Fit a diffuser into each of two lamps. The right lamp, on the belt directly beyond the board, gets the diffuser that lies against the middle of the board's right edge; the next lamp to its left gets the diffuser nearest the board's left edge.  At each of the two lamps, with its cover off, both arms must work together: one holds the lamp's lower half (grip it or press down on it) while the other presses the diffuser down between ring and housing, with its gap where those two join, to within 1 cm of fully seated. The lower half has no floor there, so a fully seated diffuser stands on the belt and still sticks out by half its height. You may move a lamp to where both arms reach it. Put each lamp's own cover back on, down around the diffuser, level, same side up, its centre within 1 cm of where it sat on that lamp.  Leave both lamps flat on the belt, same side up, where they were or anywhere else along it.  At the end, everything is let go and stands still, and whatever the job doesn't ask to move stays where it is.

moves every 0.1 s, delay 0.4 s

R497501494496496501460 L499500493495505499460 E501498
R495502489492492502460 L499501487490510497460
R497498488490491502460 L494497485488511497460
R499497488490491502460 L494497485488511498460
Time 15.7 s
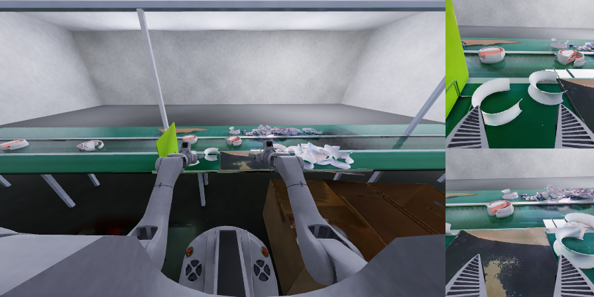C528 R562613440499544590600502500119e553590283 L448614438501545589600499499119e437590283 E500527

R498496488491491502465 L492496487488511498466
R499498489490491501489 L492498487488511498490
R497500489490490501500 L490497488488510498500
R496498490490490502500 L488498488488510498500
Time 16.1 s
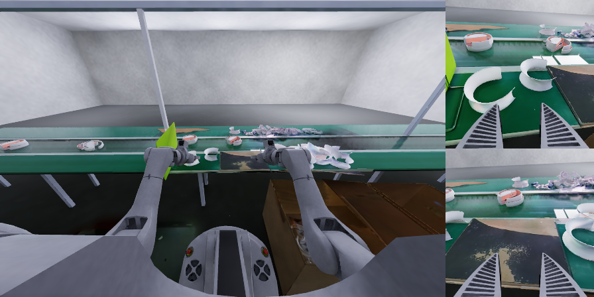C528 R558615435488554583599505511054e558588288 L449616433515557581599494486053e428585287 E500527

R496499489490492501500 L486497491489500502500
R495498490490493500500 L484496493490489506500
R503499490490500494500 L481499490488484509500e476451515
R505497490490505490500e531466520 L477500485485480510500e487452521
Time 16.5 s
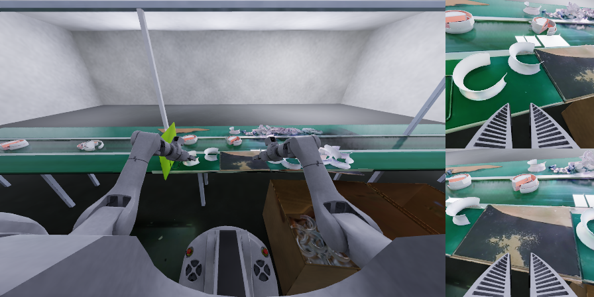C528 R555616430475565572596511524030e569582296 L448616426530569565595486471030e415572295 E500527

R499498487490505488500e521466522 L475499483483479511500e497458525
R498497488490505488500e509468523 L475498483484480511500e506464527
R500494492491506489500e501472522 L476496484485482510500e510469525
R504492499496504493500e501480514 L481494488489486508500e506474519
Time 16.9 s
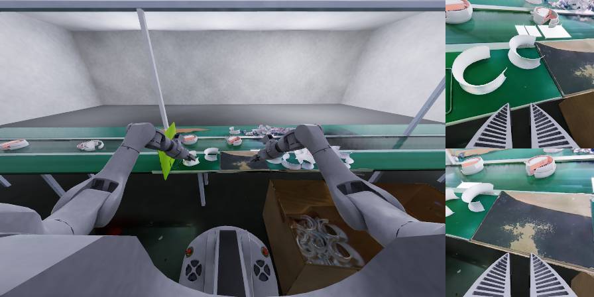C528 R549616425469573561594515530030e581573303 L447616426527575561596485476030e407560300 E500527

R503490504499503496500 L486494491492489506500e501471515
R498497499497502497500 L488494498495492504500
R493499497497501497500e497489508 L487493502497494503500
R494498497497501497500e501489507 L485488506499494502500
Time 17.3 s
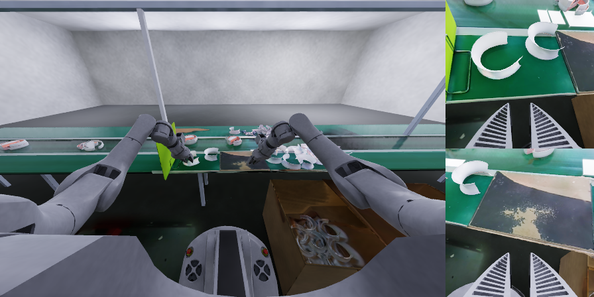C528 R546617420481583552597507525030e584564309 L443617422510585552599492494030e407551305 E500527

R500494501498502497500 L489489505499494502500
R497496500498502497500 L492492503499495502500
R496499499 L491488506501496501500
R498499500e507492502 L495492504
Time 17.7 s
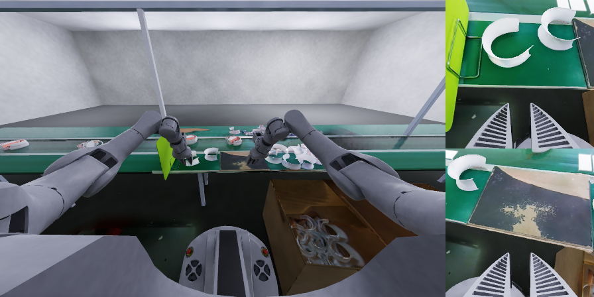C528 R544617418486586548597503523030e582560312 L441618419501589545600497503030e406538310 E500527

Re509493501 L499497501e500492501
R503493504 Le500493501
R500496502 L500495503
R500498501 L501498501
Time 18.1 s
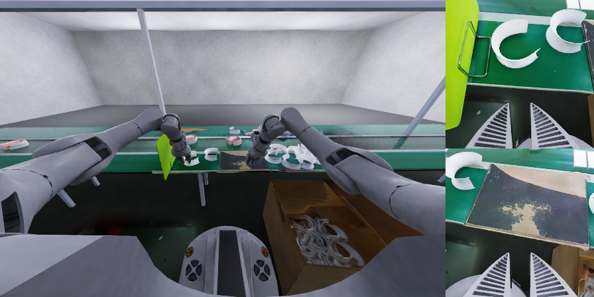C528 R543617418489588546598501521030e580558315 L439616419497590543600499508030e405529312 E500527

hold
hold
hold
hold
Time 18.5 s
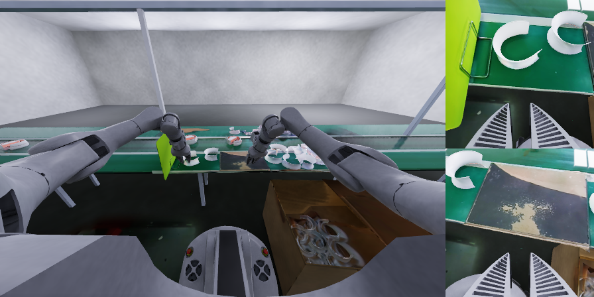C528 R543616418490588546598501521030e582557315 L438615420497590544600499509030e405527312 E500527

hold
hold
B505499500
B510499500
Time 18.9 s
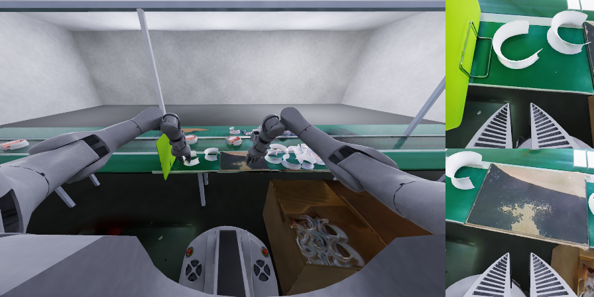C528 R544616418490588547598501520030e582557315 L438615419497590544600499509030e405527312 E500527

B515499500
B519498501
B521498501
B521497500
B522497500
B522496500
B522496500
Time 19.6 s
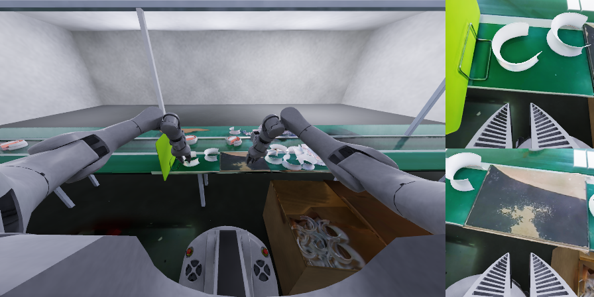C528 R541617420490588547598501520030e579558316 L435616422497590544600499508030e401528315 E500527

B522496500
B522496500
B522496500
B522496500
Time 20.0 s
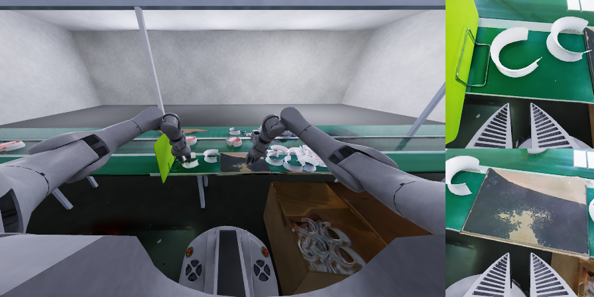C529 R546620414489588546598501521030e586561310 L441620414496590544600499509030e409531307 E500527

B522496500
B522496500
B522496500
B522496500
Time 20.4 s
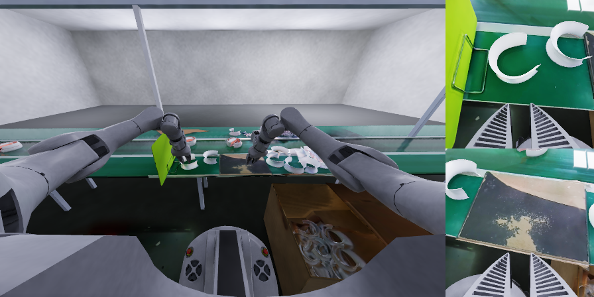C528 R543620424490588547598501519030e581561320 L438620426497590544600499508030e404531319 E500527

B522496500
B522496501
B522496500
B522496500
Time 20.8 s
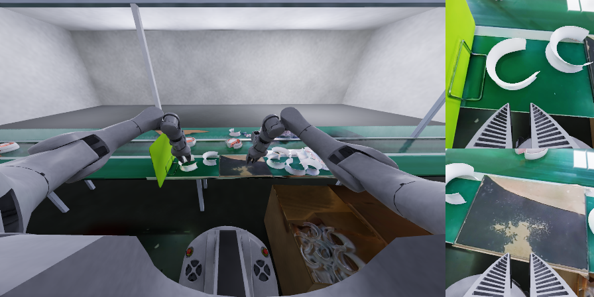C528 R543622417489588546598501521030e582562314 L438621419497590544600499509030e405532311 E500527

B522497500
B522497500
B522496500
B522496501
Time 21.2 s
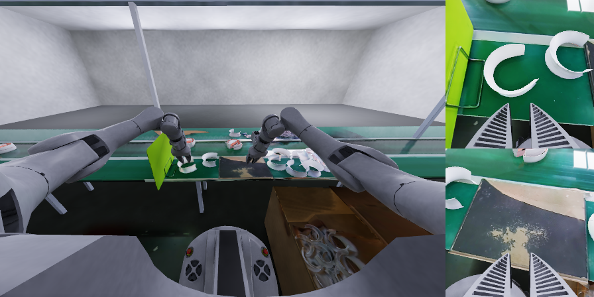C528 R544618422489588546598501521030e583558318 L439617422497590544600499509030e406528315 E500527

B522496501
B522496500
B522496500
B522496501
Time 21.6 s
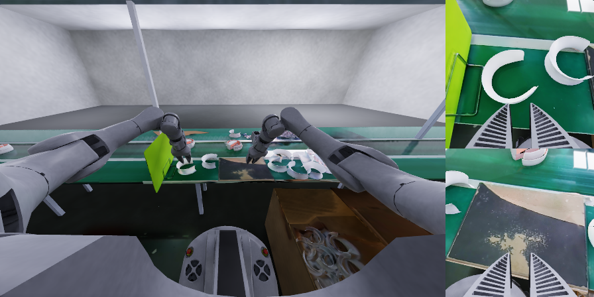C528 R541621420490588547598501520030e579562316 L436620421497590544600499508030e402532314 E500527

B522496500
B522496500
B522496501
B522496501
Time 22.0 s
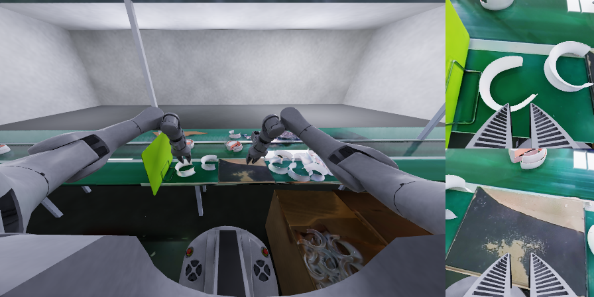C528 R545620420490588547598501520030e584560317 L440619422497590544600499508030e406530315 E500527

B522496500
B522496500
B522496500
B522496500
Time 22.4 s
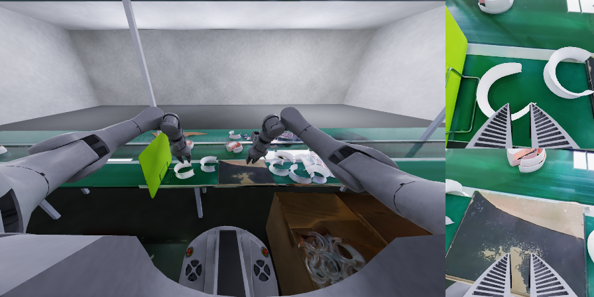C528 R546619420489588546598501521030e585560317 L441619421497590544600499509030e408530314 E500527

B522496501
B522496501
B522496500
B522496500
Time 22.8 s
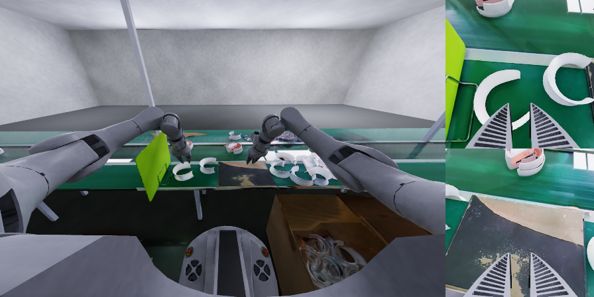C528 R541618420490588547598501519030e578559316 L436617422497590544600499508030e401529315 E500527

B522496500
B522496500
B522496501
B522496501
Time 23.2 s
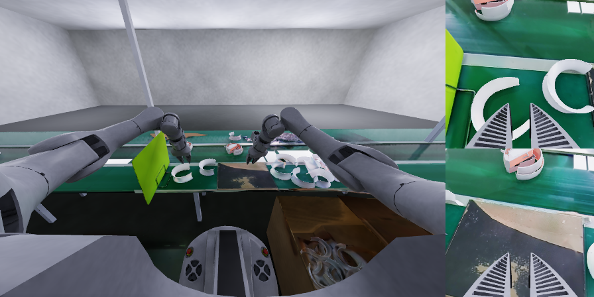C528 R546614423490588547598501520030e584554319 L441613425497590544600499508030e407524318 E500527

B522496500
B522497500
B522497500
B522496500
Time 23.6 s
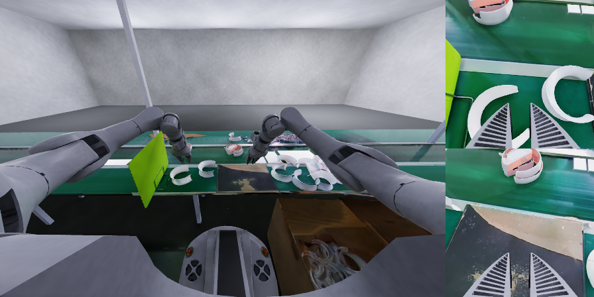C528 R546621422490588546598501520030e585562319 L441621424497590544600499509030e407532316 E500527

B522496501
B522496501
B522496500
B522496500
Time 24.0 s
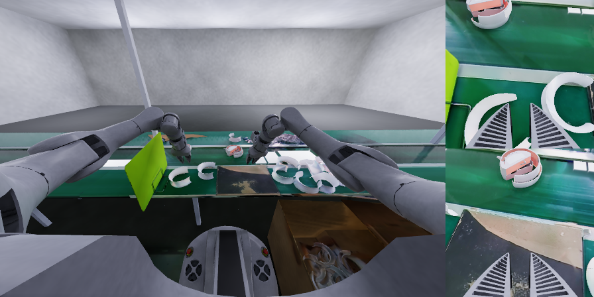C528 R545617419490588547598501520030e583558316 L440616421497590544600499508030e406528314 E500527

B522496501
B522496500
B522496500
B522496500
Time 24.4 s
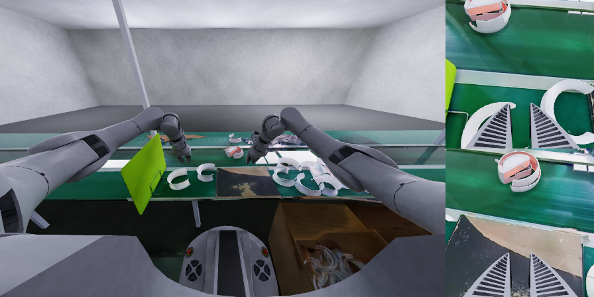C528 R544620421490588546598501520030e582560317 L439619422497590544600499509030e405531315 E500527

B522496500
B522496501
B522496501
B522496500
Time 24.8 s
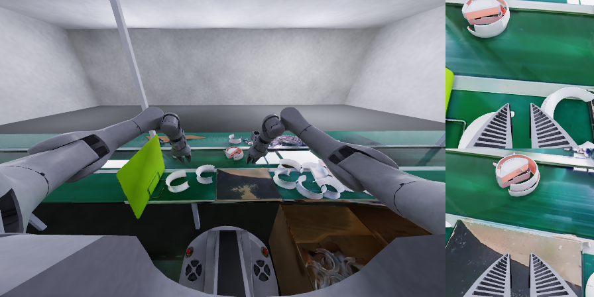C528 R543619420490588547598501519030e581560316 L438619423497590544600499507030e404530316 E500527

B522496500
B522496500
B522496501
B522496501
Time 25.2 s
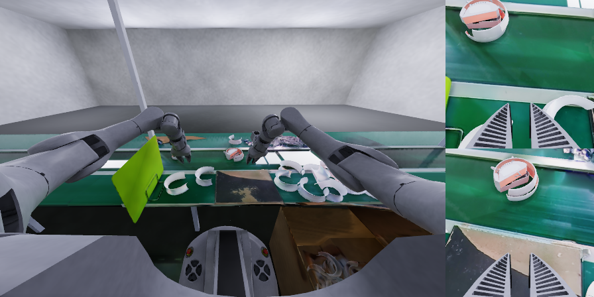C528 R543618420490588546598501520030e582559317 L438617422497590544600499509030e405529314 E500527

B522496500
B522496500
B522496500
B522496500
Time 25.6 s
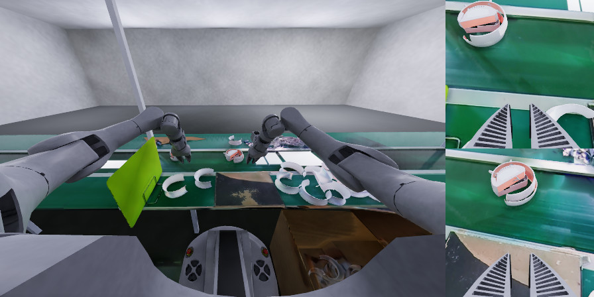C528 R545618419490588547598501519030e583559315 L440618421497590544600499508030e406529314 E500527

B522496501
B522496501
B522496500
B521496500
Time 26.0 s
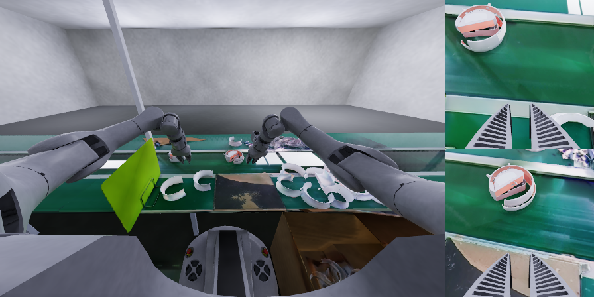C528 R546619425490588546598501520030e584560321 L441619426497590544600499509030e407530319 E500527

B521497500
B522497500
B522496501
B522496501
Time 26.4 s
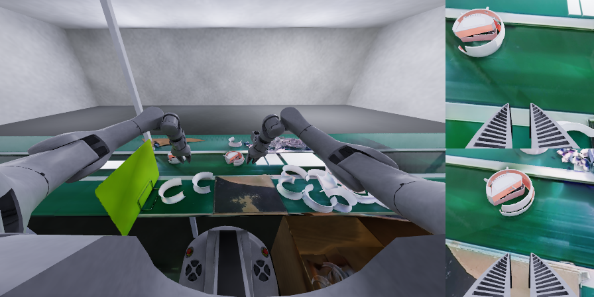C528 R547620419489588546598501521030e586561316 L442620420497590544600499509030e409531313 E500527

B522496500
B522496500
B522496500
B522496500
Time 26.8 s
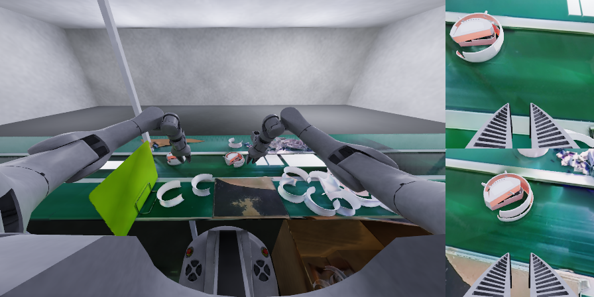C528 R545619421490588546598501520030e584559317 L440618422497590544600499509030e406529315 E500527

B522496501
B522496501
B522496500
B522496500
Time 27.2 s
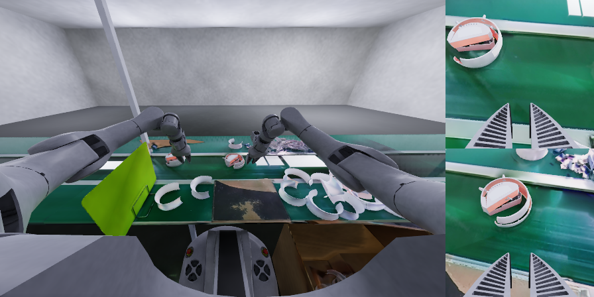C528 R543620420490588547598501520030e581561316 L438619422497590544600499508030e403531315 E500527

B522496501
B522496500
B522496500
B522496501
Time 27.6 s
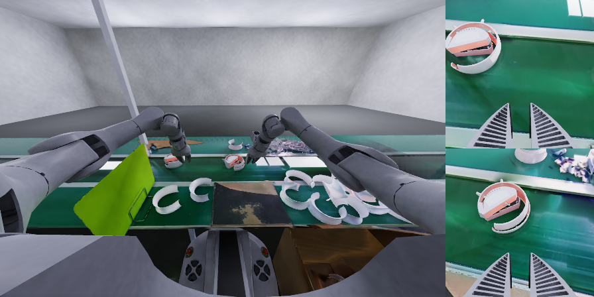C528 R544619419490588547598501519030e582559315 L439618421497590544600499507030e405529314 E500527

B522496501
B522496500
B522496500
B522496500
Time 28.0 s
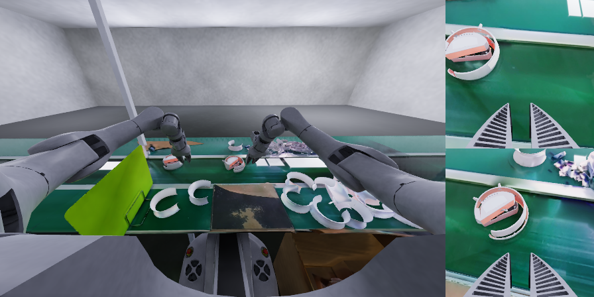C529 R543621419489588546598501521030e582562316 L438620420497590544600499509030e405532312 E500527

B522496500
B522496501
B522496501
B522496500
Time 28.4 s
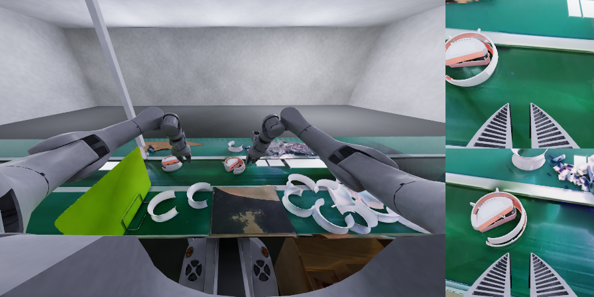C528 R545623422490588547598501520030e583563318 L440622424497590544600499508030e406533317 E500527

B522496500
B522496501
B522496501
B522496500
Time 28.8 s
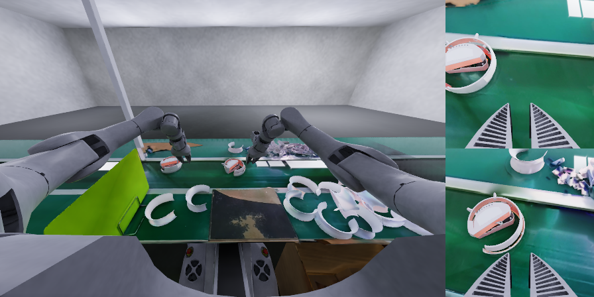C528 R543617415490588546598501520030e582558311 L438616416497590544600499509030e404528309 E500527

B522496500
B522497500
B517497500
B512497500
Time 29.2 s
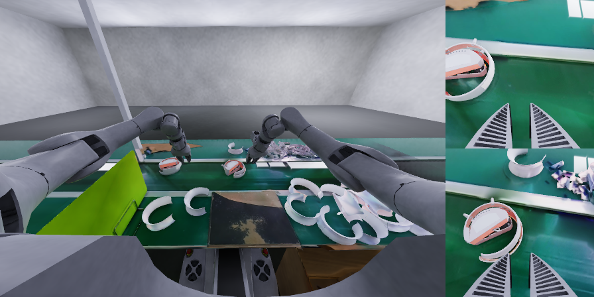C529 R544619416490588547598501519030e581560312 L439619419497590544600499507030e404530312 E500527

B507498500
hold
hold
hold
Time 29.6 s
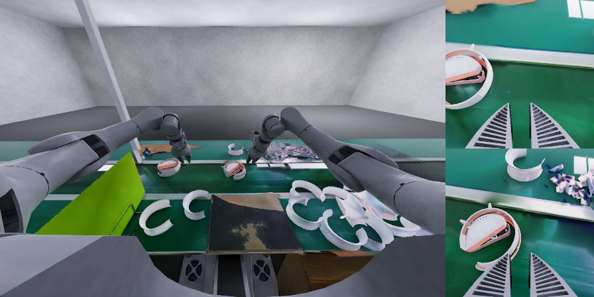C528 R542620420490588547598501520030e581561316 L437619422497590544600499508030e404531314 E500527

hold
R497505505501501499500 L488505508502499500500
R494510510502501498500 L477510516505499499500
R492510508502501499500 L476511513504499499500
R492510508502501499500e505497500 L476512511504498499500
R493512508502501499500e507495500 L475512514504498500500
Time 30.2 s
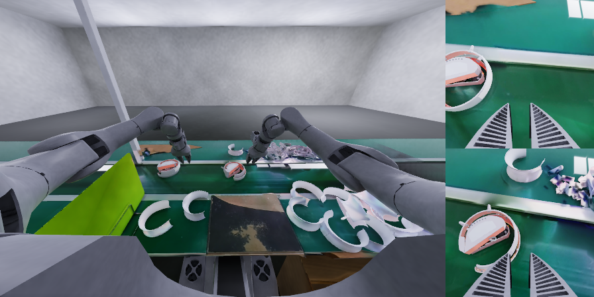C528 R544617420490588547598500520030e582558316 L439617422497590544600499508030e405528314 E500527

R497502513503502500500 L476512512504498500500e497500497
R499500508 L486507506
R497503505501501499500 L487502507502499500500
R497505505 L488504508502500500500
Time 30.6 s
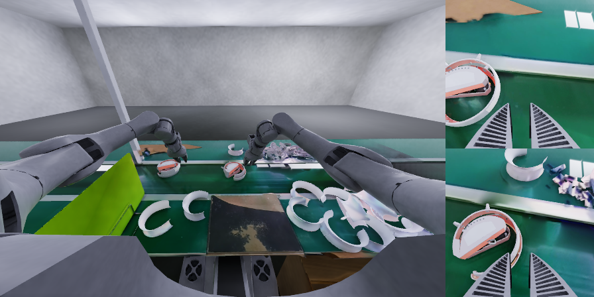C528 R541623423493587549598497519030e581558316 L430620429498586550600497509030e403529312 E500527

R497505504502501499500e505496501 L487505507502499500500
R497504504e507495500 L489504506502499500500
R499497507 L490505504
R499499505 L492505503501499500500
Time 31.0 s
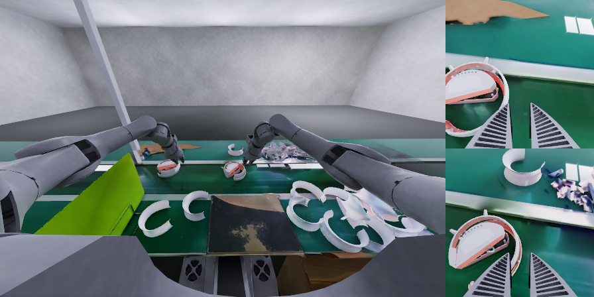C528 R541624426495586551598496517030e581558317 L425624432498585553599496510030e402529312 E500527

R499502503 L493503503
R498502503501500499500 L493504503501500500500
R498502503 L492504503
R499502502 L493503502501499500500
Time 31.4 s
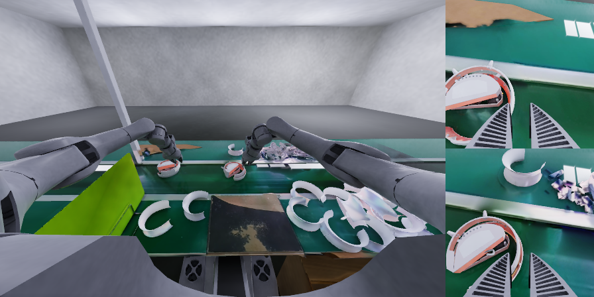C528 R540625427496585553599495516030e582557317 L421625434498583555599495511030e402529312 E500527

L496501501
L498501500
hold
hold
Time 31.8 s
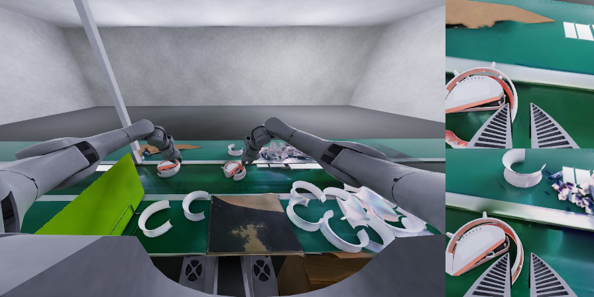C528 R539626428497585553599494516030e581557317 L419626435498583556599495511030e402529312 E500527

R499508506 L498509505
R498515510 L498515509
R497515509 L499517509
R498507505 L500508506
R499506504 L501506505
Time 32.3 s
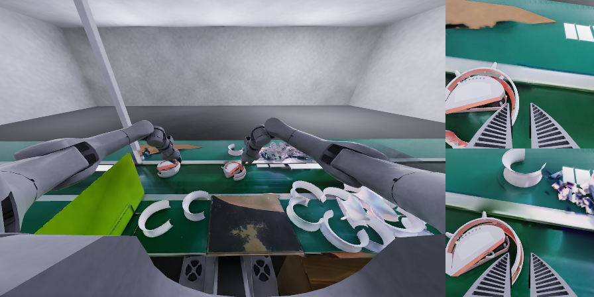C528 R539627429497585553599493516030e580557317 L418627436498582557599494511030e402530312 E500527

R499507505 L500507506
R499507505 L500507506
R499504503 L500503504
R499503503 L500503504
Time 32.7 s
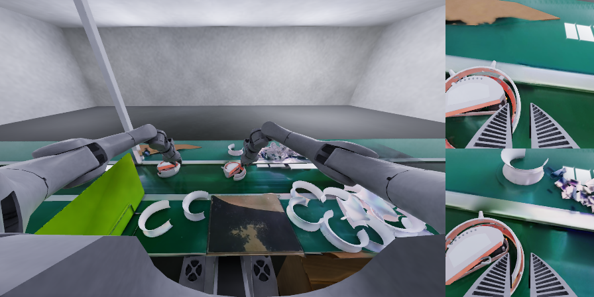C528 R539632432497585553599494516030e577557318 L418632439498582557599494511030e406531315 E500527

R499504503 L499504504
R499505504 L500505504
R500505504 L500505505
R500504503 L500504504
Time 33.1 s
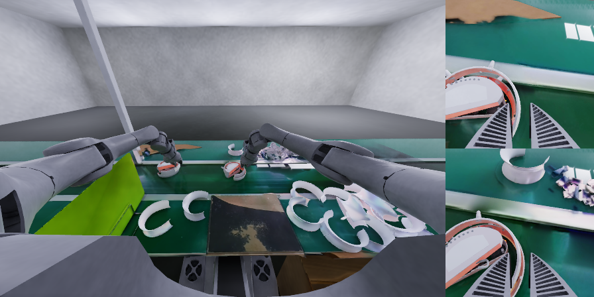C528 R539635434497585553599494516030e576557318 L418634440498582557599494511030e409531317 E500527

R499502502 L500501502
hold
hold
hold
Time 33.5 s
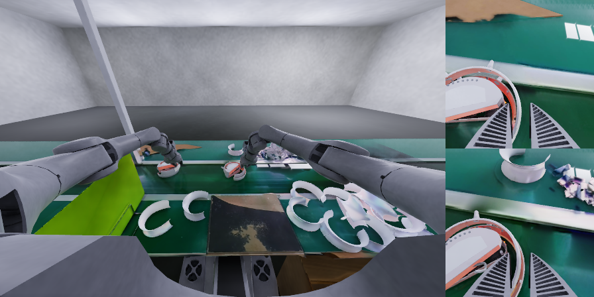C528 R539637435497585553599494516030e574556319 L418637442498583556599494511030e412531318 E500527

hold
R500500500501501500470 L500500501501500501471
R500500500501501500470 L500500501501500501471
R500501498500500501491 L500501499500500500491
hold
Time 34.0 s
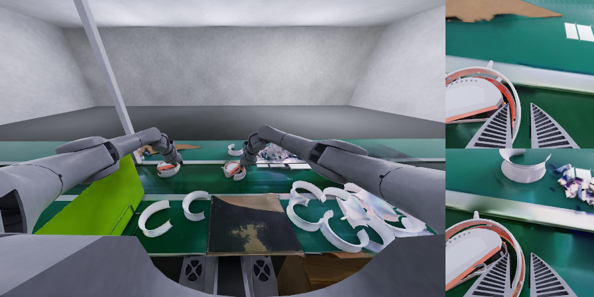C528 R538637435497585553599494516030e573556319 L418637442498582557599494511030e413531319 E500527

hold
hold
hold
hold
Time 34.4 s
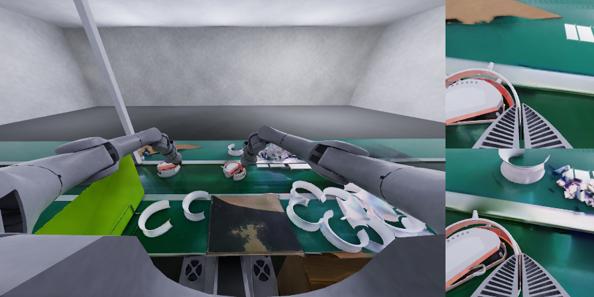C528 R539637436497584554599493515003e574557319 L418637443498582557599495511003e412532319 E500527

hold
hold
R501493500 L500488499
R501486500 L501475498
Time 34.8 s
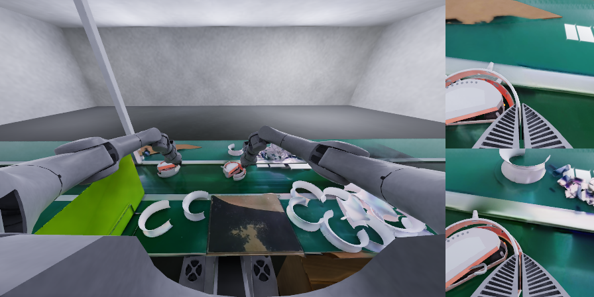C528 R538637435497584554599494516003e574557319 L418637443498582557599495511003e412531318 E500527

R507488500 L515475494500506500497
R513491501 L527482487501511500497
R515494501 L529488485501511499497
R515496500 L527493483500511500497
R517498500 L531493482500512500497
R519500499 L533493481500512499497
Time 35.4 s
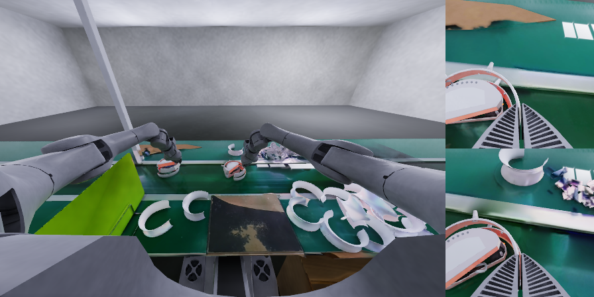C528 R540634435497584554599494515003e576556319 L421630440500582557600496506003e408529316 E500527

R513501499 L519497488500507500497
R513501499 L518498488500508500497
R516501499 L526497483500511500497
R521502499 L530497479500513500497e492504491
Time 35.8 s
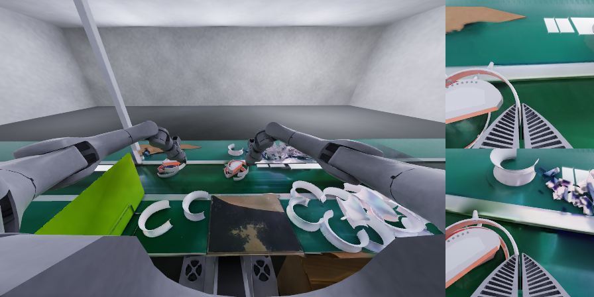C528 R546633435496584554599494515002e581556318 L433626433510582556599495490003e402529311 E500527

R513502499 L518499487500508500497e495505494
R513501498 L519503484499508500497
R516501497 L526500480500511500497
R522502498 L530500476500513500497
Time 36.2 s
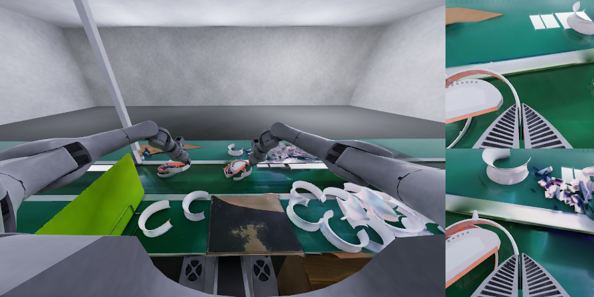C528 R552633435496584554599494515002e585556316 L443624427517582555597495477003e399529309 E500527

R522503498 L528501476500514500497
R521503497 L528500476500514500497
R521503497 L528499476500513500497
R521504497 L527498476500513500497
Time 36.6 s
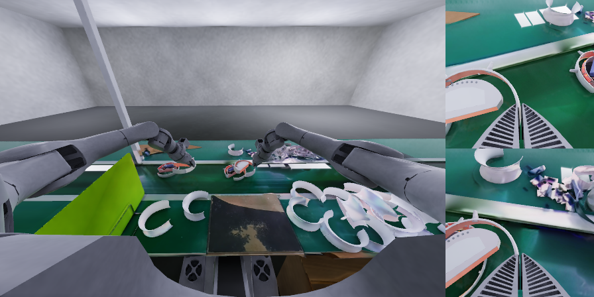C528 R558633434496584554599495515002e588555315 L452624420525582552593495463003e396529306 E500527

R522504497 L527499475500514500497
R521503497 L525498477500513500497
R521502498 L525497476501513500497
R521502498 L526497475501514500497e497502496
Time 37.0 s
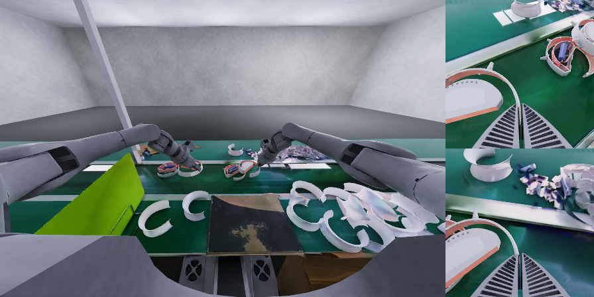C528 R566633434496584554599495515002e593555313 L463625410534582546584495446003e394529304 E500527

R520502499 L525498476500513499497
R521501500 L524501473499513499497
R523501500 L524500471500514500497
R523501501 L523496477501513500497
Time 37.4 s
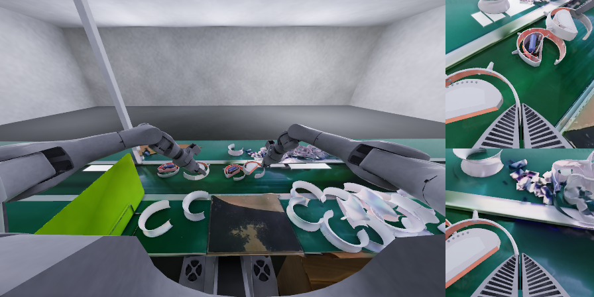C528 R574634432496584554599495515002e597554311 L472625400542582539572496431003e393528303 E500527

R522501501e504501497 L523496477501513499497
R523501500 L524497474501515499497
R520505496 L522497476501513499497
R522505497 L522496476501513499497
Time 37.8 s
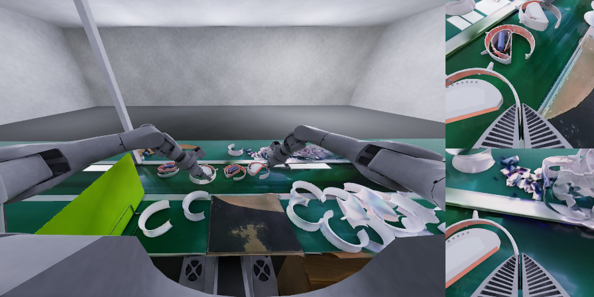C528 R582636432496584554599495516002e600553310 L481626389548583529558495419003e393528302 E500527

R523505498 L522497472500515500497
R521502500 L520496475500513499497
R522501501 L521495476501513499497
R524501500 L522498471501515499497
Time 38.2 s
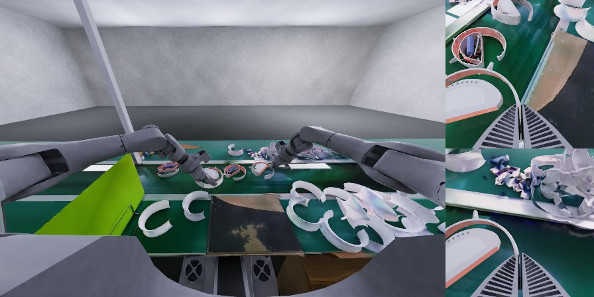C528 R590636431496584554599495516002e602553308 L489626379553582520542495409003e393527303 E500527

R521500500 L520497475501514499497
R520501500 L519499475501514499497
R522502500 L520502471500515499497e506508505
R520501500 L519502474500513499497e506508505
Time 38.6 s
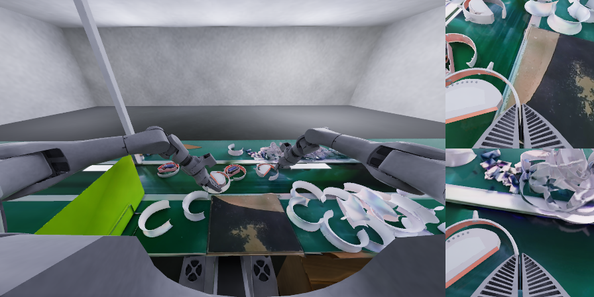C528 R598638431496584554599495516002e604553307 L496626368556582509524495403003e394527304 E500527

R518500501 L518508472500513500497
R518501501 L517511471500514500497
R518501501 L517508473500513499497
R511500501 L511503485500507499497
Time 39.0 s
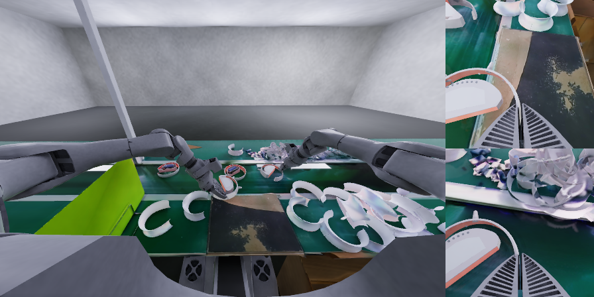C528 R606639430496584554599495516002e606552306 L503626358557582499505495400003e395528305 E500527

R509499501 L509504488500506499497
R510500500 L508506486500507500497
R510500500 L508506485500507500497
R508500501 L507504489500506499497
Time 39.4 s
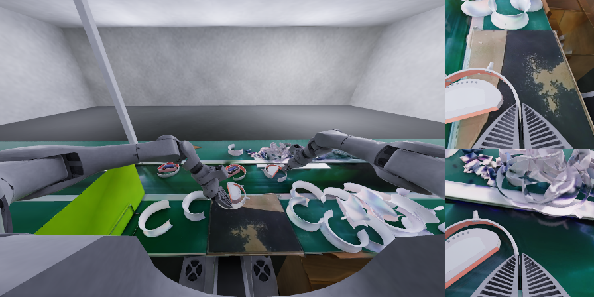C528 R612640430496584554599495515002e606551306 L508630348556582490489495401003e398530308 E500527

R507500501 L506503491500505499497
R505499501 L505503492500504500497
R504499501 L504503492500503500497
R505500501 L504502493500503500497
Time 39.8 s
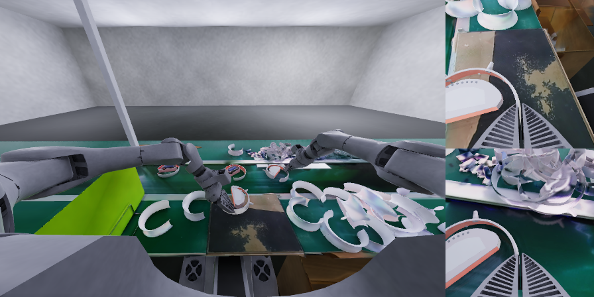C528 R615640429496584554599495515002e606551306 L511633344555582485481495402003e400532309 E500527

R505500501 L504502492500504500497
R504499501 L505502492500504499497
R502499501 L503501496
L501500498
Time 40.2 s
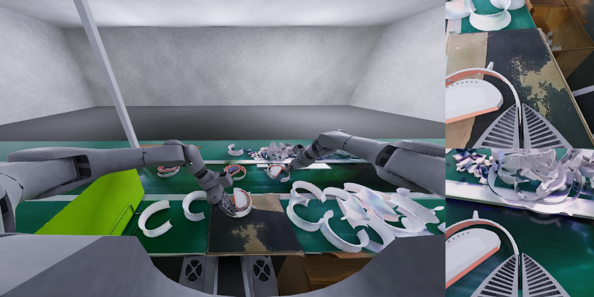C528 R617640429496584554599495515002e606551306 L512634341554582483477495403003e401532310 E500527

hold
hold
hold
hold
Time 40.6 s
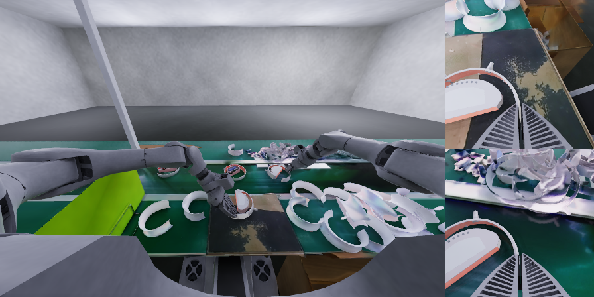C528 R618640429496584554599495515002e606551306 L513635340554582482474495403003e401533311 E500527

hold
hold
hold
hold
R500502500 L500504500
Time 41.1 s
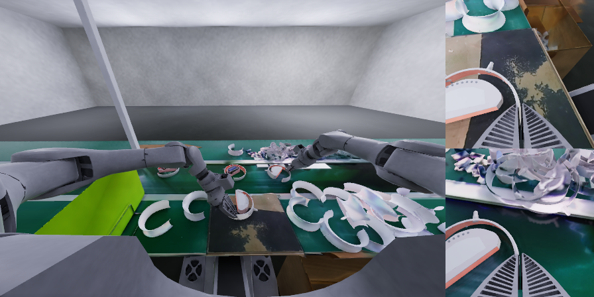C528 R618640430497584554599494515002e606551306 L513635339554582481474495404003e402533311 E500527

R500504501499499500498 L500508500
R499503500 L500506499
R498500502 L500506500
R499502501500499500498 L500507501
R499503501 L501507500
R499503501 L501507500500499501497
R499503501 L500507500
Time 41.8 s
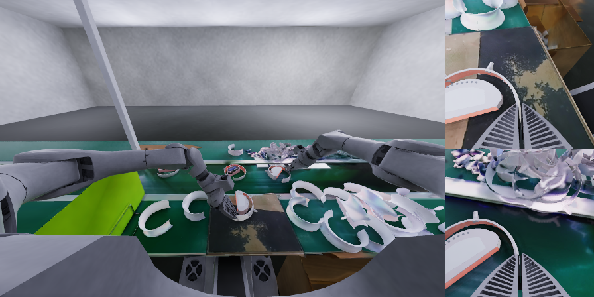C528 R618641430496585553598494516002e604551308 L513637339554582481473495404003e402534311 E500527

R500503500499499500498 L499508500
R500503500 L499506500
R499499502 L500502500
hold
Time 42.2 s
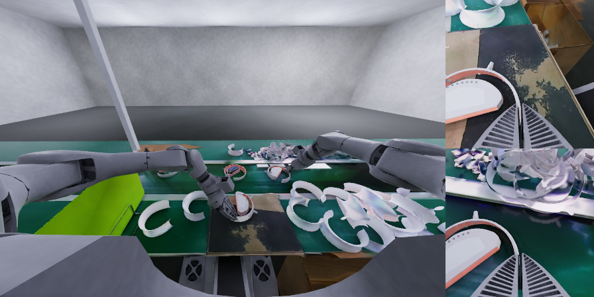C528 R618642430496585553598494517002e603551308 L513639339554582481474495404003e403535311 E500527

hold
hold
R500500500500500500520 L500500500501500500519
R500500500500500500520 L500500500501500500519
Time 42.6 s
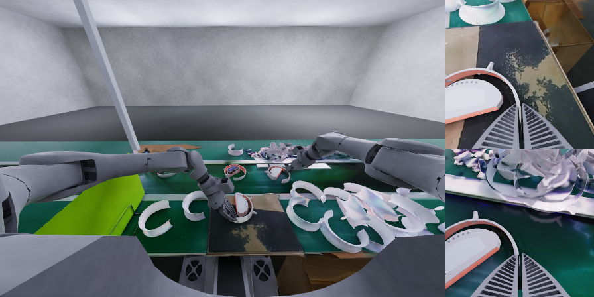C528 R618643430495585552598494518002e602551310 L513641339554582481474495404003e403535311 E500527

R500500499500500500515 L500500499500500500514
hold
hold
hold
hold
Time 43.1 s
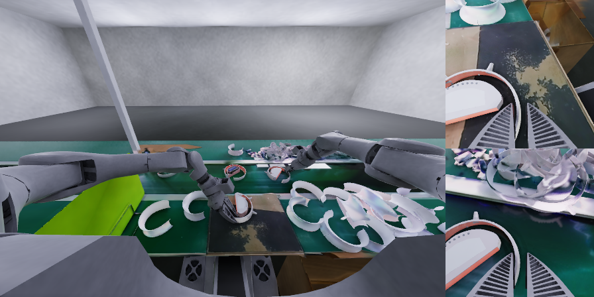C528 R618643430495585552598494518020e602551310 L513641339554582482474496404020e403536311 E500527

R500500499 L499499500
R500499499
R500495496 L497495501
R500491494 L494490501
R501486490 L493487503
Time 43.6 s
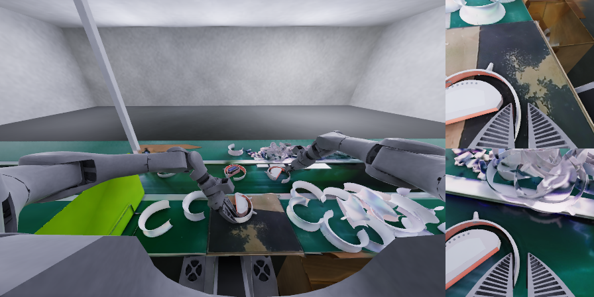C528 R618643430495585552598494518021e602551309 L513641339554582482474496403020e403535311 E500527

R502482486500499499500 L492486504
R500484484498492495500 L493486508500497501500
R496487483496487491500 L494486512499494502500
R492485484496485490500 L496487517499491503500
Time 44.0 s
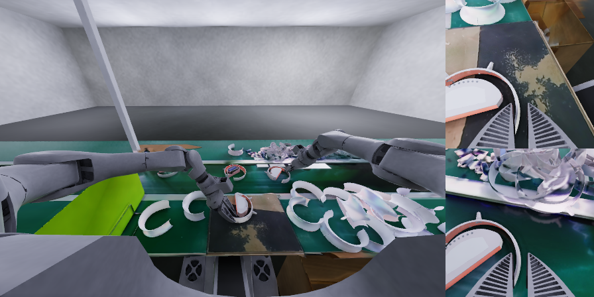C528 R617640429495585552598494518021e605550307 L511639340554583482474496404020e402534310 E500527

R491483485496484490500 L498488521499489503500
R491484485496484490500 L499489521499489503500
R490484486496485490500 L498490521498489504500
R491486485496485490500 L498491521498489504500
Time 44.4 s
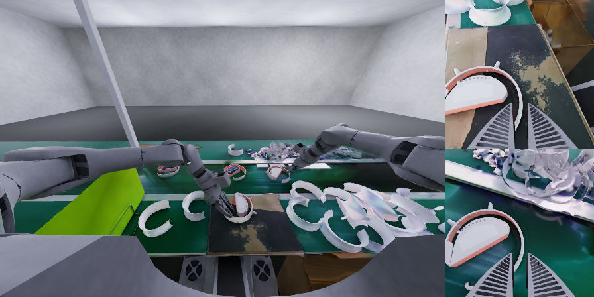C528 R616635422496587548594487531021e612547303 L508634343553583484480494402020e400531310 E500527

R490487485496484490500 L498491522499489504500
R490489485495484491500 L498493521499488504500
R490490486495484492500 L498493521499488504500
R490491487495484492500 L498496520499489503500
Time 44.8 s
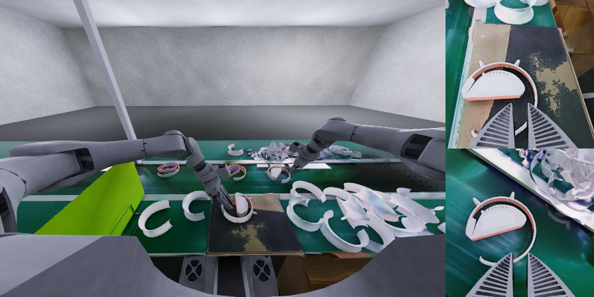C528 R613631415500591542582476553021e615541301 L508630351551586490496491400020e402529312 E500527

R489492488494483493500 L499497519499489503500
R489493488494483493500 L498499518499488503500
R488493488495483493500 L498500518499488503500
R487495487495483493500 L498502517499488502500
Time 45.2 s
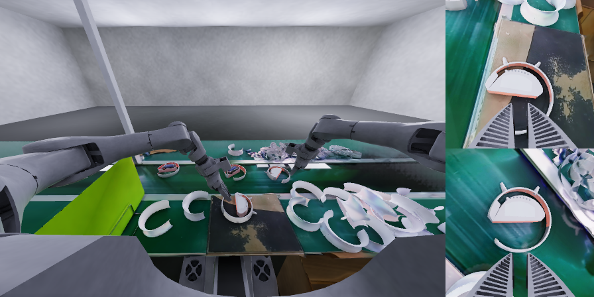C528 R610629408504594534564471572021e617537300 L507627360547588497513490401020e405529314 E500527

R488496487494483493500e500496501 L499502516499489502500
R488496486493482494500e499495502 L498503515499489503500e511499507
R487498484493482495500 L499502516499488502500e512497508
R488497485493483495500 L497498523500488502500
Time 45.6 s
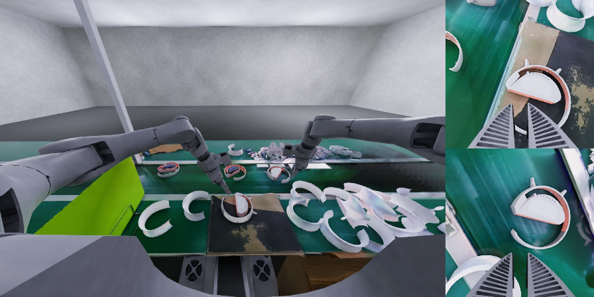C528 R607628401507596526541473587021e618533301 L506626368543590505530491405020e409530316 E500527

R488496486492483495500 L498499521500488502500
R489497486492482496500 L499502517500488501500
R491497486492482496500 L499503516500489501500
R492497485492483495500e496483507 L498501517500489501500e509499505
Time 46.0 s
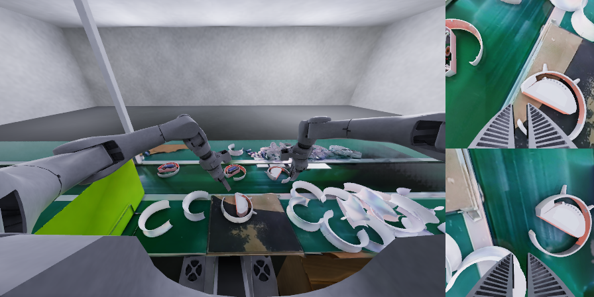C528 R603628395510598519517480597021e618531301 L505627376539591512546491412020e412532319 E500527

R491497485492483495500e495481508 L498499519500488501500
R489491492494482496500 L498498522501488501500
R491494488493482497500 L500500519501488501500
R492497484491483498500 L500501518501488500500e507491505
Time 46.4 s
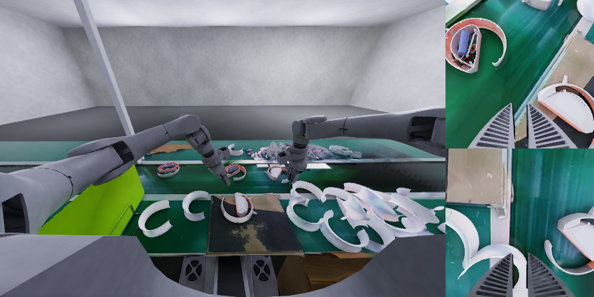C528 R599629387513599509491492599021e617528303 L505627383535592518561493421020e417534320 E500527

R493497484490483498500e491483510 L501500519501488499500e505485505
R493498485491482498500e489481511 L496492529503487499500
R489492493493482499500 L497495525503487499500
R489495489492483499500 L500499520502488499500
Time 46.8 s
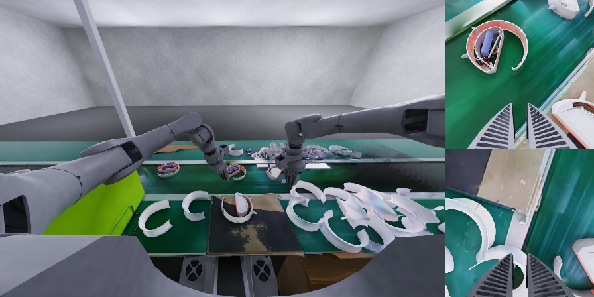C528 R594628381516599501467504594021e615523306 L504628391529593524573495432020e421535322 E500527

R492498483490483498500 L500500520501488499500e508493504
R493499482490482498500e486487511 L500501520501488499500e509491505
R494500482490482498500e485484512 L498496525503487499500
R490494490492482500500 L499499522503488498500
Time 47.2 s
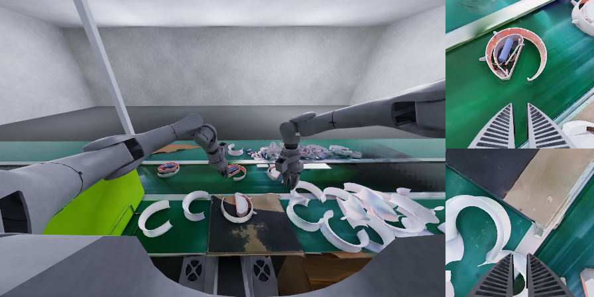C528 R591627375519598493445517582021e611518309 L503627400525591532584496446020e423533323 E500527

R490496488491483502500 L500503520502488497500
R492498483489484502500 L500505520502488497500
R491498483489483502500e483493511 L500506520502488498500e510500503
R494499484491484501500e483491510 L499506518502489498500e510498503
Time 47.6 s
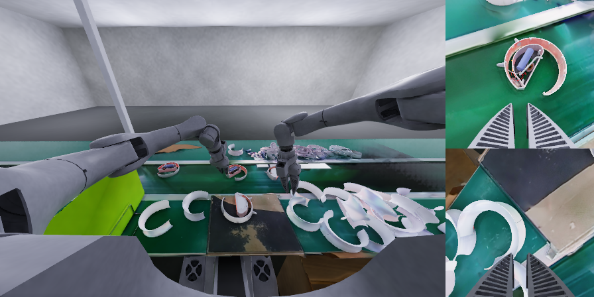C528 R587628367524596484428528563021e606515313 L502627408520590538592496461020e427532325 E500527

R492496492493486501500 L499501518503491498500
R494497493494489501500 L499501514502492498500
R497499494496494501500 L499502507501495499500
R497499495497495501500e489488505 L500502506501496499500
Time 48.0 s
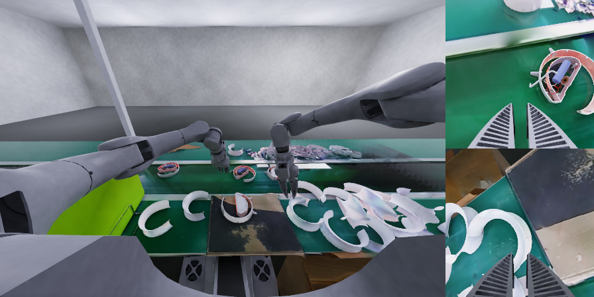C528 R584628360526593475415534540021e601515317 L502630416515589543597495477020e430534326 E500527

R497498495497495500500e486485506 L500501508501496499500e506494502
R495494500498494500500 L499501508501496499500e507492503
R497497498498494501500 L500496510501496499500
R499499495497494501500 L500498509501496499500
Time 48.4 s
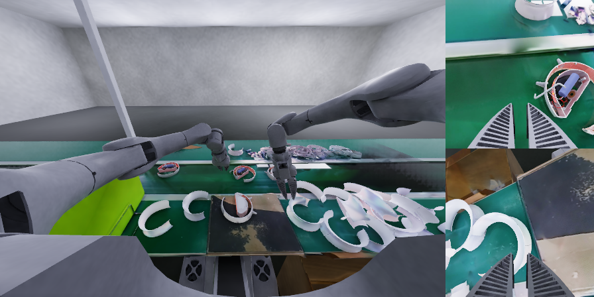C528 R582627356527592471410535526021e598514319 L502631420513587547599493485020e432534326 E500527

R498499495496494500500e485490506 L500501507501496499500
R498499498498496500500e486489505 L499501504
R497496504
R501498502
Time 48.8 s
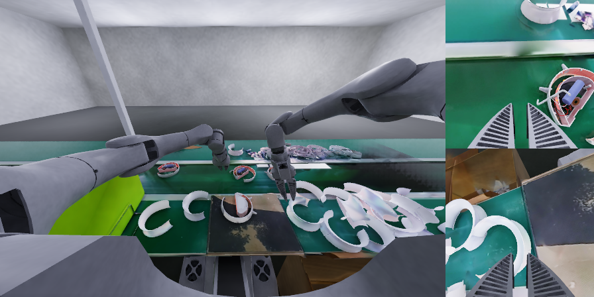C528 R581627355528591470408535518021e594511321 L501632423511587548599492490020e434533327 E500527

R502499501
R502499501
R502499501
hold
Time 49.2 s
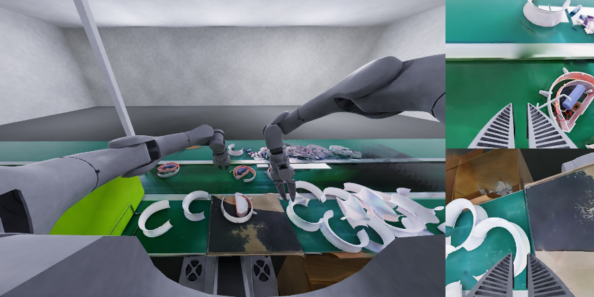C528 R580627354529591469407534513021e591509322 L502632424511587549599492493020e436533327 E500527

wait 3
R502506496500498500513 L514500494500496500500
R504513492500496500513 L528500489500493500500
R503512493500497500507 L530499488500495499500
R502509495e492493502 L530499488500495499500
R502509496e491493503 L532500488500493499500e530477505
R498504500 L527492495501494499500
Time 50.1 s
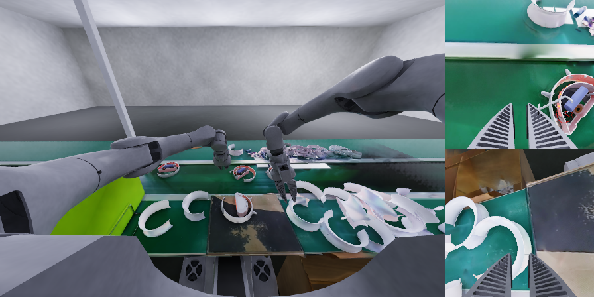C528 R581628353530590470407535511029e591509322 L503632423507586550600493498020e438533327 E500527

R500506498 L516493510502497498500
R502508497 L509508510
R502508496 L506514507
R503509496 L505513505e520497498
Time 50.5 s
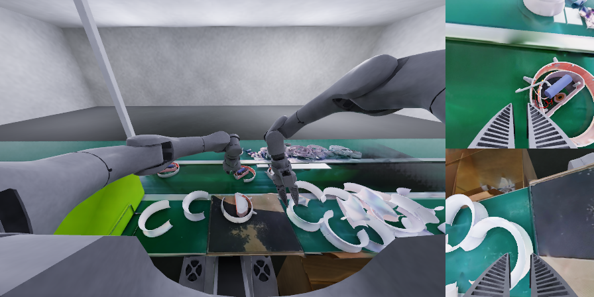C528 R582632351531591471407535509032e590507322 L515635417503587549600493506020e448532328 E500527

R503509496 L503510504e517495499
R502508496 L504501508
R501506497 L503500504
R501505497 L502503501
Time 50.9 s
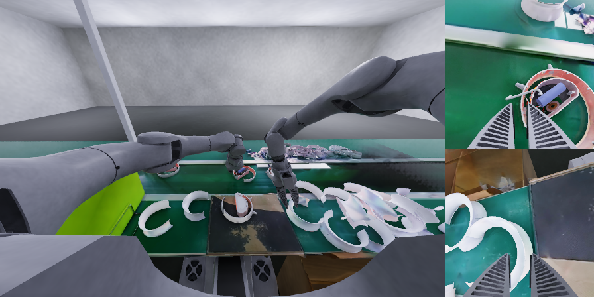C528 R583634351531591471407535509032e590508322 L518638420503587550599492508020e455530328 E500527

R502506497 L502505501
R502507497 L502507502e513497498
R502507497 L502507502e514497497
R501506497 L504499505
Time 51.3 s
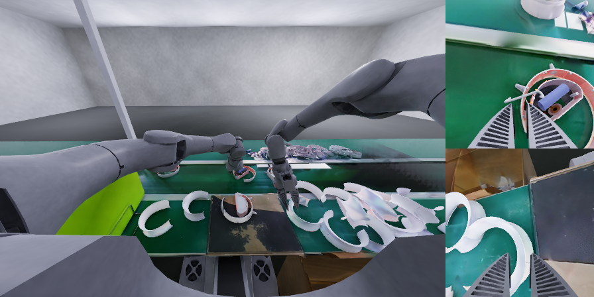C528 R583636350531591471407535509032e590509322 L518640423503586550599491509020e460529328 E500527

R501504498 L503499502
R500502498 L502499500
R500502499
R500502499 L502500499
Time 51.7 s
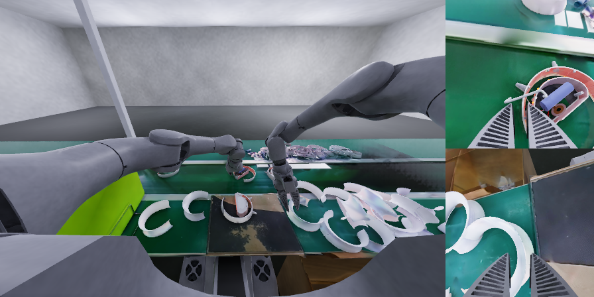C528 R584638350531591471407535509032e590509322 L518643423503587550599492508021e463529327 E500527

hold
hold
hold
hold
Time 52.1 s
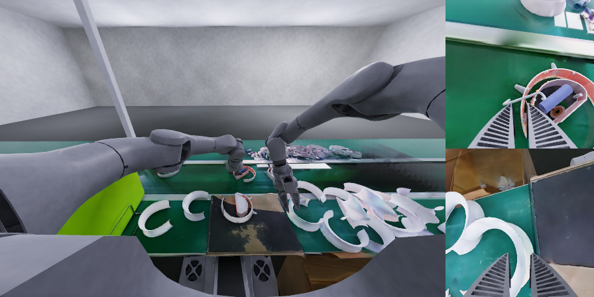C528 R584638349531591471407535509032e591510322 L518643424503586550599491508021e464529327 E500527

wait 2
R500500500500499500468 L500500500500499500480
R500500500500499500468 L500500500500499500480
R500500499500500500488
R500499500500500500495
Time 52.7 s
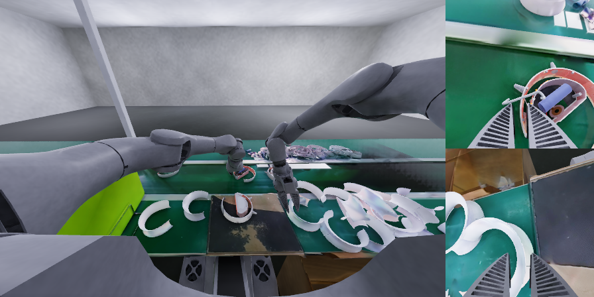C528 R584639349531591471407535509032e591510322 L518643424504587550599491508021e464529327 E500527

R500499500500500500495
R500499500500500500495
hold
hold
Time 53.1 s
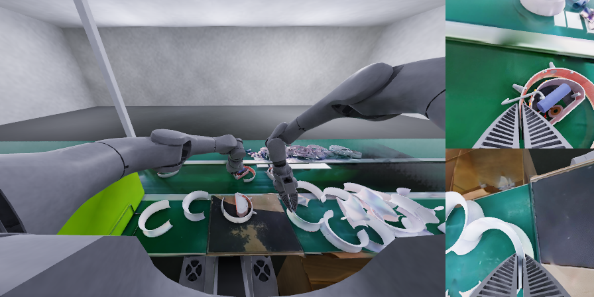C528 R584639349531590471407535509006e591509322 L519643424503587550599491508003e464529327 E500527

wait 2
R497487502 L499498500
R495475503 L500497500
R494469506 L501496500
R494468507 L501495500
R495473511502504499495 L502494500
R495478516505509499495 L502494501
R498485521507514499495 L503494499
R499488523508517499495 L504495498e500490501
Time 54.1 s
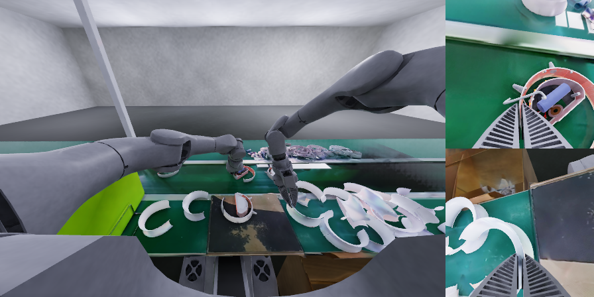C528 R582630350531590470407535509006e590505321 L518643423503587550599492509003e464529327 E500527

R500490524509518499495e501490497 L504496496e501490501
R499491524509518499495e500490497 L505492499
R497491526509518499495 L505495497
R498491526509518499495 L503498495
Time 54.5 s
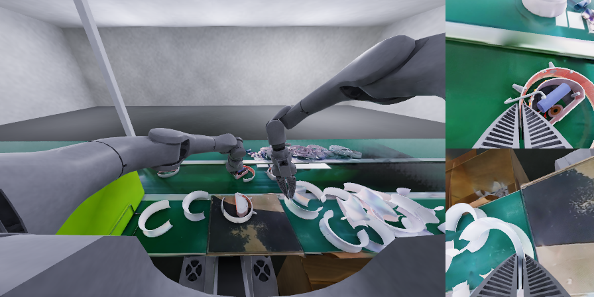C528 R579622356526592472409534525006e590500320 L518642422502587549599492509003e463528327 E500527

R501492524508518499495 L503499494501502500497
R501492523508518499495 L502499495
R502493521507519500495 L501498496e502491500
R501493520506519501495 L502497497e505489500
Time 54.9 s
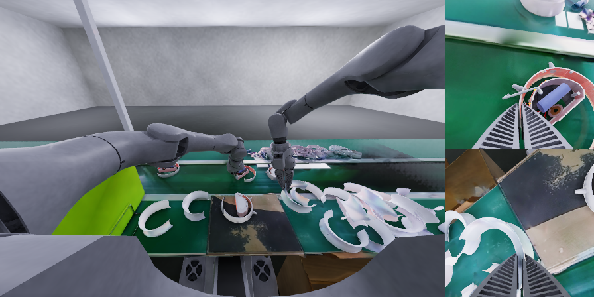C528 R578619365520595476420530551006e591497319 L519641421503587550599491509003e462526328 E500527

R502493520506519501495 L507492499
R502494520506519501495 L506496496
R501494520506519501495 L503498494
R501494520506519501495 L502498495
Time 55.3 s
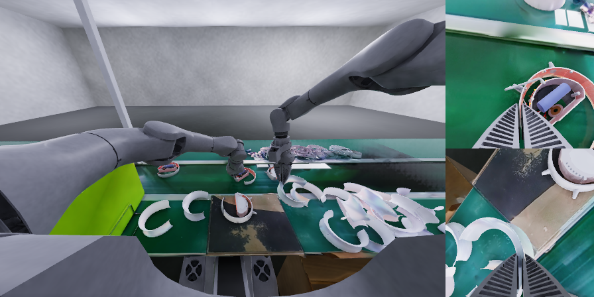C528 R577616374514597482436523573006e592496318 L519642418503587550599492509003e461525328 E500527

R500495521507519501495e507504498 L502499495e503491500
R499495521507519502495e507505498 L502499495e505490499
R501498516504520503495 L507493497
R500499514503519504495 L506496496500502500497
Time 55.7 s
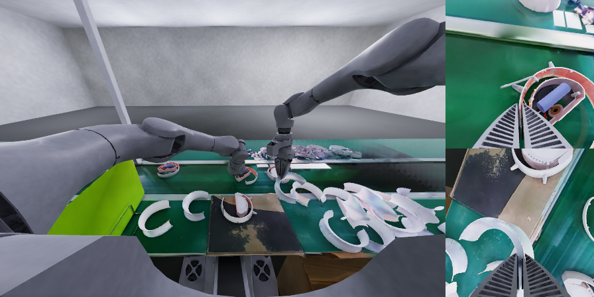C528 R578614380508599486458516589006e593496318 L520641416504586550599491508003e461523328 E500527

R500500513503519503495 L503499494
R500500514504519503495 L502499494
R500500514504519504495 L503499494
R500501514503519504495 L502499495e502491499
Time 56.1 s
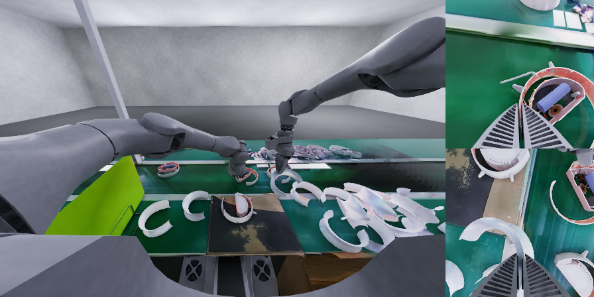C528 R578612388501600492484508598006e595497317 L521641414504586550599491508003e461520328 E500527

R500502514503519504495 L502499494e503491499
R500503513503520504495 L506495496
R501504510502520504495 L505497495
R501505509501519505495 L503499495500502500497
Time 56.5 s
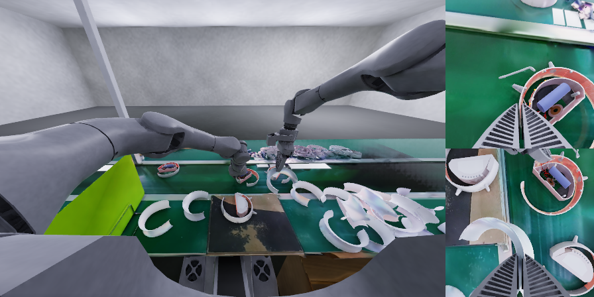C528 R578611393494600497511503599006e597498317 L521642412503587549599492507003e461520328 E500527

R500506508501519505495 L502499496
R500507508500519505495 L502499496
R500507507500519505495e505516500 L502500495
R500508507500519505495 L502500496
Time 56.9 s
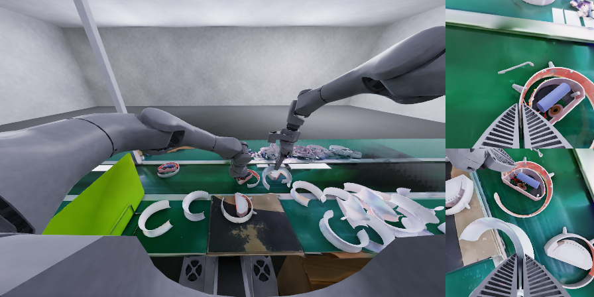C528 R577612398488599503538502593006e598501317 L522641410504587550599492507003e461518328 E500527

R502510502499519506495 L501500497
R500510504500519506495 L501500498e503495499
R499510504499519506495 Le504495499
R499510502498519506495 L504497501
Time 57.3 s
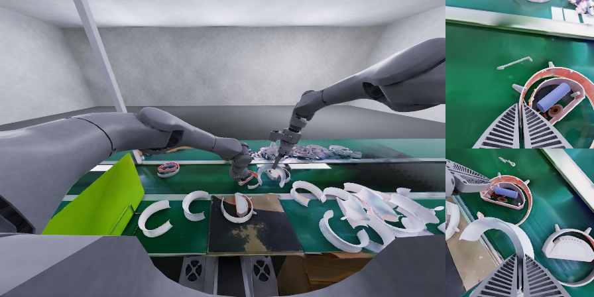C528 R576614401481598508561505579006e599506317 L523641408504587549599492506003e461517328 E500527

R498512502497518506495 L503499500
R498513501497518507495 L503501499
R496513501497518507495 L503501499
R497513500496518507495
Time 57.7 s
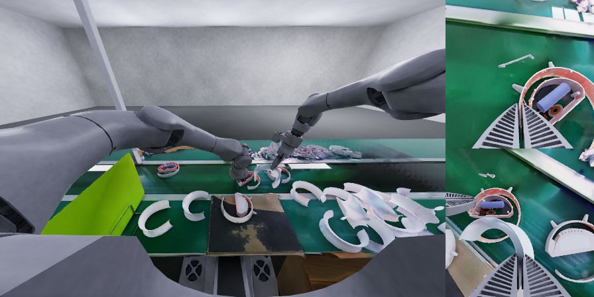C528 R575617403475596514579512560006e602510316 L522642407504587549600492506003e462517328 E500527

R496512500496518507495 L500502500
R496512500497518506495 L500502500
R490512502497515505495 L500501500
R483513504497511504495e498519501 L501501500
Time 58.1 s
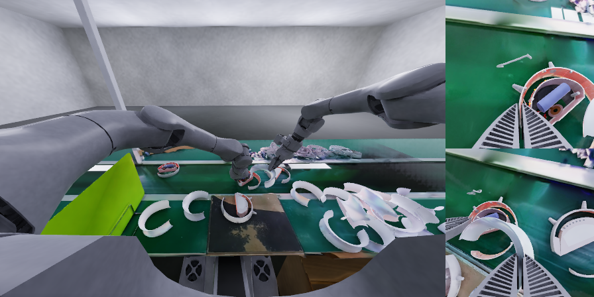C528 R572621405469593518590523537006e603516316 L523642407504587550600492506003e462517328 E500527

R489509503498506502495e497515501
R492509499 L500501501
R488504503
R484502505
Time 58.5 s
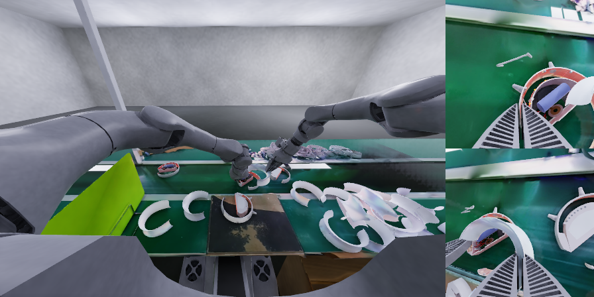C528 R567624407465591523594532515006e604521315 L523642407504587549600492506003e462517328 E500527

R488502504
R490502503
R491502502
R492502502
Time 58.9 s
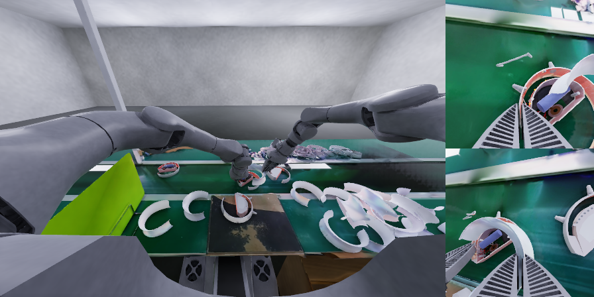C528 R563626408465591523594533511006e601524317 L523643407504587550599492506003e462517328 E500527

R493501502
R492501501
R492501501 L500501499
R495501500
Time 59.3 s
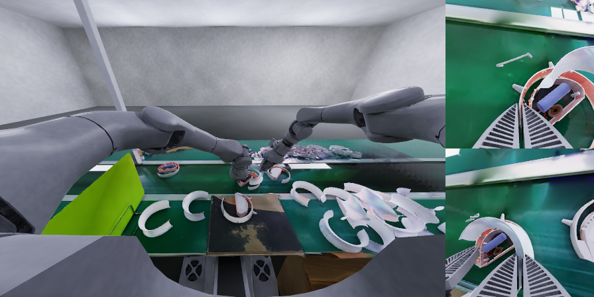C528 R560627410465591523594533511006e598525319 L523643407504587550599492506003e462517328 E500527

R498501499
hold
R498501499
R498501499
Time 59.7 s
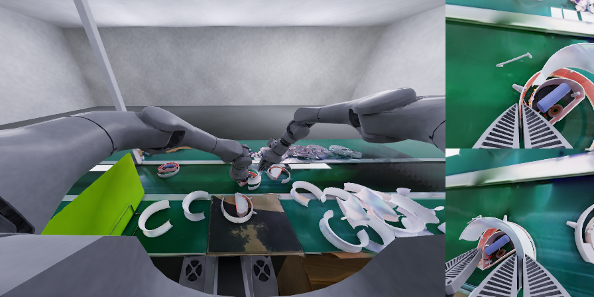C528 R557627411465591523594533511006e597526320 L523643407504587550600492506003e462517328 E500527

hold
hold
hold
R499507502
R499513503500499500495
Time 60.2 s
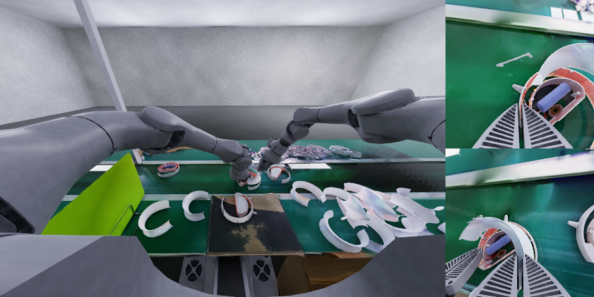C528 R557627411465591522594533511006e596526320 L523643407504587550600492506003e462517328 E500527

R498515502
R500514500
R502513500
R502512500
R501512500
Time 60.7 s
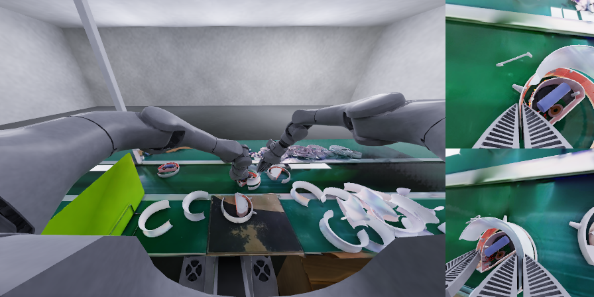C528 R556630412465591522593534512006e594528321 L523643407504587550600492506003e462517328 E500527

R502511500
R502509500
R502508500
R502508501
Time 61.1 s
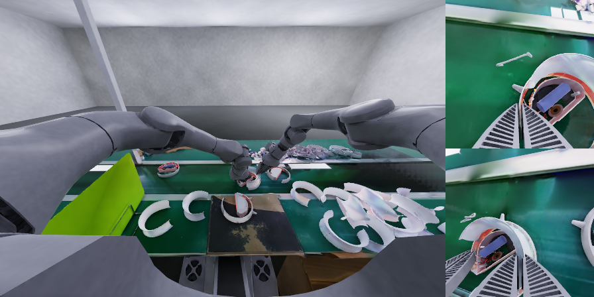C528 R556634412464591522593534512006e593531321 L523643407504587550600492506003e462517328 E500527

R502508501
R501506500
R502504500
R502502500
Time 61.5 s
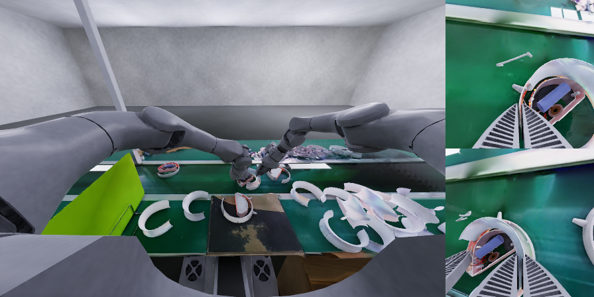C528 R556637411464591522593534512006e592533321 L523643407504587550600492506003e462517328 E500527

R502502500
R502502500
R502501500
hold
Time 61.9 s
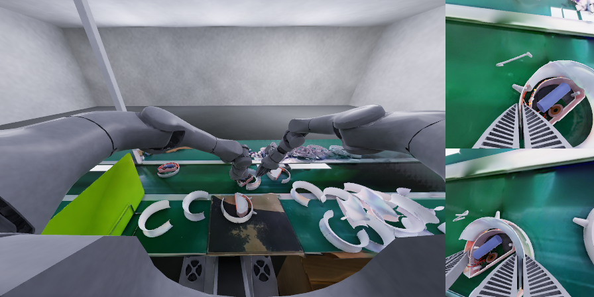C528 R556639412464591522593534512006e591534321 L523643407504587550600492506003e462517328 E500527

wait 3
R501500500500500499514 L500499500500500500515
R501500500500500499512 L500499500500500500515
R501499500500500500510 L499499500500500500511
R499497500 L498498500
R501493499 L499493498
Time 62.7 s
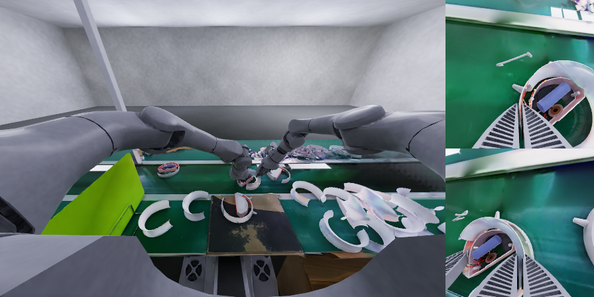C528 R556639412464591522593534512006e591535321 L523643407504587550600492506004e462517328 E500527

R503489498 L499489496
R503488499 L497482494
R502489499 L494478493
R501491498 L482478502501498500500
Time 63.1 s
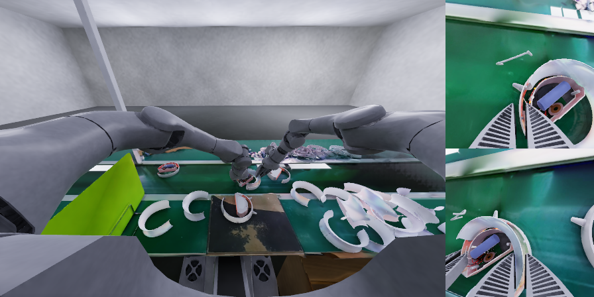C528 R557639411465591522594533512016e592534321 L523643406504587549600492505016e461517328 E500527

R501493498 L472480509
R501493499 L468482512501498501500
R501493499 L466484512501498502500
R500493498 L466485512501498502500
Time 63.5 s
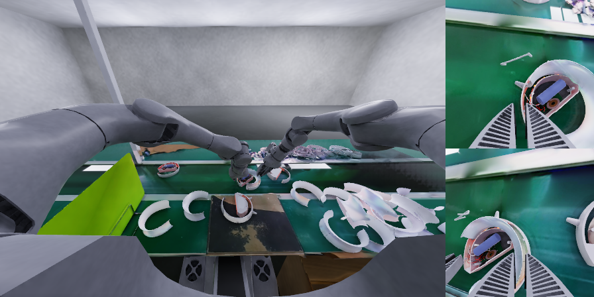C528 R559636411465591522594533512016e594531320 L521637403504587549600492505016e457512328 E500527

R501494498 L466486512501498502500
R501493499 L466490512501498502500
R501494499 L465493512501498502500
R502494499 L466494512501498502500e488490497
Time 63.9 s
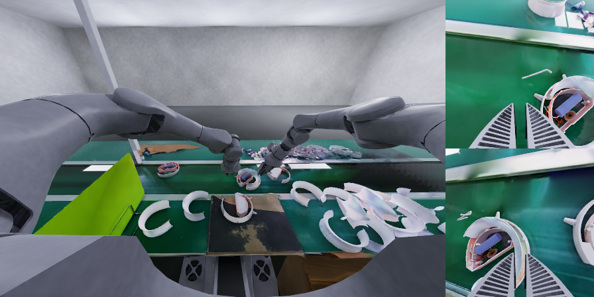C528 R560633410465591522594533512016e596530320 L509630407502586551599494508016e449506328 E500527

R505493501500500498500 L465496512501498502500e489491497
R508491503501500497500 L466496512501498502500
R509490504502501496500 L466498511
R510493504503501496500 L466498513502498502500
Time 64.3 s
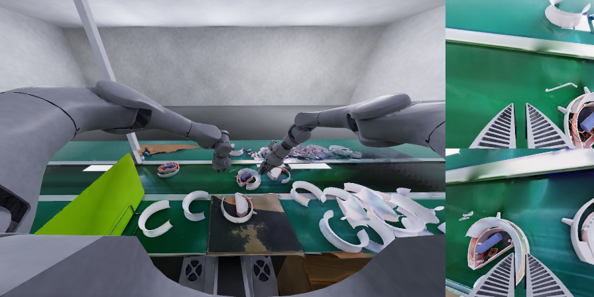C528 R560631410465591522594533512016e597528319 L495627412497586552599496511016e442503327 E500527

R509494507503501497500 L464497514502498502500
R508494508503501498500 L465497513501498502500
R508496507503501497500 L464497513501498502500
R509497507503501496500 L464498513501498502500
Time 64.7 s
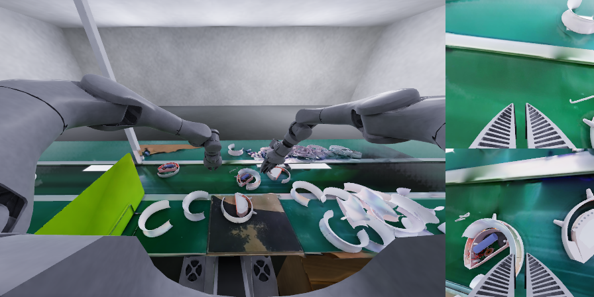C528 R564629411470592524595528512016e598526319 L481627416494585552599499513016e438501326 E500527

R509498506502501497500 L464498513501498502500
R509498506502501497500 L464498513502498502500
R510499507503501496500 L464498512502498502500
R509499507503500496500 L465498512501498502500
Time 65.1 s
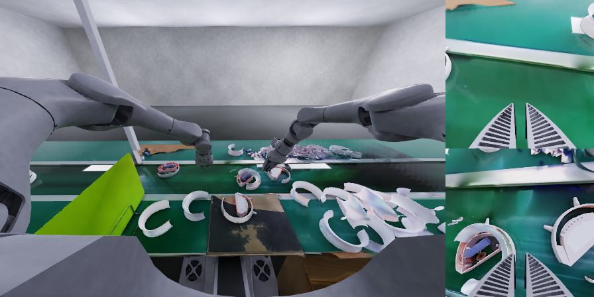C528 R568628413475593527597523512016e601524317 L467627421490584553599501516016e433501325 E500527

R509498507502501497500 L464499513501498502500
R511498507502501496500 L464500513501498502500
R510499507503501496500 L464502511501498502500
R508502507503500497500e504505497 L465506510501498502500
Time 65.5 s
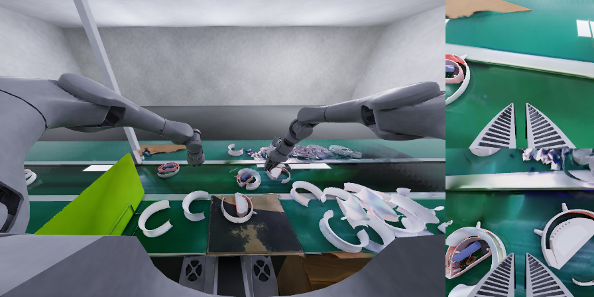C528 R572628416480593530598517511016e602523317 L453627426486583555598504519016e429501325 E500527

R509504506502501497500 L465508510500498502500
R508507503501501497500 L468509509500498501500
R504504503 L479506506e494510500
R503504503501500499500 L482506504500499501500
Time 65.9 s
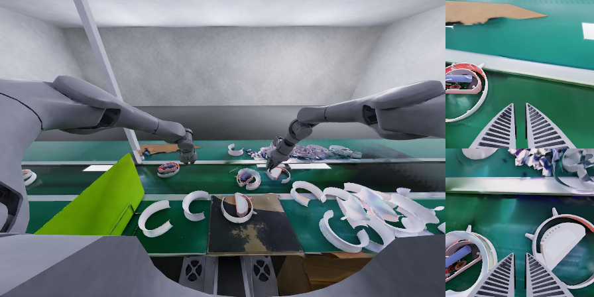C528 R577627418486593534599511511016e602523316 L439627431483581556597506522016e427503324 E500527

R503505503501500499500 L481507503
R503505503501501499500 L483506504500499501500
R503505502 L486505503
R502505501501500499500 L490504502500500501500
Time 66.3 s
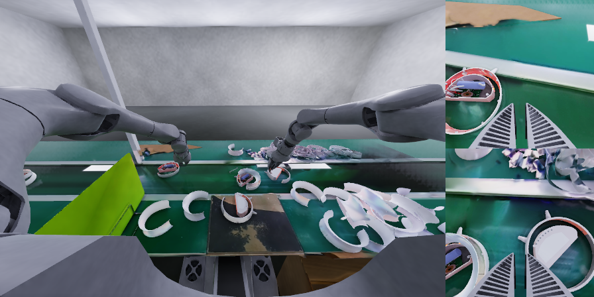C528 R580629420489593535599508510016e602524316 L429630435481581556597507524016e426506324 E500527

R501504501 L491503502
R502503500 L492503502500500501500
R502503500 L493503501
R502503501500501499500 L493503501
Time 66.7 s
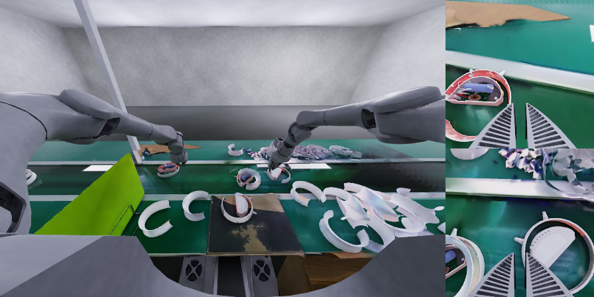C528 R581630421491593537599506510016e602525316 L423632436479580556596507525016e425509325 E500527

R501503501 L492502501500499501500
R500503500 L495502501
R500502500 L498501500
hold
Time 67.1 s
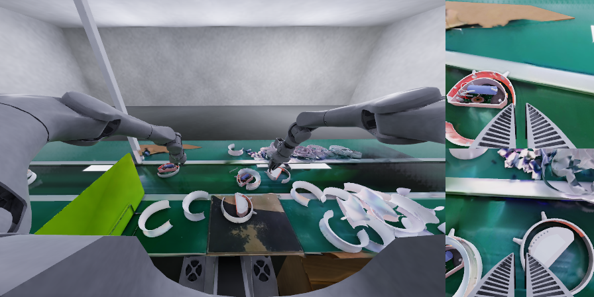C528 R582631421492593537599505510016e603525316 L421632437479580556596508525016e426510325 E500527

hold
hold
R499510503 L496508505
R498517506501500500500 L494514510
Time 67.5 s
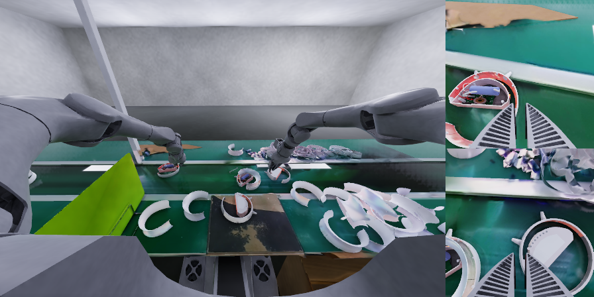C528 R582632421492593537599504510016e602526316 L419633437478580556596509526016e426511325 E500527

R497519505 L496517508
R498512502 L500511504
R498509503 L501509503
R498509504 L501508505
R498510503 L500509504
R499507501 L501506502
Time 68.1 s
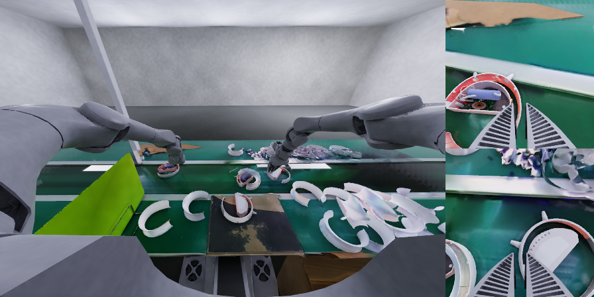C528 R582637423493592538599504509016e600529317 L417637441477580556596509527016e430516327 E500527

R499506501 L502505502
R499506502 L502505503
R499507502 L501506503
R499507503 L501507503
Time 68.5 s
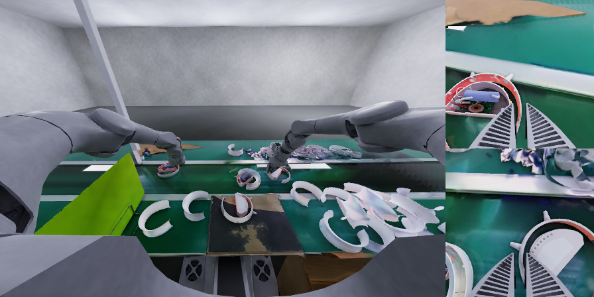C528 R581640424493592538599504509016e597532318 L416640442477580556596509526016e433520328 E500527

R499506502 L501506502
R498504500 L502504500
L502502499
L502501499
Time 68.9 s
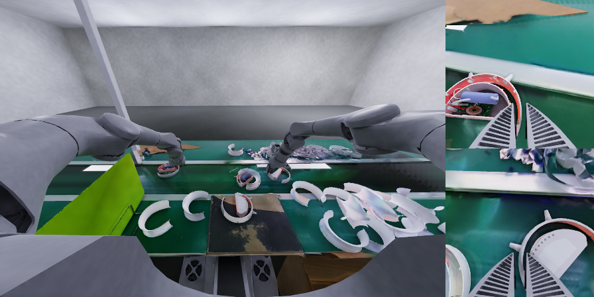C528 R581643425493592538599504509016e596534319 L415642444477580556596509526016e436523328 E500527

L502501500
hold
hold
hold
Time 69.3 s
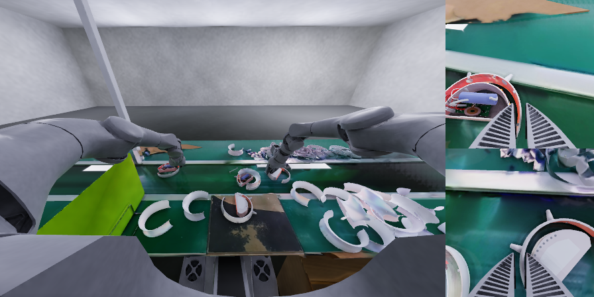C528 R581644425492592538599504510016e594535319 L415643444477580556596509526016e437525328 E500527

hold
R500500500500500500484 L501500500500500500484
R501499500500500500484 L500500500500500500484
R500499500
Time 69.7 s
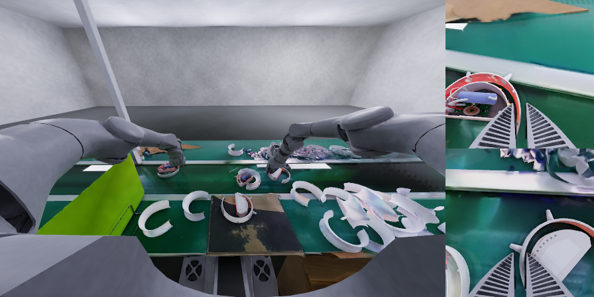C528 R581644425492592538599504510016e594535319 L416643444477580556596509526016e437525328 E500527

hold
hold
hold
hold
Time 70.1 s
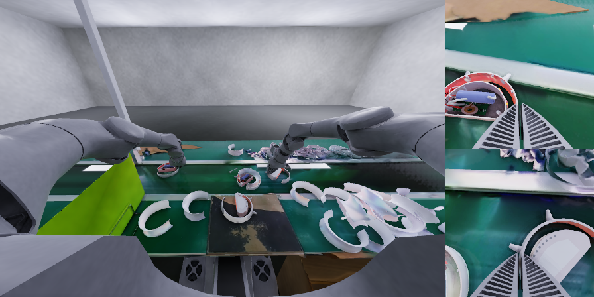C528 R581644425492592538599504510004e594535319 L416643444477580556596509526002e437524328 E500527

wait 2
R500493500 L503489496500502500499
R500487500 L507479493500504500499
R500483500 L515479490501511500499
R499483500 L523485488502516500499
R499488501 L517492492501510500499
R498488501 L518492492501511500499
R498485500 L525494486501516500499e477487490
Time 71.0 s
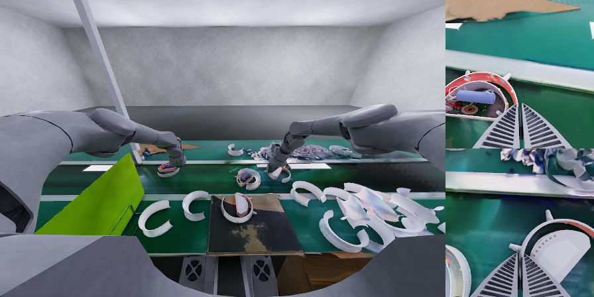C528 R581641425493592538599504510004e595533319 L419640441481581556597509521002e432518327 E500527

R498488501 L518494490501511499499e482491492
R496487501 L516496489501511499499
R495485500 L523496485501516501499
R489481499 L529495483501518500499
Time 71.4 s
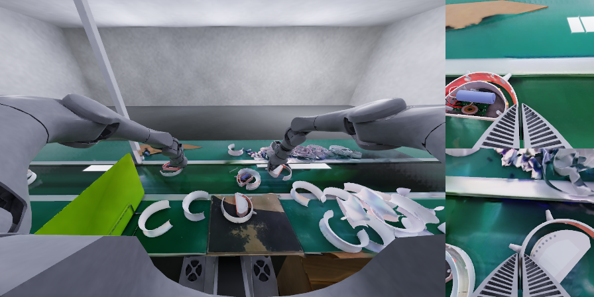C528 R581636425493592537599504510004e596530319 L428638436492580559600509501002e424511325 E500527

R484481498 L528494483501518499499
R477484496 L526495482501518499499
R474487494 L526496482501519500499e486496491
R471490494 L525496482501519500499e487498492
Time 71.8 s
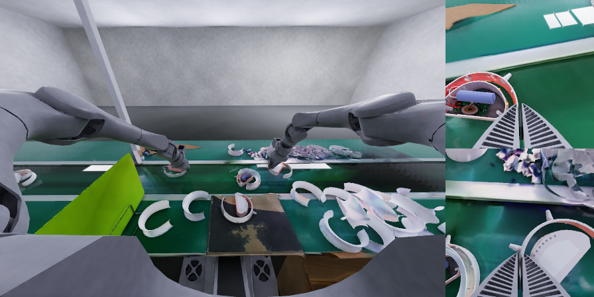C528 R581632425493592537599504510004e598527319 L437638429504581559598509481002e418507321 E500527

R471492496e501503499 L522499479500518499499
R471495496e500506500 L522499479500518499499
R473504489 L523497482501519499499
R471503491 L522497482501519500499
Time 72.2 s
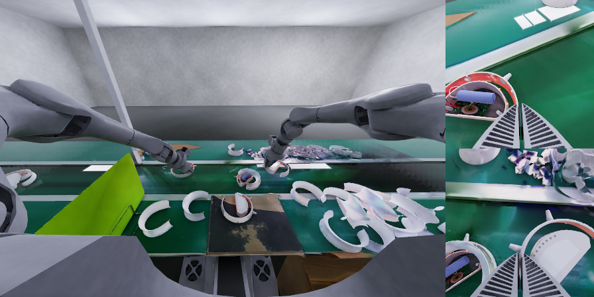C528 R572627422493593537599504510004e599524318 L447637421520580556589509455002e413504319 E500527

R470500493 L521497483501518500499
R470499493 L521497483501519499499
R469499493 L520498483501519499499
R469499493 L518499484501519500499
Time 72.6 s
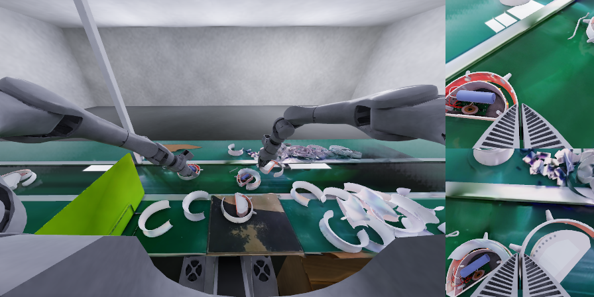C528 R561625420493592537599504510004e599525318 L456638412535580548573508432002e411504317 E500527

R469500493 L518500483501519500499
R469500493 L518500483500519500499e501509502
R469500492e492509503 L517501483500519500499e502511503
R469499492e491509503 L514503483500518500499
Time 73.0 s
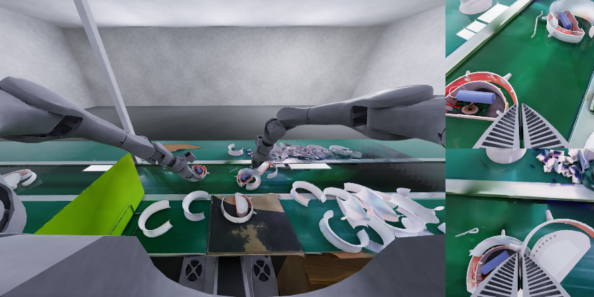C528 R550625417493592538599504509004e597525319 L464637404547580537552508415002e411504317 E500527

R472504490 L516503484500518500499
R480501494 L512500491501511499499
R482500496 L510502492501510499499
R482500496 L510502490500513500499
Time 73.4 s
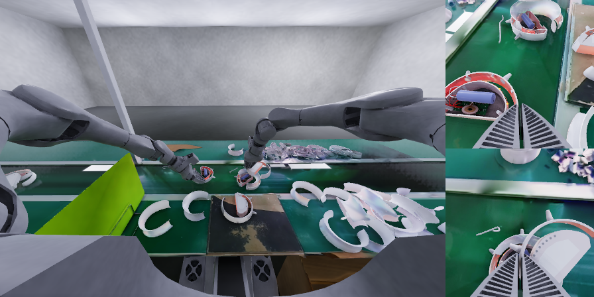C528 R539625414493592538599504510004e594526321 L470638397555580523527508404002e413507319 E500527

R482500495 L511501491500512500499
R489499497 L508501495501507500499
R490499497 L506501495501506499499
R489499497 L506500494500507499499
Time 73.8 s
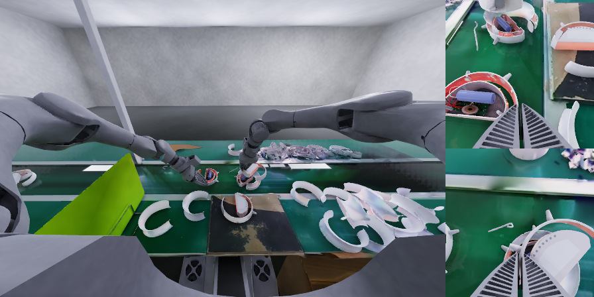C528 R531626412493592538599504510004e592527322 L474639393559580512509508401002e416511321 E500527

R489500497e496493502 L506501494500507500499
R490500497e496491502 L507501495501506500499
R490495500 L506500495501506500499
R490496499 L506500495500506500499
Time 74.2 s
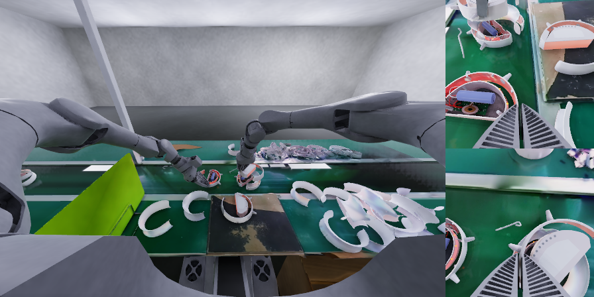C528 R528626411493592538599504510004e590527323 L477639391560580506499509400002e420514323 E500527

R492499498 L505500496500505500499
R496499499 L504500498500503500499
R498500499 L502499499
L502499499
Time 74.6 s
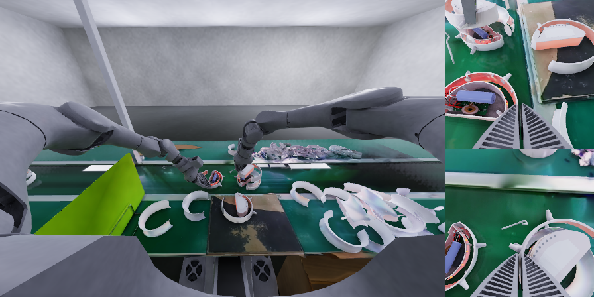C528 R524626410493592538599504510004e589526323 L478640389560580502491509401002e422516324 E500527

L502499499
L502499499
hold
hold
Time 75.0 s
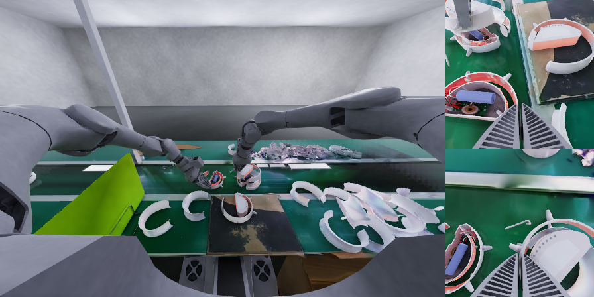C528 R523626410492592538599504510004e588526324 L479640388560580499488508401002e423517325 E500527

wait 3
R498506500 L500501501
R497512501 L500502501
R499514502 L499503500501500499499
R501512501 L499503500
R502512500 L498504501
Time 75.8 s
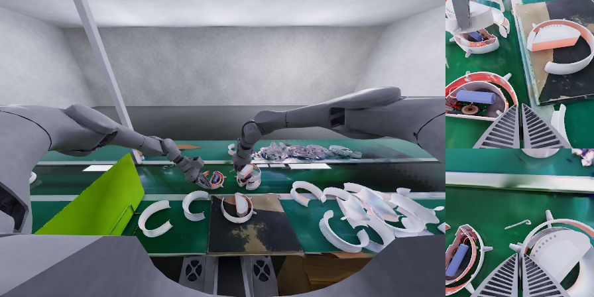C528 R523626410493592538599504510004e588526324 L480640388560580499487508401002e423517325 E500527

R502511501 L498504501
R502511501e496500501 L499503500
R502509501e496499501 L500503501
R499503503 L500502501
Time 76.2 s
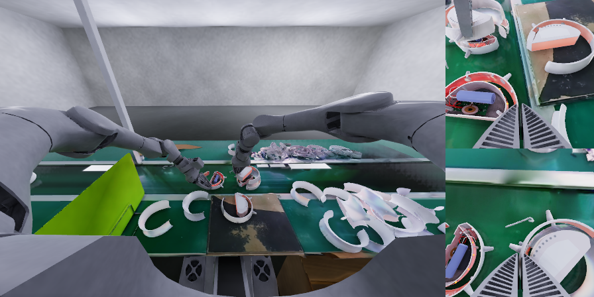C528 R522630410492592538599504510004e587528324 L480641388561580500487509401002e423518325 E500527

R500504503 L499502501
R501507502 L499502501
R502508501 L499503500
R502505501
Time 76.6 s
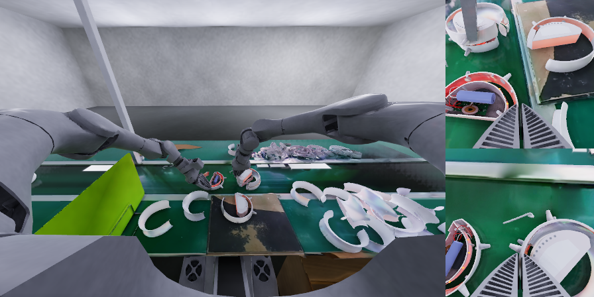C528 R522635409493592537599504510004e586529324 L480642388561580500487509401002e424519325 E500527

R502502501
R502501501
R502501501
R502501501
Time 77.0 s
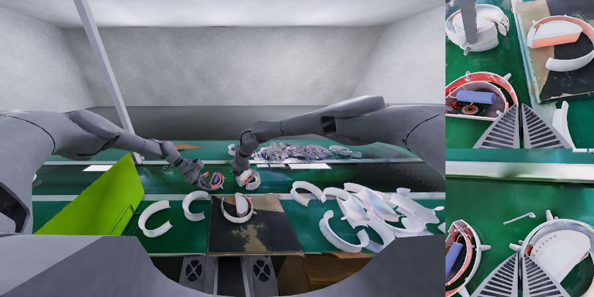C528 R522636410492592538599504510004e585530324 L479643388561580500487509401002e424520325 E500527

R502501501
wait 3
R500500500500499499514 L500500500501500500516
R499500500500499499514 L500500500501500500516
R498499498500500500512 L499499500500500500512
R498498498 L497499500
R499494497 L495495500
R500489496 L493491499
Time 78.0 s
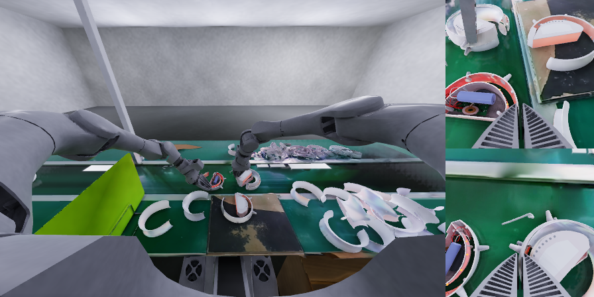C528 R522637410493592538599504510010e585530324 L480643389561579501487510401010e424520325 E500527

R499482494500499500500 L489485499
R497477492 L486481499
R492479490500493500500 L485474496497496504500
R488484489500488500500 L485469493493492507500
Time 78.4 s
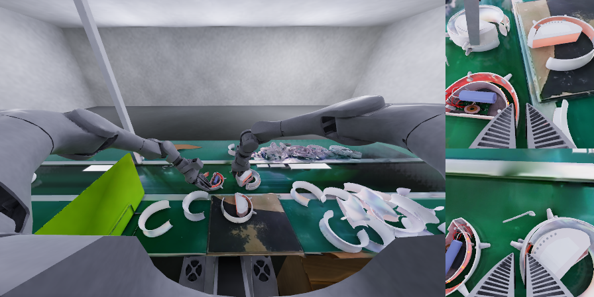C528 R522636409493592538599504510016e586529324 L478641389561579500487510401016e423519325 E500527

R487487488500487500500 L488465496494492507500
R484492485501485499500 L487479495494491509500
R482495483501482499500 L485491492492488510500e498474492
R481498480501481499500 L483496491492487511500e500478493
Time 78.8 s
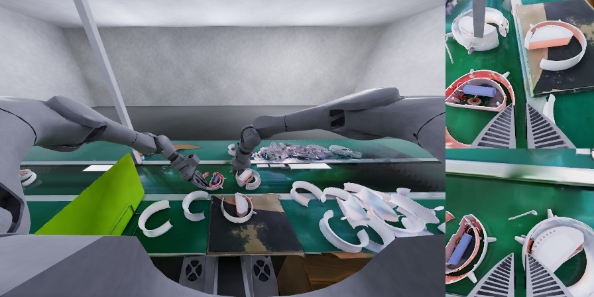C528 R520630405491592537599503516016e589525323 L473634386558582499490506401016e419511322 E500527

R482498479501481499500 L483498490492487512500
R482500479502482500500 L483498490493487512500
R485501482502484500500 L485499491494488511500
R490501487501489500500 L489499493496492507500
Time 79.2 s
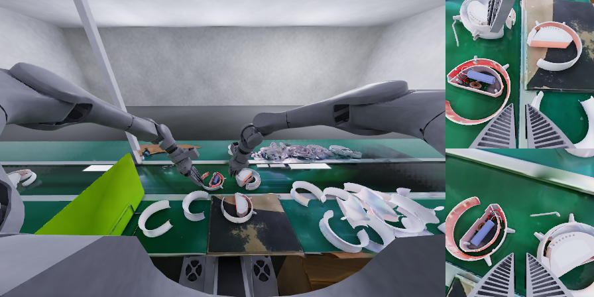C528 R514628400483592535592502538016e590522323 L467627383547588498505495400016e418497319 E500527

R493503490501492499500 L491499495498494505500
R494505491501493499500 L492499495498495505500
R494506491500494500500 L493498495498496505500
R494506493500495500500 L494498496498496504500
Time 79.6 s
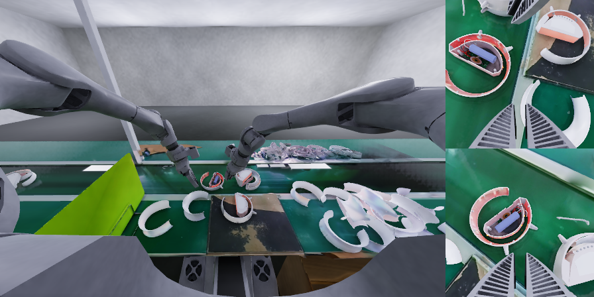C528 R507628393475591533581501559016e591521323 L461626379534594496523487404016e421491318 E500527

R495506493500496500500 L495499496499496503500
R495505493500496500500 L495500497499497503500e498498498
R495505494500496500500 L495499496499497502500
R495505494501496500500 L494500496498497502500
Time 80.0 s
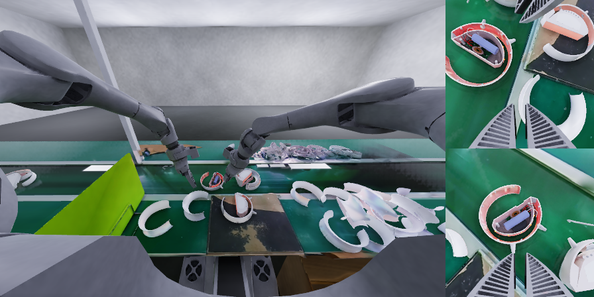C528 R505629391472591532575500566016e591521322 L459625378529596495530486406016e422488318 E500527

R496504495 L496500497499498502500
R498502496
R499501498
hold
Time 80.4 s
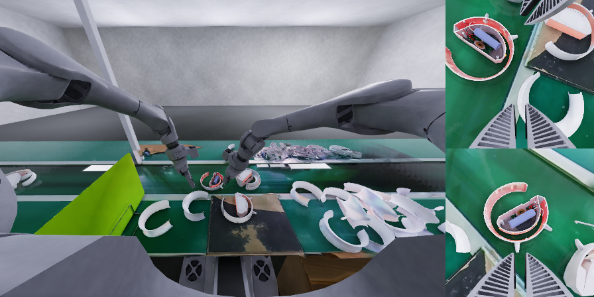C528 R503631389471590531572499570016e591522322 L457625377526596495534486407016e422487317 E500527

hold
hold
hold
hold
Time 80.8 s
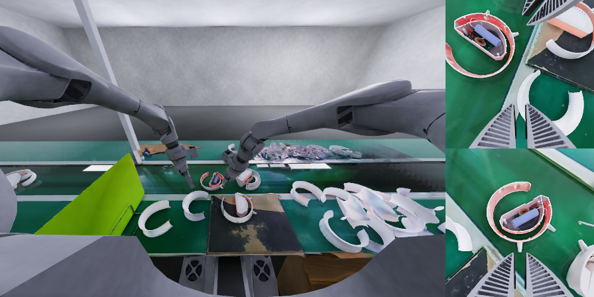C528 R502632389470590531571499571016e591522322 L457625376525597495536486408016e423487317 E500527

hold
R496512504500499500512 L503512498500500500518
R492522509500499500512 L506523496500499500518
R494517506499500500507 L505520494499499500509
R495511503 L505516495
R497510504 L505516497
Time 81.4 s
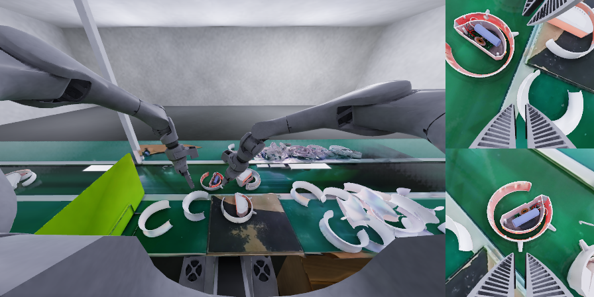C528 R502633389470590531570499571019e591523323 L457625376524597495536486408020e423487318 E500527

R497510503 L505516497
R497508503 L505514497
R498507503 L504512498
R499504502 L503507499
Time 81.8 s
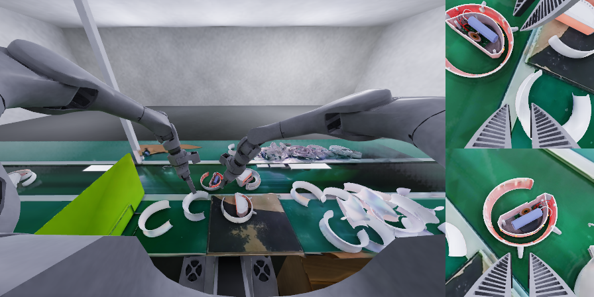C528 R500639391470590530570499572027e587527324 L458633375524597495537486408033e423491319 E500527

R499503502 L503505500
R499503502 L504506500
R499504502 L504507499
R499504502 L503507499
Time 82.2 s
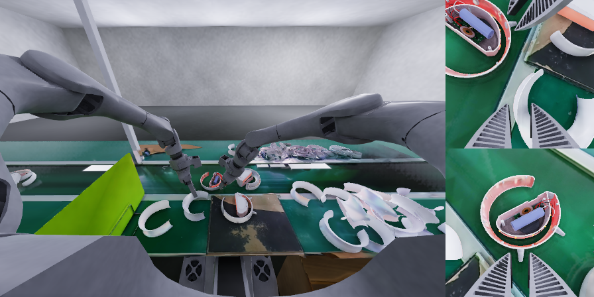C528 R499642392470590530570499572027e585529324 L459638374524597495537486408033e424494321 E500527

R499504502 L503507499
R499503502 L503505500
R500501502 L502503501
L502501501
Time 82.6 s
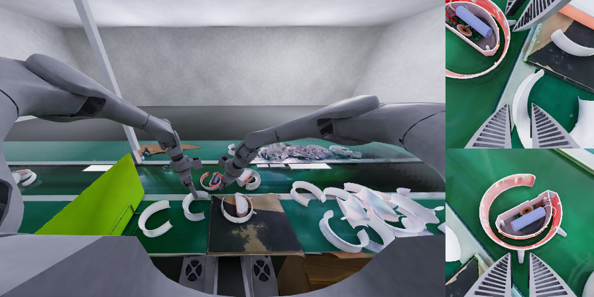C528 R498644392470590530570499572027e584530324 L460640373524597495537486408033e424495321 E500527

hold
hold
hold
hold
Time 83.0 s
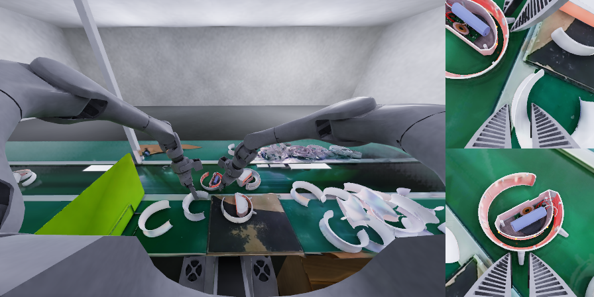C528 R498645393470590530570499572027e583531325 L461641373524597495537486408033e425496322 E500527

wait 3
R500500500500500500473 L500500501500500500467
R500500500500500500473 L500500501500500500467
R500500500500500500491 L500500500500501500489
R500500500500500500491 L499500499500501500491
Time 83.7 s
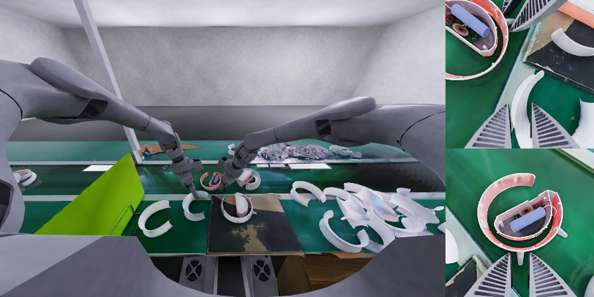C528 R498645393470590530570499571027e583531325 L461641373524597495537486408033e425496322 E500527

R500500500500500500491 L499501499500500500491
L498501499500500500491
hold
hold
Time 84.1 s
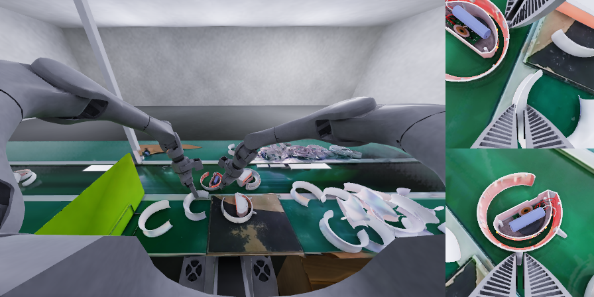C528 R498645393470590530570499572010e583531325 L461641373525597495537486408010e425496322 E500527

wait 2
L499488499
L499475499
L499467503
L498467505
L490474514500493501491
L482481522500487501491
L480489529501483500492e493506500
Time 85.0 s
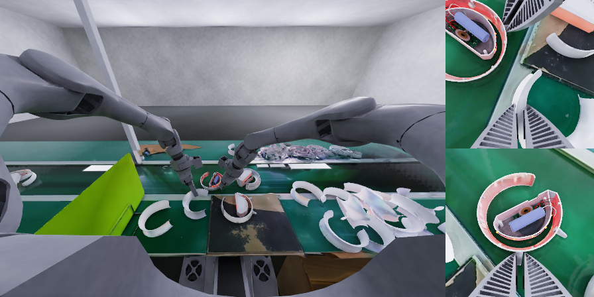C528 R498645393470590530570499572010e583531325 L461636373525597494536486408010e424493320 E500527

L481495531501482499491e494511502
L484501518499488500491
L489500519500487500492
L492499525500483499492
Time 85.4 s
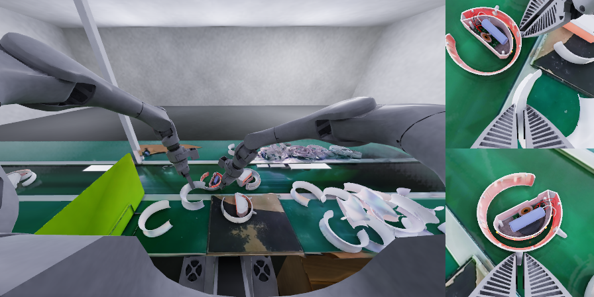C528 R498645393470590530570499572010e583531325 L457627379524597498546486413010e423489318 E500527

L490501526500481500491
L495502524500481501492
L501502521500481501492
L506503519500481500492
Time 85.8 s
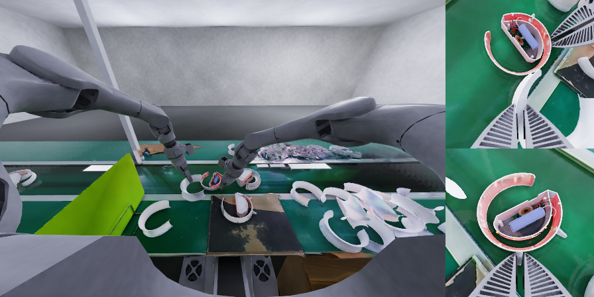C528 R498645393470590530570499572010e583531325 L451626388525597503564486424010e423492320 E500527

L511504517499481500492
L514505516499481500492
L520505513500482500492e507514505
L521504509500484500492e505512504
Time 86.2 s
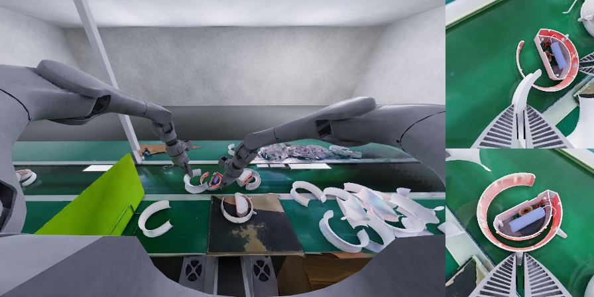C528 R498645393470590530570499572010e583531325 L450627399522597511582487444010e427497323 E500527

L514505503499489500492
L513502504499492500492
L515500505500493500492
L513500505500494500492
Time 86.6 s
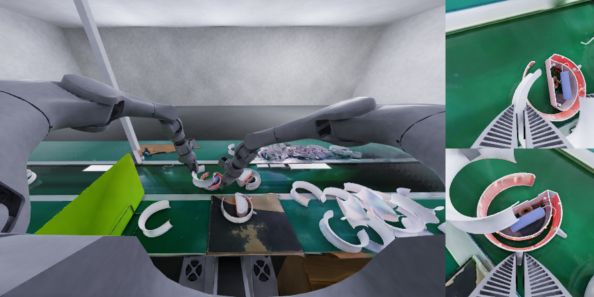C528 R498645393470590530570499572010e583531325 L457628405519597517594487468010e431501325 E500527

L512500504500496499492
L511500504501496499492
L510499504501496499492
L510499503500497499492
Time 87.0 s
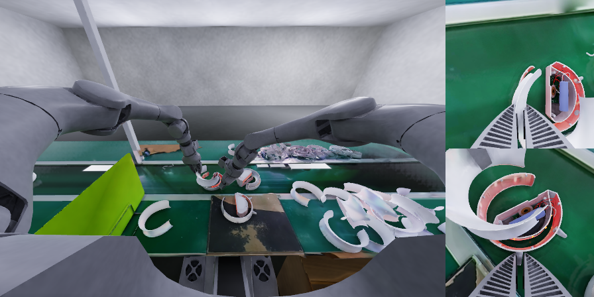C528 R498645393470590530570499572010e583531325 L462629407516597518597488480010e433503326 E500527

L510499503500496499492
L509499503500497499492
L506499502
L504498501
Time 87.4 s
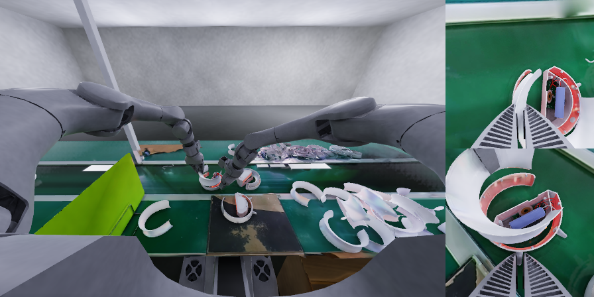C528 R498645393470590530570499572010e583531325 L465630408515597519598488485010e435504327 E500527

L503497500
L503497500
L502498500
L502499500
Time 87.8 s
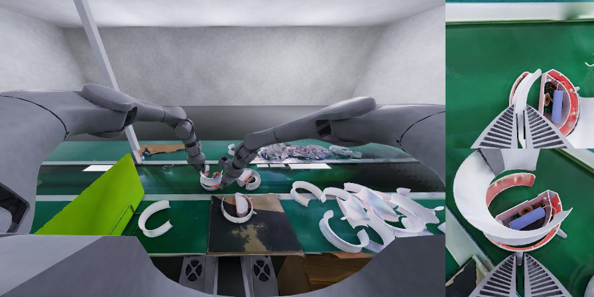C528 R498645393470590530570499572010e583531325 L466630408514597519599488488010e436505327 E500527

hold
hold
hold
L500506500
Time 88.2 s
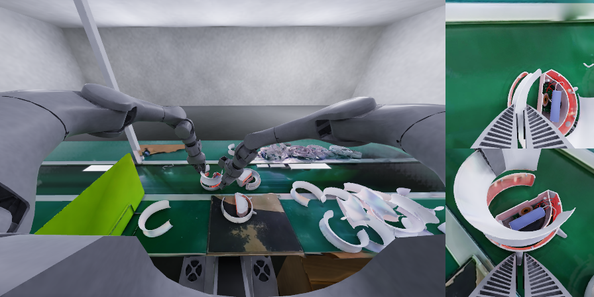C528 R498645393470590530570499572010e583531325 L467630408515597519598487488010e436505327 E500527

L500513500501501499492
L499516500
L498514499
L498513500
L497514500
L497510501
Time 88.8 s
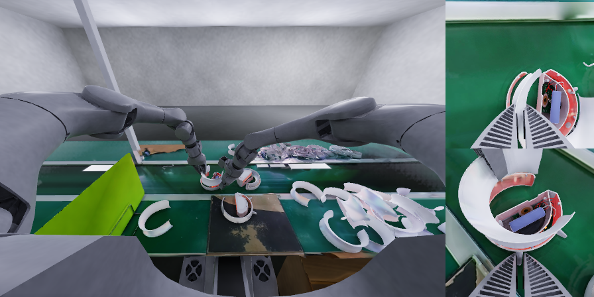C528 R498645393470590530570499572010e583531325 L468632408516597520598486487010e436506327 E500527

L497508501
L497508501
L497509501
L497509501
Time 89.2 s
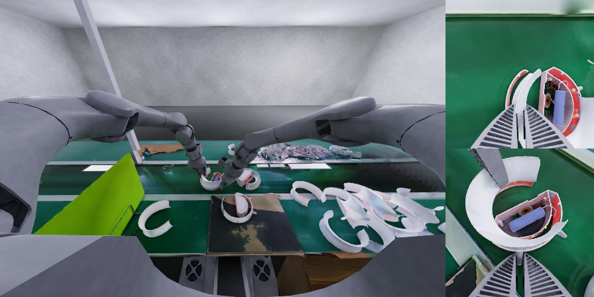C528 R498645393470590530570499572010e583531325 L468636408517597520598485487010e436509327 E500527

L497510501
L497510500
L497507500
L497504501
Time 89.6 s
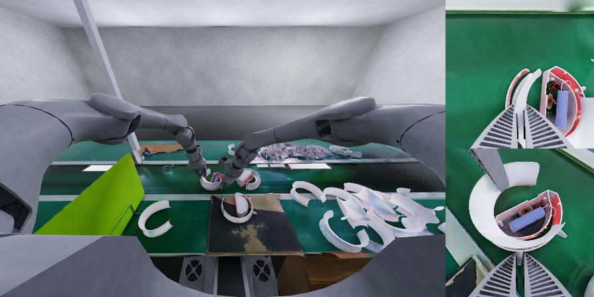C528 R498645393470590530570499572010e583531325 L468639408517597520598485487010e436510328 E500527

L497503501
L498502500
L498502500
L498502500
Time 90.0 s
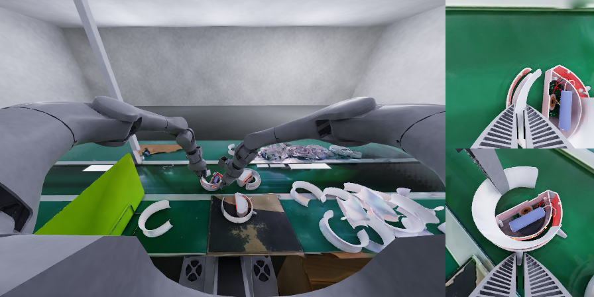C528 R498645393470590530570499572010e583531325 L468641408517597520598486487010e437512328 E500527

L498502500
L498501500
hold
hold
hold
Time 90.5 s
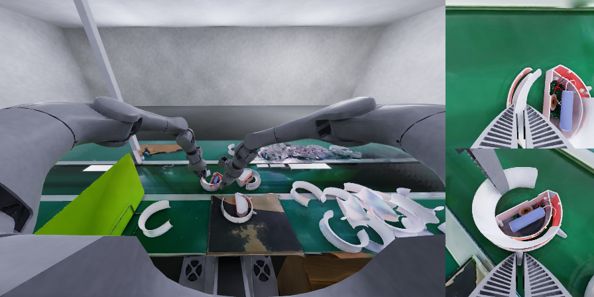C528 R498645393470590530570499572010e583531325 L468641408517597520598486487010e437512328 E500527

R500500500500500500515 L500500500500500500514
R500500500500500500515 L500500500500500500513
R500499499500500500513 L501499500500500500511
R500498499 L502498499
R502494498 L500494499
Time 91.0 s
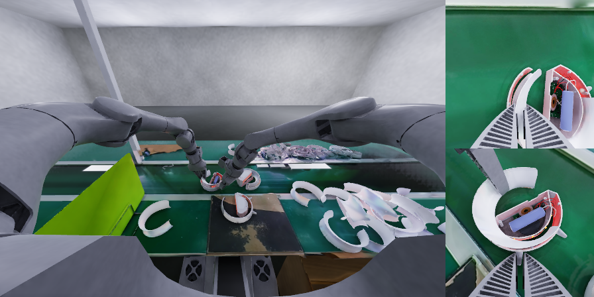C528 R498645393470590530570499572010e583531325 L468642408517597520598486487010e437512328 E500527

R504489497 L498489498
R506483495 L499486497
R507478494 L500485496
R512474490500498500500 L500486497
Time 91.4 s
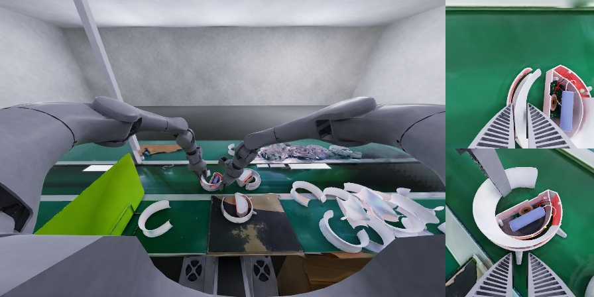C528 R498644392470590530570499572022e584530324 L467641408516597520598486487020e437511328 E500527

R516472485501497500500 L500487497
R517475485501497500500 L501489496
R522481483500496499500 L501490496
R525484479500496499500 L501490497
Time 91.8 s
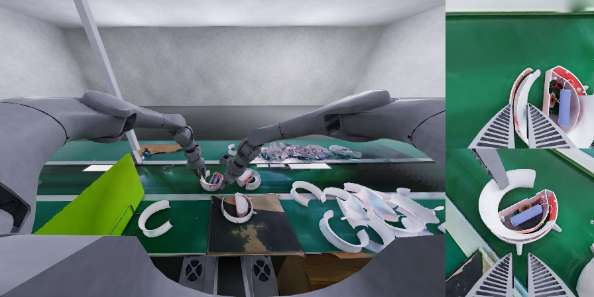C528 R501639389470591530569499572022e588526323 L466637408516597521598487487020e434508327 E500527

R525485477500496500500e531496481 L500490497
R526490476500495500500e532501478 L499489496
R526496474500495500500 L497488495
R526498472500496501500 L496488494
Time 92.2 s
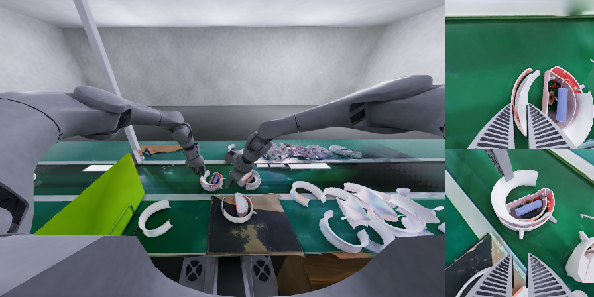C528 R508630382469591528565499576022e598520319 L465634407516597521598487487020e432505326 E500527

R516498483 L498492496
R516497484500497500500 L495492495
R521498478500495500500 L489489492
R525498473499495500500 L486487491
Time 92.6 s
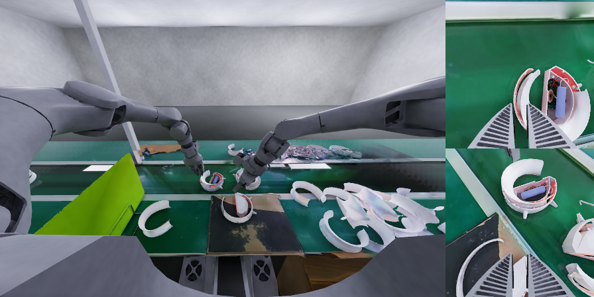C528 R518628372467591526560498580022e609520311 L463630406516597521598487487020e429503325 E500527

R515497485 L491491495
R515498485500498500500 L491491495
R522500478501496500500 L488489492e484496492
R524500475500496501500e520510465 L487487492e482496491
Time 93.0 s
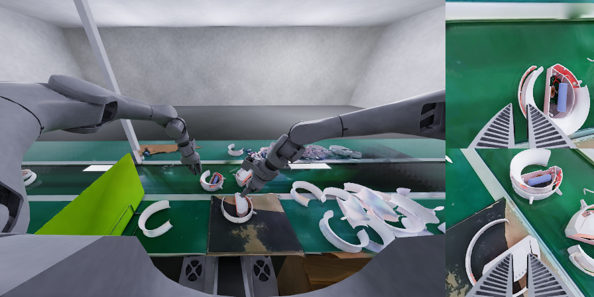C528 R526628364465591524555499584022e618520302 L459627404516597520598486488020e425500323 E500527

R514498484 L491492494
R512500486499499500500 L494493495
R512502486500497500500 L495492495
R511502487 L495492496
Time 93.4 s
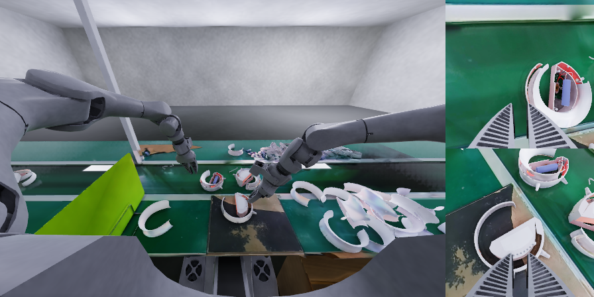C528 R534628356464591523550498586022e624521293 L454623402516597521598486487020e420498321 E500527

R509501490500499501500 L496493497
R507500492 L497495496
R505500493500499500500 L498496496
R505500494 L498496496
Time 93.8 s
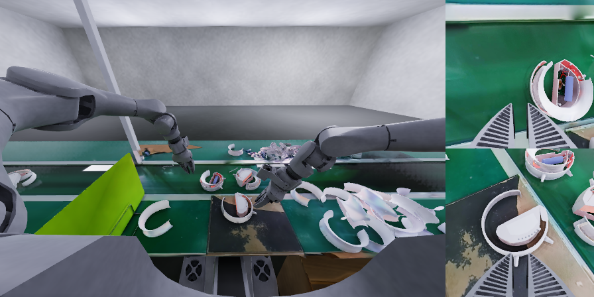C528 R539629350463591521548499588022e628524284 L450621401516597520598486488020e416497319 E500527

R505500494500499500500 L499496497
R504500494e502495493 L499496497
R504500494500499500500e502494494 L499496497
R500493504 L500497497
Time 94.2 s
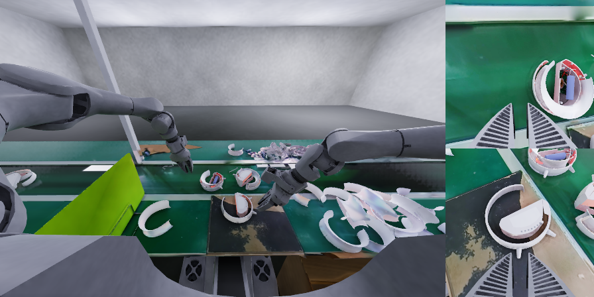C528 R542629348463590521546499589022e630525279 L448620400516597521598486488020e415496317 E500527

R499495502 L501498497
R498498500 L502499497
R498499500 L502499498
R498499500 L502499498
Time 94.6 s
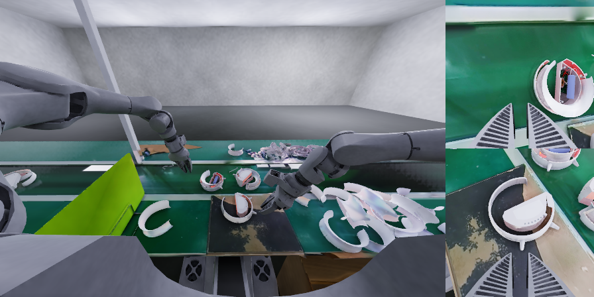C528 R545631345463591520546499589022e631524276 L447619400516597521598486488020e414496317 E500527

R498499500 L502499498
L502499499
L501499499
hold
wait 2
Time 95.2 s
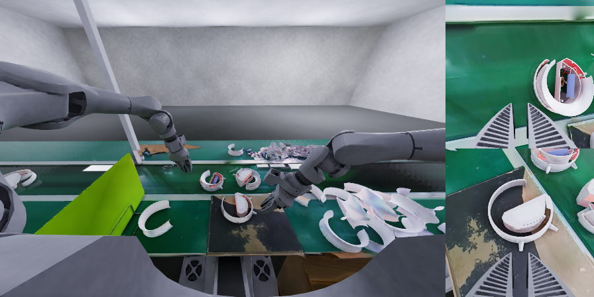C528 R544630345463590521545498589022e631524276 L447618399516597520598486488020e414496317 E500527

hold
R495509503499499500506
R492517506499498500506
R494519507
R495514505
R496512504
R496511504
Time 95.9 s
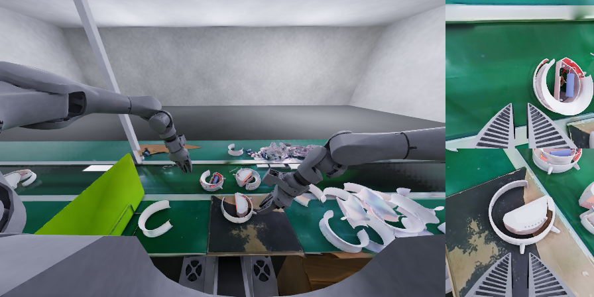C528 R543632346462590519544499590026e630524278 L447618399516597520598486487020e414495317 E500527

R497509504
R498507504
R499504504e498494505
R499504503e498494505
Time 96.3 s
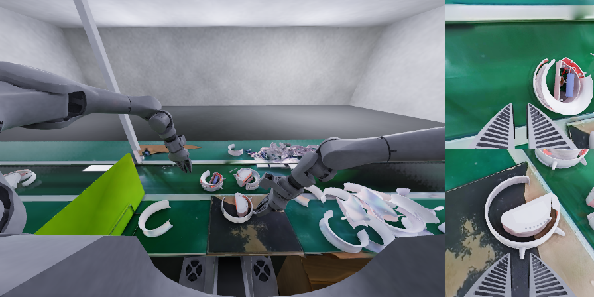C528 R540638347462591519543499590027e629524283 L447618399516597520598486487020e414495317 E500527

R499503507
R499505505
R500506502
R500504502
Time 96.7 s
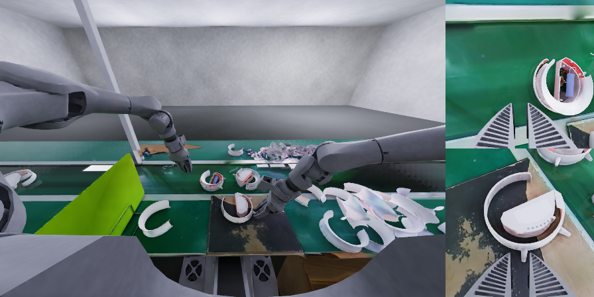C528 R539641347462591518543500590027e628524286 L447618399516597520598486487020e414495317 E500527

R501501502
R501500502
R501500502
R501500502
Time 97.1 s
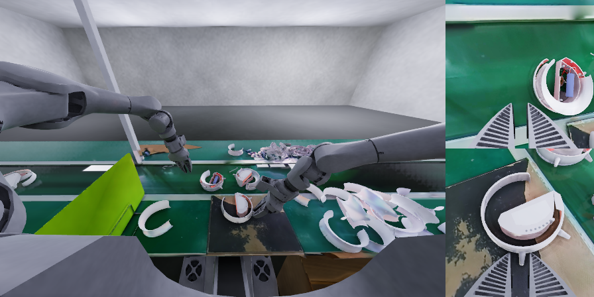C528 R538642348462591519543499590027e627523288 L447618399516597520598486487020e414495317 E500527

R500500502
hold
hold
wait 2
R500500500500500500473
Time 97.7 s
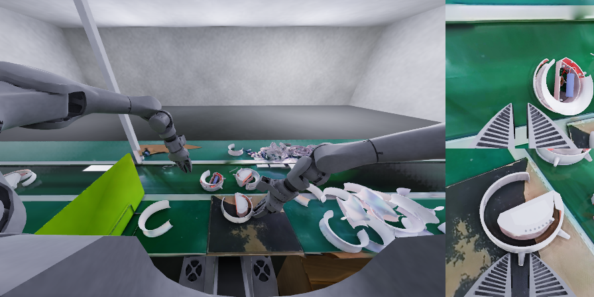C528 R538642348462591519543499590027e627523288 L447618399516597520598486487020e414495317 E500527

R500500500500500500473
R500500500500500500492
R500500500500500500492
R500500500500500500492
hold
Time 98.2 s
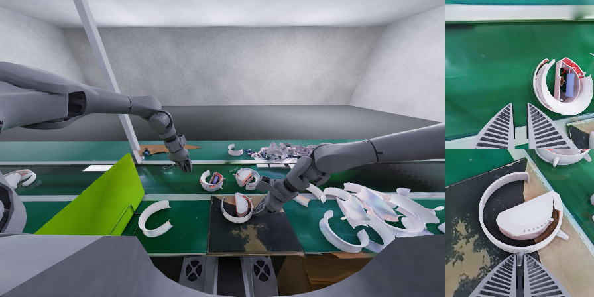C528 R539642349462591519544499590009e627523288 L447618399516597520598486487020e414495317 E500527

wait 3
R500487500
R500474500
R495466507
R491465513
R484475520
R481485526501501500492
R480491528
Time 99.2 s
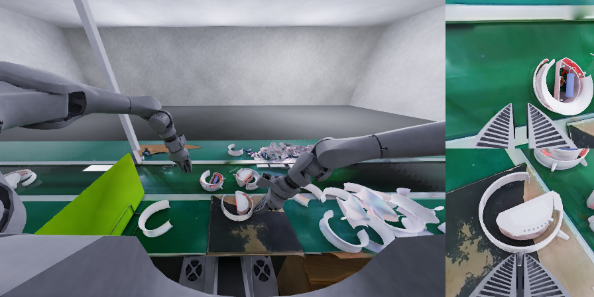C528 R538636349462591519544500590009e627521288 L447618399516597520598486487020e414495317 E500527

R488496516
R487500516
R480501523499501500492
R476501528
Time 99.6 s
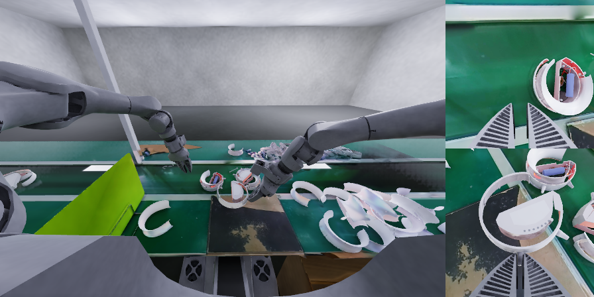C528 R532627358462590520545499589009e623516295 L447618399516597520598486487020e414495317 E500527

R486502516e486505516
R485502514500500500492e486507514
R483504520499501499492
R478503525500501499492
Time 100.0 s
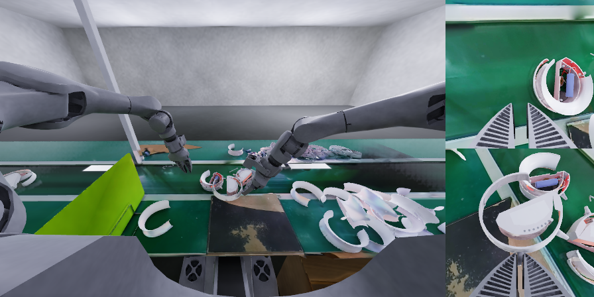C528 R525626367462590520546499589009e616515304 L447618399516597520598486487020e414495317 E500527

R486503514
R487503514499501500492
R482501522
R480501523
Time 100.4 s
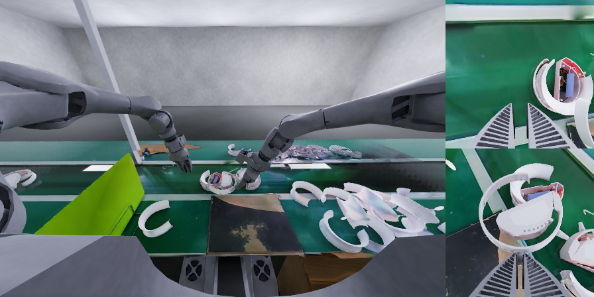C528 R518625376462590521547499588009e609517312 L447618399516597520598486487020e414495317 E500527

R485502514
R488502511500500499492
R490502510
R491502509e487509506
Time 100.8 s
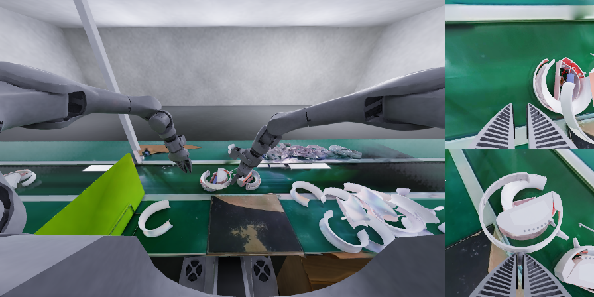C528 R511626385463590522549499587009e600518318 L447618399516597520598486487020e414495317 E500527

R492502507499501500492e490509505
R496504504
R496502503
R496501504
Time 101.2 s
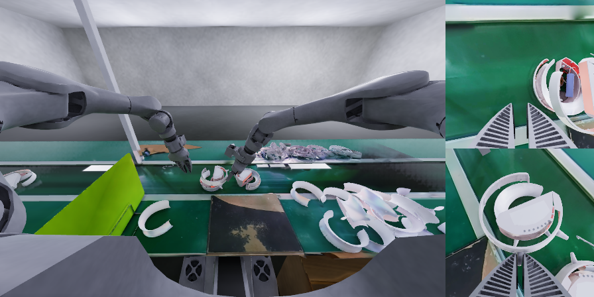C528 R506625391463590522549498587009e594519321 L447618399516597520598486487020e414495317 E500527

R496501504
R496501504
R497501503
hold
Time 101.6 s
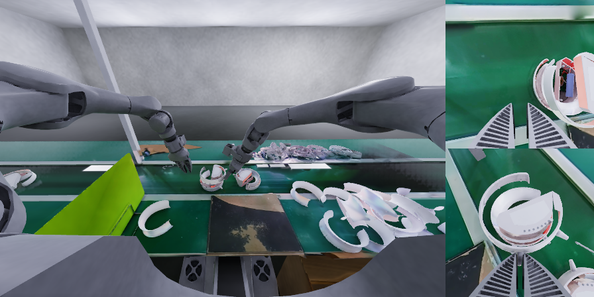C528 R504626394463590522550499587009e590521323 L447618399516597520598486487020e414495317 E500527

hold
hold
hold
hold
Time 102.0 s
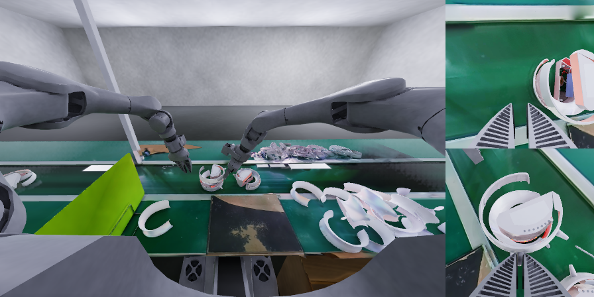C528 R502626395463590522550499587009e588521324 L447618399516597520598486487020e414495317 E500527

hold
R500506501
R500513501
R499514500
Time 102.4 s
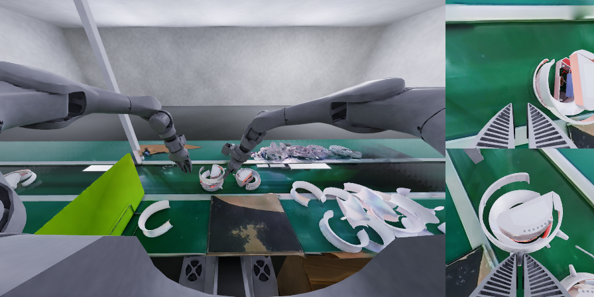C528 R502626395463590522550499587009e588522324 L447618399516597520598486487020e414495317 E500527

R500512499
R501512500
R502512501
R502508501
R501507501
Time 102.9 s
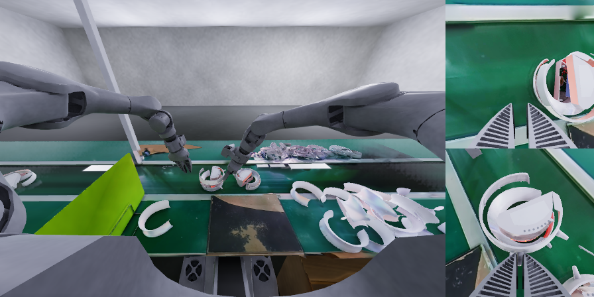C528 R502630395463590522550499587009e587524324 L447618399516597520598486487020e414495317 E500527

R501508501
R502509500
R502508500
R501508501
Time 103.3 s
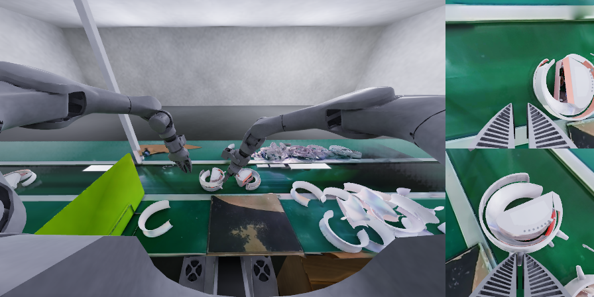C528 R502633395463590522550500587009e587526324 L447618399516597520598486487020e414495317 E500527

R501509501
R502506501
R502503501
R502502501
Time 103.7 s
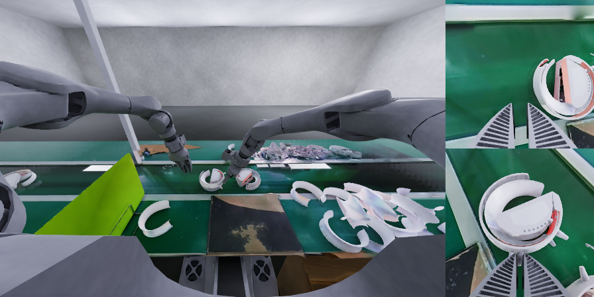C528 R502635395463590521550500587008e586527324 L447618399516597520598486487020e414495317 E500527

R502502501
R502502501
R502502501
hold
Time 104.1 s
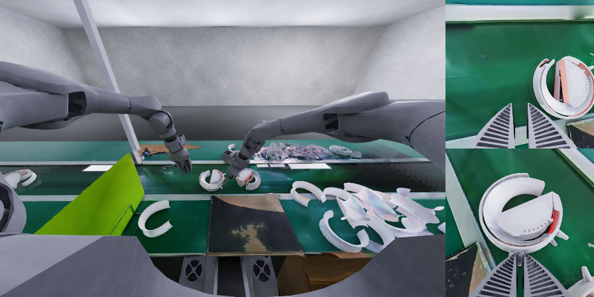C528 R502637395463590521550500587008e586528324 L447618399516597520598486487020e414495317 E500527

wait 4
R500500500501501500516
R500500500501501500516
R499500499500500501514
hold
hold
hold
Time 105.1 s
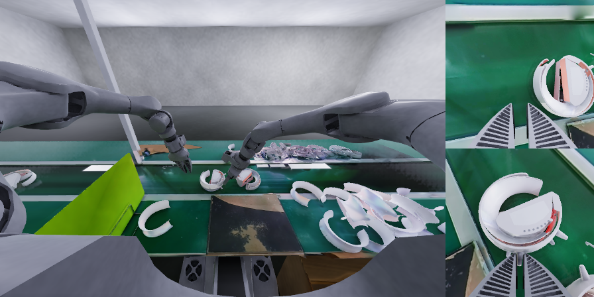C528 R503638396464590523550498586015e587528324 L447618399516597520598486487020e414495317 E500527

hold
R500499500
R500497500
R502493500
R504489499
R507482498
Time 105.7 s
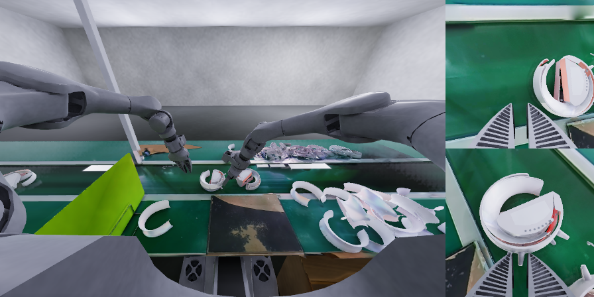C528 R502638395463590523550499586023e587528324 L447618399516597520598486487020e414495317 E500527

R509477497
R514464495
R519453492
R513466497
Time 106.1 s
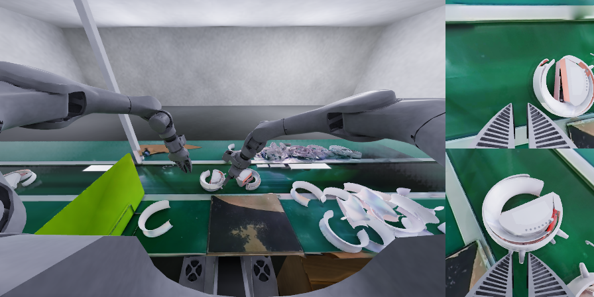C528 R503635394463590522550499587023e589526323 L447618399516597520598486487020e414495317 E500527

R505485502e504497498
R500496500e499503500
R501502497
R501501498
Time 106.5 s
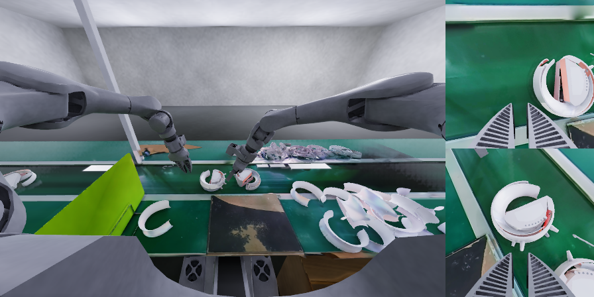C528 R509623391463590523550499587023e595519321 L447618399516597520598486487020e414495317 E500527

hold
hold
hold
hold
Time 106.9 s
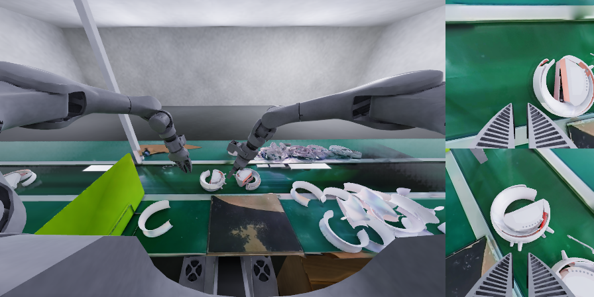C528 R509620392463590523550499586023e596518320 L447618399516597520598486487020e414495317 E500527

hold
hold
hold
hold
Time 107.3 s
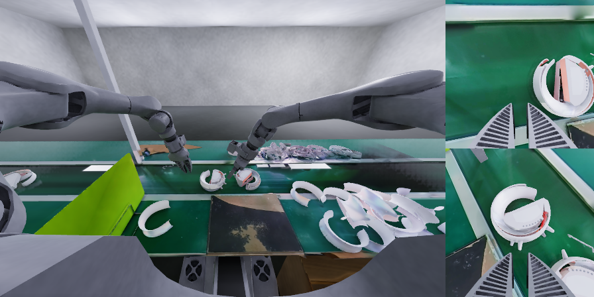C528 R509621391463590523550499586023e596518320 L447618399516597520598486487020e414495317 E500527

hold
hold
hold
hold
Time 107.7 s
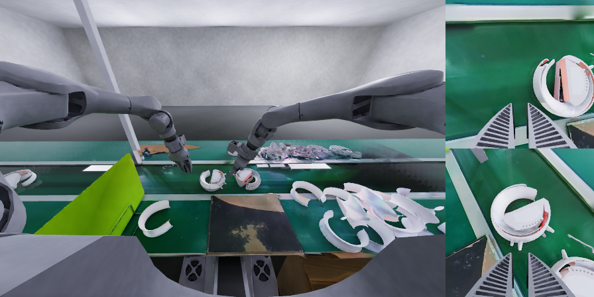C528 R509620391463590523550499586023e596518320 L447618399516597520598486487020e414495317 E500527

hold
hold
hold
hold
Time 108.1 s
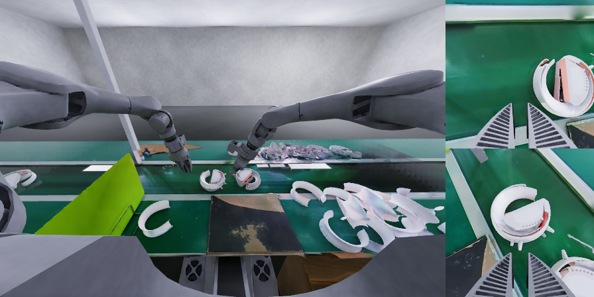C528 R509620391463590523550499586023e596518320 L447618399516597520598486487020e414495317 E500527

done
